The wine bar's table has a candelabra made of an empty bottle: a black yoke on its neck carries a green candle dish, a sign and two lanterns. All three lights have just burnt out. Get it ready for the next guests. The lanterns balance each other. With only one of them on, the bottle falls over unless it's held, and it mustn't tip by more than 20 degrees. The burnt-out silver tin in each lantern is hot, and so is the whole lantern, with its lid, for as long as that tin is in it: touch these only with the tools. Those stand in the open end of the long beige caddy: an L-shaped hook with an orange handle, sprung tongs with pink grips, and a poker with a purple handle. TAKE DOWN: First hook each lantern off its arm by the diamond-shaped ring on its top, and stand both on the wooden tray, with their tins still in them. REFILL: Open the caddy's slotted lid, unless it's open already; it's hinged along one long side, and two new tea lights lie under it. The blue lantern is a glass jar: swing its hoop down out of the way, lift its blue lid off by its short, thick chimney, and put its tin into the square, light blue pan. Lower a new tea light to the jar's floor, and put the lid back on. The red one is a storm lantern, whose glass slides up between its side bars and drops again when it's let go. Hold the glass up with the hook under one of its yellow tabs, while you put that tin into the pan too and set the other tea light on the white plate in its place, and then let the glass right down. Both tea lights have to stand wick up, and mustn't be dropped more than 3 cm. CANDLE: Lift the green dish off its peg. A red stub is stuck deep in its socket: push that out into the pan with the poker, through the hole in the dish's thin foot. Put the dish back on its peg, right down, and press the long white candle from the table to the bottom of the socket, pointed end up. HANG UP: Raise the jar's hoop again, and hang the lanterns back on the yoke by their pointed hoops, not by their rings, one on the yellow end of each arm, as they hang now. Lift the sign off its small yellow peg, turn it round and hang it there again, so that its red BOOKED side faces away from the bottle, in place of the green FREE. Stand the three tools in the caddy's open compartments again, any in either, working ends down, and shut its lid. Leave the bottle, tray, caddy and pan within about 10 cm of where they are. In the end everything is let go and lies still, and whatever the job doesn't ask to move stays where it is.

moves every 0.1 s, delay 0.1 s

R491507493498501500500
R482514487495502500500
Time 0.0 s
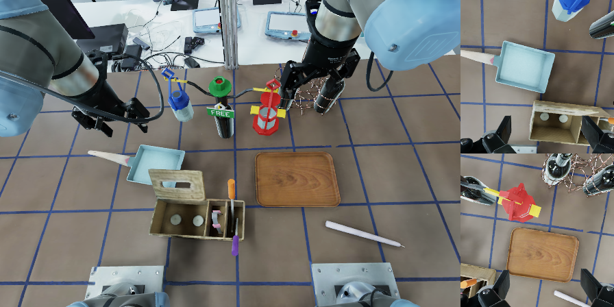C565 R540609337502600504598497518088 L428619319504600497600496508088

R466527475491505500490
R453538465487507500490
R441547456484508499483
R434553450482509499483
R429556446481510499485
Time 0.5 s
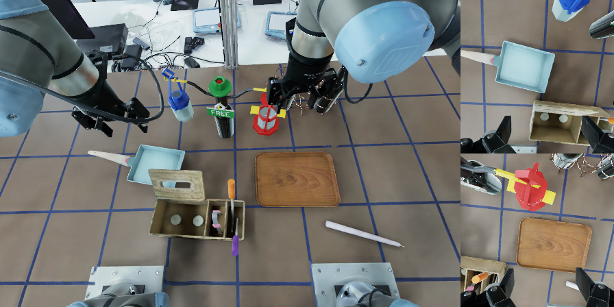C565 R526620327502600491599499511074 L428619319504600497600496508088

R427558444481510499485
R426559443480511499485
R425559443480511499485
R429556446481510499486
R433552449482509499488
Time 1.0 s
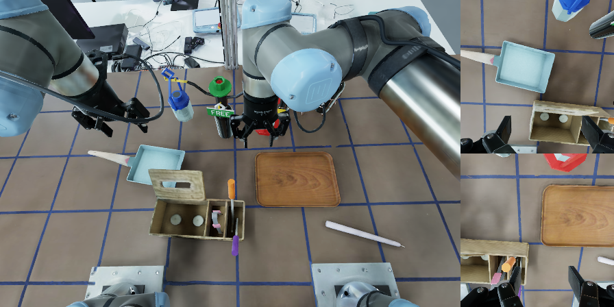C565 R504637311501596471600500500056 L428619319504600497600496508088

R446543458486507499492
R457534466488506499493
R472523477492504500500
R483514486495503500500
R491508492497502500500
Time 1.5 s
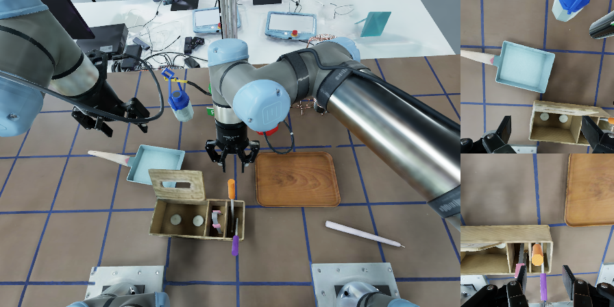C565 R492646302499592461600499495048 L428619319504600497600496508088

R495504496
R498502498
R499501499
hold
hold
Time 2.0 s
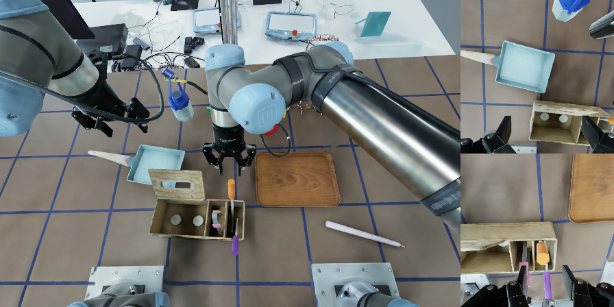C565 R491648301499592460600499494048 L428619319504600497600496508088

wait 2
R500509497
R500517494
R500530489
R500540485
R500544483
R500545481
R500538484
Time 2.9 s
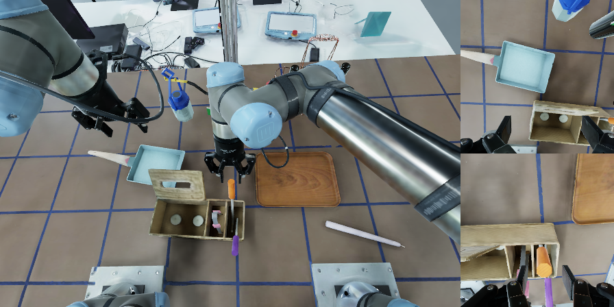C565 R491659296499591459600498494048 L428619319504600497600496508088

R500531486
R500520491
R500511494
R500505497500499501460
R500502499500499501460
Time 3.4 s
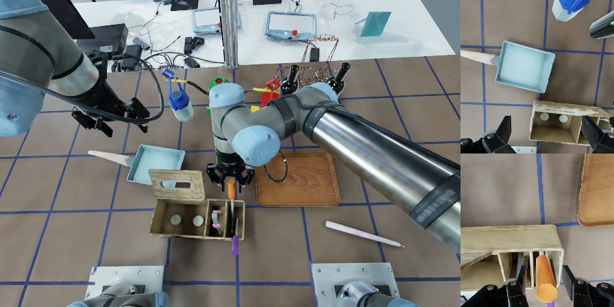C565 R491666293499591459600498494048 L428619319504600497600496508088

R500500500500499501460
hold
R500499501501500501466
R500499501501500500479
R500499501501501500479
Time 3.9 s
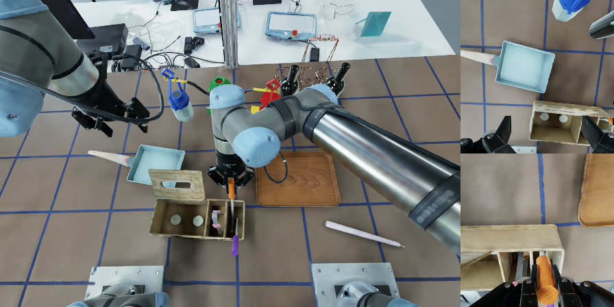C565 R491666293498591460600499495021 L428619319504600497600496508088

R500499501500501500479
hold
hold
hold
hold
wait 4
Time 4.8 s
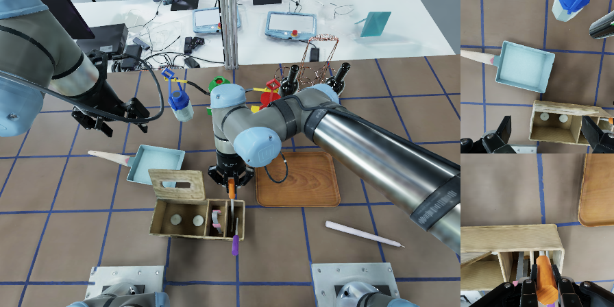C565 R491665293498591459600499494021 L428619319504600497600496508088

hold
R500489500
R500477500
R500457500 L509501507505501500500
R500439500 L519501514511502500500
R501428499 L536503526520504500495
R502422499 L550503536528506500495
R513425498503501502490 L563503546535507499491
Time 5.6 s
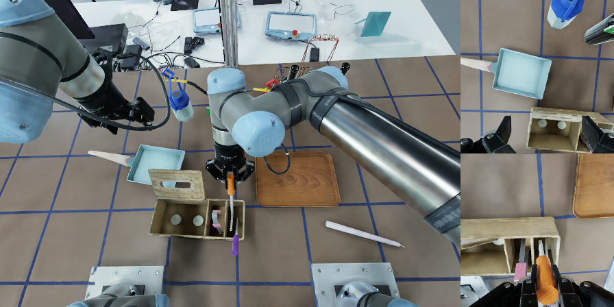C565 R491650294498591459600499494021 L433619323504600508600496505088

R523430498505501504490 L572503552540508499491
R540433505508503507490 L578502555544509499489
R554434512510504509490 L581502556545509499492
R562434526512505511490 L583502556546510499490
R566434538512505511490 L583502556546510499492
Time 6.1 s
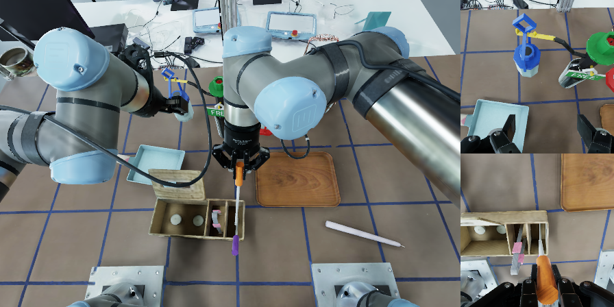C565 R501629296492594466599506492021 L455621340507587549600496494076

R564436551511505510490 L578501552543509499492
R561436562511505509490 L573501547540508499493
R558438569510505508490 L559501537532507499494
R555440574509504508490 L547501529526505499500
R554441578509504508490 L531501518517504499500
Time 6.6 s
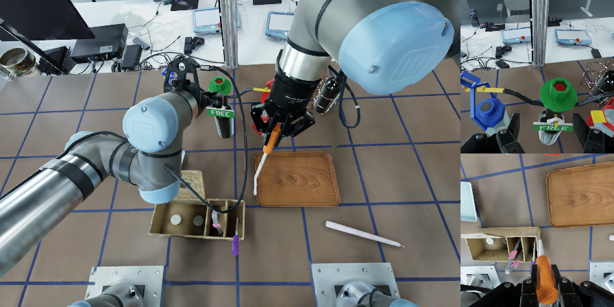C565 R521609315480595478598518487021 L478621355514559580599499484067

R553443580508504508490 L519501510510502499500
R552443580508504507490 L510501505506501500500
R551444580508504507490 L505501502
R547449574507503506490 L502501501
R543453568507503506490
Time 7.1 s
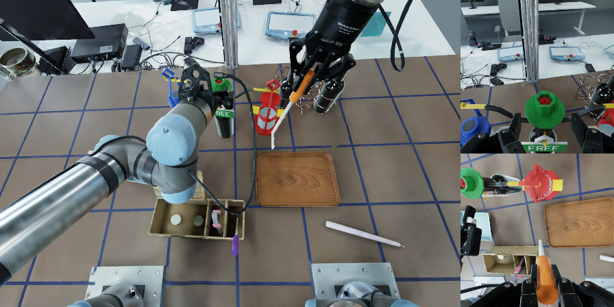C565 R536592339472595487595526485021 L481621357515553584598500482066

R538458563506503506490
R535461561506503506490
R530465561506503506490
R527467562507503506490
R517475564508503507490
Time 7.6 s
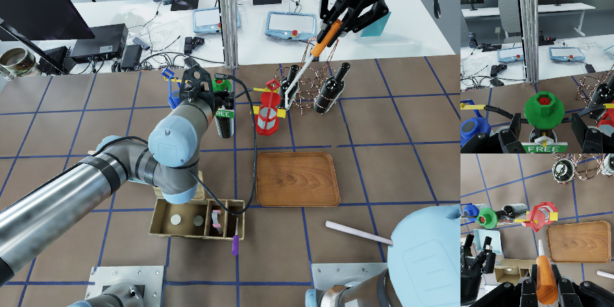C565 R546581356466594493593532484021 L481621357515552584598501482066

R507482566509504508490
R495498563509504508490
R486512558509504508490
R486525545507503506490
R487535532505502505490
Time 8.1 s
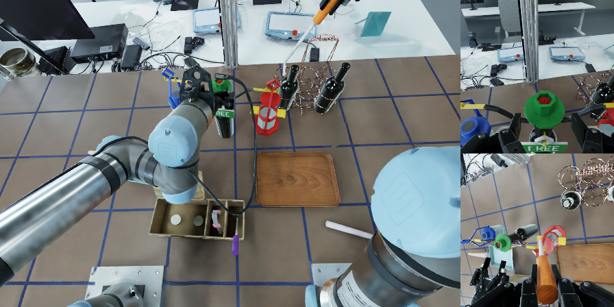C565 R546579374459591503590541484021 L481622357515553584598501482066

R491537519502501503490
R494534509
R496522503
R498514500
R498507499
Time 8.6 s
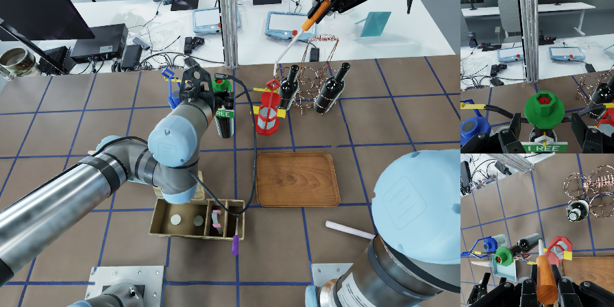C565 R544589379457590505589544484021 L481622357515553584598501482066

R499503499
hold
hold
hold
hold
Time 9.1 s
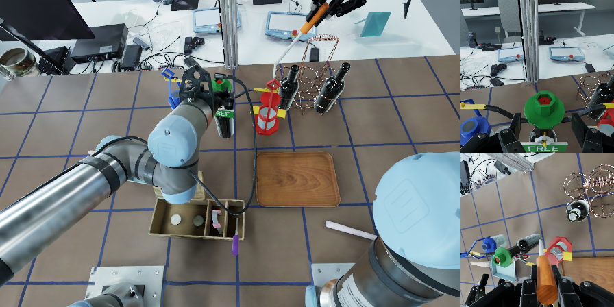C565 R544590379457590505589544484021 L481621357515553584598500482066

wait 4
R499500493 L502505509
R498499486501500499490 L504509518
R497499481 L506517529
R497499478 L507523538
R497500477 L507523536
R497501478 L506521533
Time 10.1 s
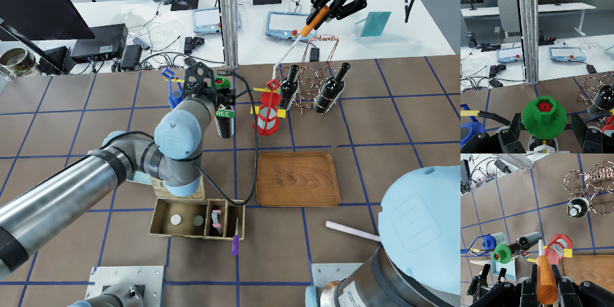C565 R543589374457590506589543484021 L483626365515553584598500482066

R497501479 L504515523
R497501479 L502510514
R498501485 L501506508499500500460
R499501489 L501504504499500500460
R500501494 L500502502499500500460
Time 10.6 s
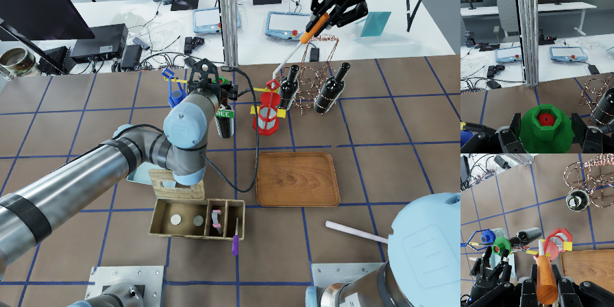C565 R542589368457590506589543485021 L484628370515553584598500482061

R500500497 L500502501
L500502500500500500460
L500501500500500500460
L500501500500500500466
L500501500500500500466
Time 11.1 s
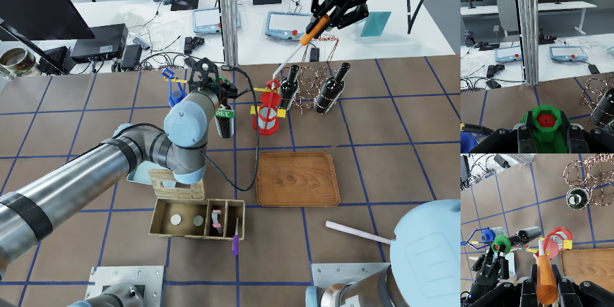C565 R542589368457590506589543485021 L484629370515553584598500482035

R500495500 L500501500500500500466
R500489500
R500483501
R500480501
R500480502
R500479502
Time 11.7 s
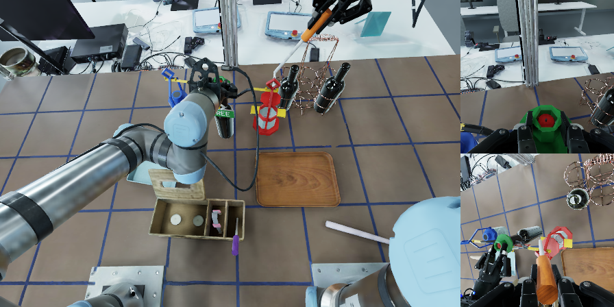C565 R542584368458590506589543485021 L484629370515553584598500482035

R502484501
R505489500
R511494499
R516498499
R521500497
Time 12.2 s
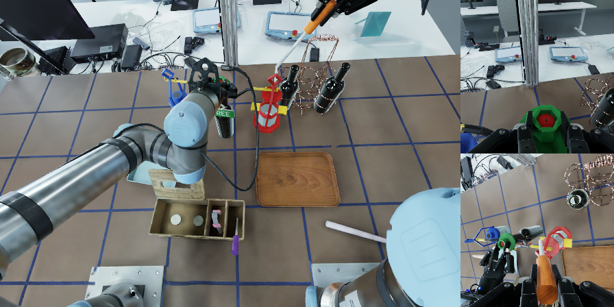C565 R544581367458590506589543485021 L484629370515553584598500482035

R524500495
R525501489500501499490
R525502484
R520505475499502497490
R516507468499503496490
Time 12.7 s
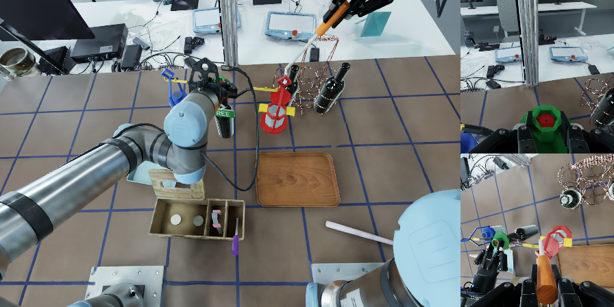C565 R550582364458591506589542484021 L484629370515553584598500482035

R506510458499503494490
R499513450499504492490
R490516441498504490490
R483518434498504489490
R480522432498505489490
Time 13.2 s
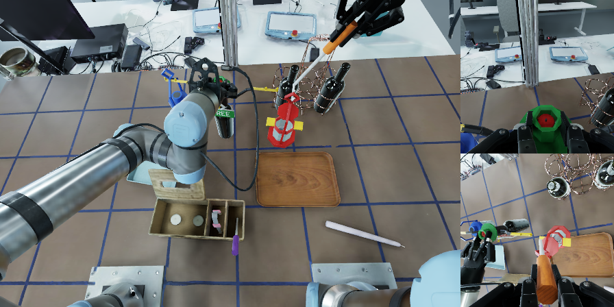C565 R551585350466594506592535480021 L484629370515553584598500482035

R478525432498505489490
R480528438498504490490
R481530444498504491490
R485529454499503492490
R488528463499503494490
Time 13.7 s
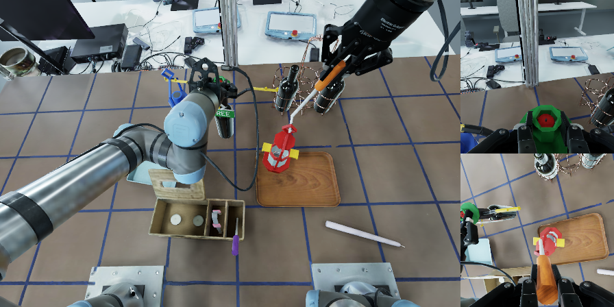C565 R544594330477597505594524475021 L484629370515553584598500482035

R491526474499502495490
R494524482500501497490
R496519489
R498515494
R499510497
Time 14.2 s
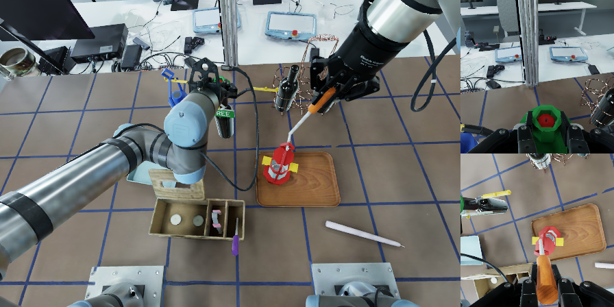C565 R542601324480598504594520474021 L484629370515553584598500482035

R499506499
R499503500
hold
hold
hold
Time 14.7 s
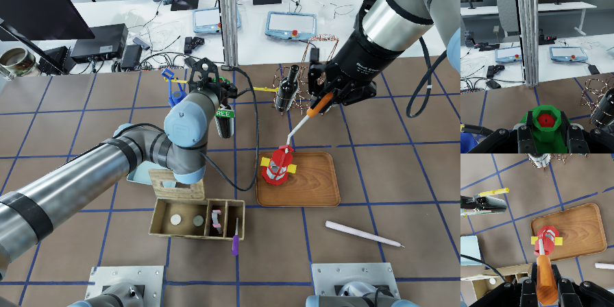C565 R542602324480598505594520474021 L484629370515553584598500482035

hold
hold
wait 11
R500508500
R500515500499500501490
R500520500
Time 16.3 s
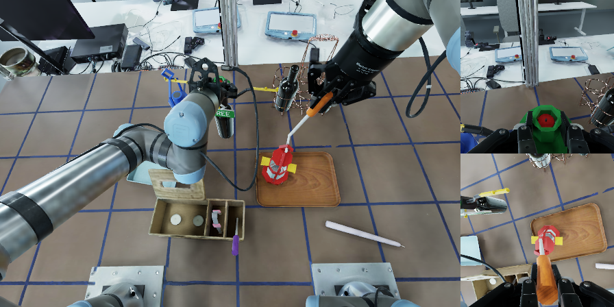C565 R542602324480598505594520474021 L484629370515553584598500482035

R500523499
R501523499
R501521499
R501516500
R501511500
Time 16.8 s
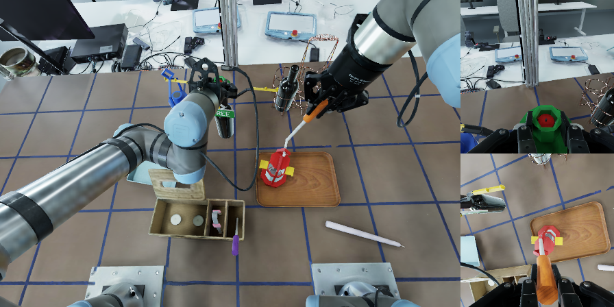C565 R542609324479598504594521474021 L484629370515553584598500482035

R501506500
R500503500
hold
hold
hold
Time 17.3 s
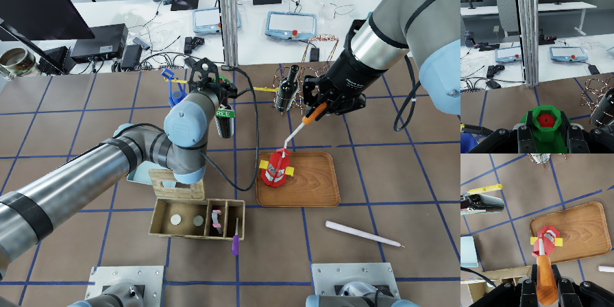C565 R542610324479598504594521473021 L484629370515553584598500482035

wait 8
R503500509
R506500518
R508500528
R511501535
R509494536500500502490
R507488536500499505490
R502472539502498511490
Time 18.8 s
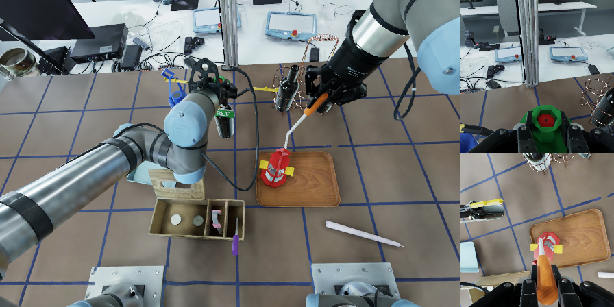C565 R544610333479598504594522473021 L484629370515553584598500482035

R499457542503497516490
R493442549504495521490
R489430555505495525490
R478428562506494527490
R468428566506494529490
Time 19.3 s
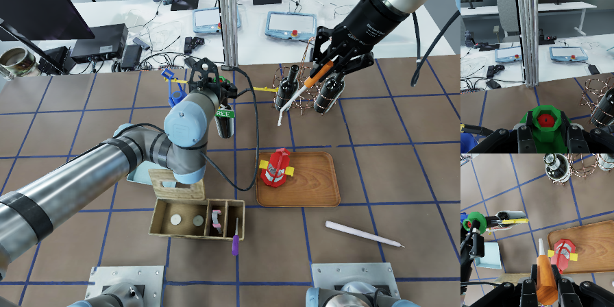C565 R542594347460591506589540478021 L484629370515553584598500482035

R451441567506495526490
R438453566505496524490
R425471562504497519490
R414486557503498515490
R408499552502498511490
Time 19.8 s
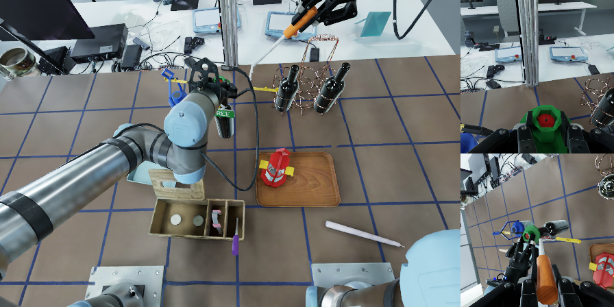C565 R523579368438578509576563485021 L484629370515553584598500482035

R404507549501499509490
R402512546501499508490
R401515545501500507490
R404516542501500506490
R408516540501500506490
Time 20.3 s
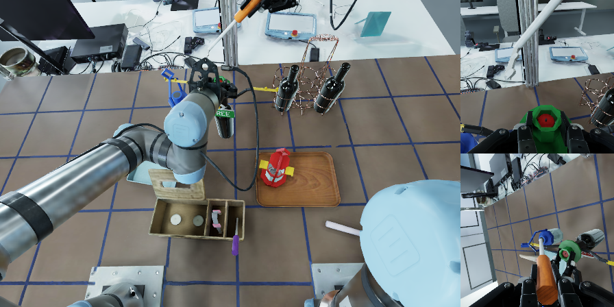C565 R498581381432573510572568486021 L484629370515553584598500482035

R420521534501500505490
R431526530501500504490
R450533521500500503490
R466538515
R480537509
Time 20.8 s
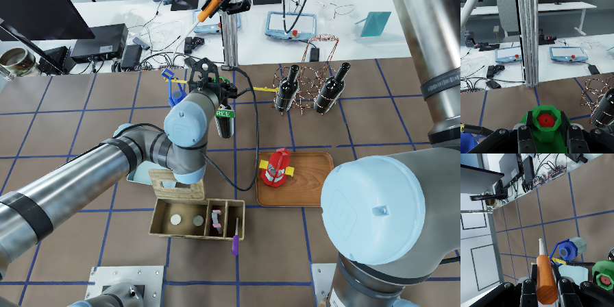C565 R477588390429570510569572487021 L484629370515553584598500482035

R489535505
R494526502
R497518501
R498511500
R498505500
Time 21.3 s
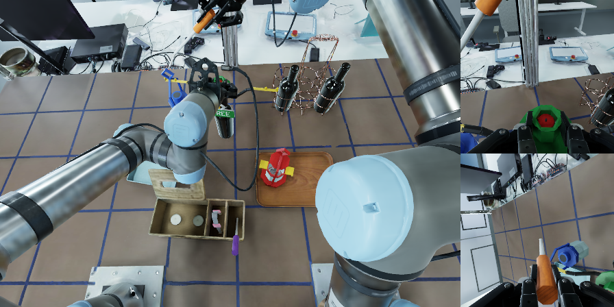C565 R474596391429570510568572487021 L484629370515553584598500482035

R499502500
hold
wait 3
R498501491
R496502482
R496502476
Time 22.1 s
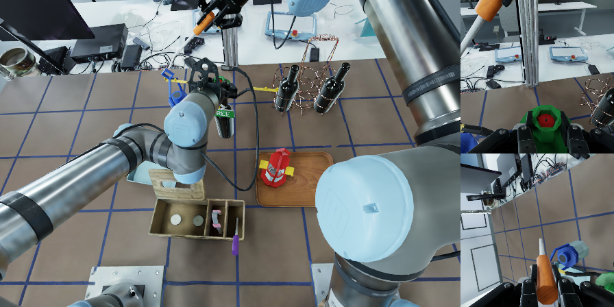C565 R474597390429569510568572487021 L484629370515553584598500482035

R495500473
R496500473
R496500474
R497500480
R498500487
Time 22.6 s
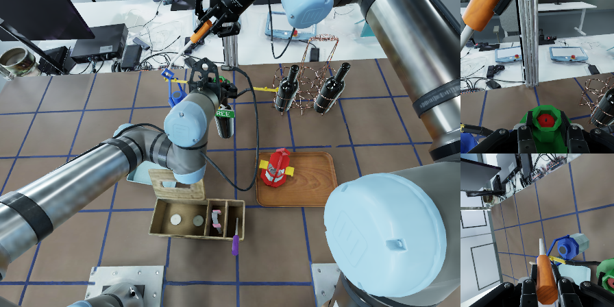C565 R472597382429569510568572487021 L484629370515553584598500482035

R499500493
R500499496
hold
hold
hold
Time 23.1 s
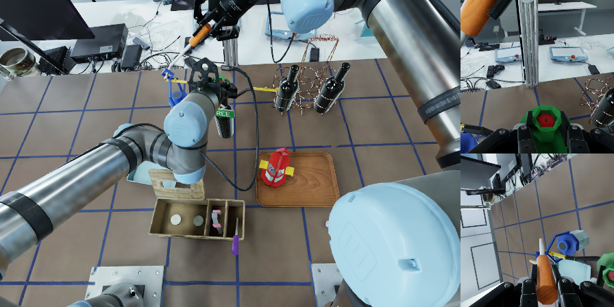C565 R472597380429569510568572487021 L484629370515553584598500482035

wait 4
R500495501501499500490
R500489501
R500483501
R500480501
R500480501
R500480501
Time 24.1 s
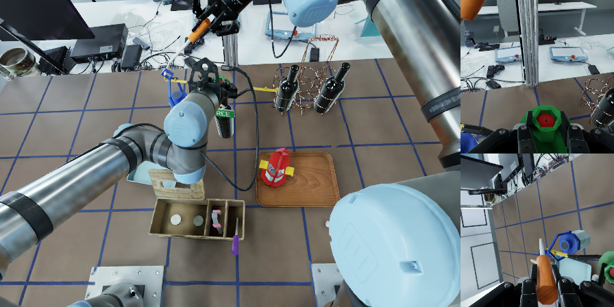C565 R472592380429569510568572488021 L484629370515553584598500482035

R498485501
R496490502
R491495503 L500501499500500500528
R487499503 L500501499500500500528
R482500504 L500501499500500500528
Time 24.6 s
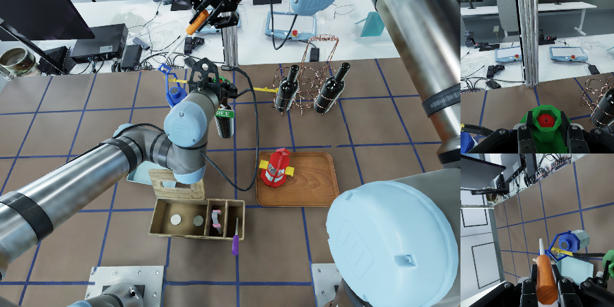C565 R471589380429569510568572488021 L484629370515553584598500482035

R479501504 L500501499499500500528
R477501505 L498495491500500500526
R476502505 L497487483500500500510
R477502505 L495478466500501500500
R479502505 L493471452499502501500
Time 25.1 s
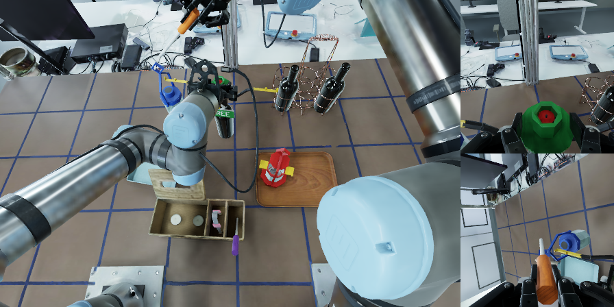C565 R465589381429570510568572488021 L483628368515554583598500482063

R483502504 L493476438496508505500
R487501503 L494483428493514509500
R491499501 L496498417487524516500
R494497498 L497511409483532521500
R495492492500499499490 L498520403479538525500
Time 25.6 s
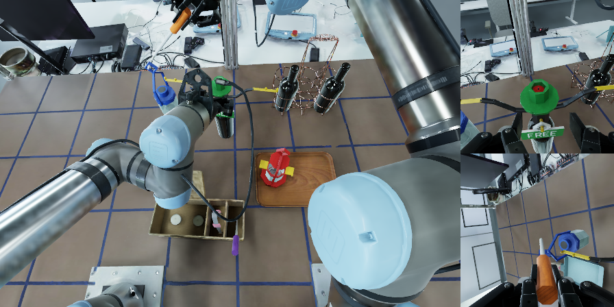C565 R461589382429569510568572488021 L482624348520562576595507469063

R496487487 L499526399477541527500
R495478478499499497490 L499529396476543528500
R495469471500498496490 L499530394475544528500
R495459461500498495490 L499531394474545528500
R495453454500497494490 L499531393474545529500
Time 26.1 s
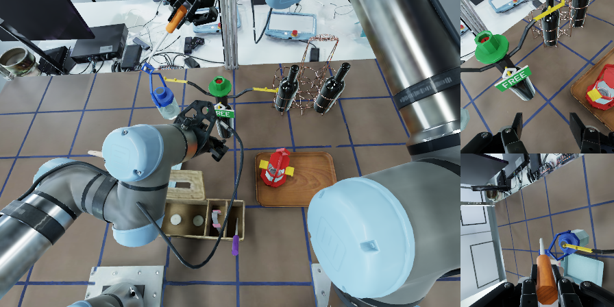C565 R459583376431571509571570488021 L481633317526585547568519429063

R499448446500496493490 L498529394474545529500
R502444439500496492490 L498528395475545529500
R511445435500495492490 L497526401476543527500
R518446433500495491490 L497524408478540525500
R530453433500495491490 L497518427483532520500
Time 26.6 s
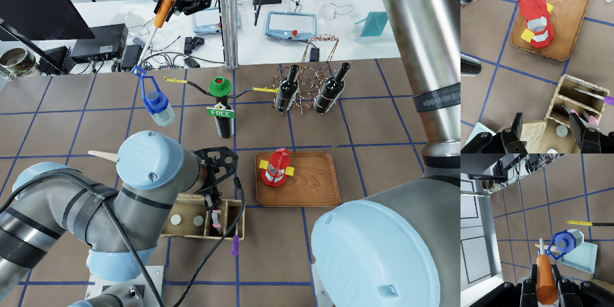C565 R460568360436577506576564491021 L481642286511599512524509403063

R539458433500495491490 L497514445487525515500
R551467436500495491490 L498508465492516510500
R500500500500500500490 L500500500500500500500
R500500500500500500490 L500500500500500500500
R500500501 L500499505
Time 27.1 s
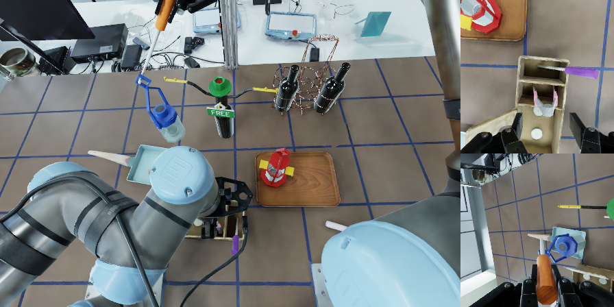C565 R464564352440580503580560491021 L480646274502600501506501400063

R497501503
R493502506
R493501506
R493502505
R496502504
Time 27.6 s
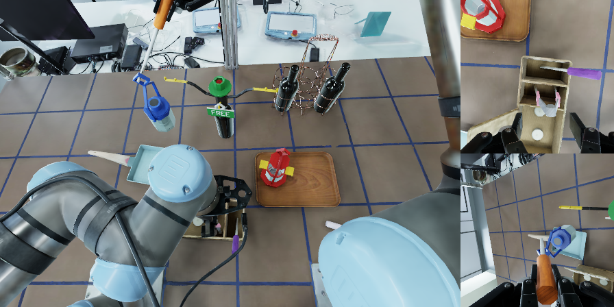C565 R463564353440580503580560492021 L480646275502600501506501400063

R497502503
R498502502
R499502501
hold
hold
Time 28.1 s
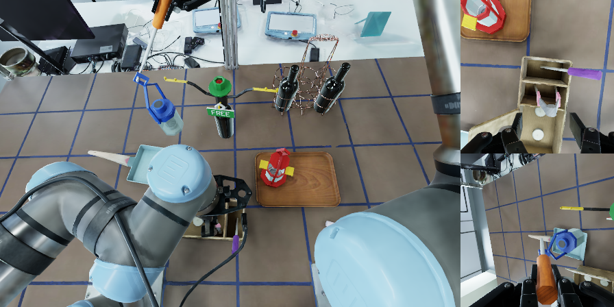C565 R462564353440580503580560492021 L480646275502600502506502400063

hold
hold
hold
hold
hold
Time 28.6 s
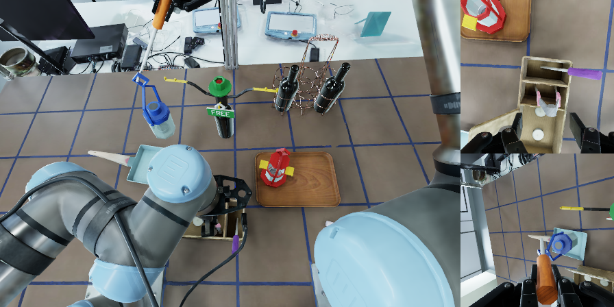C565 R462565353440580503580560492021 L480646275502600502506502400063

hold
hold
hold
hold
hold
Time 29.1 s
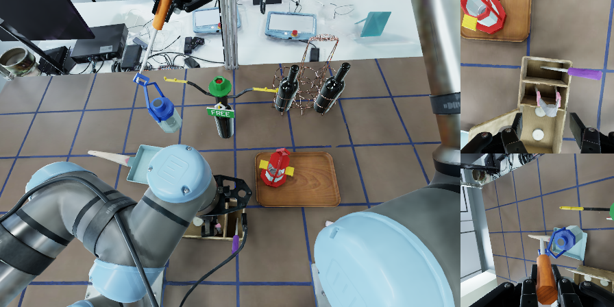C565 R462565353440580503580560491021 L480646275502600502506502400063

hold
hold
hold
hold
hold
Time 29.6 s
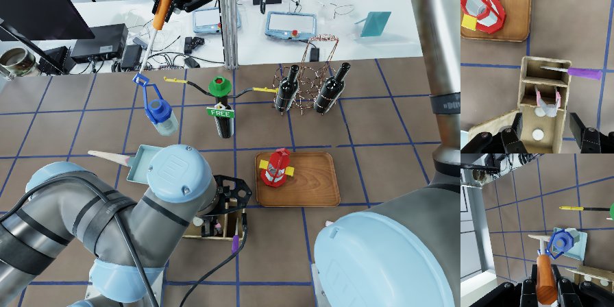C565 R462565353440580503580560491021 L480646275502600502506502400063

hold
hold
hold
hold
hold
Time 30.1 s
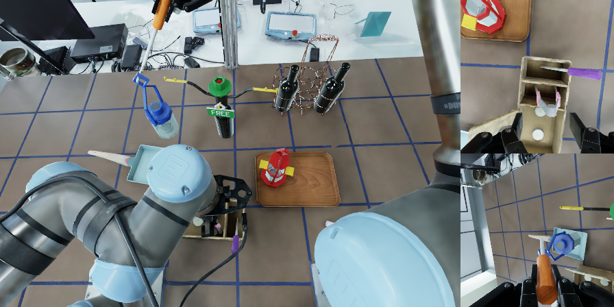C565 R462565353440580503580560492021 L480646275502600502506502400063

hold
hold
hold
hold
hold
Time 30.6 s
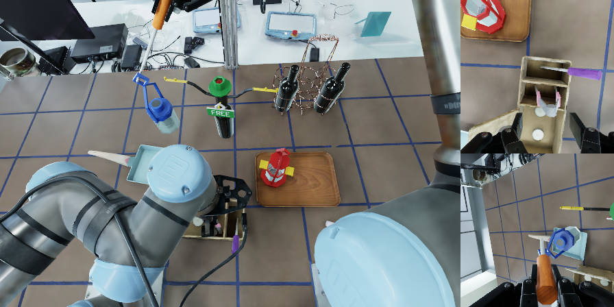C565 R462565353440580503580560492021 L480646275502600502506502400063

hold
hold
hold
hold
hold
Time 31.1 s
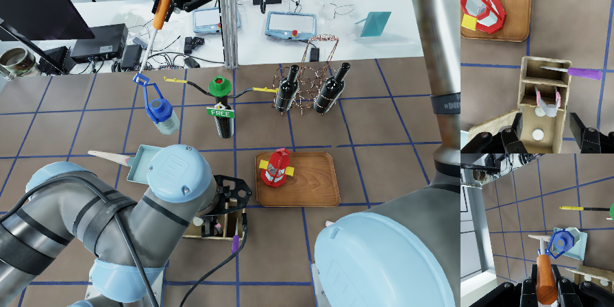C565 R462565353440580503580560492021 L480646275502600502506502400063

hold
hold
hold
hold
hold
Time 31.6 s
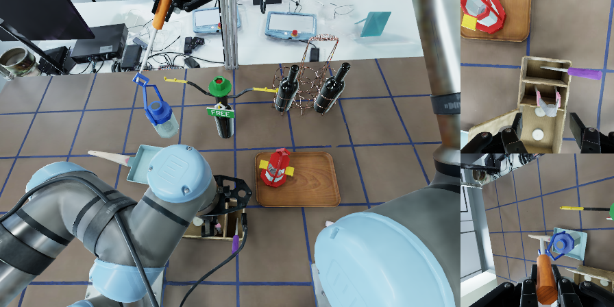C565 R462565353440580503580560491021 L480646275502600502506502400063

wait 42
R502501499
R504503498
R510508495
R516510492500499499490
R525516489
R533521487500498499490
R544526485500497498490
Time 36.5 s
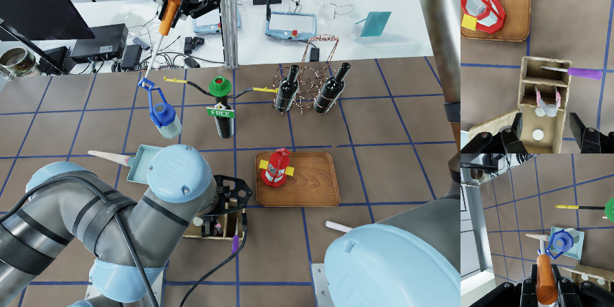C565 R468569351441581502580559492021 L480646275502600502506502400063

R552530483500497498490
R562532485500496497490
R568533486500496496490
R575530492500496496490
R579527496500496495490
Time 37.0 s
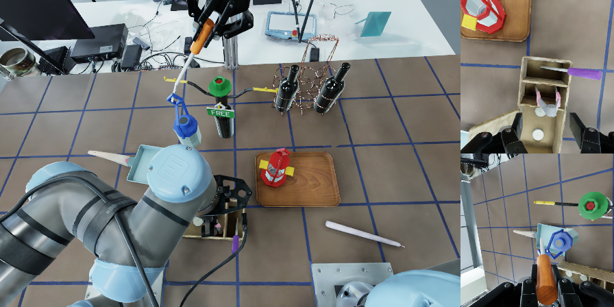C565 R486579347443582500582557495021 L480646275502600502506502400063

R583523503500496495490
R585519508500496494490
R586514513500496494490
R587511516500496493490
R588507517500496493490
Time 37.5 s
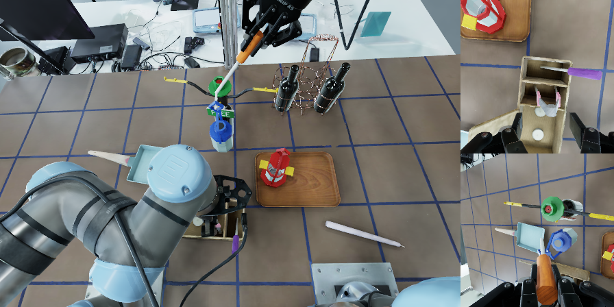C565 R511584350448586497586552498021 L480646275502600502506502400063

R589504519500496493490
R589504519500496492490
R590503519500496492490
R590503516500496491490
R590503513500496491490
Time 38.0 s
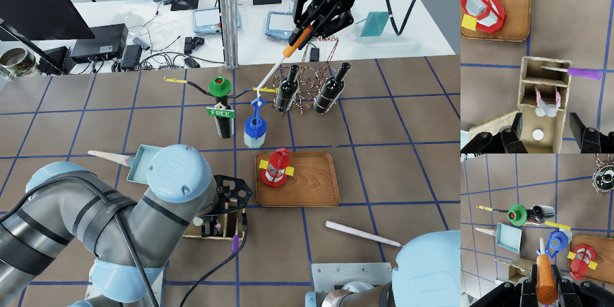C565 R538585355456590496590544502021 L480646275502600502506502400063

R587503504500495490490
R584504497500495490490
R576506484500495490490
R569507474500496490490
R558508460501496490490
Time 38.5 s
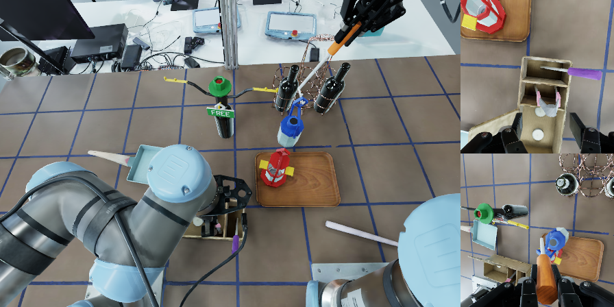C565 R560587355464593494593536506021 L480646275502600502506502400063

R549510449501496490490
R537514439501496491490
R527517432501497492490
R517521432501497493490
R511524434501498494490
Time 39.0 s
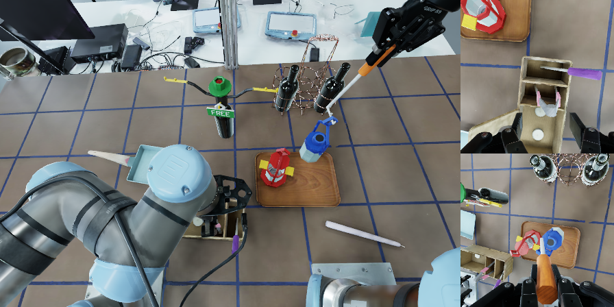C565 R572591336474596494596527510021 L480646275502600502506502400063

R506526443501498495490
R503526450500498496490
R502525462500499497490
R501523470
R501519480
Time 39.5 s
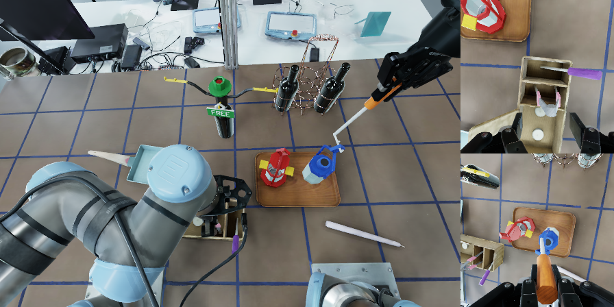C565 R573599322477597494597523512021 L480646275502600502506502400063

R501516487
R501511493
R501507496
R501504498
R501502499
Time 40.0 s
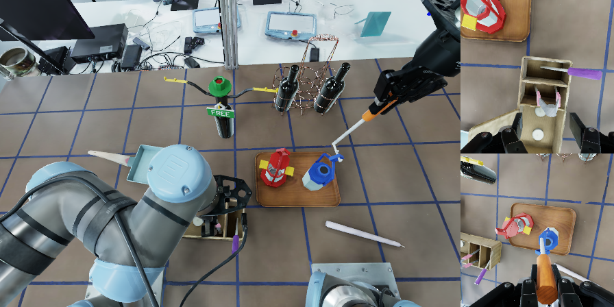C565 R573602320478597494597523512021 L480646275502600502506502400063

hold
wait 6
R503506497
R506512494
R507518493
R507521493
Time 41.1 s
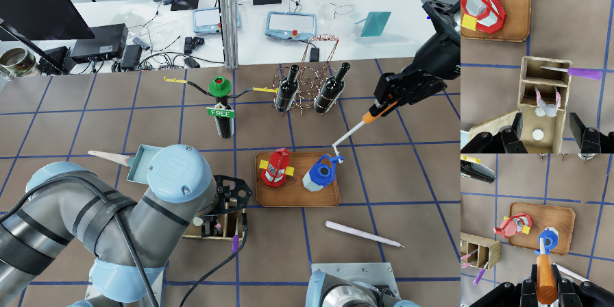C565 R574604319478597494597523512021 L480646275502600502506502400063

R505522495
R503521497
R502516498
R501511499
R500507500
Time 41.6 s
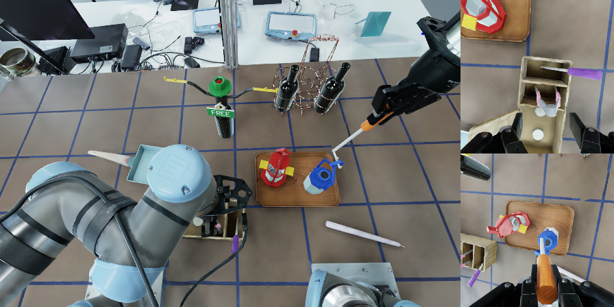C565 R575610318478597494597523512021 L480646275502600502506502400063

R500504500
R500502500
hold
hold
hold
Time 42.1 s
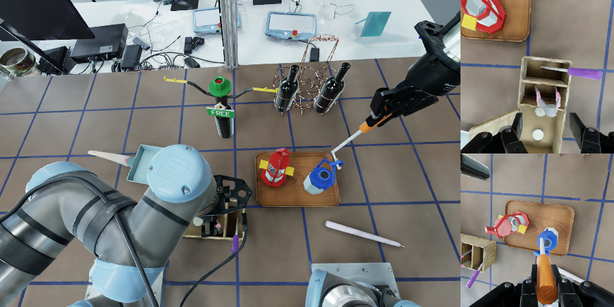C565 R576611318478597494597523512021 L480646275502600502506502400063

hold
R508501501
R516502502499500502490
R524504503499501504490
R530506504499501505490
R532507505499501505490
R533508505500501505490
R530508504500500505490
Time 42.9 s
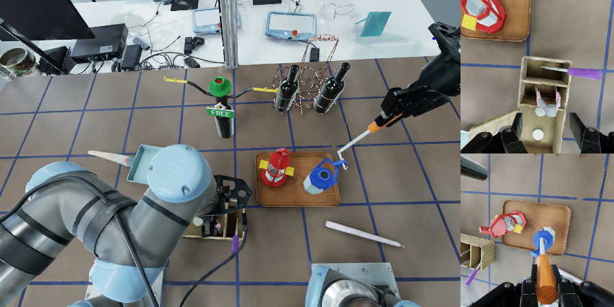C565 R584612319474596493596527511021 L480646275502600502506502400063

R526507504500500504490
R518505502500500503490
R512504502
R506502501
R503501501
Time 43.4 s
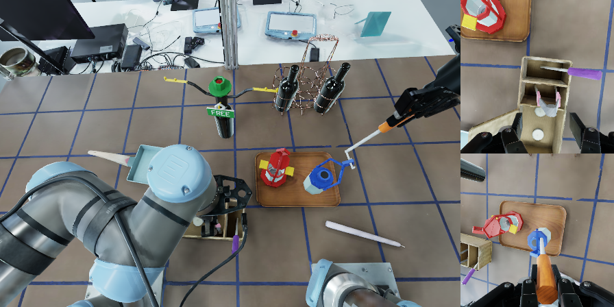C565 R590614319471596493595529511021 L480646275502600502506502400063

hold
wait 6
R508504501499500501490
R516508502499500503490
R529516503499500505490
R538523504499500507490
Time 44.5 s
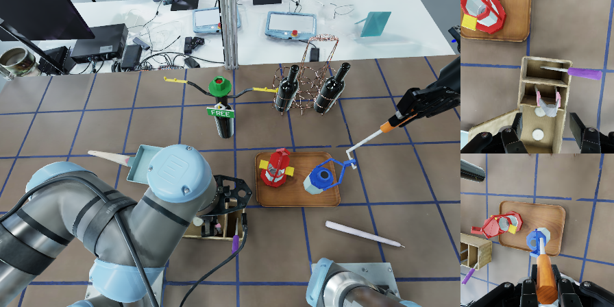C565 R592615320470595493594531511021 L480646275502600502506502400063

R544531505499500508490
R547537505499500509490
R547543505499500509490
R546547505499500509490
R542551504499500510490
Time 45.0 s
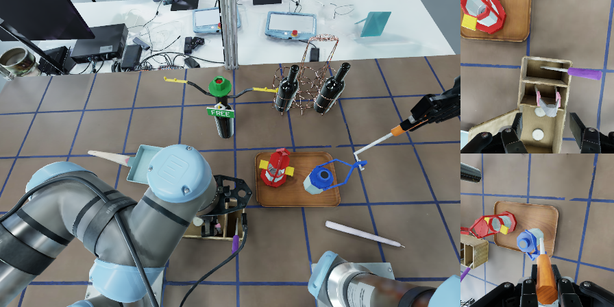C565 R606625321462592492591539510021 L480646275502600502506502400063

R538554504499500510490
R532558503499500510490
R527560502499500510490
R521556501499500509490
R515551501499500508490
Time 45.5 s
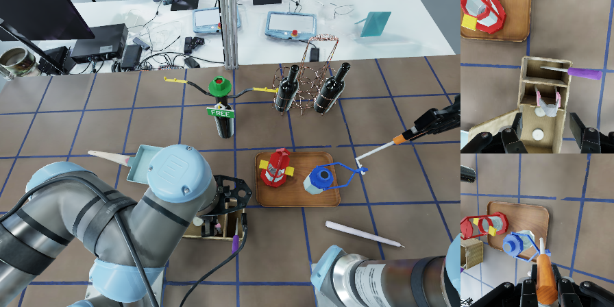C565 R616641323452588491587548510021 L480646275502600502506502400063

R510543500499500507490
R507536500499500506490
R504525500499500504490
R502516500
R501509499
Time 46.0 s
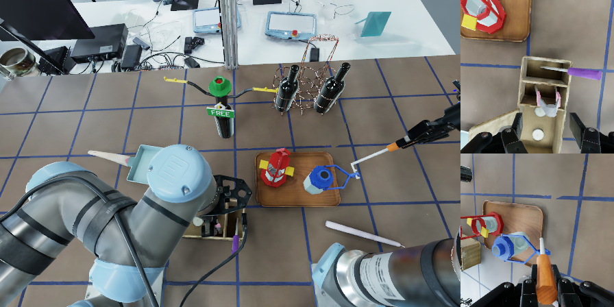C565 R619652323447584490584554510021 L480646275502600502506502400063

R500505499
R500503499
R500502499
hold
hold
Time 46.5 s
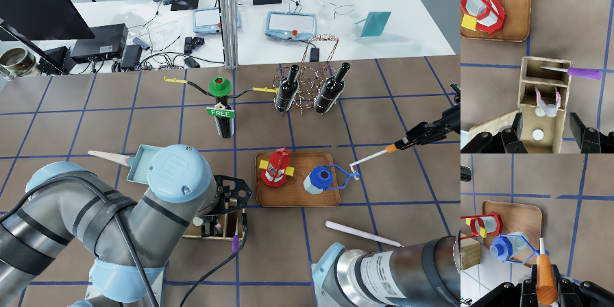C565 R619653323447584490583554509021 L480646275502600502506502400063

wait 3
R499499510
R497499520
R496499531
R494499538
R486497538500501499490
R478496536500502498490
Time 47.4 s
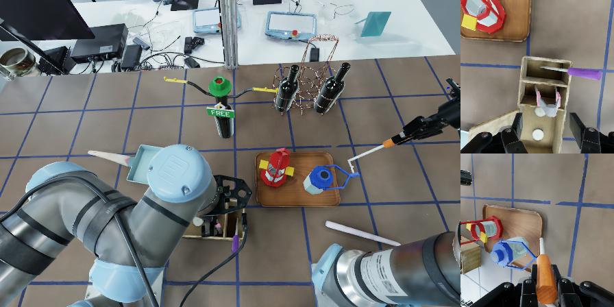C565 R617653331447584490584554509021 L480646275502600502506502400063

R458491534500505495490
R440486534500508493490
R422481529499513489490
R408477523499516486490
R401474507499520483490
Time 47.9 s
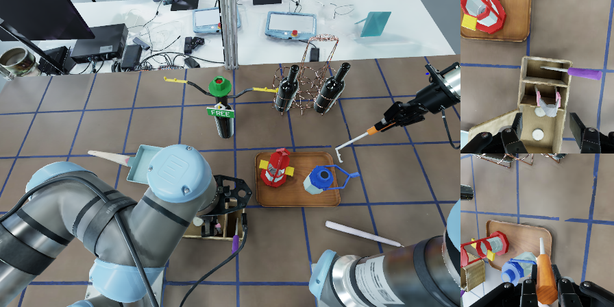C565 R599649340454588494589546500021 L480646275502600502506502400063

R398472493499522480490
R403472472499522480490
R408472456500521481490
R422475445500518485490
R434479440500514488490
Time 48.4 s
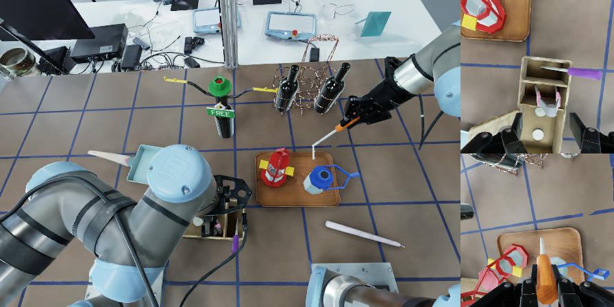C565 R573642334470595500594530481021 L480646275502600502506502400063

R450494446500510492490
R462508454500507494490
R475525469500505496490
R484538480500503497490
R483534491
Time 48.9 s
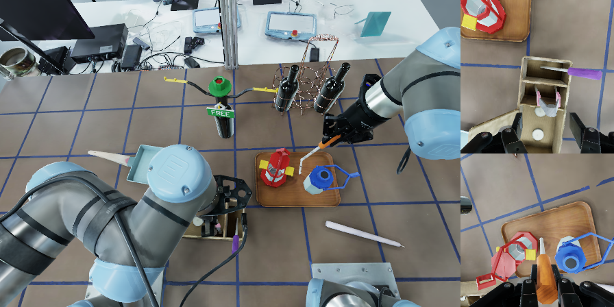C565 R560645320477597502594523473021 L480646275502600502506502400063

R480527499
R477516503
R476508505
R481504504
R487501503
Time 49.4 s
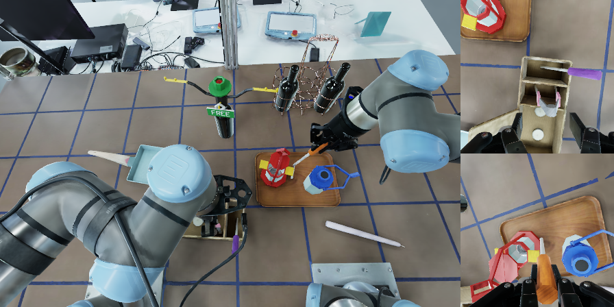C565 R554650320478598502594522472021 L480646275502600502506502400063

R493500503
R496499502
R498499502
R499499501
hold
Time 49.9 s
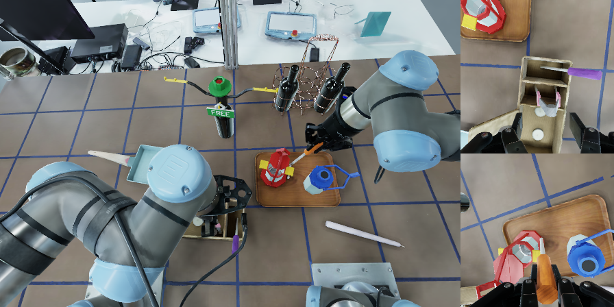C565 R553650321478598502594522472021 L480646275502600502506502400063

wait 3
L500510497500501501500
L500520495499503501500
L499534493499504502500
L499544491499505502500
L499551493499504502500
L499555495499503502500
L499550497
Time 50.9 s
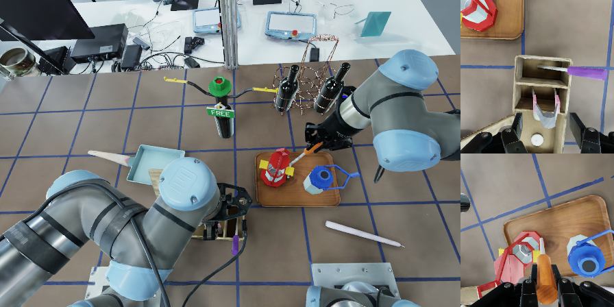C565 R553650321478598502594522472021 L480657273500600501502501400063

L499543498
L499530498
L500519499
L500511499500500500480
L500506499500500500480
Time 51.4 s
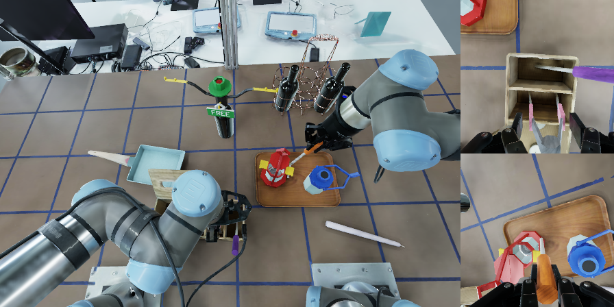C565 R553650321478598502594522472021 L480667272500600501501501400063

L500503499500500500480
hold
L500501500500500500489
hold
hold
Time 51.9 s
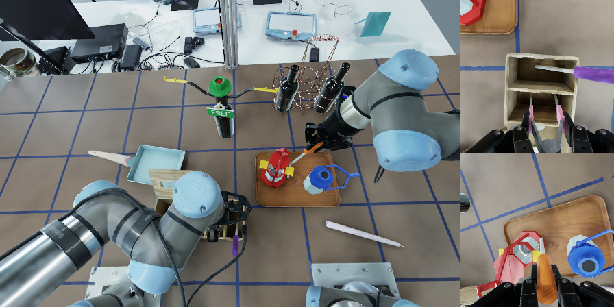C565 R553650321478598502594522472021 L480668272500600501501501400043

L499489500
L499477499
L499454499
L500433501
L500425502
L500423502
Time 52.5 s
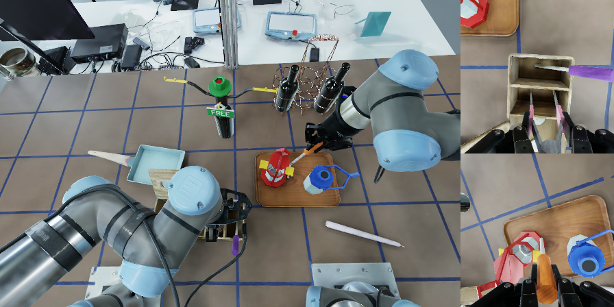C565 R553650321478598502594522472021 L480655272499600500501500400043

L501434513500501496500
L502446524499503492500
L504461546498506484500
L506473564497508476500
R500491501 L508488583496512467500
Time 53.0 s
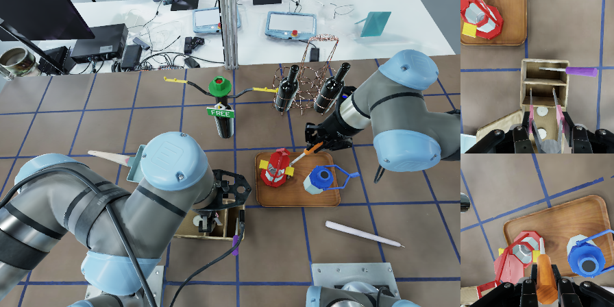C565 R553650321478598502594522472021 L481640281511599498497498400043

R499482501 L509499596495515459500
R499471501 L510513602495516455500
R499463501 L509523605496516453500
R499459501 L507534601497514457500
R500456501 L506543597497512463500
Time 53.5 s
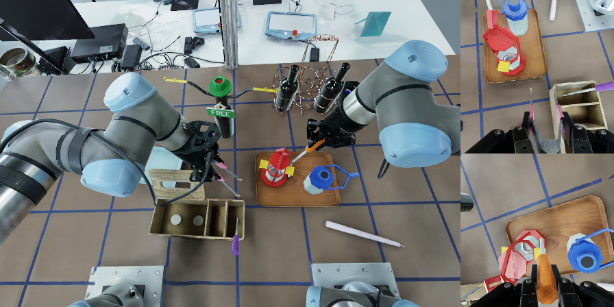C565 R553642321478598502594522472021 L484645310551585486480496402043

R500459501 L507547582498509471500
R500462501 L509549567499507478500
R500473500 L513547546499504485500
R500482500 L516543528500502491500
R500489500 L517536515500501495500
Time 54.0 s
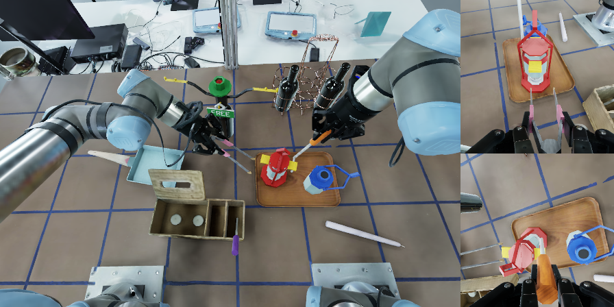C565 R553633321478598502594522472021 L488659328567572481473500404043

R500494501 L517529506
R500496501 L513520501
R500498501 L508513500
L505507500
L502503500
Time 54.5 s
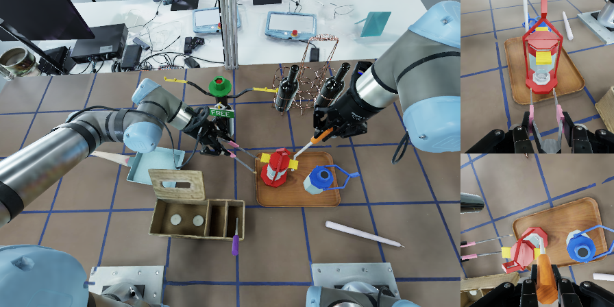C565 R553631321478598502594522472021 L491666329568571481472500404043

hold
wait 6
L508503498
L517506495
L528510492
L536513490500499500500
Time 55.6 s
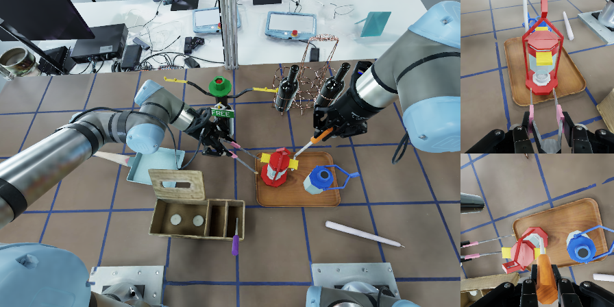C565 R553631321478598502594522472021 L494666329568571481472500404043

L540512488
L543511488
L538509489
L534508490
L523505493
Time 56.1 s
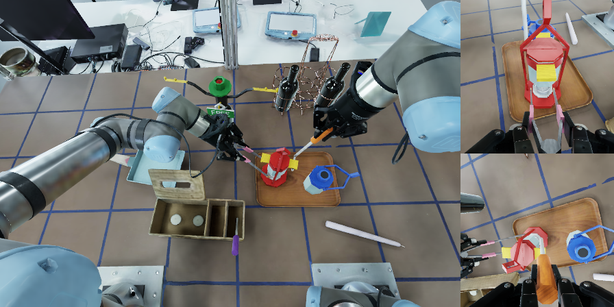C565 R553631321478598502594522472021 L506670325568571481473500404043

L515504495
L508502497500500500495
L504501498500500500495
L502501499500500500495
hold
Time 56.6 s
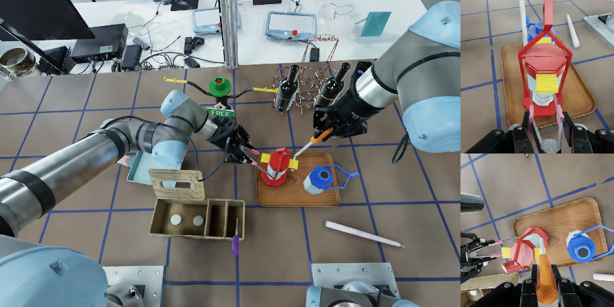C565 R553631321478598502594522472021 L509670324568571481473500404040

L498496501
L494491502
L481488505
L468486509
L457486513
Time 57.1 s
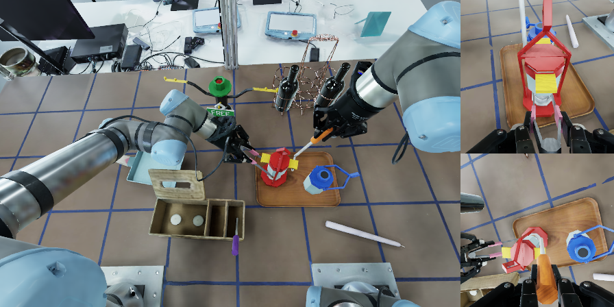C565 R553631321478598502594522472021 L506669325568571481473500404039

L450487515
L453488514
L458490512
L470492509
L481494506
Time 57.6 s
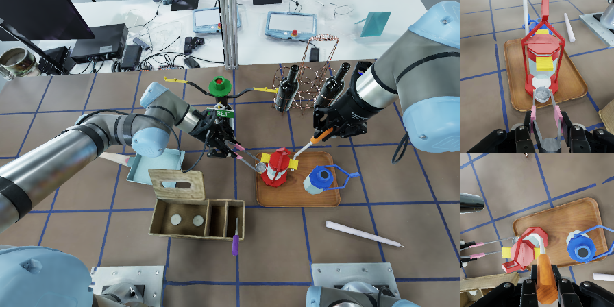C565 R553631321478598502594522472021 L494666328568571481473500404039

L489496504
L494497502
L497498501
L498498501
L499498501
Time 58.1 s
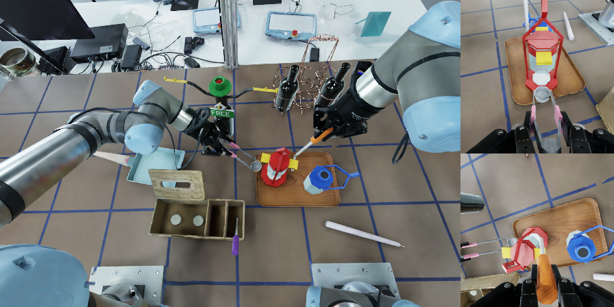C565 R553631321478598502594522472021 L491665329568571481473500404039

L499498501
hold
hold
hold
hold
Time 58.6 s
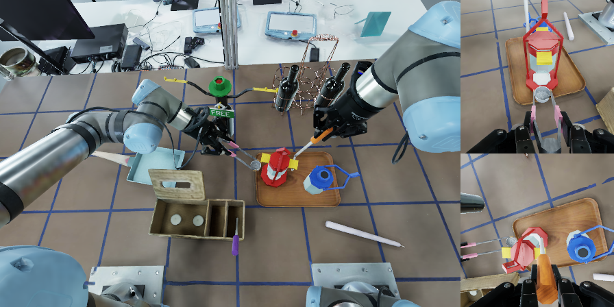C565 R553631321478598502594522472021 L491665329568571481473500404039

hold
L491498501
L481495502
L460488505
L442482507
L424478509
L411476510500500499500
L402476511
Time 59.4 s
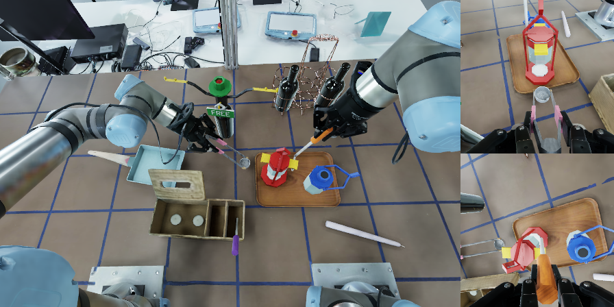C565 R553631321478598502594522472021 L476660332568571481473500404039

L397477511
L394481511
L392484511
L391488511500500498500
L391492512
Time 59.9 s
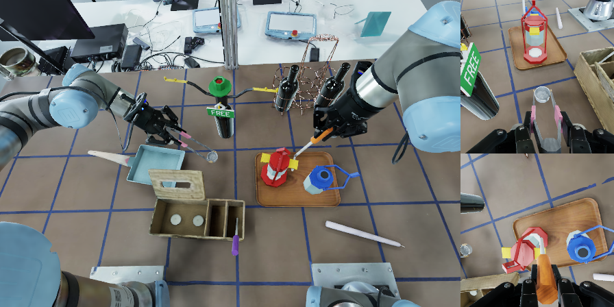C565 R553631321478598502594522472021 L441654336569570481473501404039

L391498512
L391502512
L391508512
L391512512
L399516511
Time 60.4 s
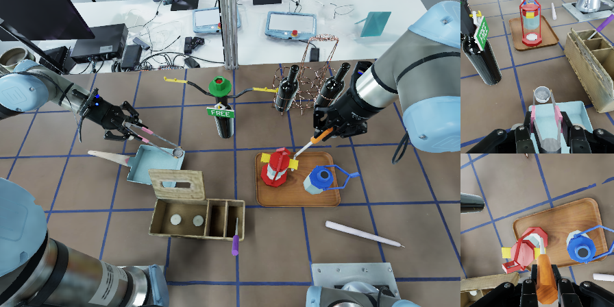C565 R553631321478598502594522472021 L409655340570569481473501404039

L407518510499500499500
L423525508
L436531506
L456543504
L472552502
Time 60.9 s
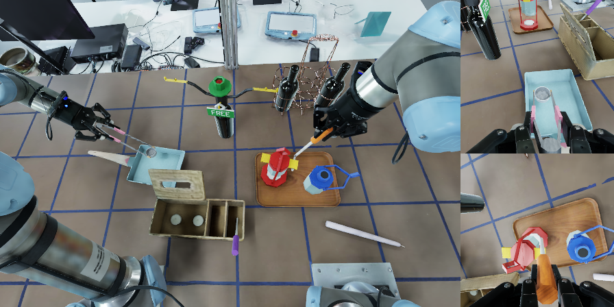C565 R553631321478598502594522472021 L386662343570569481473501404039

L484550501
L493546500
L497532499
L499521499
L500512499500500500504
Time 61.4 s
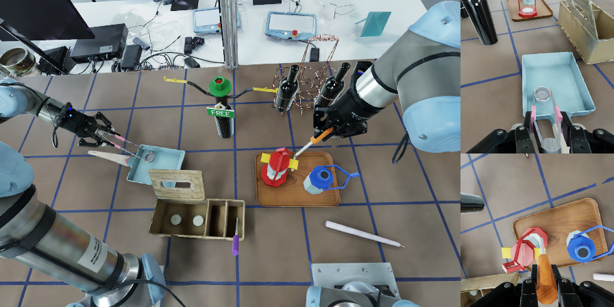C565 R553631321478598502594522472021 L383673343570569481473501404039

L500507499
L500505499
L500503500
hold
hold
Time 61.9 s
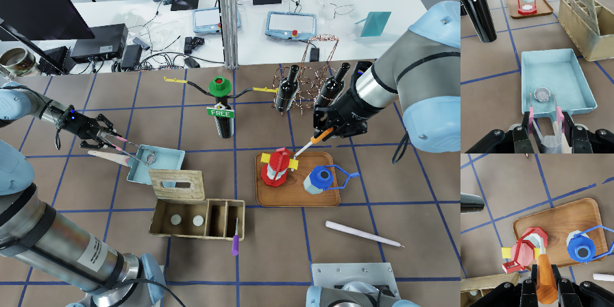C565 R553631321478598502594522472021 L383675343570569481473501404043

hold
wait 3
L499489500
L497479501
L495463500
L493450499
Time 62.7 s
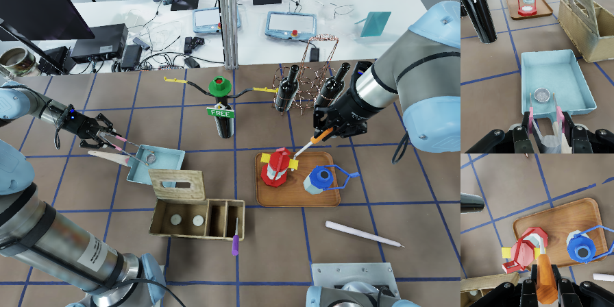C565 R553631321478598502594522472021 L383671343570568481473501404043

L493444487
L494441476500499500500
L496439458500498499500
L498436444500497499500
L503436431500495499500
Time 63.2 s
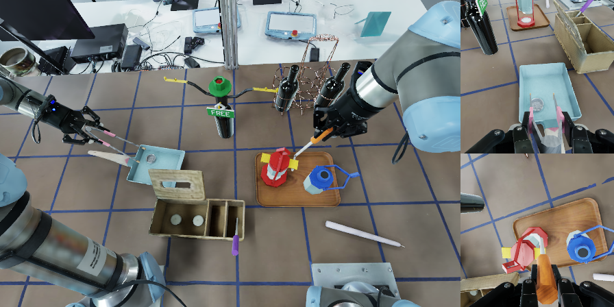C565 R553631321478598502594522472021 L381653335571568482475501403043

L506436423500495499500
L514440418499493498500
L520445414499493498500
L532455412499491498500
L541464412500491498500
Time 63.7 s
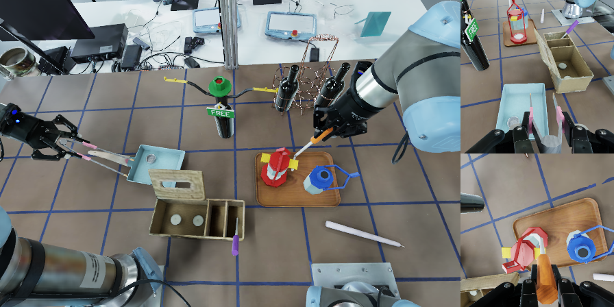C565 R553631321478598502594522472021 L384637313573567486481500402043

L554480415500490498500
L563494419500490497500
L572512429500492498500
L577525438500493498500
L577538449500494498500
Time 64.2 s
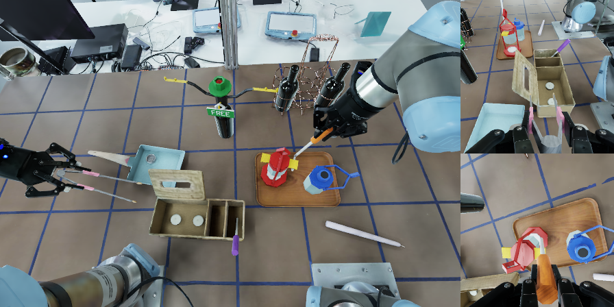C565 R553631321478598502594522472021 L404634287576565493490501400043

L574547457500495499500
L564557468500496499500
L554565477
L542567485
L533568491
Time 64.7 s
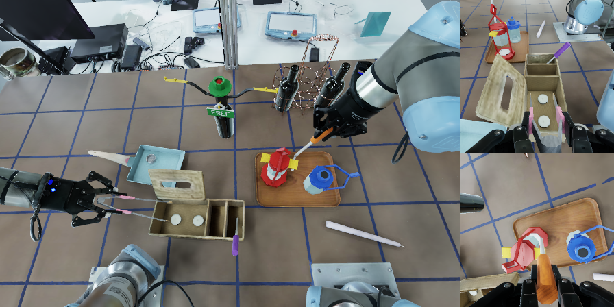C565 R553631321478598502594522472021 L421649278577564496494501400043

L524557495
L518547497
L512532498
L507520498
L504511499
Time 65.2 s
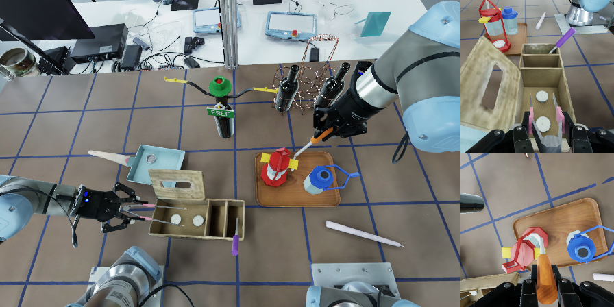C565 R553631321478598502594522472021 L427664277577564496495501400043

L502506499
L501503500
L501502500
hold
hold
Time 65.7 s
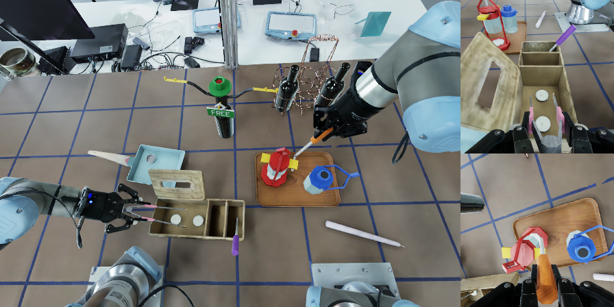C565 R553631321478598502594522472021 L427665277577564496495501400043

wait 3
L507507499
L515514499
L523523499
L529529498
L527529498
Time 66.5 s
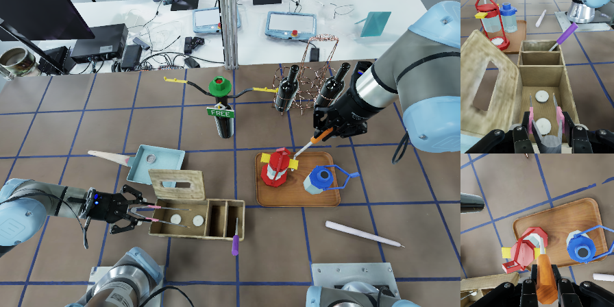C565 R553631321478598502594522472021 L431669277577564496495501400043

L522527498
L515520499
L509513499
L505507500500500500494
L502503500500500500494
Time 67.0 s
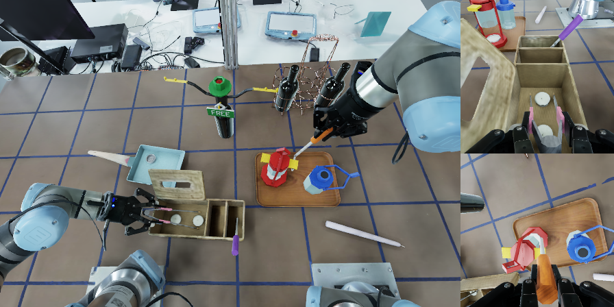C565 R553631321478598502594522472021 L437675276577564496495501400043

L501502500500500500494
hold
L498492500
L496484500
L493474500
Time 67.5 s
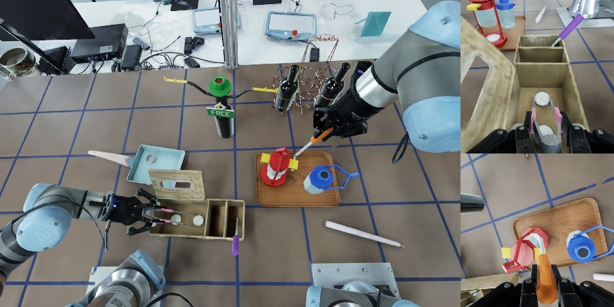C565 R553631321478598502594522472021 L437674276577564496495500400039

L490466501
L490467501
L491470501
L494479501
L496486500
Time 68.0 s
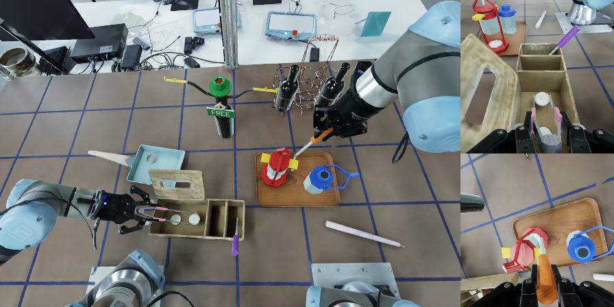C565 R553631321478598502594522472021 L434666276577564496495500400039

L497492500
L498496500
L499498500
hold
hold
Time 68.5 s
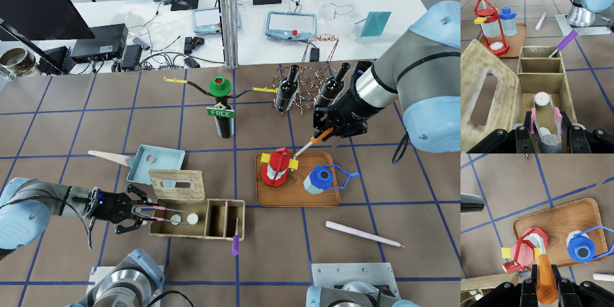C565 R553631321478598502594522472021 L434664276577564496495501400039

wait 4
L500489500
L500478500
L501460500
L503447501
L514442503
L525441504500502500500
L545445509500503500500
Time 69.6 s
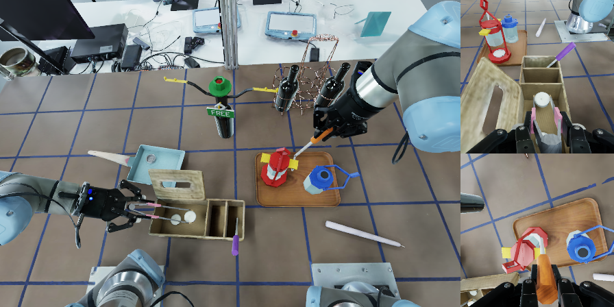C565 R553631321478598502594522472021 L435651277577564496494501400039

L562450513500504499500
L577457521499506499500
L587463528499507499500
L591475538499508499500
L592486547500509498500
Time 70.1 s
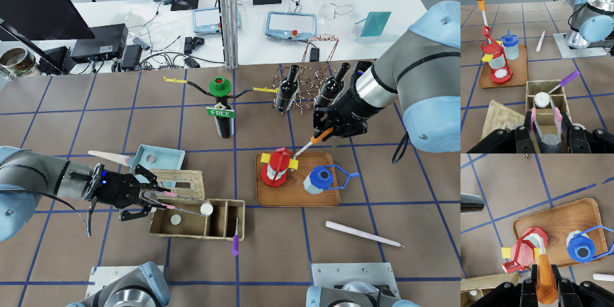C565 R553631321478598502594522472021 L455638283576564492489500401039

L586503557500510498500
L580518564500510498500
L569534570500509498500
L559546574500508498500
L548556576500507499500
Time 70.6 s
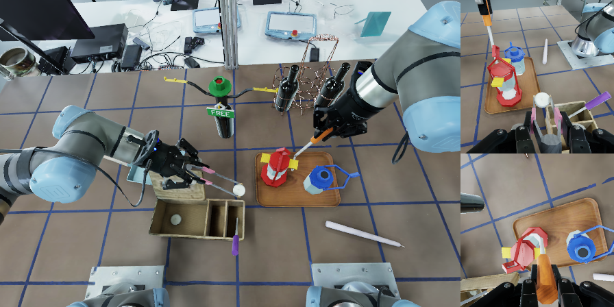C565 R553631321478598502594522472021 L478641301576563484479500402039

L540563577500506499500
L531562571499505499500
L525559565499504499500
L518549551499503499500
L513539539
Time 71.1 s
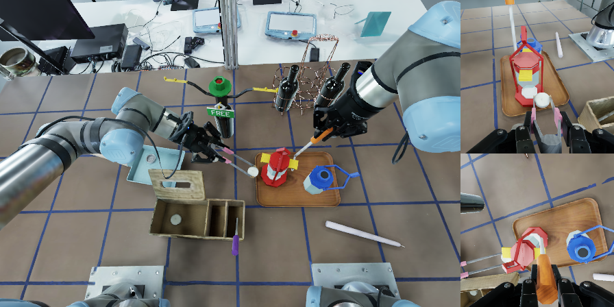C565 R553631321478598502594522472021 L489660324576562480474500403039

L509526525
L505516515
L503509508
L502505504
L502502502
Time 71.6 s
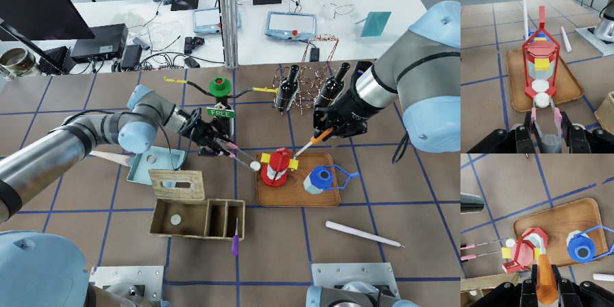C565 R553631321478598502594522472021 L490665329576562479473500404039

L501501501
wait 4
L509504497
L519507494
L531510491
L539512488
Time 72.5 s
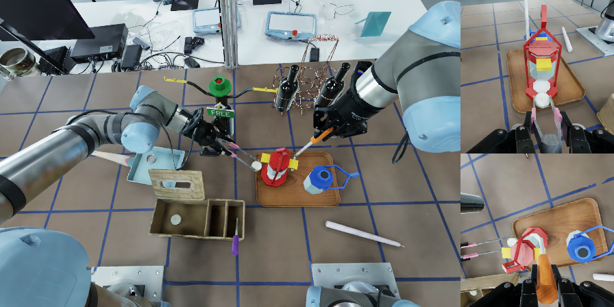C565 R553631321478598502594522472021 L493666329576562479473500404039

L544511487
L546509486
L540509488
L533511490
L522509493
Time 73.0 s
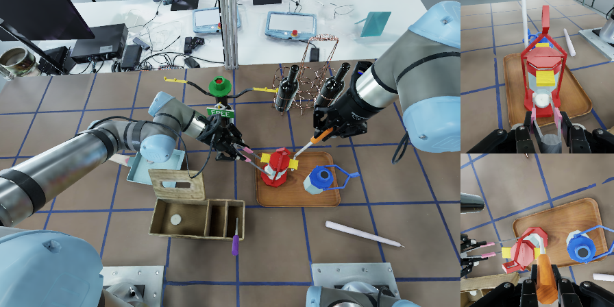C565 R553631321478598502594522472021 L507669325576562479473500404039

L513506495
L507504497500500500504
L503502498
L502502499
hold
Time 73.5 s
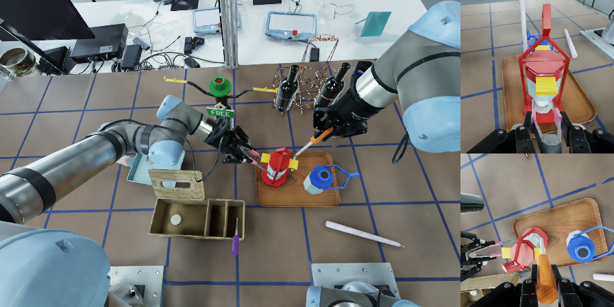C565 R553631321478598502594522472021 L509670324576562479473500404041

L493499501
L485496503
L474492507
L464488509
L457485512
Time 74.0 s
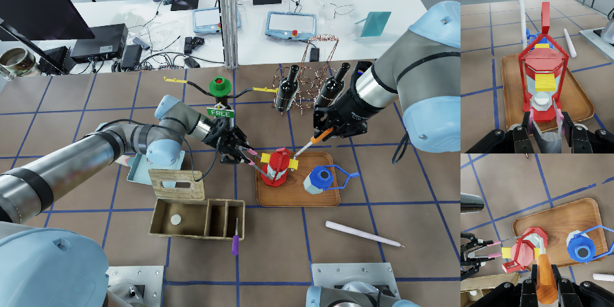C565 R553631321478598502594522472021 L504669325576562479473500404043

L453484514
L457485512
L463487510
L474490507
L484493505
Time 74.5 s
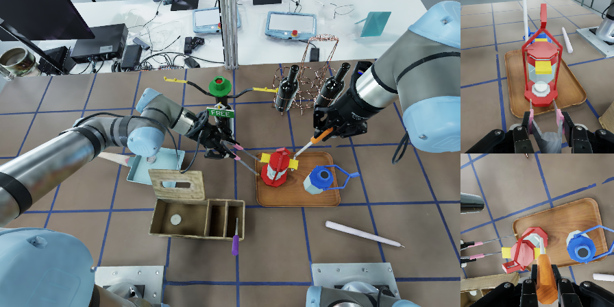C565 R553631321478598502594522472021 L493666328576561479473500404043

L491495503
L495497502
L497497501
L498498501
L498498501
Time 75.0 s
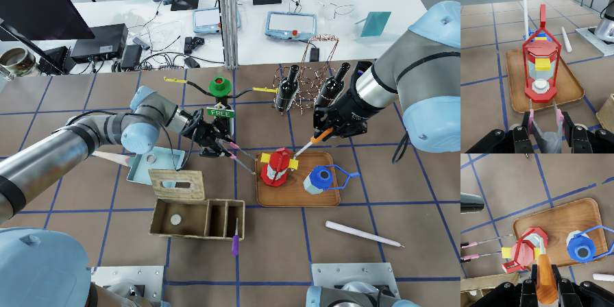C565 R553631321478598502594522472021 L492665329576562479473500404043

hold
hold
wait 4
R499510500 L499489500
R499520501500499500490 L497478501
R499532502 L494461500
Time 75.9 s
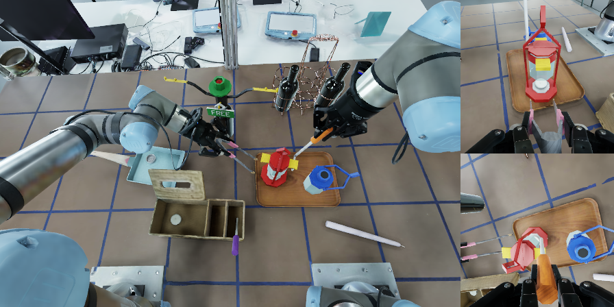C565 R553632321478598502594522472021 L491664329576562479473500404043

R499540502 L492449499
R499542502 L491449487500498502500
R499542501 L491453475500496504500
R502537500 L494464452500493508500
R505532498 L498474433500490512500
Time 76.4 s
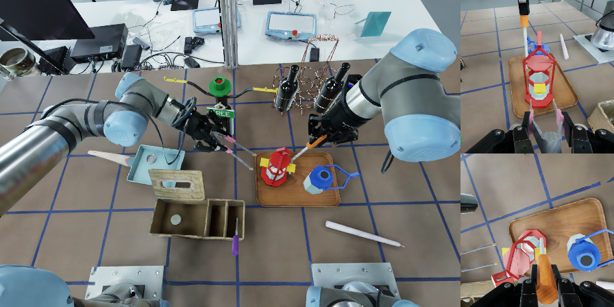C565 R552644322478598502594522473021 L489649326575563480475500403043

R515524497500499500490 L512479419500488515500
R526517495 L525480410500486518500
R526511507500497503490 L544478415499485520500
R524506518501495505490 L559474422499484520500
R527504535501492509490 L574471436499484520500
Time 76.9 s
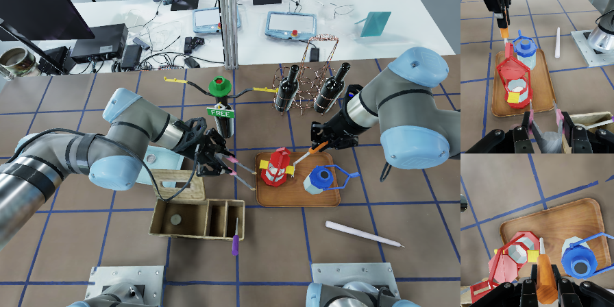C565 R558650322477597502594523474021 L495642301564576489488496401043

R531504549501489511490 L585468449500484519500
R544504552501488513490 L593465459500485518500
R556505550501487514490 L598463466500485517500
R570506543501487514490 L598464471500486517500
R580507536501488513490 L598465475500486516500
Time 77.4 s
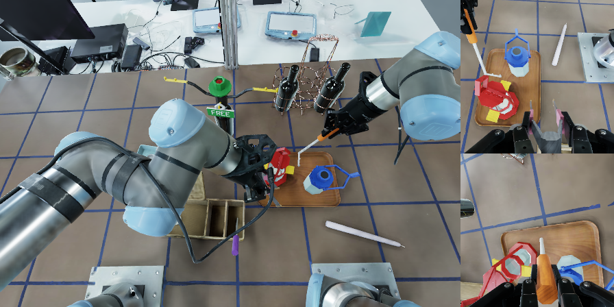C565 R570651336465594499593534486021 L521633288549587497505495400043

R587508530501488513490 L597467484500486517500
R591508526501488513490 L595469492500486517500
R592508516501488513490 L590473511500486517500
R592507508501488513490 L585476527500487517500
R585506492502488514490 L574482546500488516500
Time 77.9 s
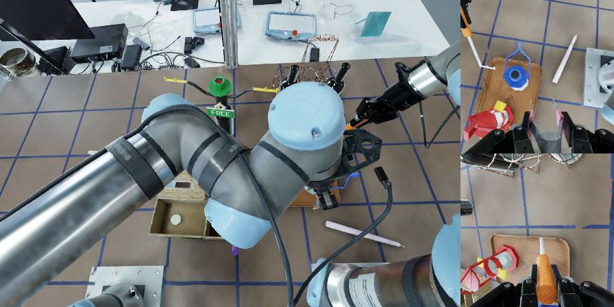C565 R599654343452588494588548499021 L552622287531595504521497402043

R579505479502488514490 L563487561500489515500
R563504471501489512490 L550497562500490513500
R548503468501491510490 L539504559499492510500
R531502475501494507490 L526520544499494507500
R519501483500496504490 L517533531499496505500
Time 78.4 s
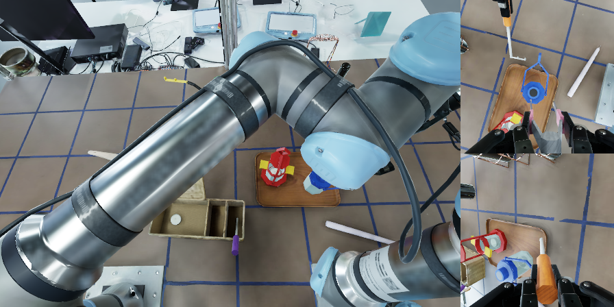C565 R617655336443582490582557508021 L567621304519598506530500405043

R510500490500498502490 L509536519500498503500
R505500495 L505536511
R503500498 L503527506
L501519503
L501512501
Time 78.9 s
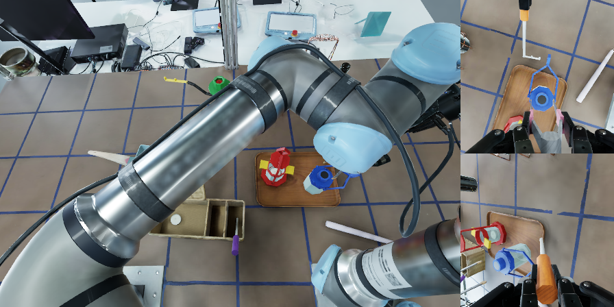C565 R619655334443581489581558509021 L569629308517598507532501405043

L500508500
L500505500
L500504500
L500503500
L500502500
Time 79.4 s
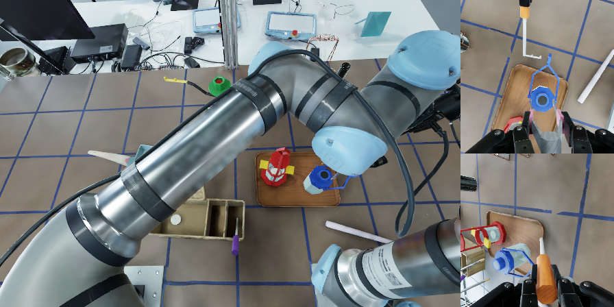C565 R619655334443581489581558509021 L569630308517598506532501405043

hold
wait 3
L500508500
L500517499
L500524499
L500529499
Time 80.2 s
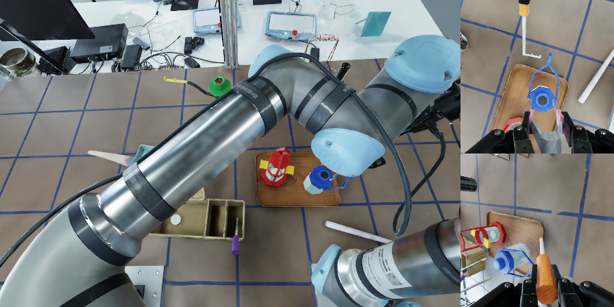C565 R619655334443581489581558509021 L569634308516598506532501405043

L500528499
L500526499
L500519499
L500512500
L500507500500500499494
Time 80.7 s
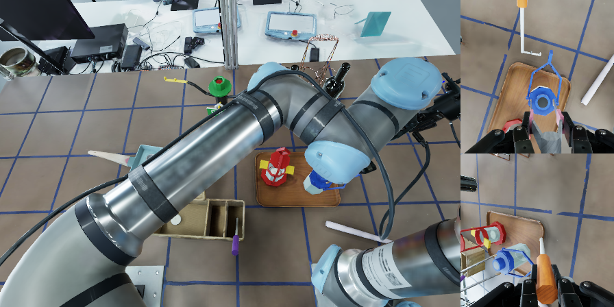C565 R619655334443581489581558509021 L568641307517598506532501405043

L500504500500500499494
L500502500500500500494
hold
L500489500
L500479500
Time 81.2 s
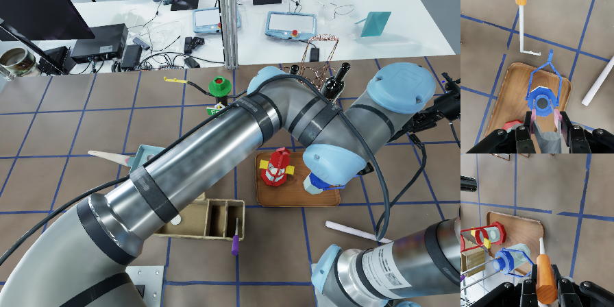C565 R619655334443581489581558509021 L568641307517598506532501405039

L500473500
L500470500
L500476500
L500483499
L500489499
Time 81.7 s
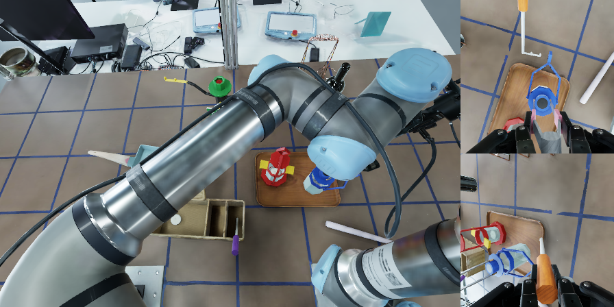C565 R619655334443581489581558509021 L568635308516598506532501405039

L500493499
L500495499
L500496500
L500497500
L500498500
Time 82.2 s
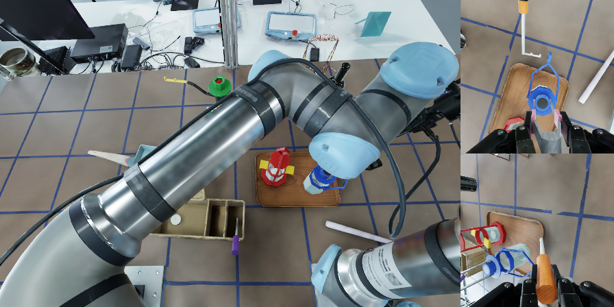C565 R619655334443581489581558509021 L568634307516598506532501405039

hold
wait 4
L493502513
L485502526
L475504544
L467505558
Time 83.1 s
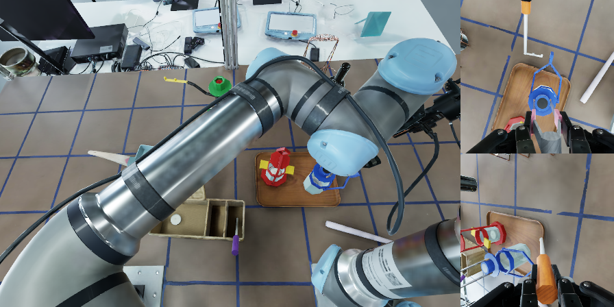C565 R619655334443581489581558509021 L566633311517598507532501405039

L467509558
L468513555
L476524541
L483534529
L490550517
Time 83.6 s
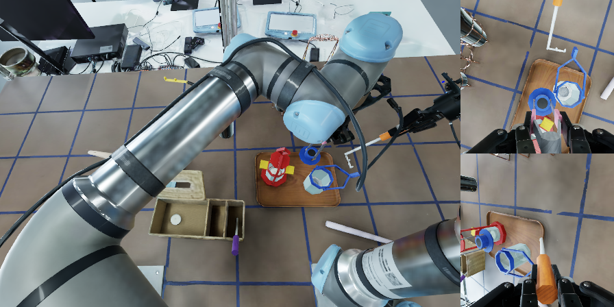C565 R619655334443581489581558509021 L558636326517598507532501405039

L495564509
L497571505
L498575502
L499565501
L499554500
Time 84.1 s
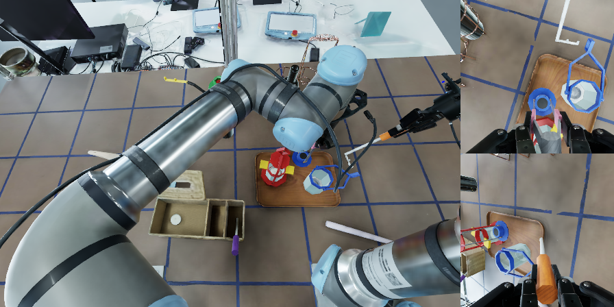C565 R619655334443581489581558509021 L557655329517598507532501405039

L499537500
L499524500
L499515500499500500504
L499509500
L500506500
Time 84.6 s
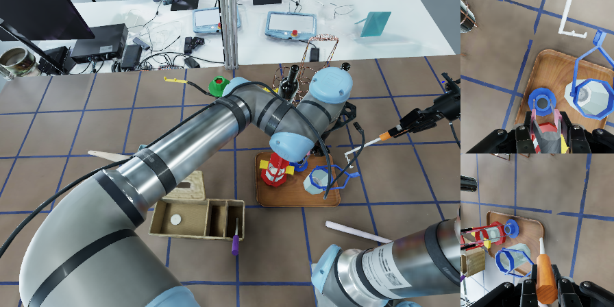C565 R619655334443581489581558509021 L556664329517598506532501405039

L500503500
hold
hold
L500498500
L500497500
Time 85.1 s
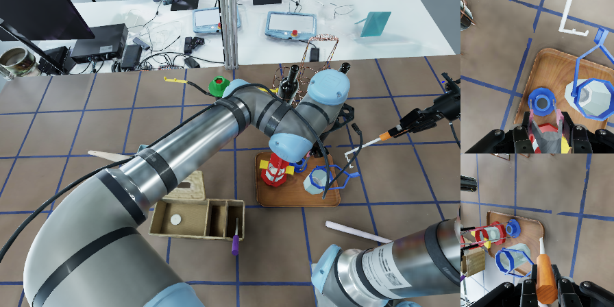C565 R619655334443581489581558509021 L556665328517598506532500405043

L500497500
L500497501
L500498500
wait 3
L500489500
L500480500
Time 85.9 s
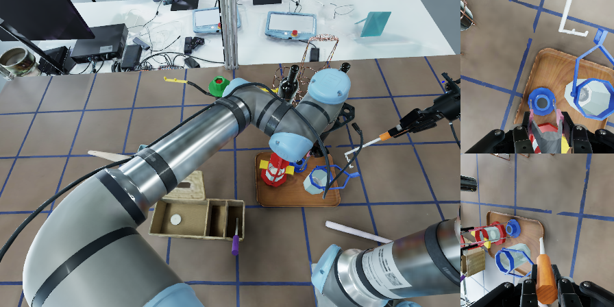C565 R619655334443581489581558509021 L556664329517598506532500405043

L498466497
L497454495
L491444486
L486437478
L482434471
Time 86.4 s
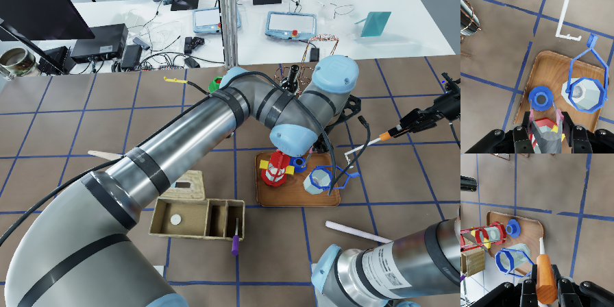C565 R619655334443581489581558509021 L555652327517598506532500405043

L481433466
L482433463
L484434461
L493440460500500500492
L502444460500500500492
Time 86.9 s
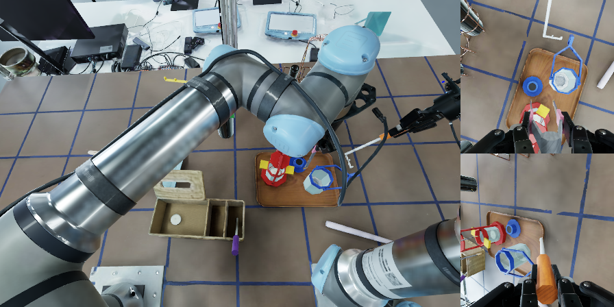C565 R619655334443581489581558509021 L550631317517598506532500405043

L516462465500500500492
L528478471
L537498480
L543514488
L545530495
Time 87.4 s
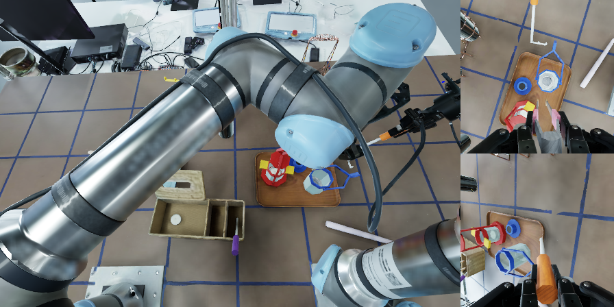C565 R619655334443581489581558509021 L556623308517598506532501405035

L546539499
L537543500
L528545501
L518535500
L510525500
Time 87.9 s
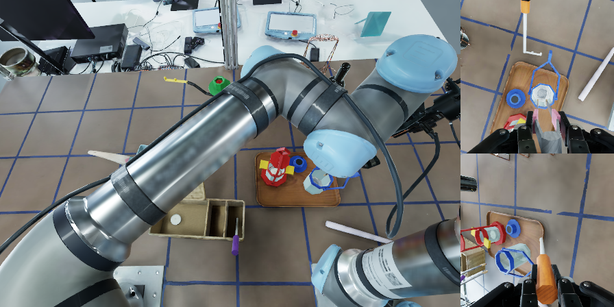C565 R619655334443581489581558509021 L567633308517598506532501405035

L505517500
L503510500
L501506500
L500503500
hold
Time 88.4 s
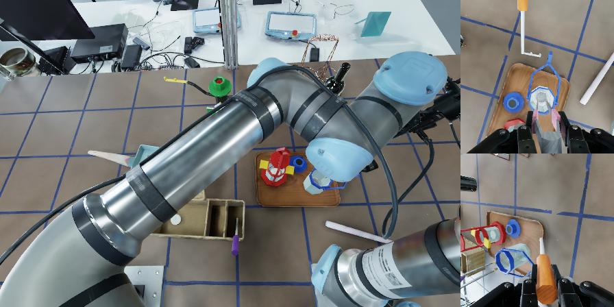C565 R619655334443581489581558509021 L569638308517598506532500405035

hold
L499498500
L499497500
L499497500
L500497500
L500497500
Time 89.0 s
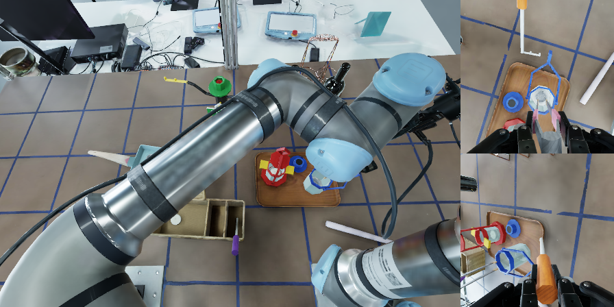C565 R619655334443581489581558509021 L568638307516598506532500405035

L500497500
L500498500
hold
hold
hold
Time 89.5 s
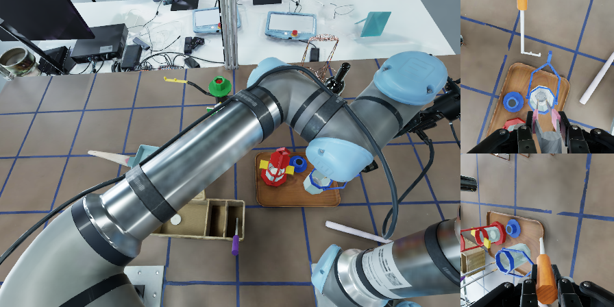C565 R619655334443581489581558509021 L568637307517598506532500405035

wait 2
L500511500
L500520499
L500531499500499499500
L500540499
L500545499499499499507
L500548500499500500507
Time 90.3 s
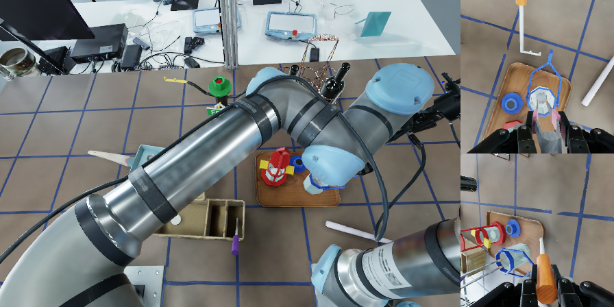C565 R619655334443581489581558509021 L568645307518598506532500405035

L500548500499500500507
L500547500499500500507
L500543500
L499539500
L499534500
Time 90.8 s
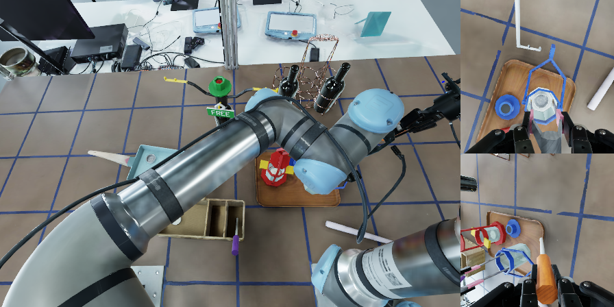C565 R619655334443581489581558509021 L568657307518598506532500405042

L499530500
L500522500
L500515499
L500509499500500501495
L500506499500500501495
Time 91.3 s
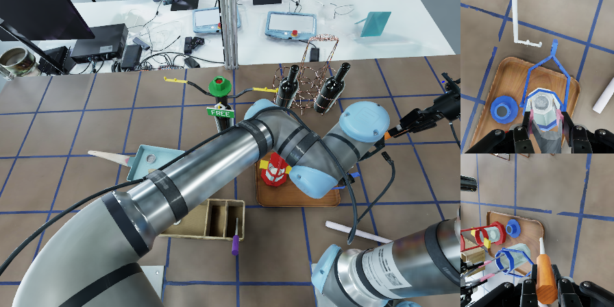C565 R619655334443581489581558509021 L568663307518598506532500405042

L500504500500500501495
L500504499
L500494500
L500484500
L500469500
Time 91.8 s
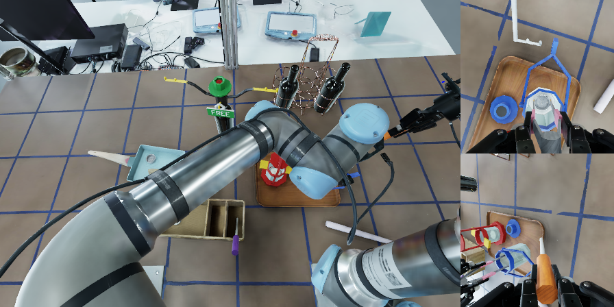C565 R619655334443581489581558509021 L568664307517598506532500405039

L501456500
L501441500
L501432500
L500430500
L500430500
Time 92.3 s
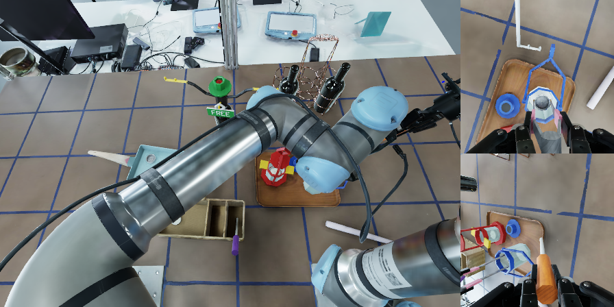C565 R619655334443581489581558509021 L569650307517598505532500405039

L499440500
L499450500
L499465500
L499477500
L499486500
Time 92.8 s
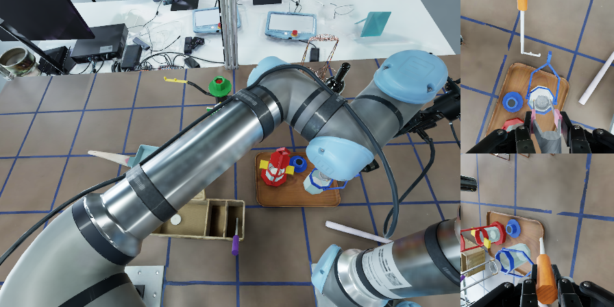C565 R619655334443581489581558509021 L569636307517598505532500405039

L500491500
L500494500
L500497500
hold
hold
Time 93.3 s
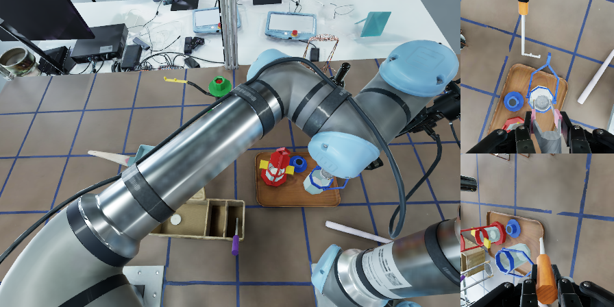C565 R619655334443581489581558509021 L568633307517598506532500405039

L500502500
L500503500
L500503500
L500502500
hold
hold
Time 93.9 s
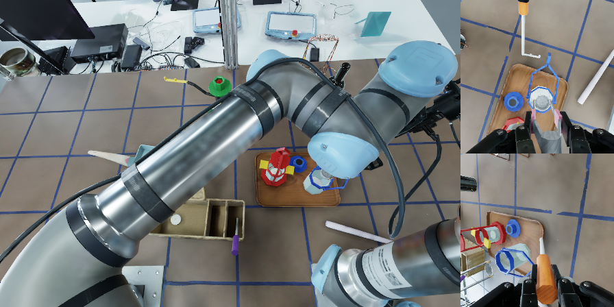C565 R619655334443581489581558509021 L568633307517598506532500405039

hold
L497495510
L494490519
L488479538
L482471554
L471465567
L461461576
L445464575
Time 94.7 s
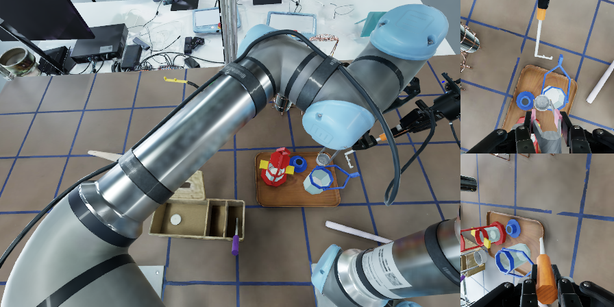C565 R619655334443581489581558509021 L563626321517598506532500405039

L432468571
L418477559
L408485547
L400492533
L395500523
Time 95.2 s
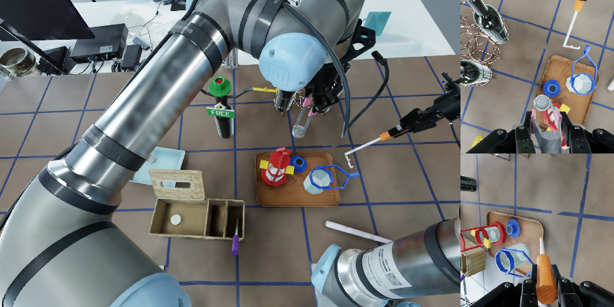C565 R619655334443581489581558509021 L541618340517598506532500405039

L392505516
L391508512
L390510510
L390510508
L390511508
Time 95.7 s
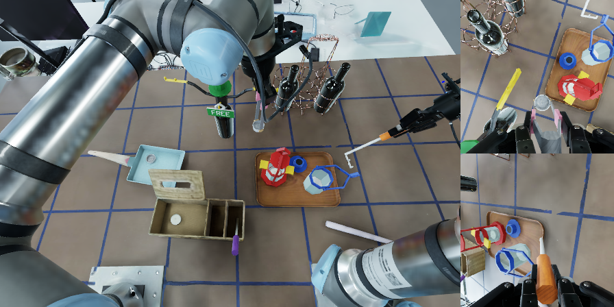C565 R619655334443581489581558509021 L505621346517598506532500405039

L390511507
L390511507
L390511507
L390511508
L391511508
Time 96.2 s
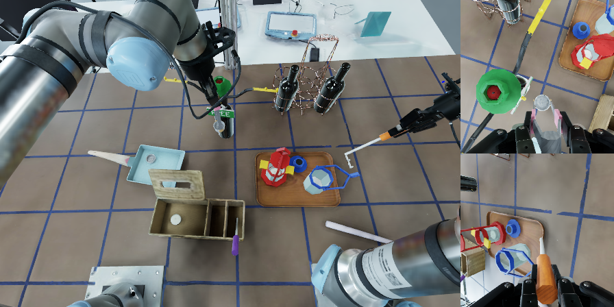C565 R619655334443581489581558509021 L475624348517598506532500405039

L391511507
L391511507
L391514501
L392517496
L396524484
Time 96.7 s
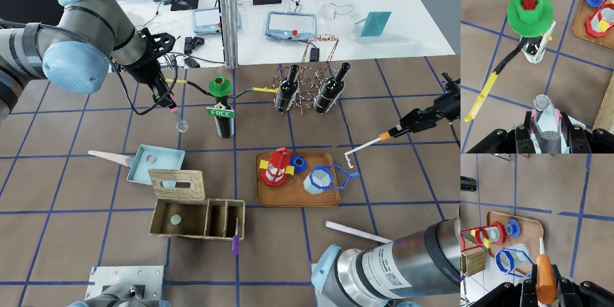C565 R619655334443581489581558509021 L439628350517598506532500405039

L401530473
L413539456
L425545442
L439548434
L450549430
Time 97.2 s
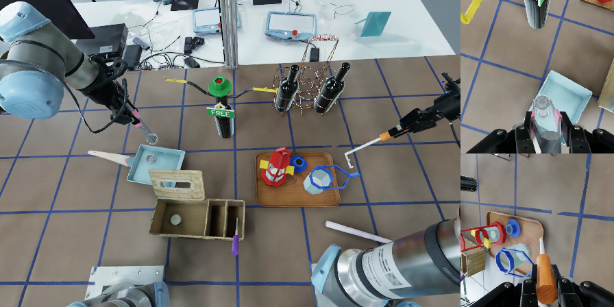C565 R619655334443581489581558509021 L413640337518598506532500405039

L462551438
L471553447
L481558463
L488562476
L494555486
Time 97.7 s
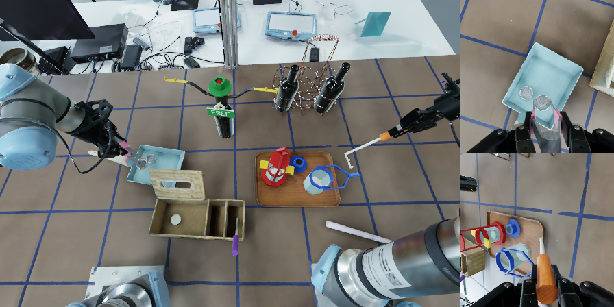C565 R619655334443581489581558509021 L405654324518598506532500405039

L497547492
L499532496
L500520498
L500511499501500500504
L500506500
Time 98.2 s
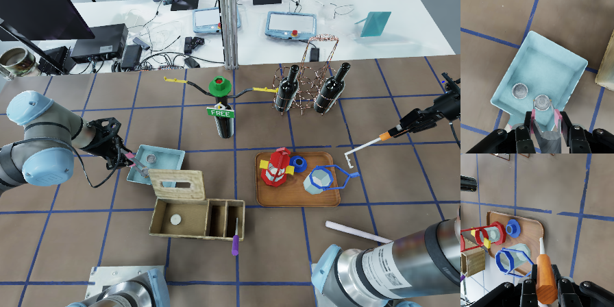C565 R619655334443581489581558509021 L404665322517598506532500405039

L500503500
hold
hold
hold
hold
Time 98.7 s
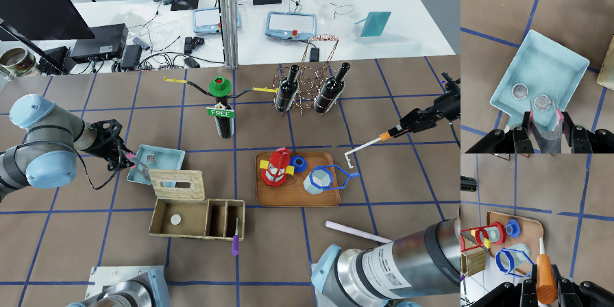C565 R619655334443581489581558509021 L404666322517598507532501405043

hold
L500487500
L500476500
L500460499
L499448497
L499446484500502500500
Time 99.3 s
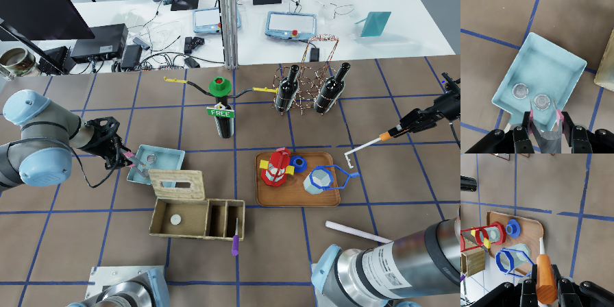C565 R619655334443581489581558509021 L404660322518598507532500405043

L498446472500504500500
L500448451500507500500
L502448435500509500500
L510450422500513500500
L518452413500516500500
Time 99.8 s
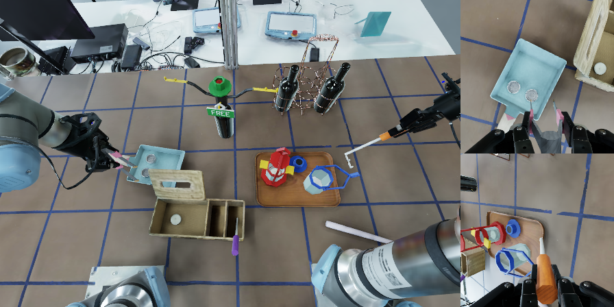C565 R619655334443581489581558509021 L404642307518598505525501403043

L533460413500519500500
L546467416500522500500
L562478428500521500500
L574488438500520500500
L577501453500516500500
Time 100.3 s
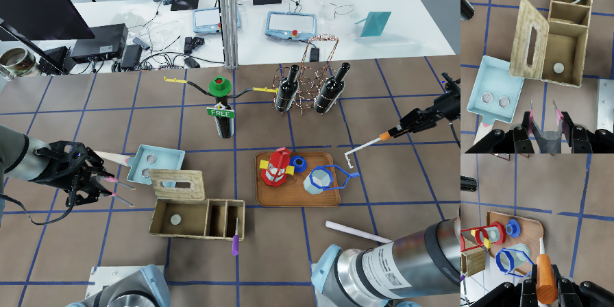C565 R619655334443581489581558509021 L419633284519598502504501400043

L576511465499513500500
L564528476499509500500
L552542484500506500500
L535555490500504500500
L522563494
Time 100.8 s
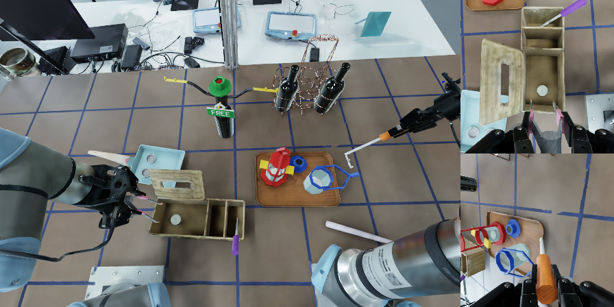C565 R619655334443581489581558509021 L437642276519598499495500400043

L512557496
L506550498
L503534498
L501522499
L500512499
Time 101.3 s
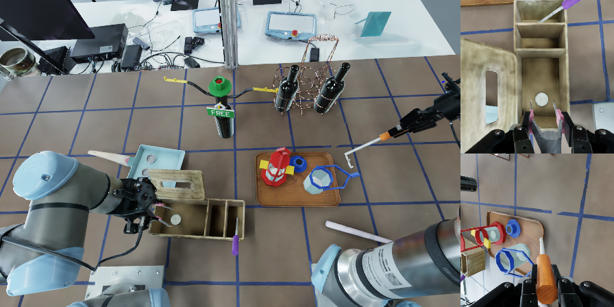C565 R619655334443581489581558509021 L439655276519598499494500400043

L500506500
L500503500
hold
hold
hold
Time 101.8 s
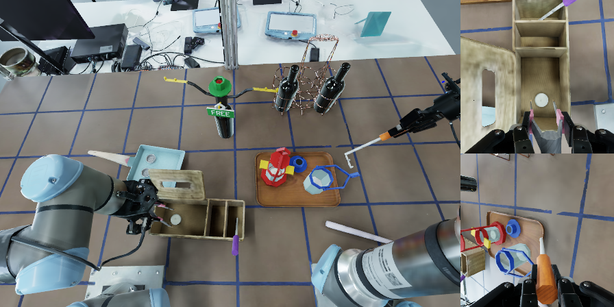C565 R619655334443581489581558509021 L439657276519598499494500400043

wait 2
L500508500
L501516500
L501524500
L501530500
L501529500
L501527500
L500519500
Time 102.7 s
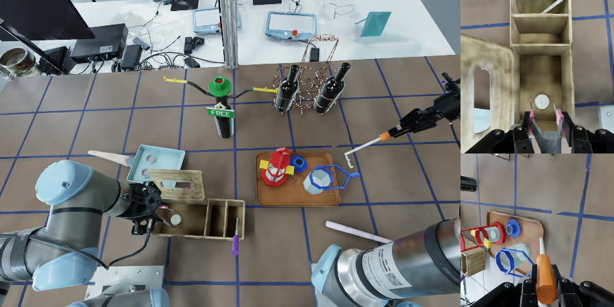C565 R619655334443581489581558509021 L439665276519598499494500400043

L500512500
L500506500500499500494
L500503500500499500494
L500501500500499500494
hold
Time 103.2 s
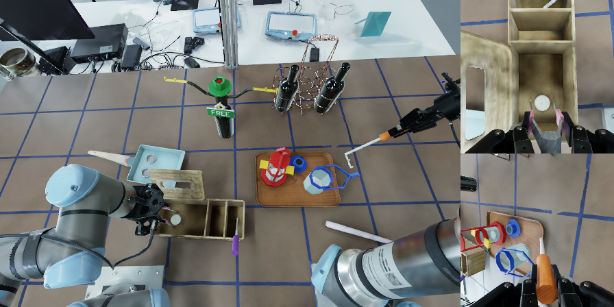C565 R619655334443581489581558509021 L439667276519598499494500400039

L500492500
L500484500
L500474500
L500466501
L500467500
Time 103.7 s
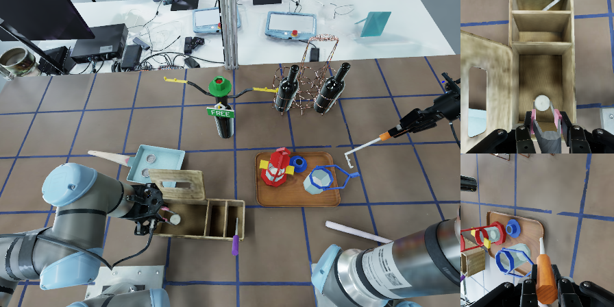C565 R619655334443581489581558509021 L439662276519598499495500400039

L500470500
L500478500
L500485500
L500491500
L500495500
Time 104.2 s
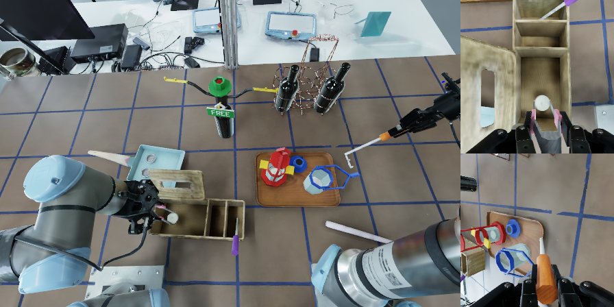C565 R619655334443581489581558509021 L439656276519598499495500400039

L500497500
hold
hold
hold
hold
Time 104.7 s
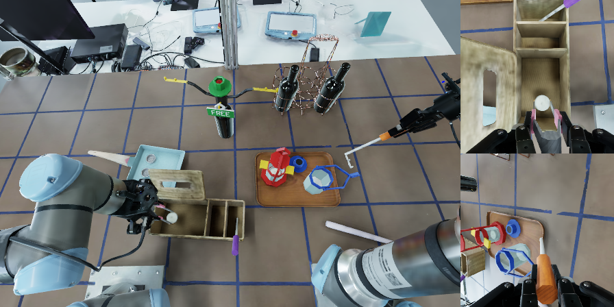C565 R619655334443581489581558509021 L439655276519598499495500400039

hold
L500490500
L500479500
L501463500
L502450500
L514449498
L525452497500499500500
L544464494500497500500
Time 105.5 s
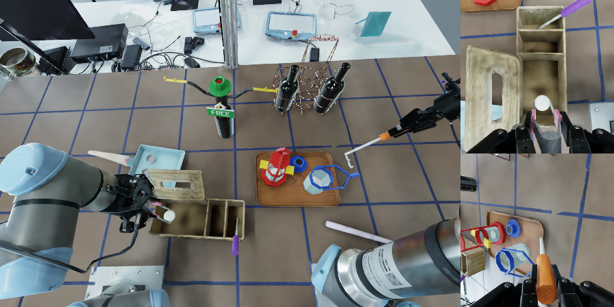C565 R619655334443581489581558509021 L442642276519598499495500400039

L560475493500496500500
L577483492500494500500
L590488492500494500500
L599491494500493500500
L605492496500492500500
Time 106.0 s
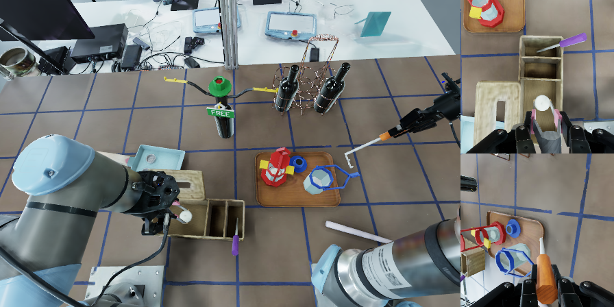C565 R619655334443581489581558509021 L465637274519598500500500400039

L607492500500491500500
L609493504500490500500
L609493509500489500500
L609493513500489499500
L608493519500488499500
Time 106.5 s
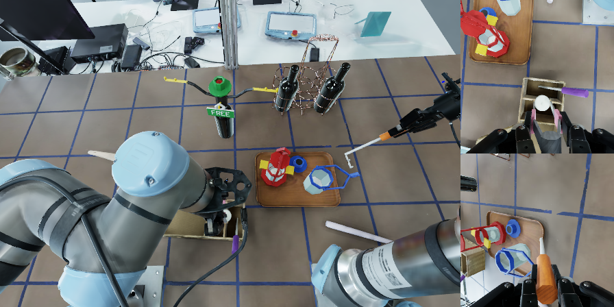C565 R619655334443581489581558509021 L493635275518598502509500400039

L607494523500488499500
L606494528500489500500
L605494532500489500500
L603494537500490500500
L601494541500490500500
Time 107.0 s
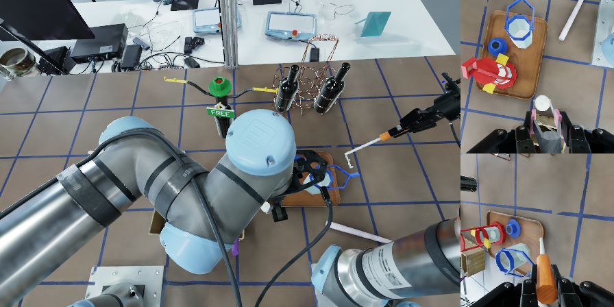C565 R619655334443581489581558509021 L525633283518598504521500402039

L598494546500491500500
L595495551500492500500
L589495552500493500500
L583496551500494500500
L569503545500495500500
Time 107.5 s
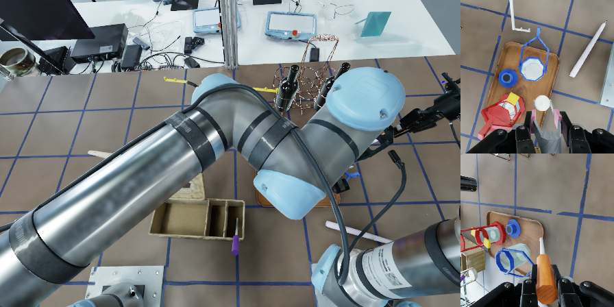C565 R619655334443581489581558509021 L556630299518598506529501404039

L558510538500496500500
L540520527
L527527518
L515523510
L509517506
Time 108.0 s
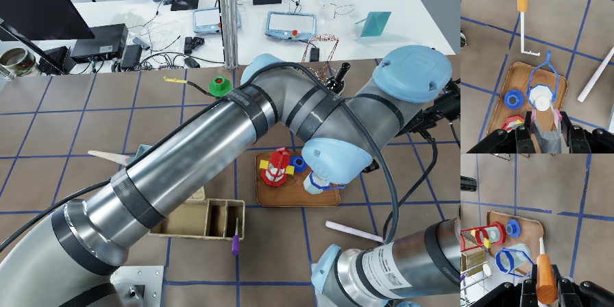C565 R619655334443581489581558509021 L568635307518598507532501405039

L504510503
L502506502
L501503501
L500502500
hold
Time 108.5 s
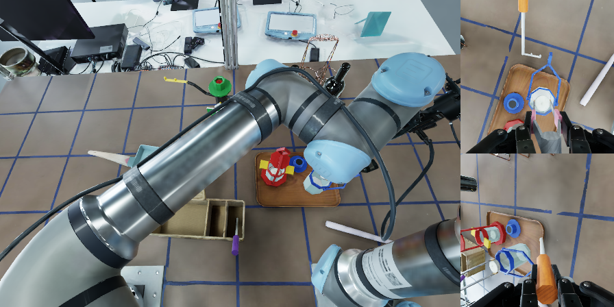C565 R619655334443581489581558509021 L569637307518598507532501405039

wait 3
L500509500
L500518500
L500532500
L500543500
L500552500
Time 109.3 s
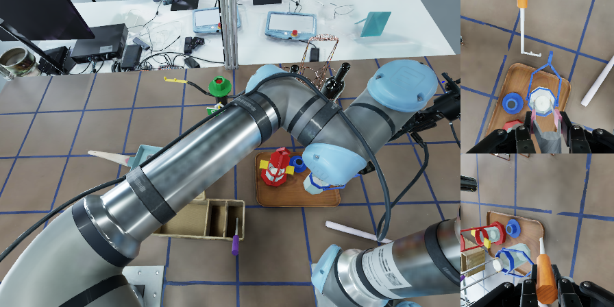C565 R619655334443581489581558509021 L568642307518598507532501405039

L500558500
L500556500
L500554500
L500544500
L500535500
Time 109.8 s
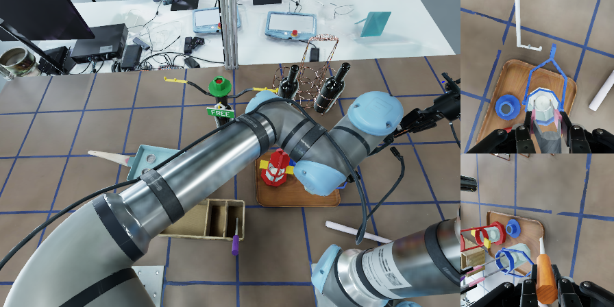C565 R619655334443581489581558509021 L568660307518598507532501405039

L500523500
L500514500
L500507500500500500504
L500504500
hold
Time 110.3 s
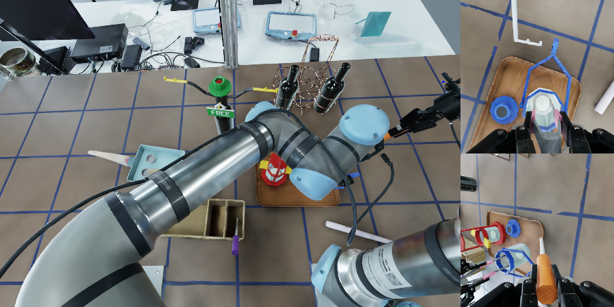C565 R619655334443581489581558509021 L568665307518598507532501405039

hold
hold
hold
hold
hold
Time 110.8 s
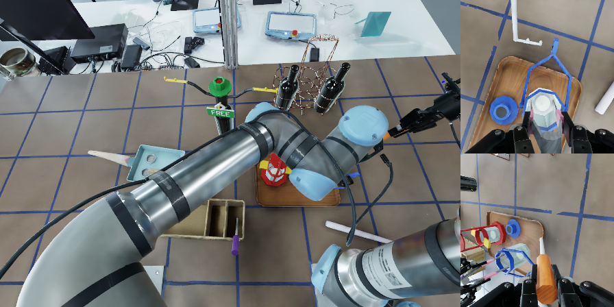C565 R619655334443581489581558509021 L568665307518598507532501405043

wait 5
L500490500
L500481500
L500464500500500500493
L500449500500500500493
L500434500500500500493
L500424500
L498427501
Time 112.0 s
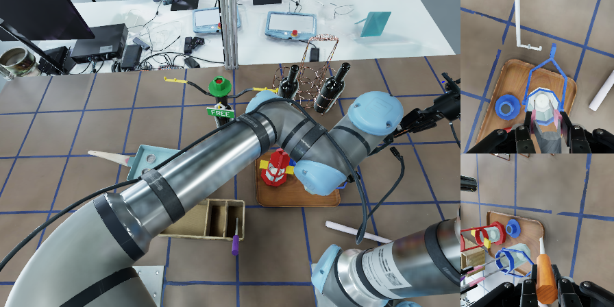C565 R619655334443581489581558509021 L569652307517598506532500405036

L497433503
L491450513
L485466524
L476480540500500499507
L469490552500500499507
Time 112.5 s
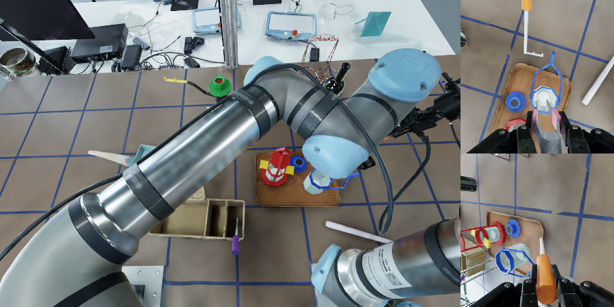C565 R619655334443581489581558509021 L565635313518598506532500405036

L468498555500500499507
L468504553500500500507
L475518542
L482529530
L489543519
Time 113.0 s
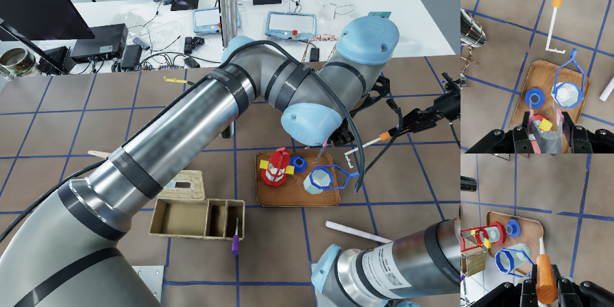C565 R619655334443581489581558509021 L558636326518598507532500405043

L494555510
L497553505
L498548502
L499534501
L499523501
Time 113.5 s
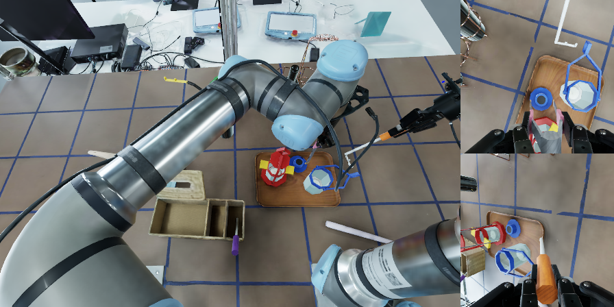C565 R619655334443581489581558509021 L556650328518598507532501405043

L499513500
L499508500
L500505500
L500504500
L500503500
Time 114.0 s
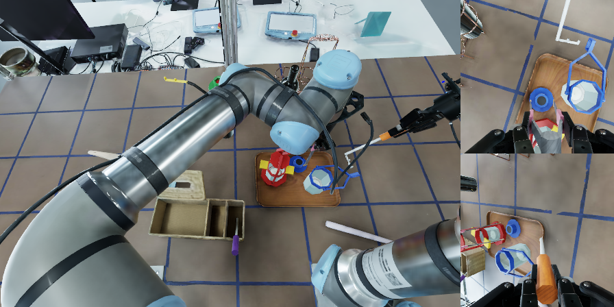C565 R619655334443581489581558509021 L556653328518598507532500405043

L500502500
hold
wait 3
L500508500
L500517500
L500525500
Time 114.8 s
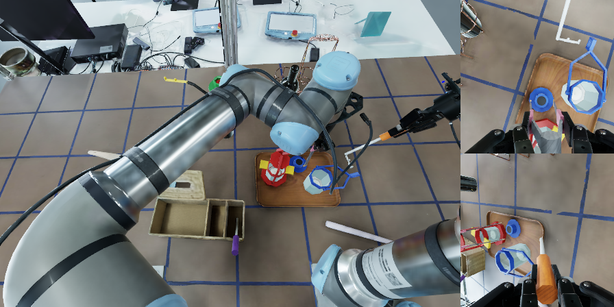C565 R619655334443581489581558509021 L556655328518598506532500405043

L500531500
L500530500
L500528500
L500520500
L500513500
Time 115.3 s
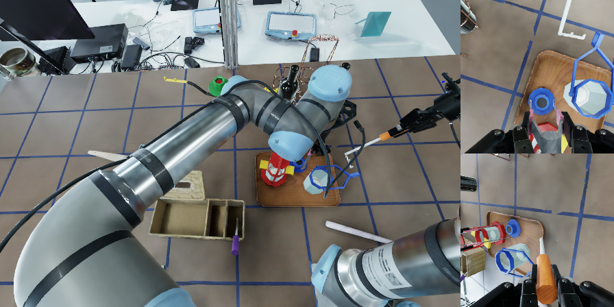C565 R619655334443581489581558509021 L556663328518598506532500405043

L500507500500500500494
L500503500500500500494
L500501500500500500494
hold
L500489500
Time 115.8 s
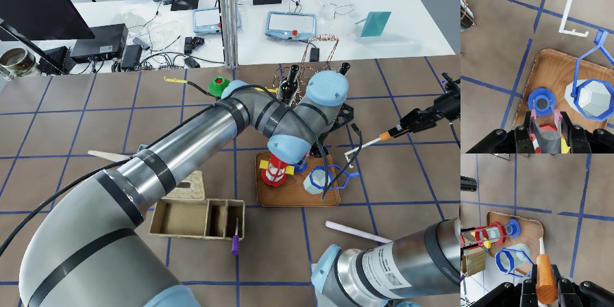C565 R619655334443581489581558509021 L556665328518598506532500405039

L500480500
L499473500
L500468501
L500473501
L500481501
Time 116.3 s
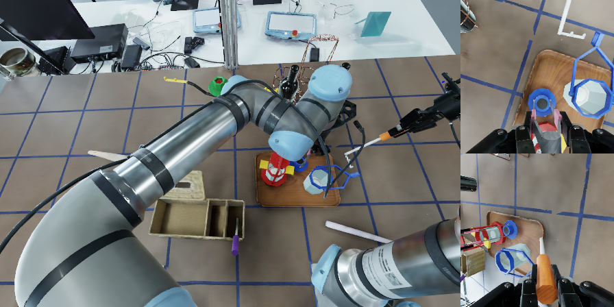C565 R619655334443581489581558509021 L556659328517598506532500405039

L500487500
L500491500
L500493500
L500494500
L500495500
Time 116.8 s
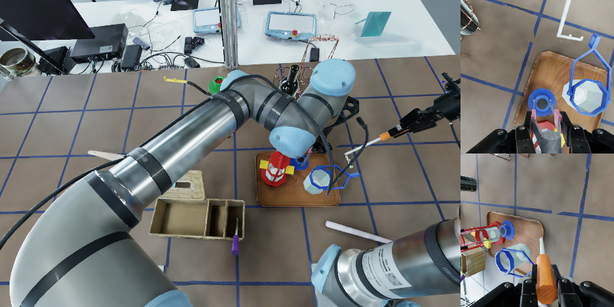C565 R619655334443581489581558509021 L556657328518598506532500405039

L500496500
L500498500
hold
hold
hold
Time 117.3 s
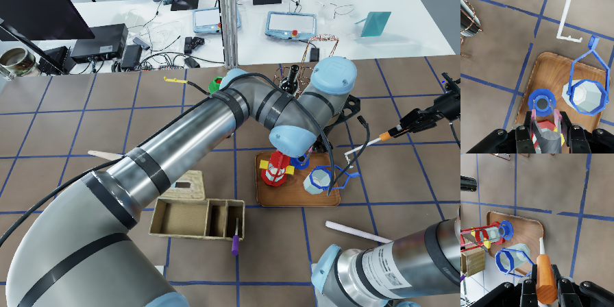C565 R619655334443581489581558509021 L556656328518598506532500405039

hold
L500492500
L500482500
L500464500
L500448500
L501441499
L501439498
L507450488
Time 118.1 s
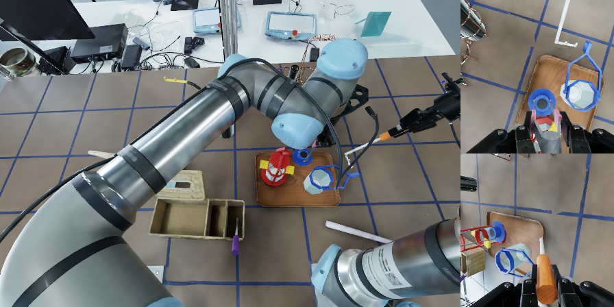C565 R619655334443581489581558509021 L556642329518598506532500405039

L512460479
L520475465
L527485453
L531493447
L532497445
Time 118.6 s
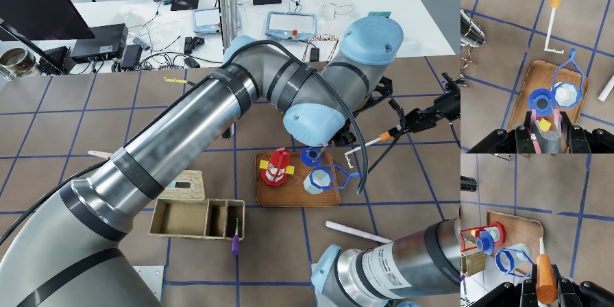C565 R619655334443581489581558509021 L562634318518598506532500405039

L526504454
L521509464
L513508476
L508507486
L504504492
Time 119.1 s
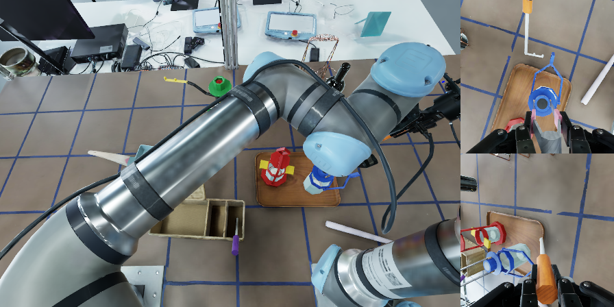C565 R619655334443581489581558509021 L568635308518598506532500405039

L502503496
L501502498
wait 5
L499506500
L499513500
L499516500
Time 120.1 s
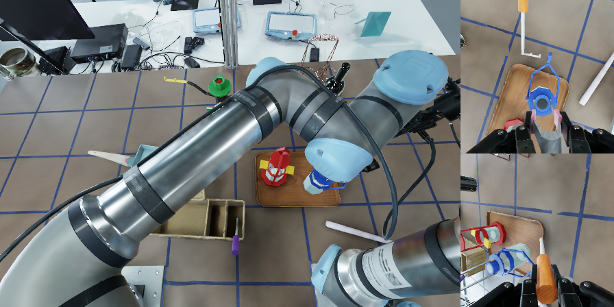C565 R619655334443581489581558509021 L568637307518598506532500405039

L499518500
L500514500
L500509500
L500506501500500500504
L500503501
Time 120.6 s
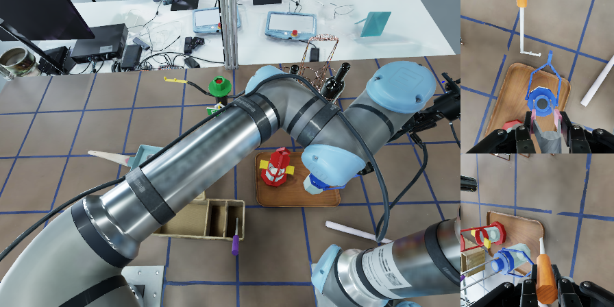C565 R619655334443581489581558509021 L568641307518598507532500405039

L500502501
L500502501
L500502500
hold
hold
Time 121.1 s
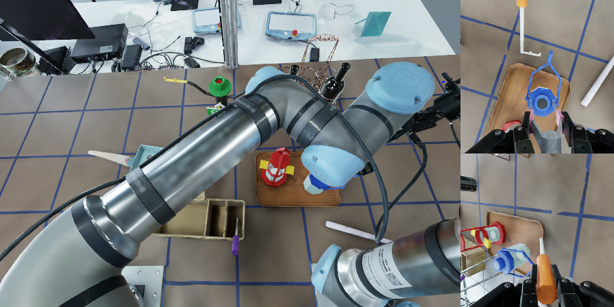C565 R619655334443581489581558509021 L568641307518598507532500405043

hold
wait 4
L500489500
L500478500
R501500490 L496468499
R502500481 L493461498500501500500
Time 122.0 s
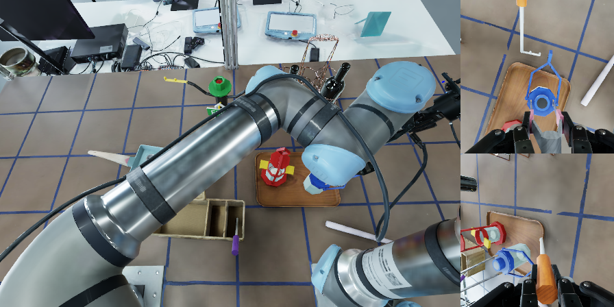C565 R619655334443581489581558509021 L568639307518598506532500405043

R503500473 L479467493500503499500
R505500468 L467475488500504499500
R504498470 L448487480500507499500
R503495473501499499490 L432497474500508500500
R500481480501499497490 L419502469500510500500
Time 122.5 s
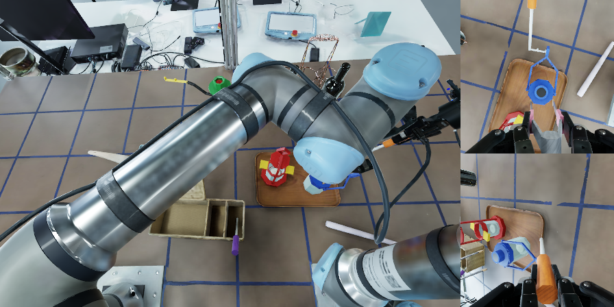C565 R620655326443581489581558510021 L557632303518598505527500404043

R496468486501499494490 L411505466500511500500
R491455491501500492490 L406507464500511500500
R487447494501500490490 L404508463500512499500
R480442496501500489490 L403509463500512499500
R475440496502500489490 L403510462501512499500
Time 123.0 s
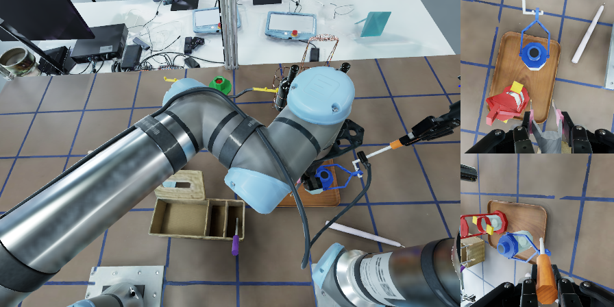C565 R617642323450586490585551510021 L529634293519598503516500401043

R469442496502500489490 L403510462501512499500
R465444495502500489490 L403510462501512500500
R460447494502500489490 L403510462500512500500
R456450494502500489490 L403510462500512500500
R452454493501500489490 L409510464500511500500
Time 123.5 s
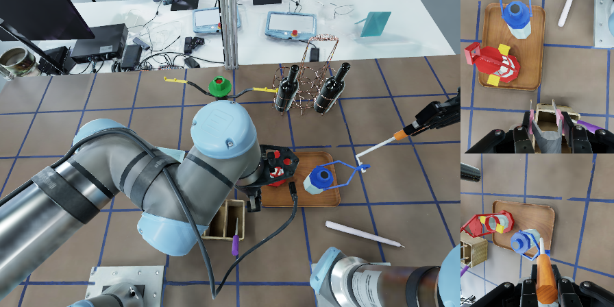C565 R608627322459591491590542511021 L502637283519598501504500400043

R449457493501500489490 L416510467500510500500
R445462493501500489490 L433508473500508500500
R443467492502500489490 L448506479500506500500
R446474492502500490490 L466504486500504499500
R450479493502500491490 L480502491
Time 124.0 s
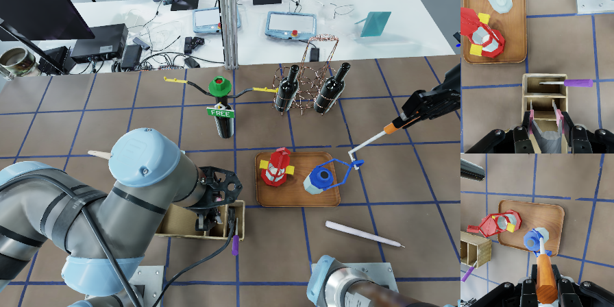C565 R592616320469595492594532512021 L481639275519598499496500400043

R456485494501500493490 L489501495
R461490494501500494490 L495500497
R464493495501500495490 L498499499
R466495495501500496490 L499499499
R469496496501500496490
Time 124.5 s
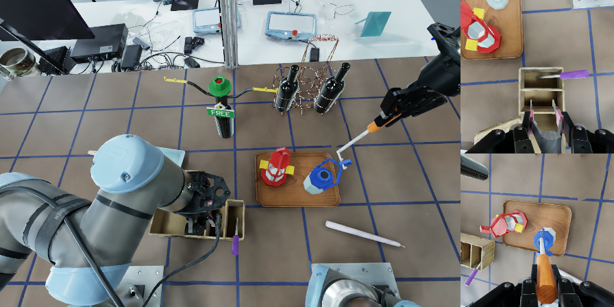C565 R579612318476597493596525512021 L478640274520598499494500400043

R472497496500500496490
R485498498
R497498499
R502499500
R504499501
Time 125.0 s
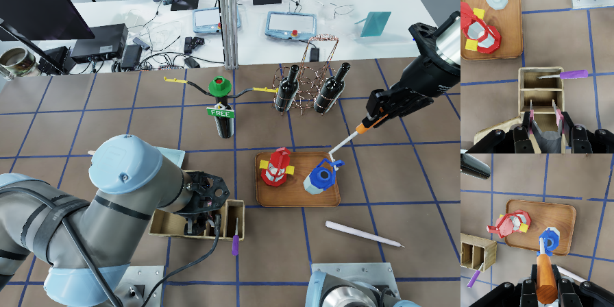C565 R574611317479597493597522512021 L478640274520598499494500400043

R503499501
R503500501
R502500500
hold
hold
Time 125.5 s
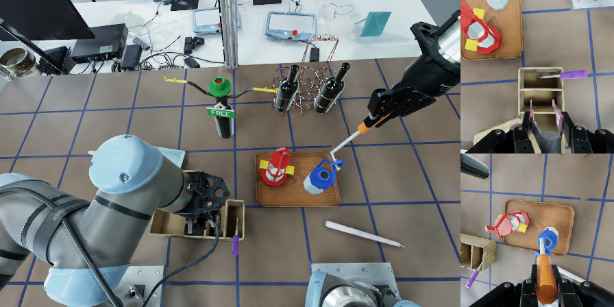C565 R575611317479598493597522512021 L478640274520598499494500400043

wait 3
L500509500
L500518500
L501533500
L501546500
L501555499
L500561499
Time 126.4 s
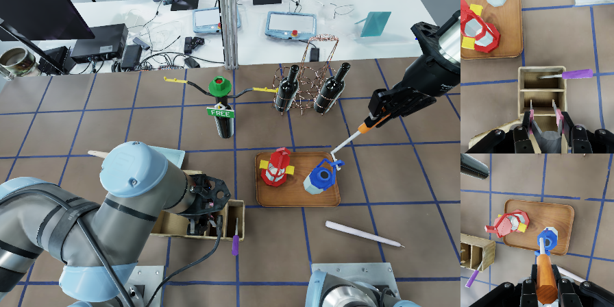C565 R575611317479598493597522512021 L478649275520598499494500400043

L500560499
L499557499
L499546498
L499537498
L499524498
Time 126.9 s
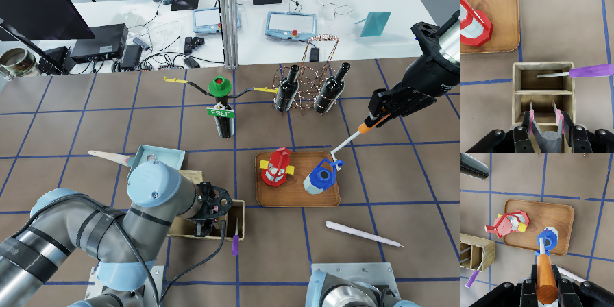C565 R575611317479598493597522512021 L478665274520598499494500400043

L499515499
L500509499500500501520
L500505499500500501520
L500503499500500501520
L500502499500500500520
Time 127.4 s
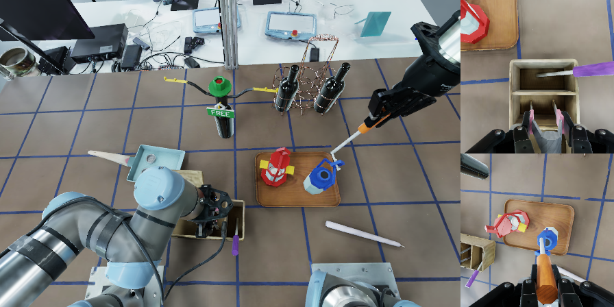C565 R575611317479598493597522512021 L478667274519598499494501400051

L500501499500500500511
hold
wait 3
L497488500
L495477500
L492460501
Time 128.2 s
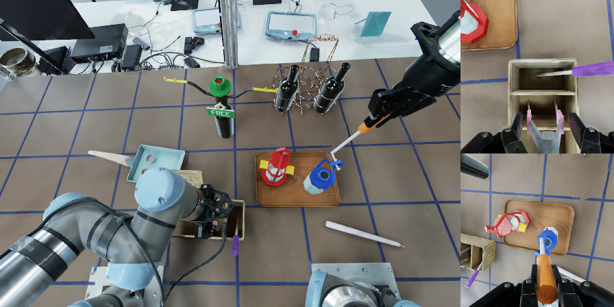C565 R575611317479598493597522512021 L478666274519598499494500400063

L489446502
L484446507500500501500
L480450513500500502500
L470463526500500505490
L462474538500500507490
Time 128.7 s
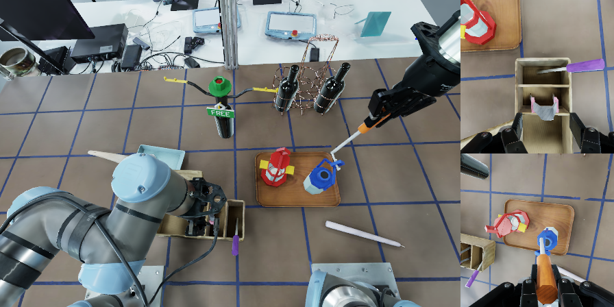C565 R575611317479598493597522512021 L474652276518598499494500400063

L451482554501500510479
L441488566501500512479
L439491569501500512477
L438493569500500512481
L447499559500500510484
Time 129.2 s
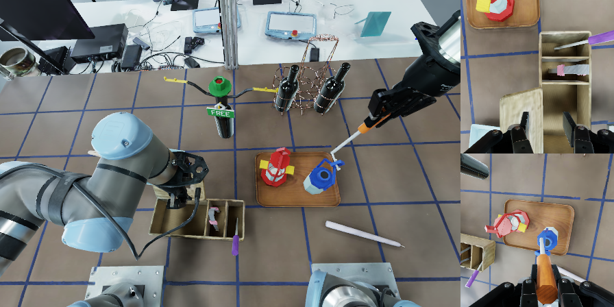C565 R575611317479598493597522512021 L459648293508600500494501400042

L456505548500500509489
L470517533500500506493
L481527521500500504500
L489531512
L494533506
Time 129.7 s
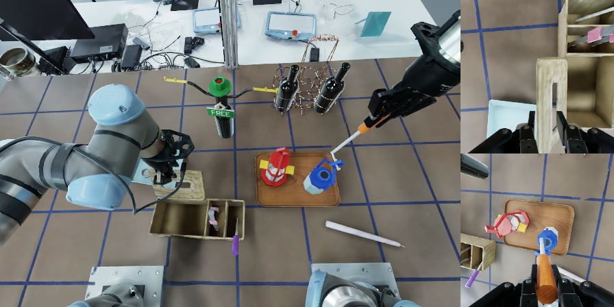C565 R575611317479598493597522512021 L448652305501600500494500400031

L496521493
L497508481
L498498473500500500494
L498492469500500500494
L498492467500500500494
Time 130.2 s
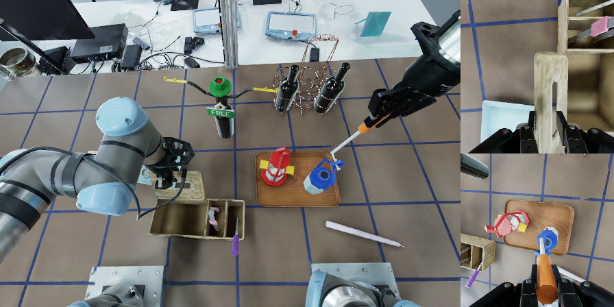C565 R575611317479598493597522512021 L447655300500600500494500400029

L498494467
L498497467503500500500
L498499467506500500500
L499502469509500500516
L499505471511500500516
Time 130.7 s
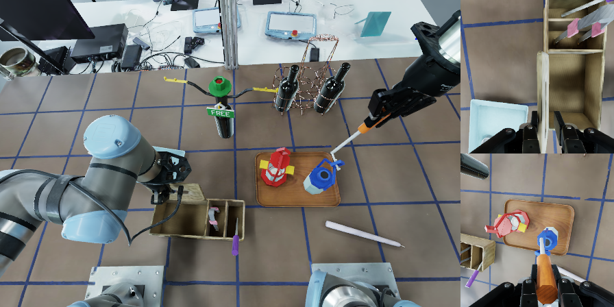C565 R575611317479598493597522512021 L447654291500600503494503400024

L499509474513500500530
L499511476514500499530
L498515478515500499538
L498517480516500499530
L498520481516500499537
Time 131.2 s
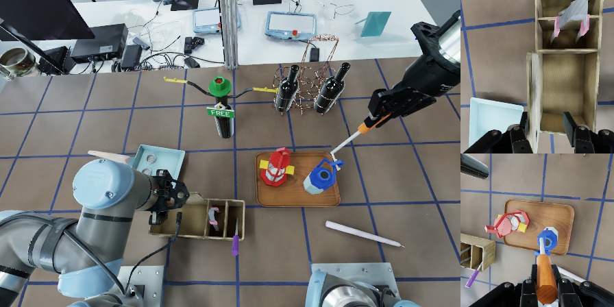C565 R575611317479598493597522512021 L446658283501598519495519402059

L499523483517500499530
L499526482515500500525
L499528481513500500517
L499531480509500500510
L499533479505500500500
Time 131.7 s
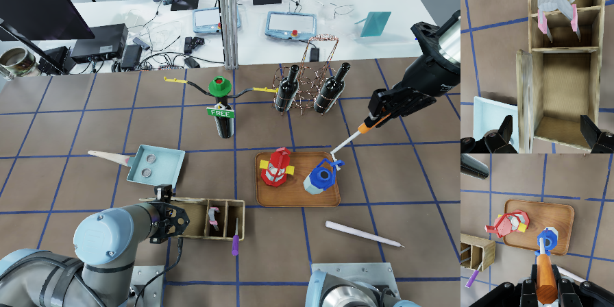C565 R575611317479598493597522512021 L446665278502595532495532405086

L499533481
L499532483
L499529486
L499527488
L499525490
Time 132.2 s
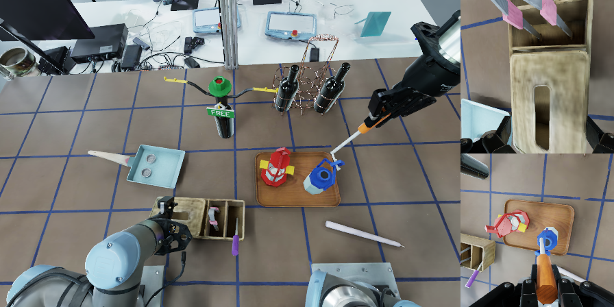C565 R575611317479598493597522512021 L446674273502594534495534406088

L499524492
L499515488
L499505484
L499485484
L499467486
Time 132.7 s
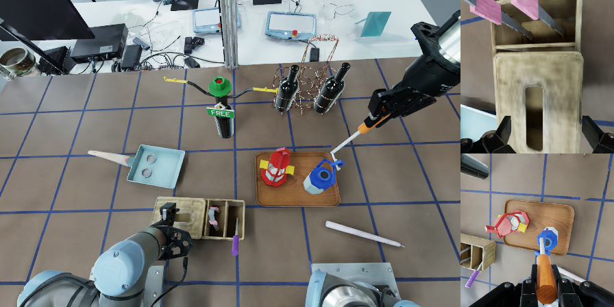C565 R575611317479598493597522512021 L446679269502594534495534406088

L501455495501497498500
L504447505502495496500
L511449524504489490500
L517452541506484485500
L524454560508478480494
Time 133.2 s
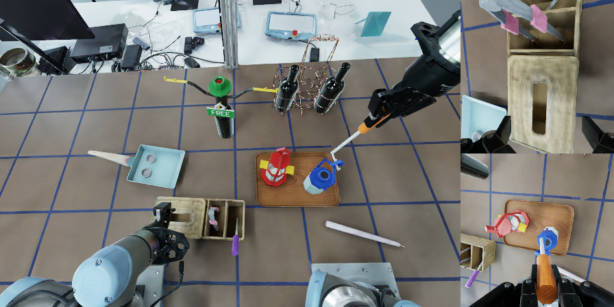C565 R575611317479598493597522512021 L447666270505593536502536407088

L530455575510473475495
L533454586511470472492
L535454592512468471490
L536453595512467470493
L537453596512467469495
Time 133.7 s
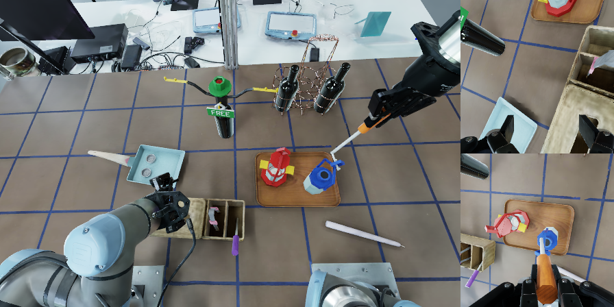C565 R575611317479598493597522512021 L457652294516586549539540417081

L538453596512467469493
L538453596512467468500
L538453597512467468494
L537453597512466468494
L537454596512466468493
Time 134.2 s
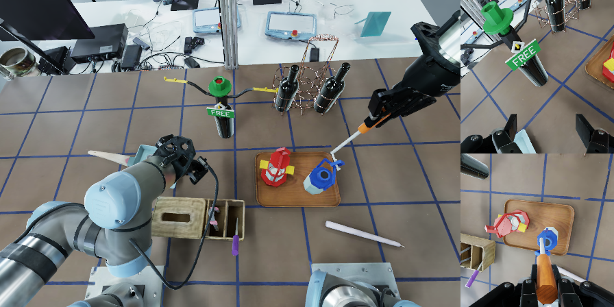C565 R575611317479598493597522512021 L469636326522570568579528445073

L537454596512466469495
L534457588511469471494
L532461581510472473495
L525469565508478479500
L520476550507483483500
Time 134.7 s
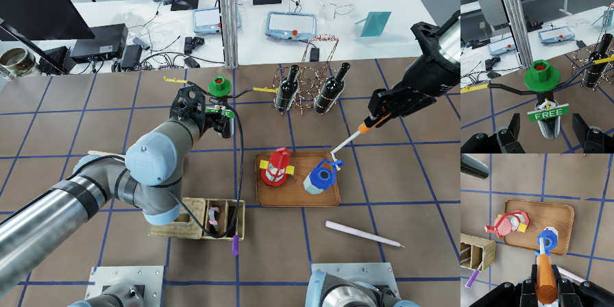C565 R575611317479598493597522512021 L479624351517557581596507475068

L513484533505488489500
L508491520503493494500
L504495511501496497500
L502498506
L501499503
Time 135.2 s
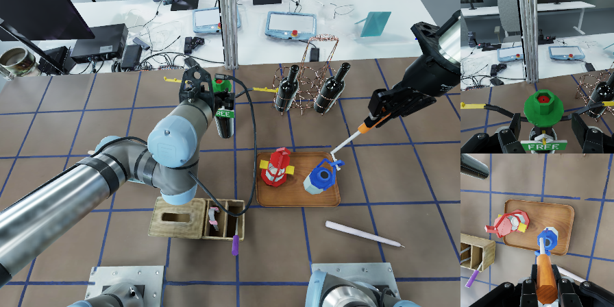C565 R575611317479598493597522512021 L482621357515553583598501482067

hold
hold
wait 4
L501505509
L503511518
L505518529
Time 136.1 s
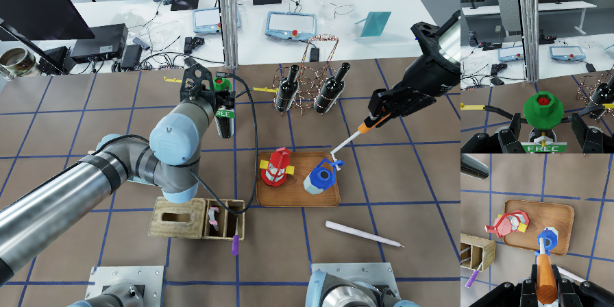C565 R575611317479598493597522512021 L482622359514554583599501483067

L506523538
L506522537
L505520533
L503514523
L502509515
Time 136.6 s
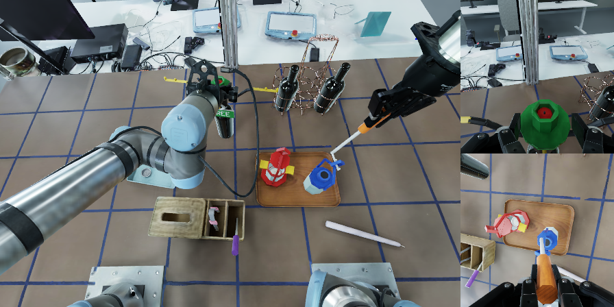C565 R575611317479598493597522512021 L484628368514554583598501483067

L501504508501500500460
L500502504501500500460
L500501502501500500460
hold
L500500501500500500460
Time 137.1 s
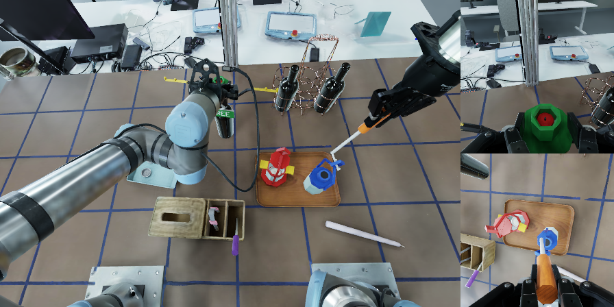C565 R575611317479598493597522512021 L484629370514553584598501483038

L499500500500500500460
L499500500500500500466
L500500500500500500466
L500500500500500500466
hold
R499500510 L500492500
R497500520 L500484500
R496500531 L500474500
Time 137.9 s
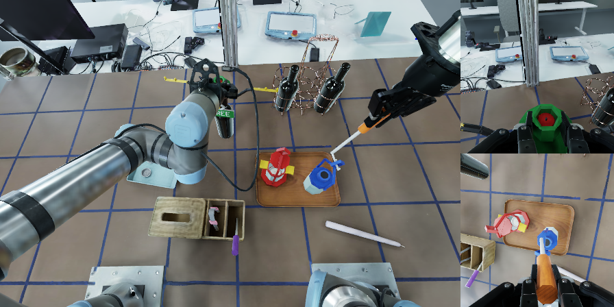C565 R575611318479598493597522512021 L484629370514553584598501483035

R495500538 L500465500
R485500529 L496464496497497496490
R476500518498501499490 L492464493494495493490
R455500499495502497490 L482484485486489486490
R438501484493503496490 L473503478479483479490
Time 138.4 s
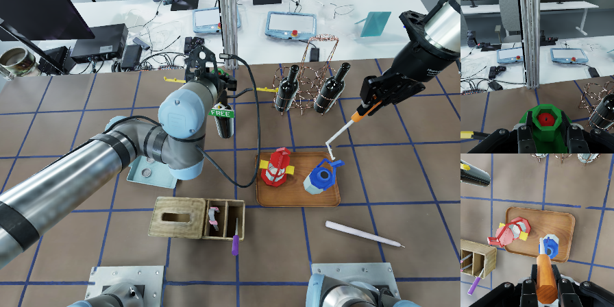C565 R569611326480598492597521511021 L482620369514557581599495487035

R422504471490504494490 L463525470471477472490
R411507463488504493490 L456540464465472466490
R405512458485505492490 L451552459460469462490
R402517455484505491490 L448557456458467460490
R401524454483505490490 L447559454457466459490
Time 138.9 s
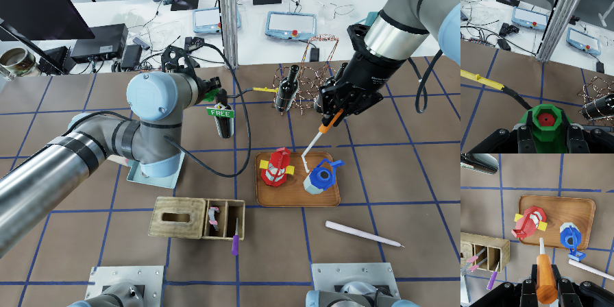C565 R543614315486597479599515504021 L469632359517578561590463522035

R402530454483505490490 L446559453456465458490
R403537455484505490490 L447559453456465458490
R405542456485505491490 L447558453456465458490
R407546457487505492490 L448558453456465458490
R409549458488504493490 L448557454456465458490
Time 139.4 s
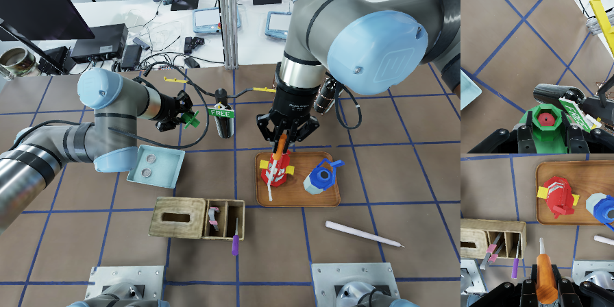C565 R517623304493594465600507498021 L454648347535588533559452565035

R421546464491503494490 L448557454456465457490
R432542468492503495490 L448556455456464457490
R448534476494502497490 L449556457457465458490
R461527481496501498490 L451555459458466459490
R474518488497501499490 L459555466465472466490
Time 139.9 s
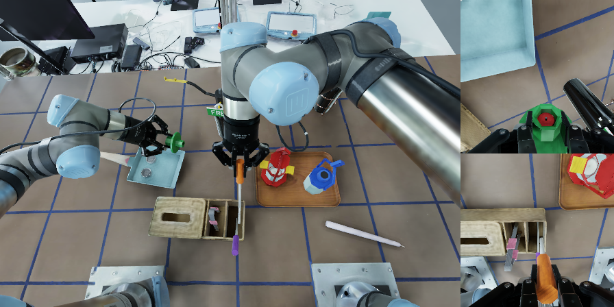C565 R496635294497591458600501494021 L438666333563577512511475596035

R484512492 L467557473472477473490
R491507496 L479555482481485482490
R495504498 L487554488488491489490
R498502499 L494547493494495494490
R499502499 L497541497497497497490
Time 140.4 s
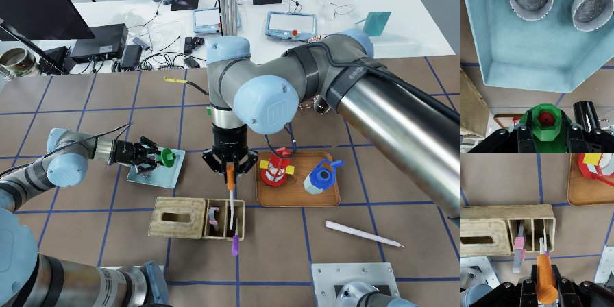C565 R492638293497590457600501494021 L429684327577563509489499599035

L499528498
L500518499
L500510499
L500505500
L500502500
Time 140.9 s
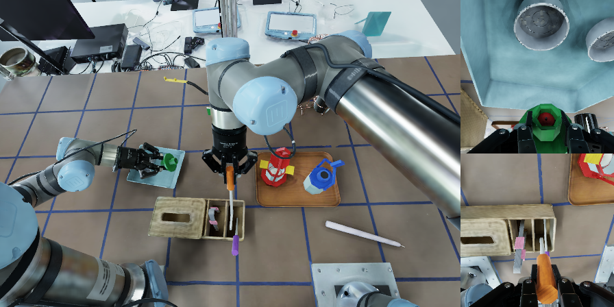C565 R492638293497590456600501494021 L429690327578562509488500599035

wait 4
R500508501
R500517501
R499532501
R499545501
R500555500
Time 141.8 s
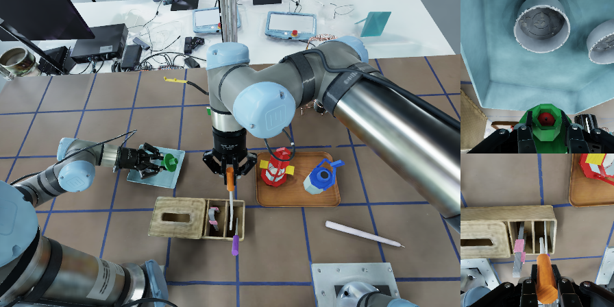C565 R491644293497590456600501494021 L429690327578562509488500599035

R500561500
R500558500
R500554500
R500544500
R501535500
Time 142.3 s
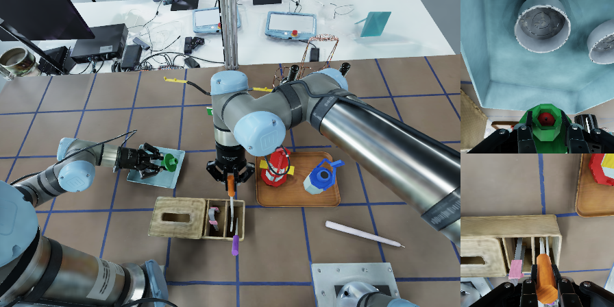C565 R491661293497590456600501494021 L429690327578562509488500599035

R501523500
R501514500
R501508500500500500527
R501504500500500500527
R500502500500500500527
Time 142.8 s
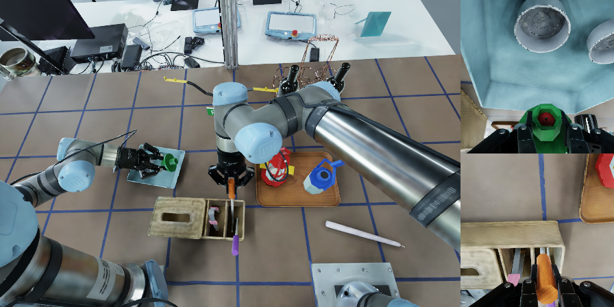C565 R491665293497590456600501494021 L429690327578562509488500599035

R500501500500500500527
R500500500500500500518
hold
hold
hold
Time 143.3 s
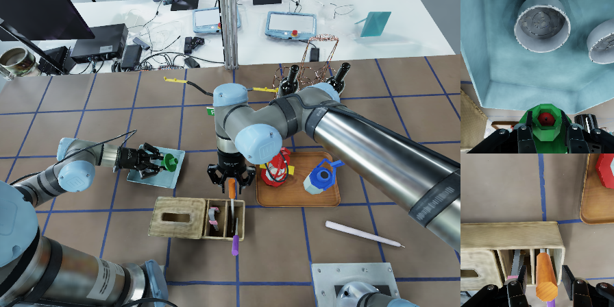C565 R492666292497590456600501494048 L429690327578562509488500599035

R500490505
R501481509
R501468515
R501458520
R501455513502500500500
R501455505
R502460485505500499500
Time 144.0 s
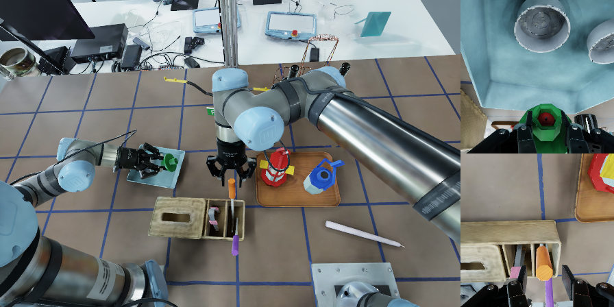C565 R492656296497590456600500494048 L429690327578562509488500599035

R502464469508499499500
R503473447513499499500
R504480430516499499500
R504496419519499499500
R505510413521499499500
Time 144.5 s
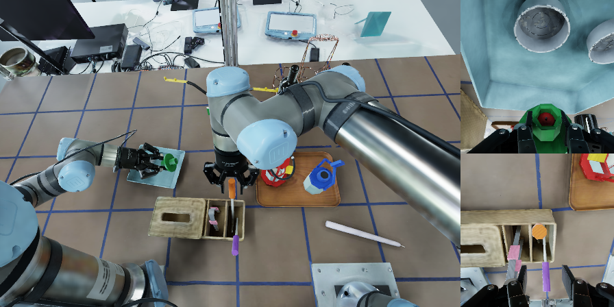C565 R493647281499595469600500495048 L429690327578562509488500599035

R505523417519499499500
R504532423516499500500
R504532437512499500500
R503530450509499500500
R502521466506499500500
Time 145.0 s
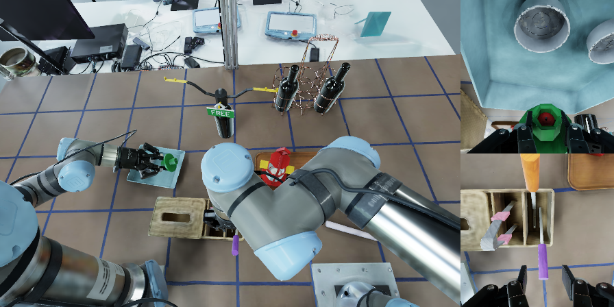C565 R494655261500599483600500496048 L429690327578562509488500599035

R501513479504500500500
R501507489
R500503494
R500501497
hold
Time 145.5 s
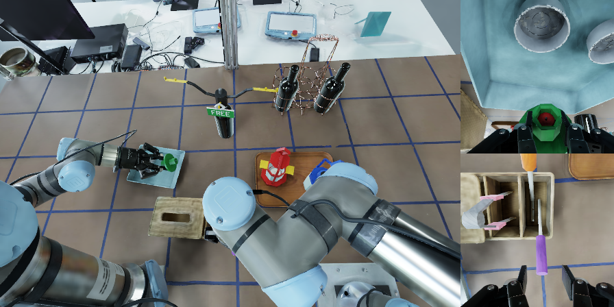C565 R494658256500599486600500496048 L429690327578562509488500599035

hold
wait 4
R500511500
R499522498
R499538496
R499550494499499500500
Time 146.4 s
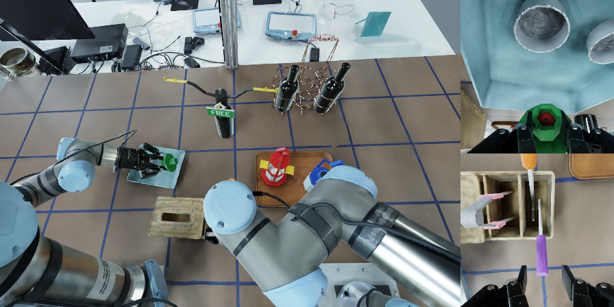C565 R494661255499599487600500496048 L429690327578562509488500599035

R499549494
R500544494
R500531495
R500519497
R500511498499500500460
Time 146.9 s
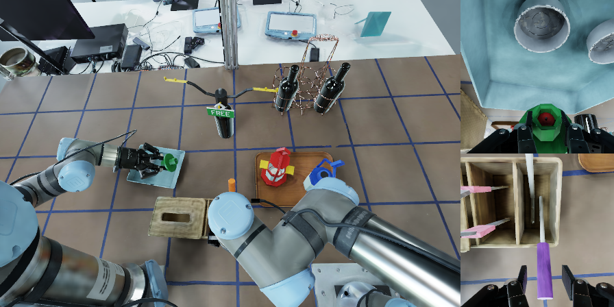C565 R494673254500599486600500496048 L429690327578562509488500599035

R500506499499500500460
R500503499499500500460
R500502499
R500501500500500500467
R500501500500500500481
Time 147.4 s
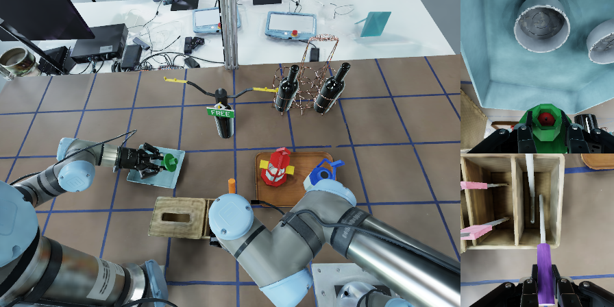C565 R494674253499599486600500496019 L429690327578562509488500599035

R500501500500500500481
R500501500500500500481
R500489500
R500477500
R500453500
R500432501
R499415504502495502490
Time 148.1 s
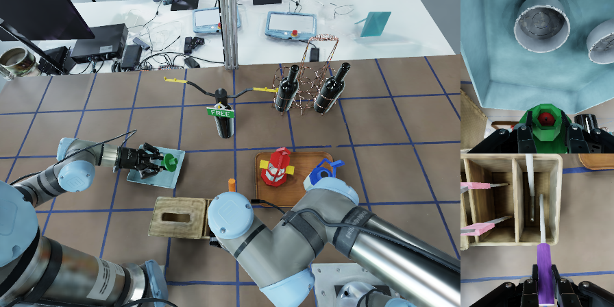C565 R494668253500599485600500496019 L429690327578562509488500599035

R499403507504489503490
R499406520507474508490
R498412534511461511490
R497433552513453513490
R496451567514449515490
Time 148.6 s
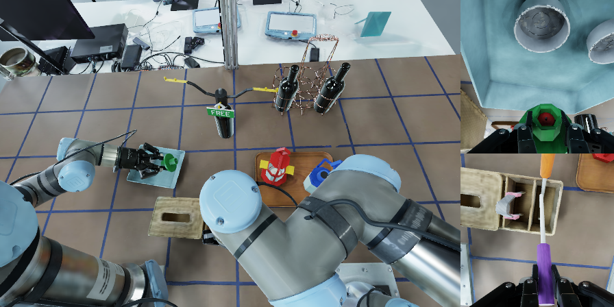C565 R493642259495599491598506519019 L429690327578562509488500599035

R496472578514451514490
R495486585513453514490
R495501591512456513490
R495510596512458512490
R495516598511459512490
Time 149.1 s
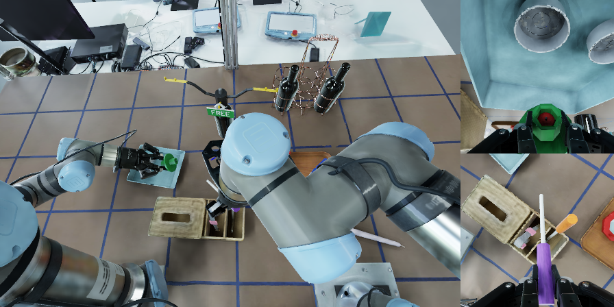C565 R492637283483599498575514565019 L429690327578562509488500599035

R495519598511460511490
R495523596511461511490
R495526594511461511490
R495533589511461512490
R495539585511460512490
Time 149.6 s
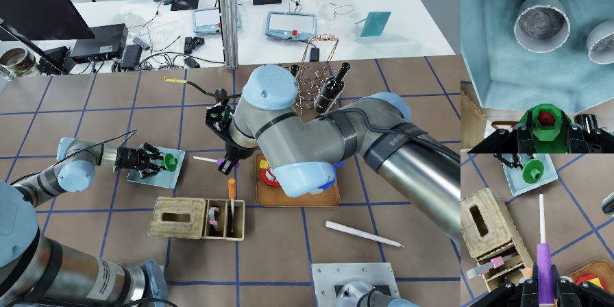C565 R490644312472596500540512591019 L429690327578562509488500599035

R496551572511460512490
R497560561511459512490
R492563545510464511490
R487562532509469509490
R480551519507478507490
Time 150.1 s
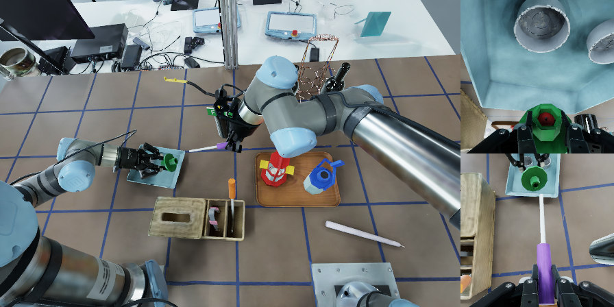C565 R488662331461592496497503600019 L429690327578562509488500599035

R474540509505485504490
R473528503503491503490
R472519499501495501490
R479511499
R485505499
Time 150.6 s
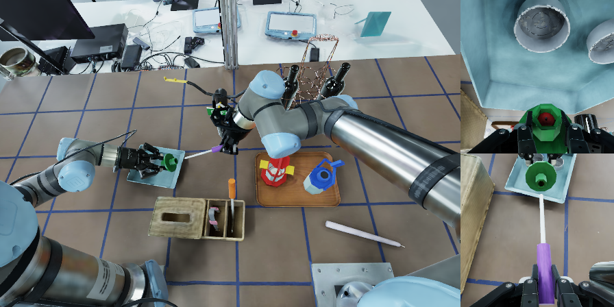C565 R481671333459591494487500599019 L429690327578562509488500599035

R491502500
R495500500
R497500500
hold
hold
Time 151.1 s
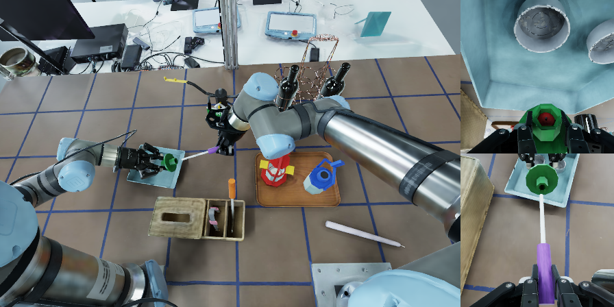C565 R479672332459591494487500599019 L429690327578562509488500599035

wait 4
R495502501
R489504501501500498490
R485505500
R483506499
R483506499
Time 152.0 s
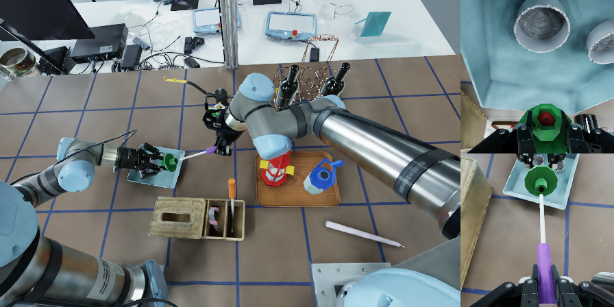C565 R476672333460591495487500599019 L429690327578562509488500599035

R483506498
R482507498
R481508497
R479508497
R478509497
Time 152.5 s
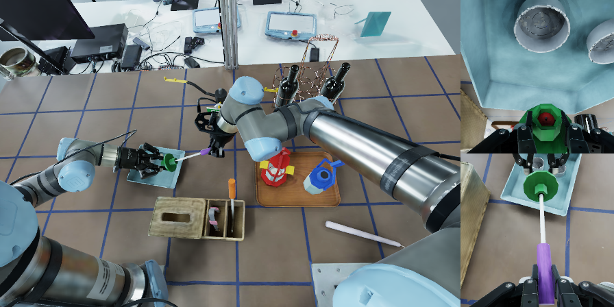C565 R470675332460592495487500599019 L429690327578562509488500599035

R479508497
R481508497
R482507497
R483506498
R484506498
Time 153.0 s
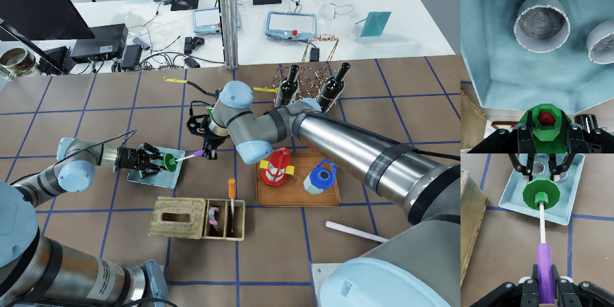C565 R465677331460592495487499599019 L429690327578562509488500599035

R484506498
R484506498
R484506497
R488505498
R492504499
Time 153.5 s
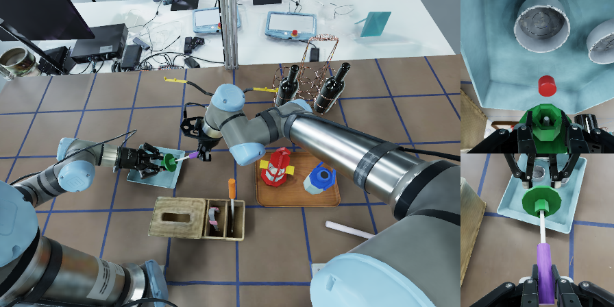C565 R460678331460592495487499599019 L429690327578562509488500599035

R504499500
R516495502
R531489504
R544484505
R550481506
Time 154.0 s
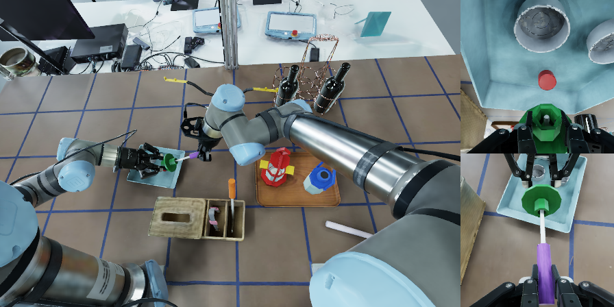C565 R463677331461592495487500599019 L429690327578562509488500599035

R553479506
R547482505
R539484504
R527489502
R518493501
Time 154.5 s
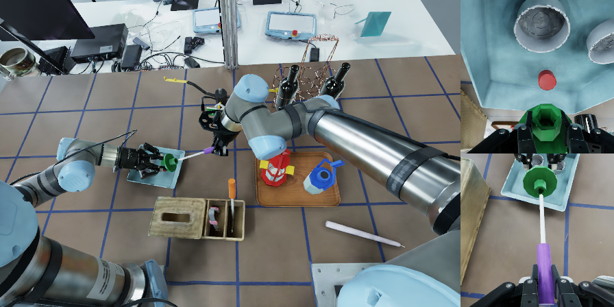C565 R477672333461592495487500599019 L429690327578562509488500599035

R510496500
R506497499
R504498499
R503498499
R502498499
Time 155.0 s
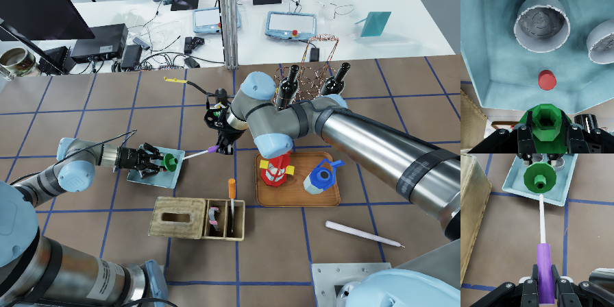C565 R479672333461592495487500599019 L429690327578562509488500599035

hold
hold
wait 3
R510494501499501500490
R520488502499502499490
R524473499497510497490
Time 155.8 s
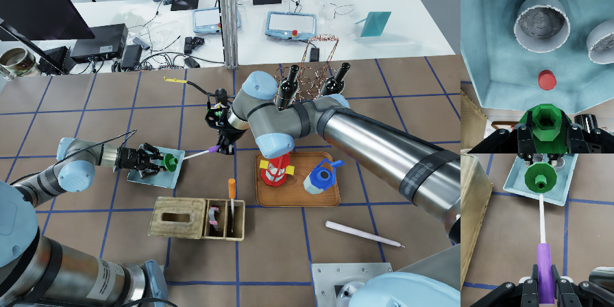C565 R481671333460592495487500599019 L429690327578562509488500599035

R525461494495517495490
R521445479492530491490
R516434465490540489490
R512431446488547487490
R510432429488551486490
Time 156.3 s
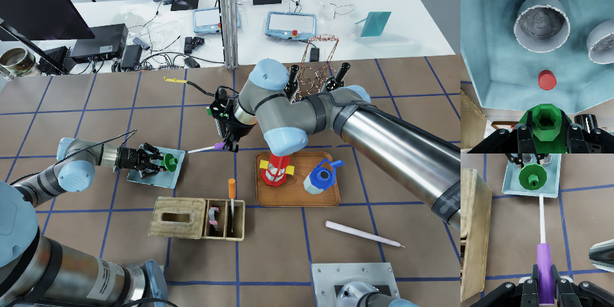C565 R487654326468595498519509598019 L429690327578562509488500599035

R509441415488550485490
R510451404488549486490
R511459397488547486490
R511465394489545487490
R511471395489544487490
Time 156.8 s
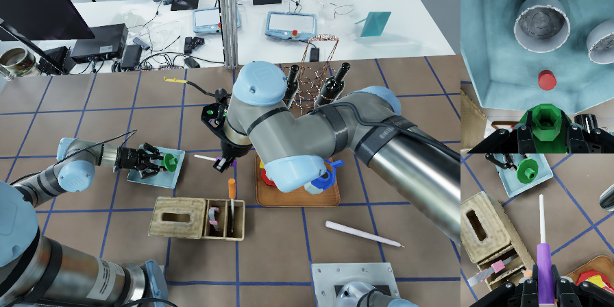C565 R489640301480598498562514577019 L429690327578562509488500599035

R511476396489543487490
R510488398488545487490
R510498400488547486490
R509516409487549485490
R509532418487551485490
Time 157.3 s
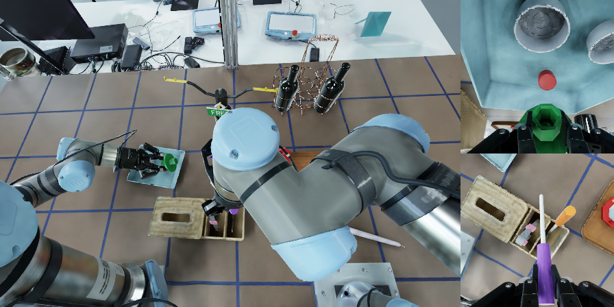C565 R492635270492599492592511539019 L429690327578562509488500599035

R507539438489544487490
R506541454491537489490
R504531472494525492490
R502521484496515495490
R500513492498508497490
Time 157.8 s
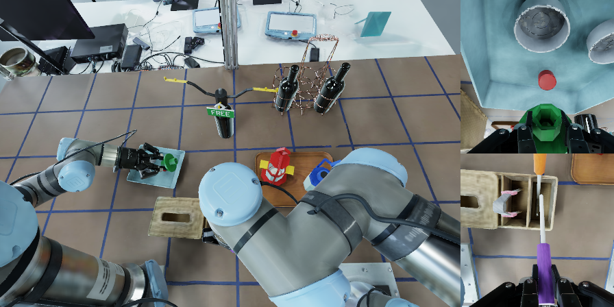C565 R494645254498599484600501500019 L429690327578562509488500599035

R500507496499504498490
R499504498
R499502499
hold
hold
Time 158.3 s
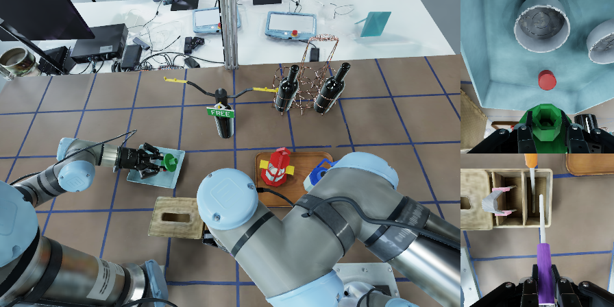C565 R494647253500599483600500496019 L429690327578562509488500599035

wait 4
R500511501
R500522501
R500541501
R500557501
R501564501
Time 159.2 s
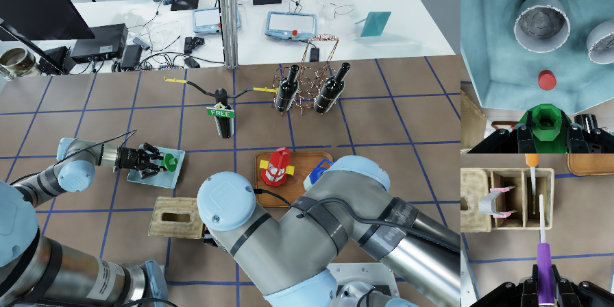C565 R493653254499599484600500496019 L429690327578562509488500599035

R501567500
R501557500
R502547499
R502531499
R502519499
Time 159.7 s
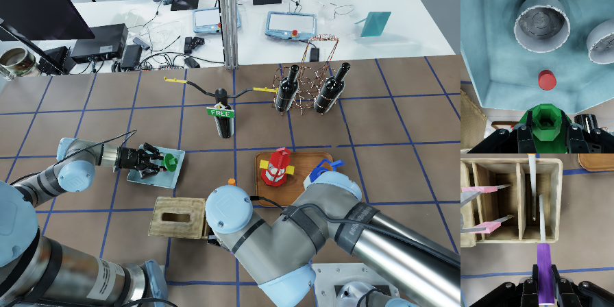C565 R493670254499599484600500496019 L429690327578562509488500599035

R501511499500500500526
R501506500500500500526
R501504500500500500526
R501502500499500500526
R501501500499500500516
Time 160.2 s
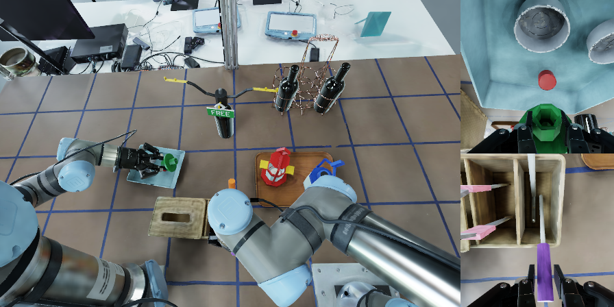C565 R493673254499599484600500496041 L429690327578562509488500599035

hold
hold
hold
hold
hold
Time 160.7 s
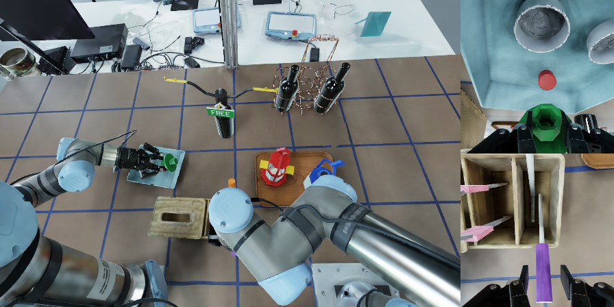C565 R494673254500599483600500496044 L429690327578562509488500599035

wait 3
R500488502
R500478503
R501463508501498500500
R502452512501497500500
R507452525501488501500
R511456536501481502500
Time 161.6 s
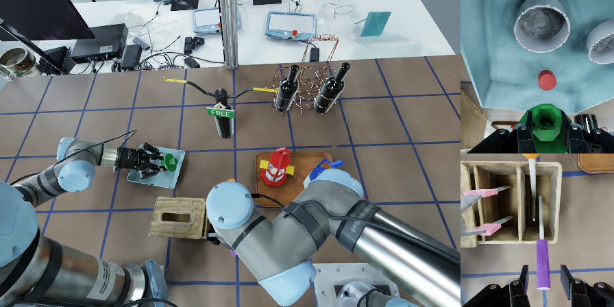C565 R494664256500599483600500498044 L429690327578562509488500599035

R518463555500466503500
R523469571500453504500
R524474582500443504500
R524477587500436505500
R521479587501433505504
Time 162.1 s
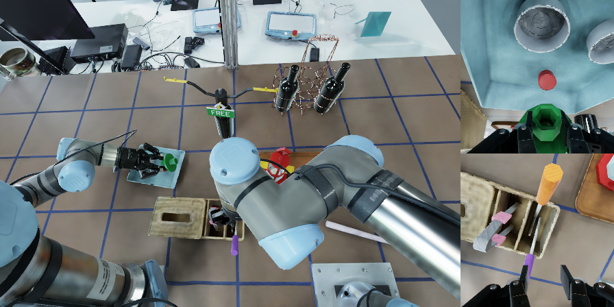C565 R500653277503599485588504547044 L429690327578562509488500599035

R518480585501431505500
R512481580501431505506
R508482576501430505506
R503484571500430505500
R499485567500430505500
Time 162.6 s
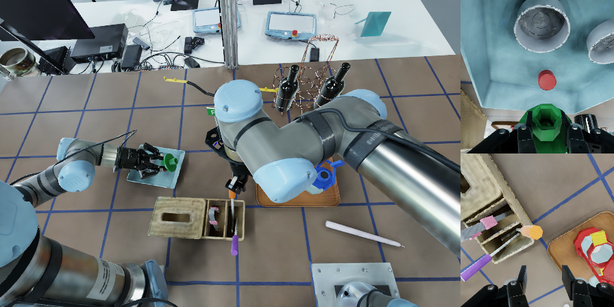C565 R503647299507599489541507591050 L429690327578562509488500599035

R496485565500430505500
R494485565500430505500
R490485567501430505500
R486484570501430505500
R480483575501430506505
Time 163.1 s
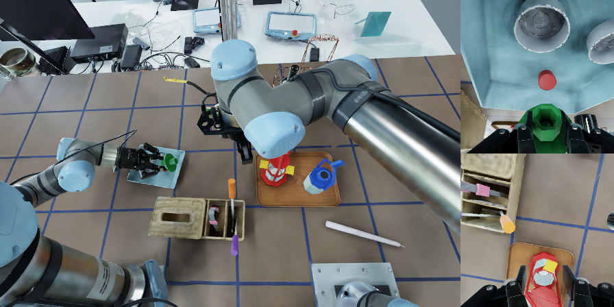C565 R500642321506600496463507593050 L429690327578562509488500599035

R474481580501430505505
R466480585500431505506
R459479589500433505506
R457480584500441505500
R457482577500448504500
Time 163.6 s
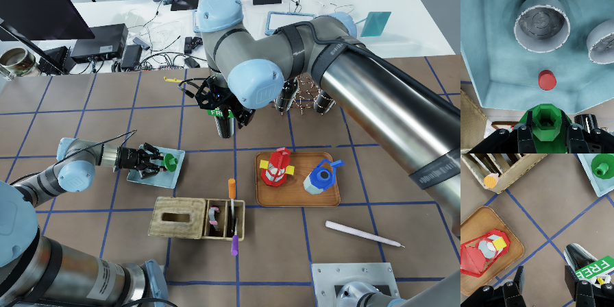C565 R490635346502600499412502547055 L429690327578562509488500599035

R465486561500461503500
R472490547500470502500
R482494530500481501500
R489498518500489501500
R494500509500494501500
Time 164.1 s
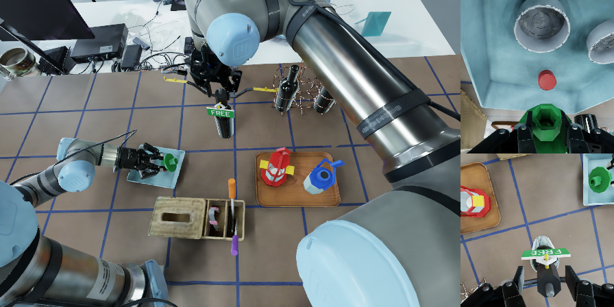C565 R483632360500600500402500519055 L429690327578562509488500599035

R497501504
R498501502
R499502501
hold
hold
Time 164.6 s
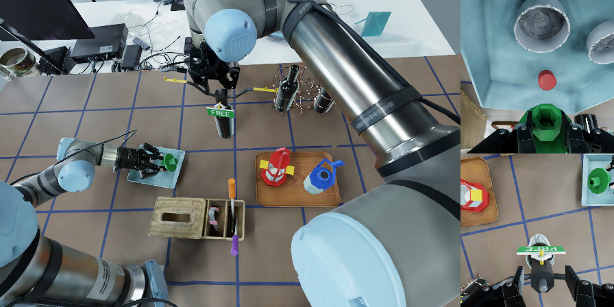C565 R482632361500600500401500517055 L429690327578562509488500599035

hold
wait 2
R501512500
R501523502
R501539502
R501551502
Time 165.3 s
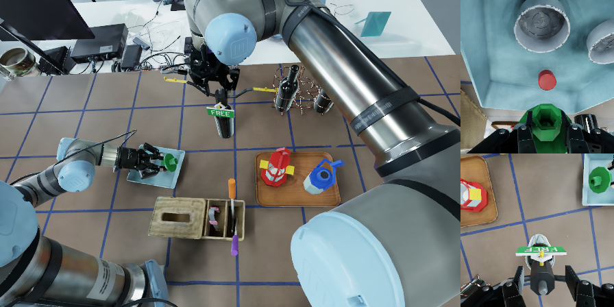C565 R482637361500600500401499517055 L429690327578562509488500599035

R501550501
R501545501
R501531500
R500520500
R500511500500499499460
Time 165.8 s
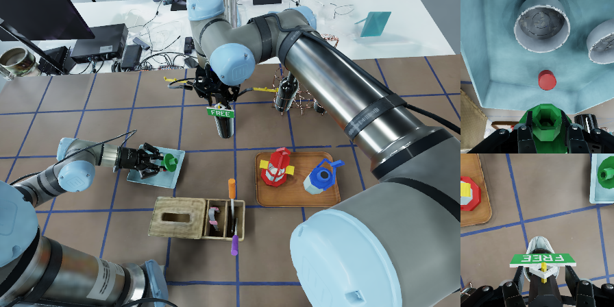C565 R482648362499600500401499517055 L429690327578562509488500599035

R500505500500499499460
R500503500500499499460
hold
R499500499500500500460
R499500499500500500463
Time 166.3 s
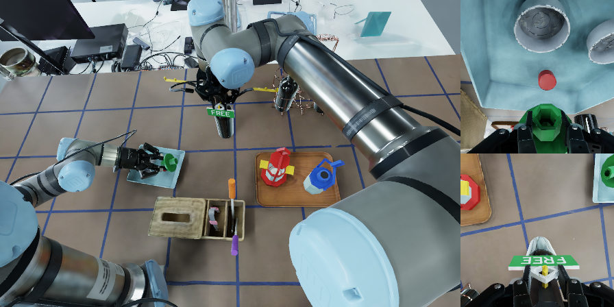C565 R482650362500600500401500516037 L429690327578562509488500599035

R499500499500500500463
R500500500500500500463
R500494500
R500488500
R500488500
R500489501
R499492492
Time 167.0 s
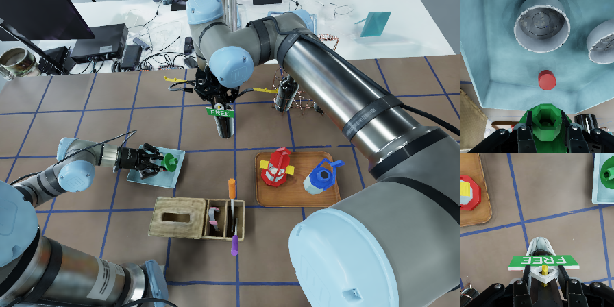C565 R482648361500600500401500516037 L429690327578562509488500599035

R497495483
R497496476501507500490
R496496472501513500490
R497496473501530500490
R498496476501544500490
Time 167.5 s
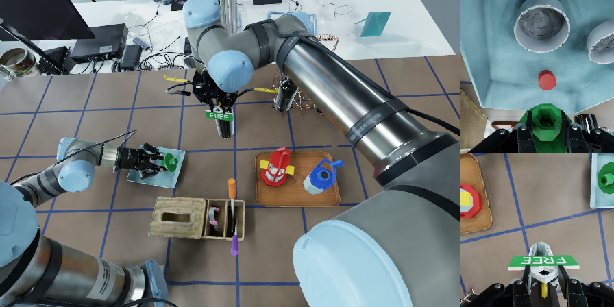C565 R481648355501600500404501527037 L429690327578562509488500599035

R498497478501560500490
R498497479501571500490
R499497482501578500490
R499497485501582501490
R499496488501584501490
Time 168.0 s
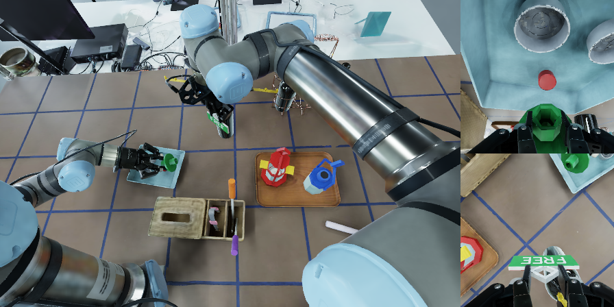C565 R480648349501600500439501579037 L429690327578562509488500599035

R499496490501585501490
R499496494500586501490
R500496496500586500490
R500497499500587500490
R500497501500587500490
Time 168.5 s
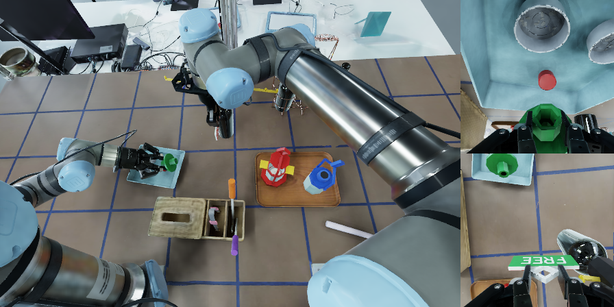C565 R480648347501600499530501595037 L429690327578562509488500599035

R500497505500588500490
R500497508501588500490
R500498511501585500490
R501498514500583500490
R502498514500573500490
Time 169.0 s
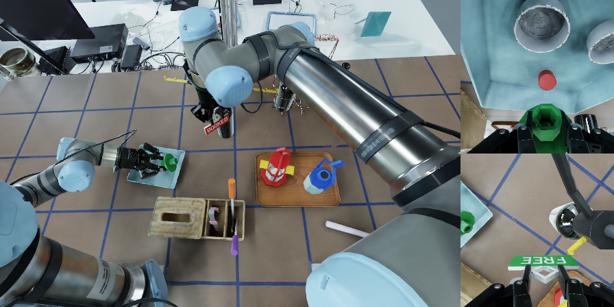C565 R480647349500600499589500545037 L429690327578562509488500599035

R502498513500563500490
R502498511500549500490
R502498508500537500490
R501498506500524500490
R501499504500515500490
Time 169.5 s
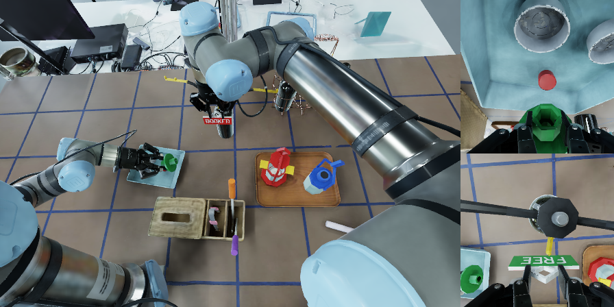C565 R480647351500600499600500491037 L429690327578562509488500599035

R501499503501508500490
R501499502501504500490
R501498502
R501499501
R501498501
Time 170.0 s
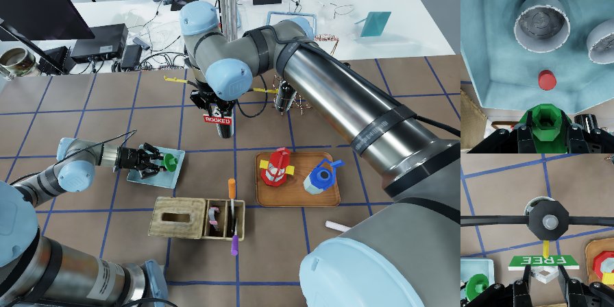C565 R480647352500600499599500484037 L429690327578562509488500599035

R501498500
R501498500
R501498500
hold
hold
hold
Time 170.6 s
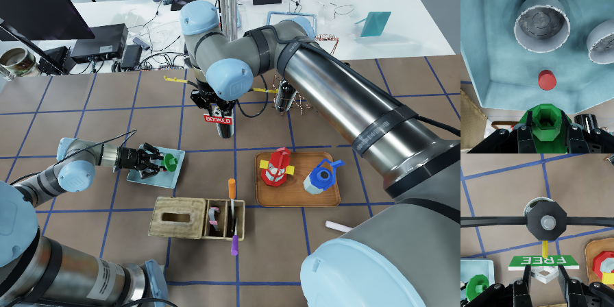C565 R481647352500600500599500484037 L429690327578562509488500599035

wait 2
R501501505
R502501511501501499490
R503500517
R503501522
R504502523
R504502523
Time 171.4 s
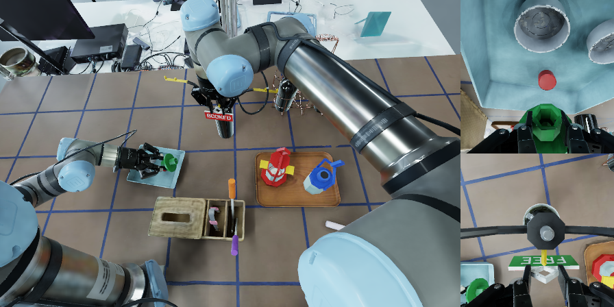C565 R481646357501600501599500483037 L429690327578562509488500599035

R503502518
R502502512
R501508507
R500513504
R500513503
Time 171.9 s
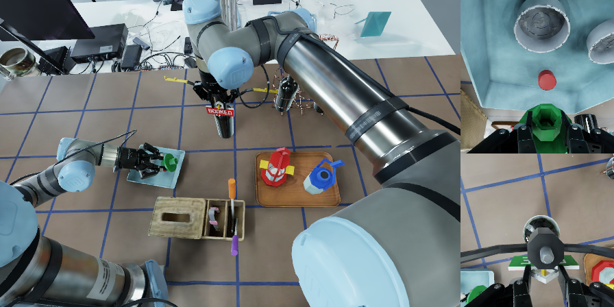C565 R482647360501600501599500483037 L429690327578562509488500599035

R500511502
R500508501499500500519
R500506501499500500519
R500505500499500500519
R500504500500500500519
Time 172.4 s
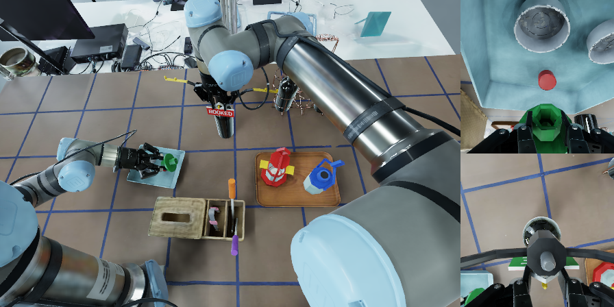C565 R482649361501600501599500483043 L429690327578562509488500599035

R500503500500500500513
R500502500
hold
hold
hold
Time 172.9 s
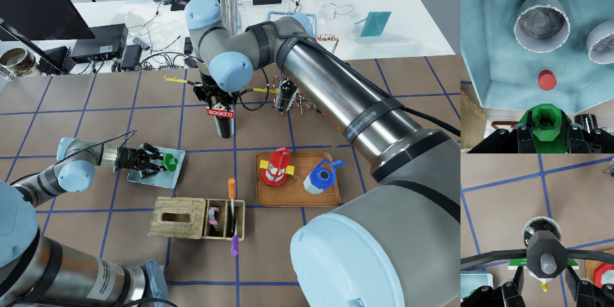C565 R482649361501600501599499483056 L429689326578562509488500599035

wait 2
R500488500 L500489500
R500477500 L500478500
R500461499 L501459501501501501490
R501448499 L502444502502502502490
R510445495500503501500 L510438508508507508490
R519447492499505502500 L518435513515512514490
R537452485498510504500 L530436522524519523490
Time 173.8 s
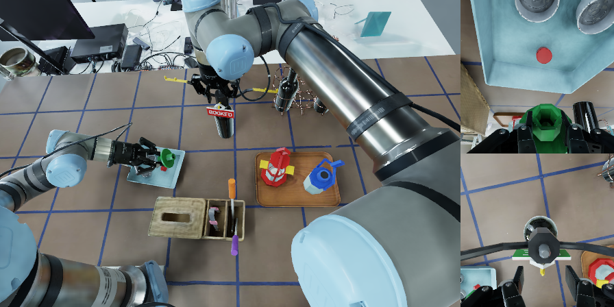C565 R484637360500600500598500482056 L431674328575566509493494600035

R552457479497514505500 L539437529532525530490
R568459473496518507500 L546438535538529536490
R580461467496521508500 L550438539541532539490
R587464462495524509500 L552438542543533540490
R591467459495526510500 L553437543544534541490
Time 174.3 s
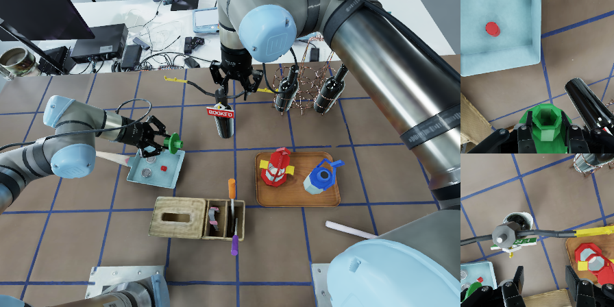C565 R504625352493600496593505464056 L444657338551584518531462587035

R593475454494529511500 L553436544544534541490
R593482451493532511500 L554435544545534541490
R592492446492534512495 L554434544545534541490
R590501443492536513495 L555434544545534541490
R586511440492538514494 L555435544544534541490
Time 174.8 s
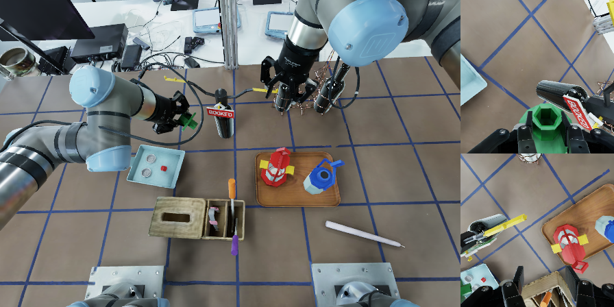C565 R530620339481598494578511438056 L458641350527587542572453551035

R583519438492540515490 L555435544544534541490
R580525436491541515500 L555435543543533541490
R578530436491542516500 L554436543543533540490
R575535435491541515500 L550444538539529537490
R573540435492540515500 L545452534536527533490
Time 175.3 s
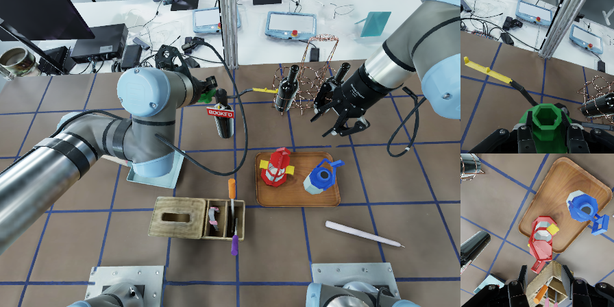C565 R558628318463593497539513409046 L476620364514566574598480499035

R569546435492537513500 L535475526527520526490
R565550435493534513500 L525496519520515519490
R560556435494530511500 L516511512513509512490
R556561435495527510500 L509520507507505507490
R551566435495523509500 L505518503504503504490
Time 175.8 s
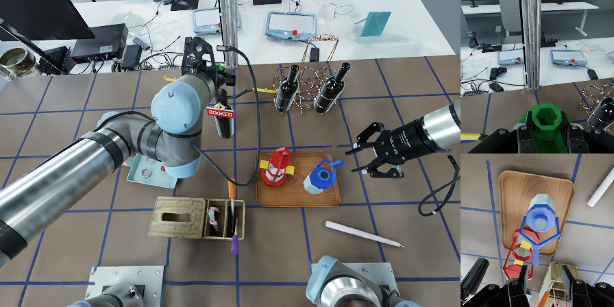C565 R576642301452588504507509401046 L483618370514553584599500483035

R547570436496521508500 L502513501
R544573436496518507500 L501508500
R542575437497516506500 L500504500
R540576437497515505500 L500503500
R539577438497515505500
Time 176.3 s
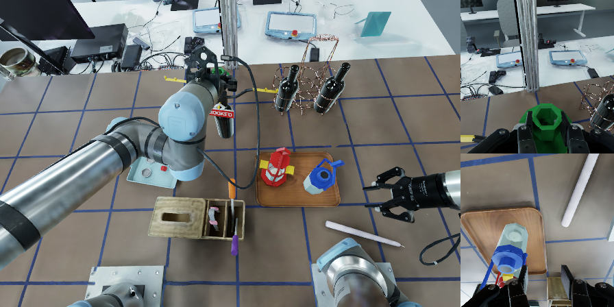C565 R592666280447584511485504401046 L484621370515552584598503481035

R535571443497513505500
R532564448498512504500
R525551458498510504500
R519540467499508503500
R512526479499505502500
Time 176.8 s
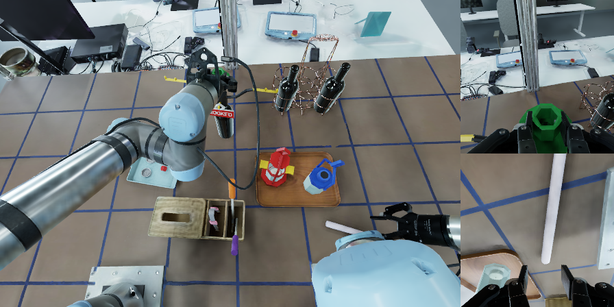C565 R600683266445582516474501404046 L484621370515552584598503481035

R507516487500503501500
R504508493
R502504497
R501502498
hold
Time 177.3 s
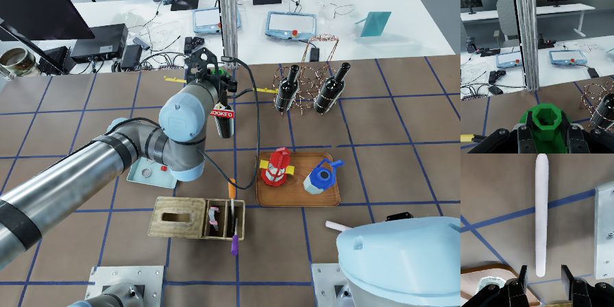C565 R602687263445582517471500404046 L484621370515552584598503481035

hold
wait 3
R496506502 L501504499
R492513504 L501510499501500499490
R486524507 L501514499
R480533509 L501518499
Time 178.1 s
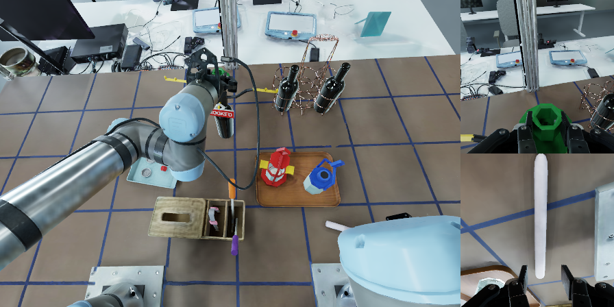C565 R601690263445582517471501404046 L484622370515551585598502482035

R478536509 L501519499
R477536509 L501519499
R480530507 L500520499
R483524506 L500520499
R488516504 L500515499
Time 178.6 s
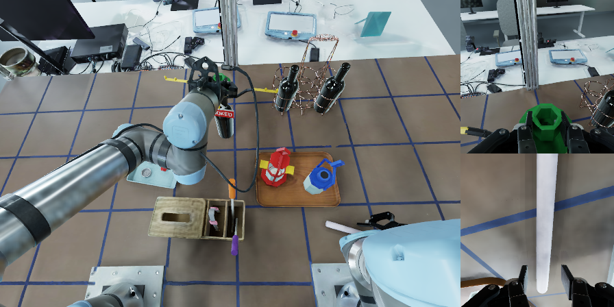C565 R595699265445582517471501404046 L484627370515551585598502482035

R492510503 L500511500
R496505502500500500460 L500507500500500500532
R497503501500500500460 L500504500500500500532
R499501501500500500460 L500504500499500500532
L500504500499500500532
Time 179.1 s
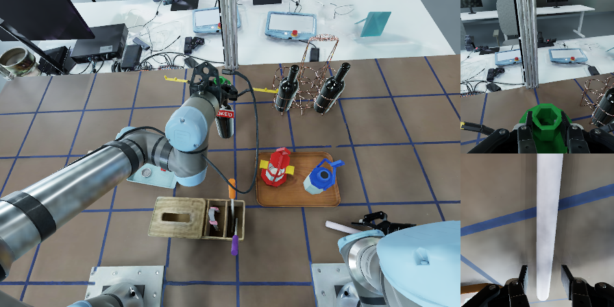C565 R593702266445582517471501404032 L484629370515551585598502481036

R499500500500500500469 L500503500499500500530
R500500500500500500483 L500502500500500500513
R500500500500500500483
R500500500500500500483
hold
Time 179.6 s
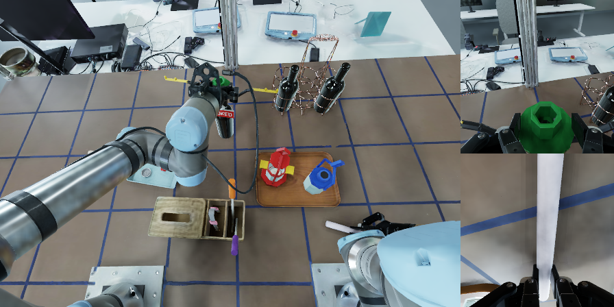C565 R593702266445582517471501404017 L484630370515551585598502481067

hold
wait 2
R500489500 L499494491
R500477500 L497489482
R498458503501499500490 L494479467
R498443506502498499490 L493470454
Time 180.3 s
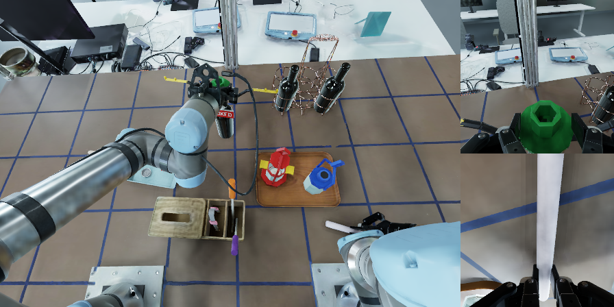C565 R593697266445582517471500404017 L483628366515551585598502482066

R492432517507493499490 L491466448
R485425527511489498490 L491465445
R479420539516484498490 L492470453
R474416547519481497490 L494475460
R471413552521479497490 L496483473
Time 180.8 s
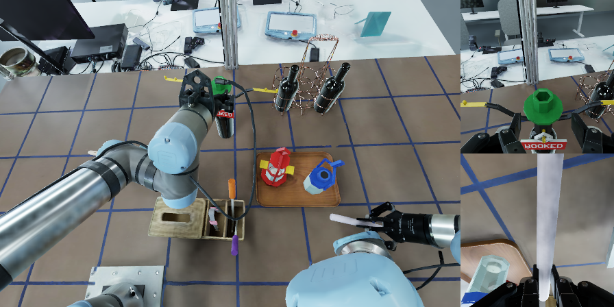C565 R589678273444581519481510402017 L481620353515551585598502482066

R469411555523478497490 L498489483
R467409556523477497490 L499494491
R467409556524477497490 L500496495
R465409557525476496490 L500498498
R464410557526475497490
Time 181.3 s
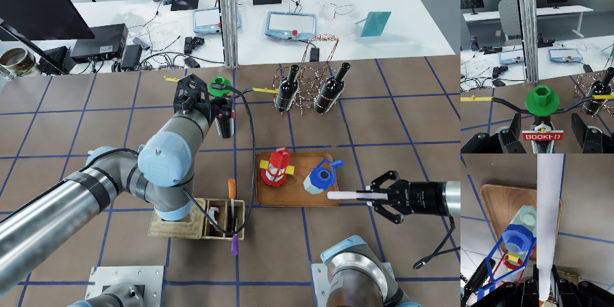C565 R580652290442577525504533406017 L480617348515551585598502481066

R461413558529472496490
R458414559532469496490
R453418560536465495490
R450420560540461495490
R446426559544458494490
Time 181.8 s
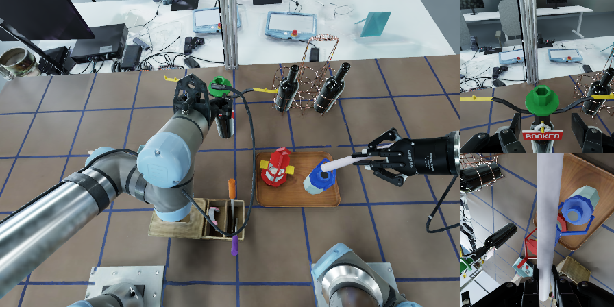C565 R568626308436571530533560427017 L480617348515551585598502481066

R444431558546455494490
R442436556548453494490
R441440554549453493490
R441443553549452493490
R441445552550452493490
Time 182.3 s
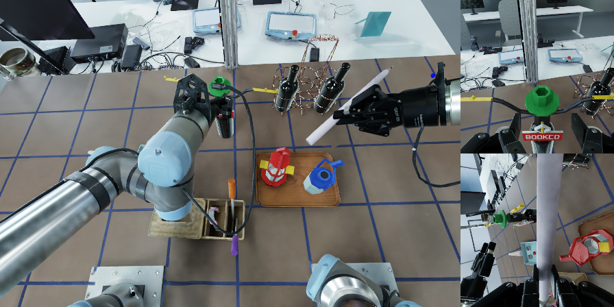C565 R552607325426561529560579486017 L480617349515551585598502481066

R439448552550452494490
R437450553550452494490
R432455553549452494490
R426459554549452494490
R419468554548454494490
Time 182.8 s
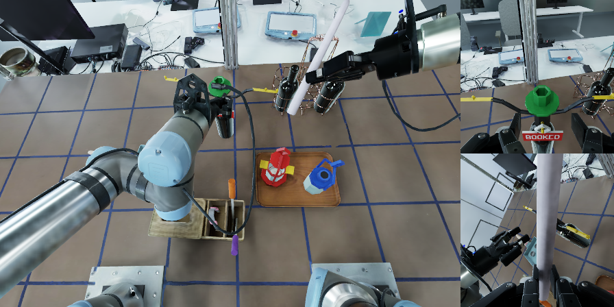C565 R531591343417554517552561560017 L480617349515551585598502481066

R413475553546455494490
R408486551543459495490
R405494549540462495490
R405501545536466496490
R407506542533468496490
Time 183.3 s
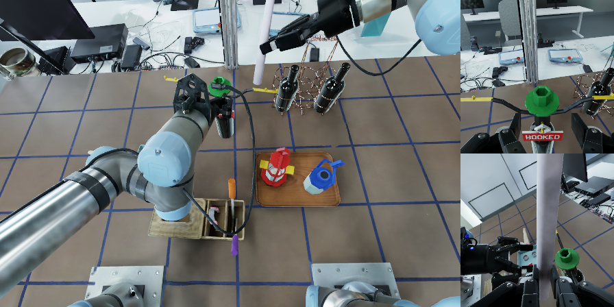C565 R507587357416553506524527593017 L480617349515551585598502481066

R419512536528473496490
R430517531523477497490
R449524523517484498490
R465530516511489499490
R480531510507494499490
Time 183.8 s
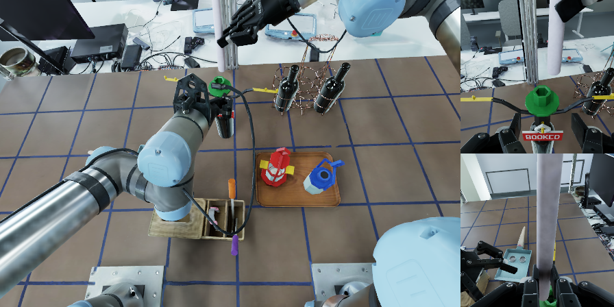C565 R485593367417556499499502600017 L480617349515551585598502481066

R489530506504497499490
R495523503
R498515501
R500509500
R501505500
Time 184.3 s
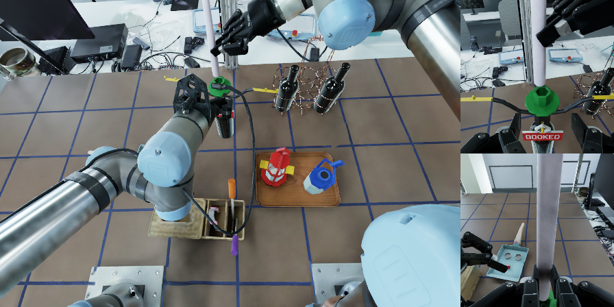C565 R482599368417556498498499600017 L480617349515551585598502481066

R501502500
hold
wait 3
R502504501
R504508501
R505511502
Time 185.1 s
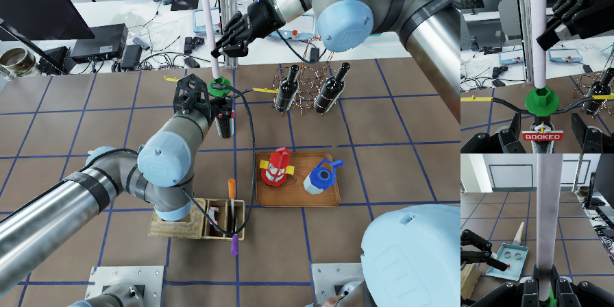C565 R483600368417556498497499600017 L480617349515551585598502481066

R504513502500500499490
R503514501
R502514501
R501516501
R501516501
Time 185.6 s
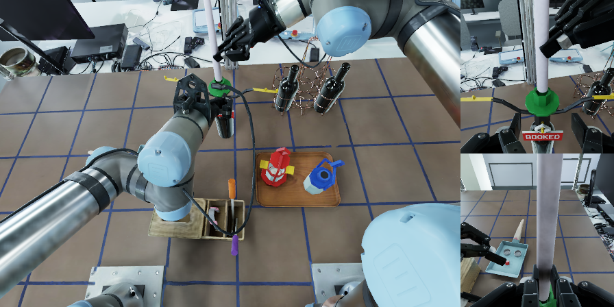C565 R484604368418557498497499600017 L480617349515551585598502481066

R500517501
R500518501
R500518501
R500518501
R500514501
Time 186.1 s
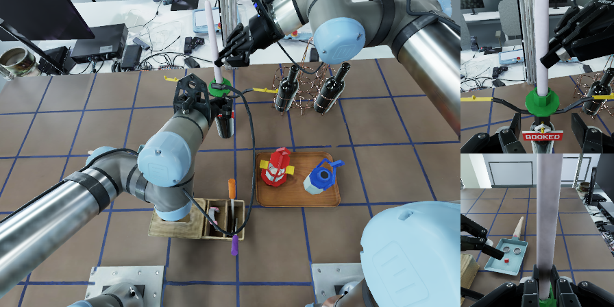C565 R484608368418557498497499600017 L480617349515551585598502481066

R500510501
R500506500
R500504500
R500502500
hold
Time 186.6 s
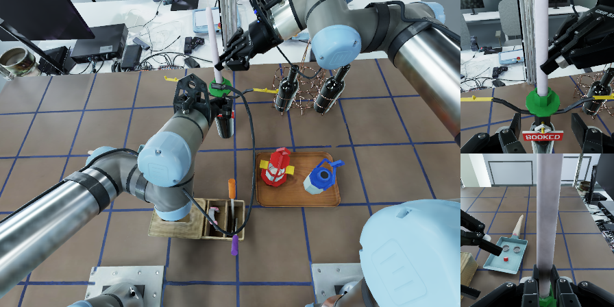C565 R484611368418557499497499600017 L480617349515551585598502481066

hold
R500503500
R500504500
R500504500
R501504500
R501504500
R501504500
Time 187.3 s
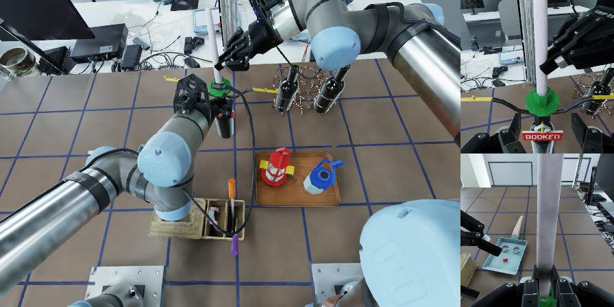C565 R483611369418557499497498600017 L480617349515551585598502481066

R501504500
R501504500
R501504500
R501504500
R501504500
R501504500
R501504500
R501504500
R501504500
R501504500
R501504500
R501503500499500499533
R501501500499500499533
R501501500499500499533
R501501500499500499533
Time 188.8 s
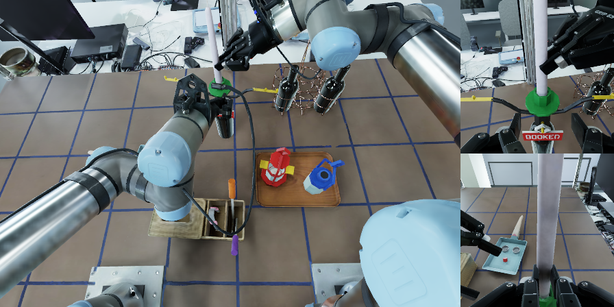C565 R484612368418557498497499600027 L480617349515551585598502481066

R509491500500500500523
R518484500500500500509
R531478498
R541473495
R545482485500502498500
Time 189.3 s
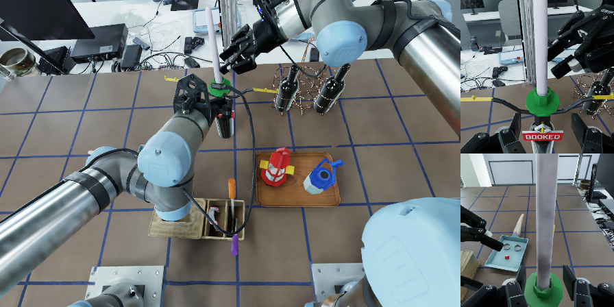C565 R490608368418557498497500600050 L480617349515551585598502481066

R547493475500504496500
R550510459500507492500
R554525446499509489500
R557535436499510487500
R560541430499511486500
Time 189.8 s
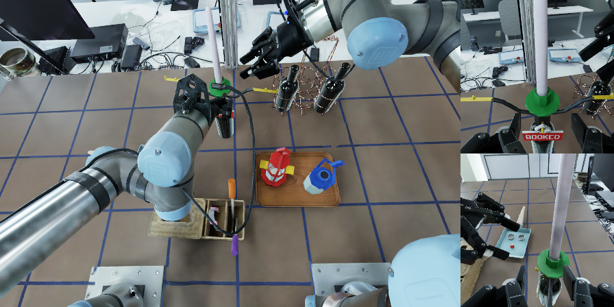C565 R504611358422563502503500600050 L480617349515551585598502481066

R562544426498512486500
R562546424498512486500
R563547423498512486500
R563548423498512486500
R559545427499511486495
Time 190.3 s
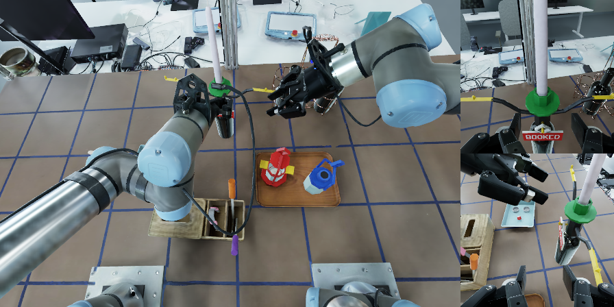C565 R522624336433574510515501599050 L480617349515551585598502481066

R555542432499511487495
R545534445499509489495
R535527456499507491490
R523518471499504494500
R514510482500502497500
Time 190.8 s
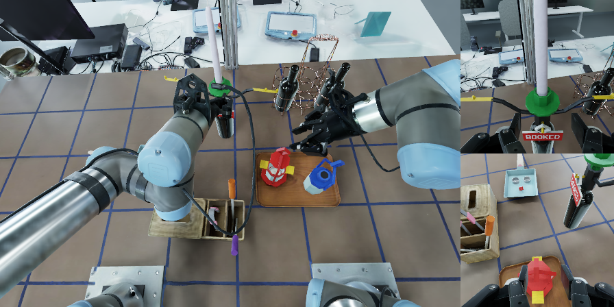C565 R536635319443581514525500597045 L480617349515551585598502481066

R507505490
R503502495500501499505
R502500498500500500505
R501500499500500500505
R500499499500500500505
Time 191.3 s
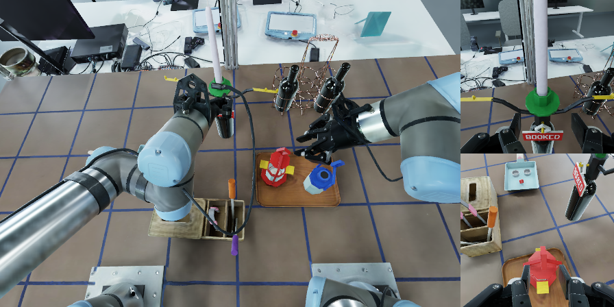C565 R538637316445582515526500597045 L480617349515551585598502481066

R500499500
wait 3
R494509503
R489517505500498500500
R481529507
R475539508
R476538507
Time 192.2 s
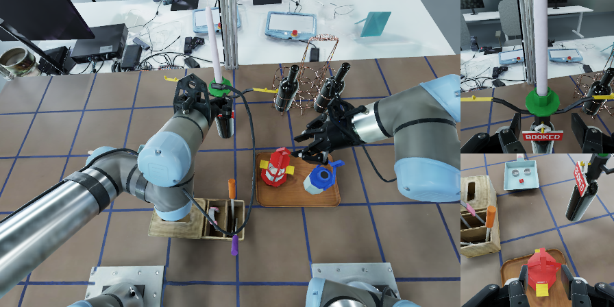C565 R535641317445582514525500597045 L480617349515551585598502481066

R478534505
R485524503
R490516502
R495510501500499500460
R497506500500499500460
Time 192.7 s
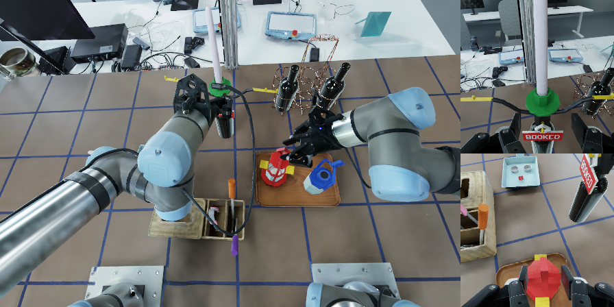C565 R530648319444582514524500597045 L480617349515551585598502481066

R498504500500499500460
R499502499
R499502499500500500469
R500501499500500500483
R500501500500500500490
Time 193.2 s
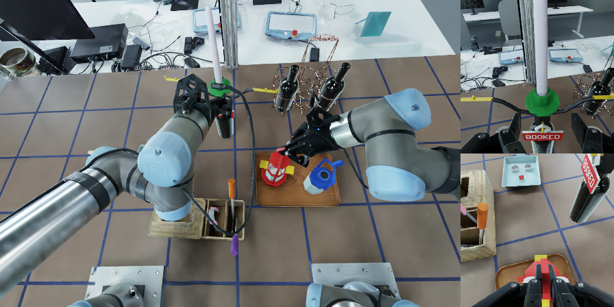C565 R530649319444582514523499597010 L480617349515551585598502481066

R500501499500500500490
R500501499500500500490
R500497499
R501494499
R501487501
R501479504
R502468513
R502459520500499499490
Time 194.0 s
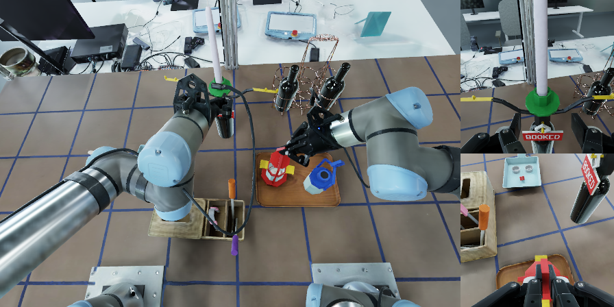C565 R530646320444582513523500597010 L480617349515551585598502481066

R503452531
R503447540500498500490
R504446550500497500490 L510502495498504501500
R504446558500497500490 L519504490497508503500
R504451564501497500490 L540508481494516506500
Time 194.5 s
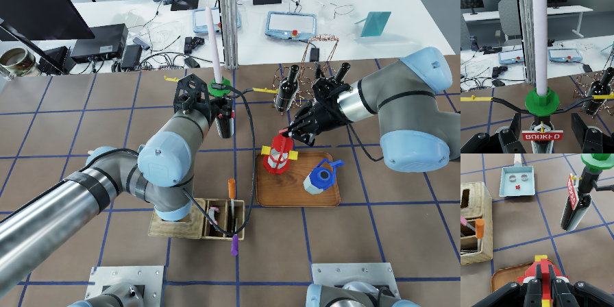C565 R531633330444582512521500598010 L481618348516552584598502480066

R504456568 L556511473491523509500
R503466566 L573514465489530511494
R503473563500498500490 L584517459487535513494
R502482555 L591518455486538514491
R502488547 L595520453486540514491
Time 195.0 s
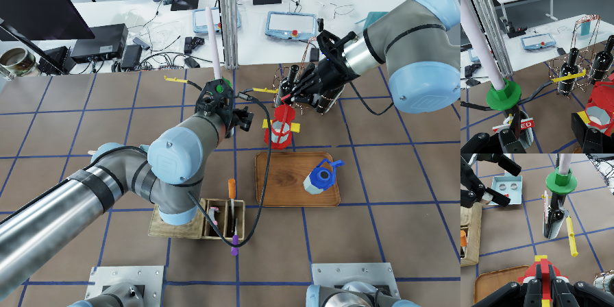C565 R532622351444582511519500598010 L504622338534564569586509450061

R501492536 L597521451485541515491
R501495526 L597522450485541515494
R501496517 L598522450485541515492
R501497510 L597522450485541515494
R501497505 L597522450485541515493
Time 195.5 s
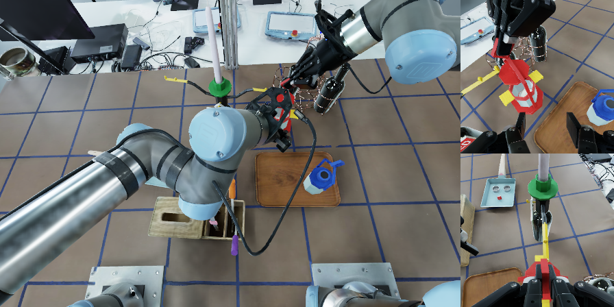C565 R532621358444582510518500598010 L530628325545578543559510420054

R501498503 L596521450485541514494
R500498501 L587519454486537513494
R500498501 L577517459488533512495
L560514468490525509500
L546511475493519507500
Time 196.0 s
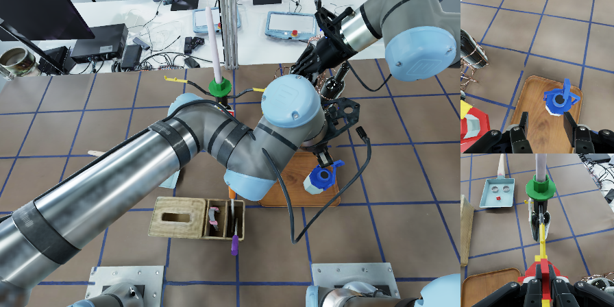C565 R532620359444582510518500598010 L558634310544589512521503402047

L529507484495513504500
L518504490497508503500
L509502495499504501500
L505501498
L502501499
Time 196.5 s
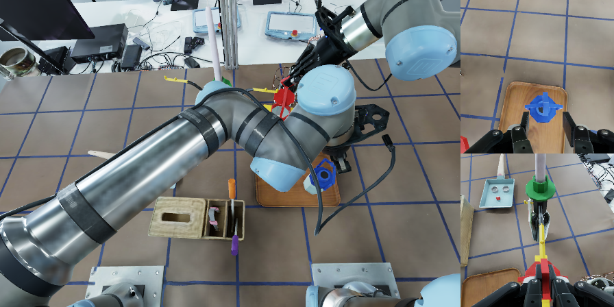C565 R532620359444582511518500598010 L563636307542590506513500401046

hold
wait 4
L504511500
L508521499
L513533500
L518542500
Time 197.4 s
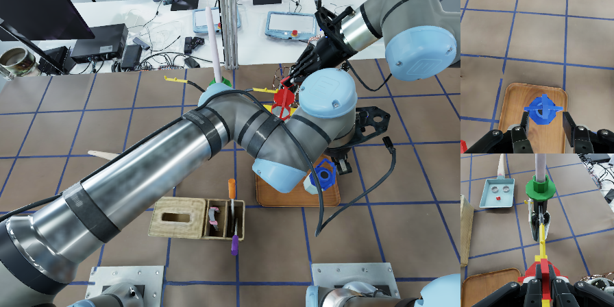C565 R532620359444582510518500598010 L565640307543590506512501401046

L517540501
L516536501
L511525501
L506516501
L503509500500500501460
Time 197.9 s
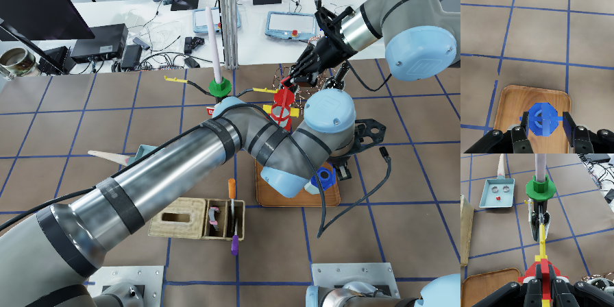C565 R532620359444582510518500598010 L569649307543590506512500401046

L501504500500500501460
L500502500500500501460
hold
L500500500500500500464
L500500500500500500480
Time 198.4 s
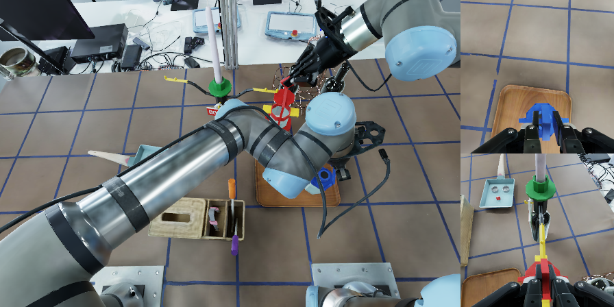C565 R532620359444582510518500598010 L570650307542591506512501401010

L500499500500500500491
L500499500500500500491
L500496500500500500491
L500493500
L498487499
L496482498
L487476494500502499491
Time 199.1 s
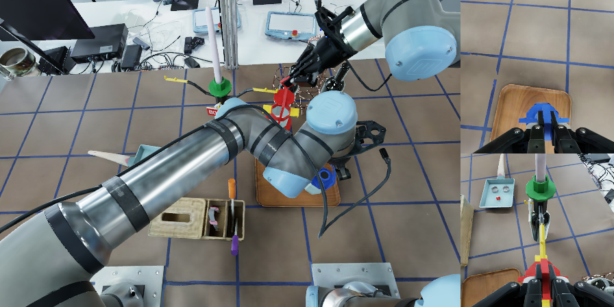C565 R532620359444582510518500598010 L569648307541591505512500401010

L480472492
L465472489500504499491
L453475488500505500491
L438478490500506500491
L427481493500507500491
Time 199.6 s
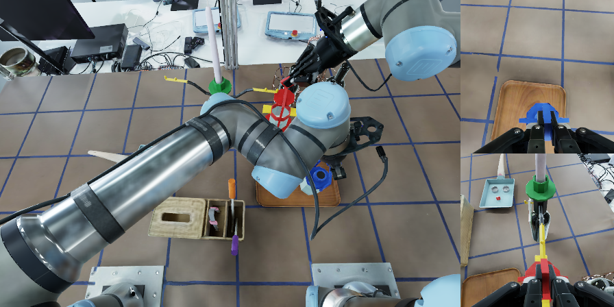C565 R532620359444582510518500598010 L558641304542591503508500400010

L417483501500507500491
L411484507500506500491
L408484515500506499491
L407484521501505499491
L407484526501505499491
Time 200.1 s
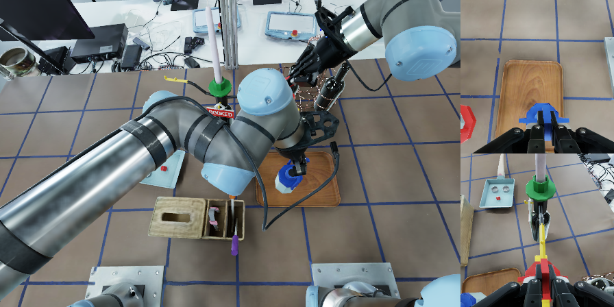C565 R532620359444582510518500598010 L532636307542591501502500400010

L407484529501504499491
L408485531500504500491
L408485533500504500491
L408485534500504500491
L408484534500504500491
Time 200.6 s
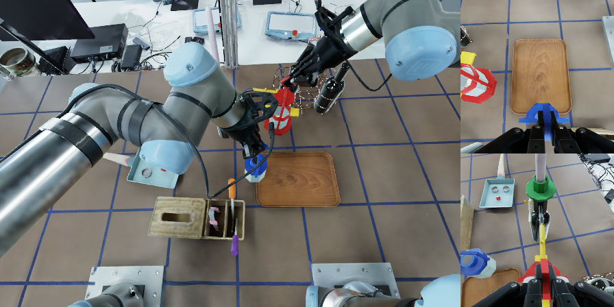C565 R532620359444582510518500598010 L504632317542591499497500400010

L408484534500504500491
L408483534500504499491
L408483535501504499491
L408483535501504499491
L409483535501504499491
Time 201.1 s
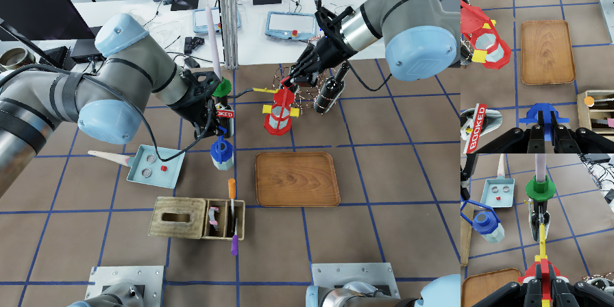C565 R532620359444582510518500598010 L480628327542591497493500400010

L410483535501503500491
L412484536500504500491
L413485537500504500491
L417486541500504500491
L421486545500505500491
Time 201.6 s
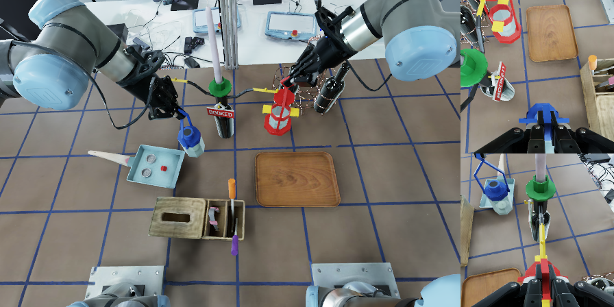C565 R532620359444582510518500598010 L451623339542591496489500401010

L430487552500505500491
L438488559500505500491
L452490566500505500491
L464491571500505500491
L479493571500504500491
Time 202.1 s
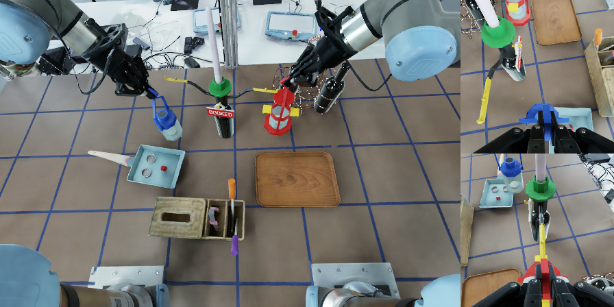C565 R532620359444582510518500598010 L435619355542591493484500401010

L490495569501504500491
L498497559
L504498550
L506499537
L506500526
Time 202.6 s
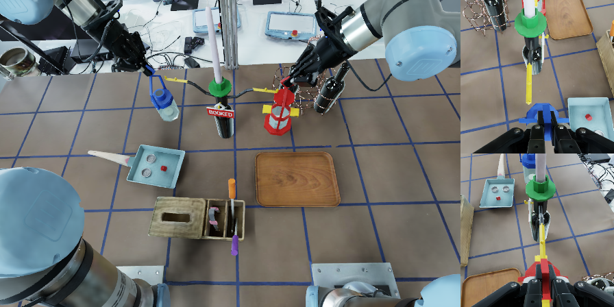C565 R532620359444582510518500598010 L433618374541591493481501402010

L505500516
L503500509
L502500505
L501500503
hold
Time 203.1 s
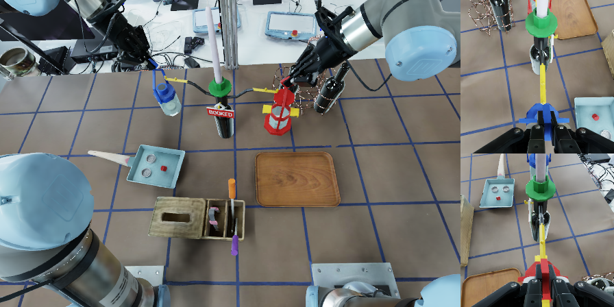C565 R532620359444582510518500598010 L434618378542591493481501402010

hold
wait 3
R497500501 L504500498
R494499502 L508500497499500500491
R488499503 L514500496
R483500504 L519499495
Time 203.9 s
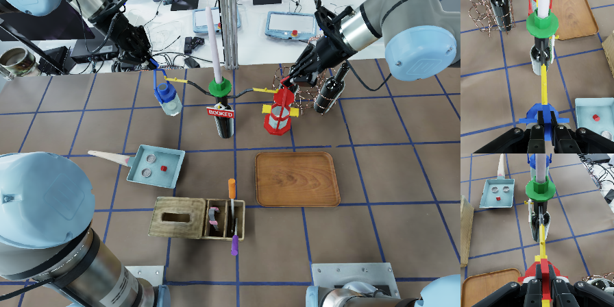C565 R531620359444582511518500598010 L436619377542591492481500402010

R479501505 L522499495
R476502505 L524499495
R477502505 L524499495
R478502505 L522499495
R484502503 L516499496
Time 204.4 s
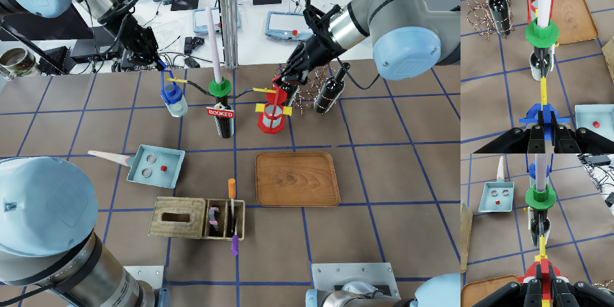C565 R525620361444582511518500598010 L442619376542591492481500402010

R490501502 L511498497
R494506501 L506506499
R497511501 L503514499
R499513501 L502518500
R499515500 L501519500
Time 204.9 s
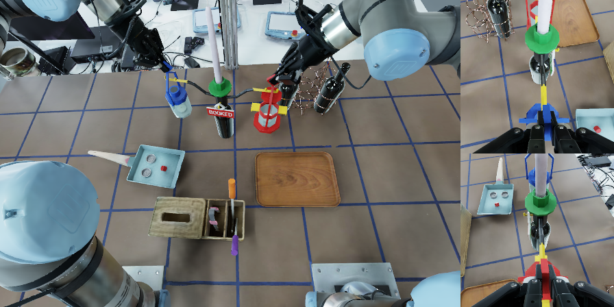C565 R523620361444582511518499598010 L444621376542591492481500402010

R500513500 L501515499
R500511500 L500511499
R500509500 L500507499
R500507500 L500503500
R500505500
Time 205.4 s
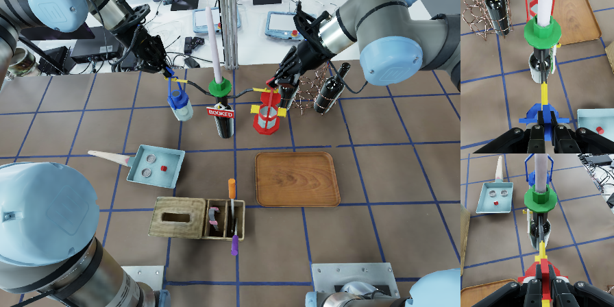C565 R522623361444582511518499598010 L445625376542591492481500402010

R500504500
R500503500
R500503500
R500502500
hold
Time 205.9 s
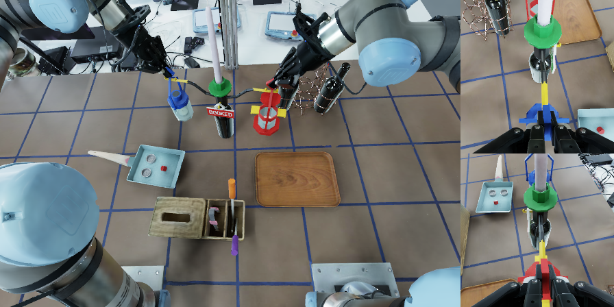C565 R522624361444582511518500598010 L445625376542591492481500402010

hold
hold
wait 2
R500499500500500501532 L500500499500500500533
R500499500500500501532 L500500499500500500533
R500499500500500501532 L500501500500500500533
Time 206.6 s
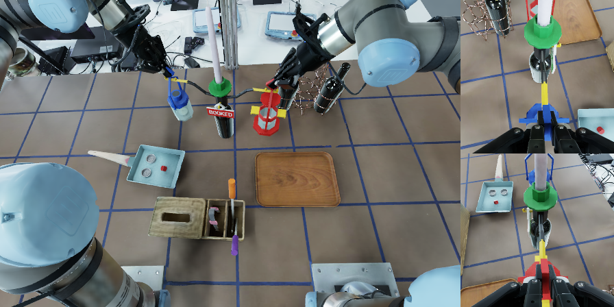C565 R522624361444582510518500598010 L445625376542591492481500402010

R500500499500500501532 L500501500500500500533
R507492498500500500520 L490498502500500500527
R513483497500500500506 L480494504500500500510
R518474495 L470490505
R522466495 L463488506
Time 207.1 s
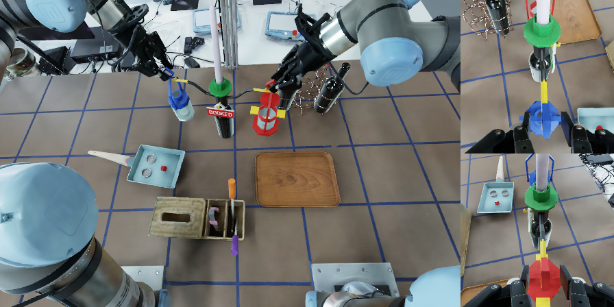C565 R525621361443582510518501598042 L441623376542591492481500402042

R517469485 L465489494
R511474475 L470491483
R503479458 L474492463
R498483444 L476491447
R494486435 L478492438
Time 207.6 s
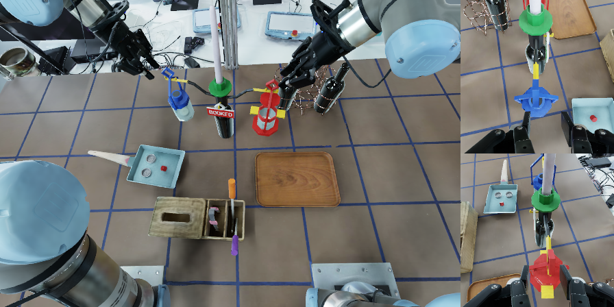C565 R528614354443582510518500598042 L433621371542591492481500402042

R492487431 L479492433
R493490439 L482494441
R493492449 L485495450
R495495465 L490497466
R496497478 L494498479
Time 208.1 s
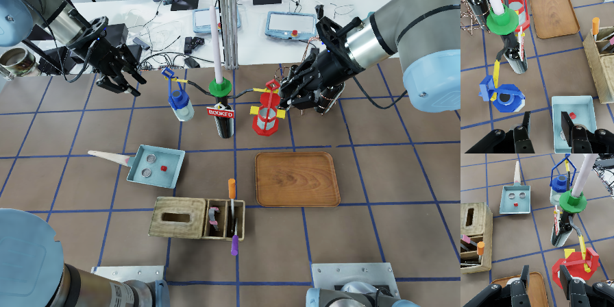C565 R526611335443582510518500598042 L427618353542591492481500402042

R498498488 L496499489
R499499493 L498500495
R499499496 L499500498
R499499498
hold
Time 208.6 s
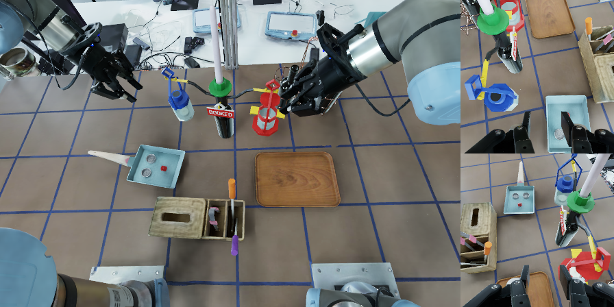C565 R525611333443582510518500598042 L426618350542591492481500402042

L500500502
L500500502
L500500502
L500501502
hold
hold
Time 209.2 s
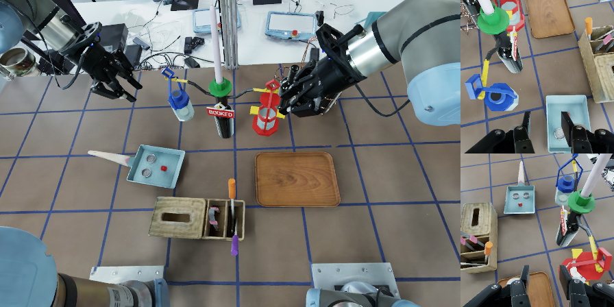C565 R525611333443582510518500598042 L426618351542591492481500402042

hold
hold
hold
hold
hold
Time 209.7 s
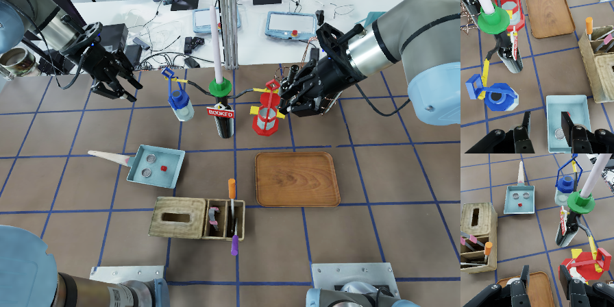C565 R525610333444582511518500598042 L426618351542591492481500402042

hold
hold
hold
hold
hold
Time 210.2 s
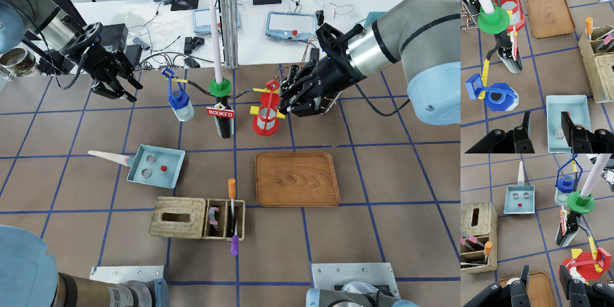C565 R525611333444582510518500598042 L426618351542591492481500402042

hold
hold
hold
hold
hold
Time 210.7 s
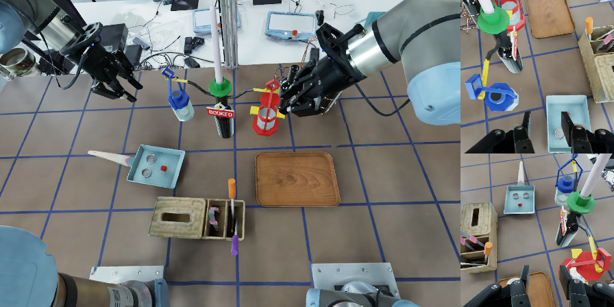C565 R525611333443582510518500598042 L426618351542591492481500402042

done
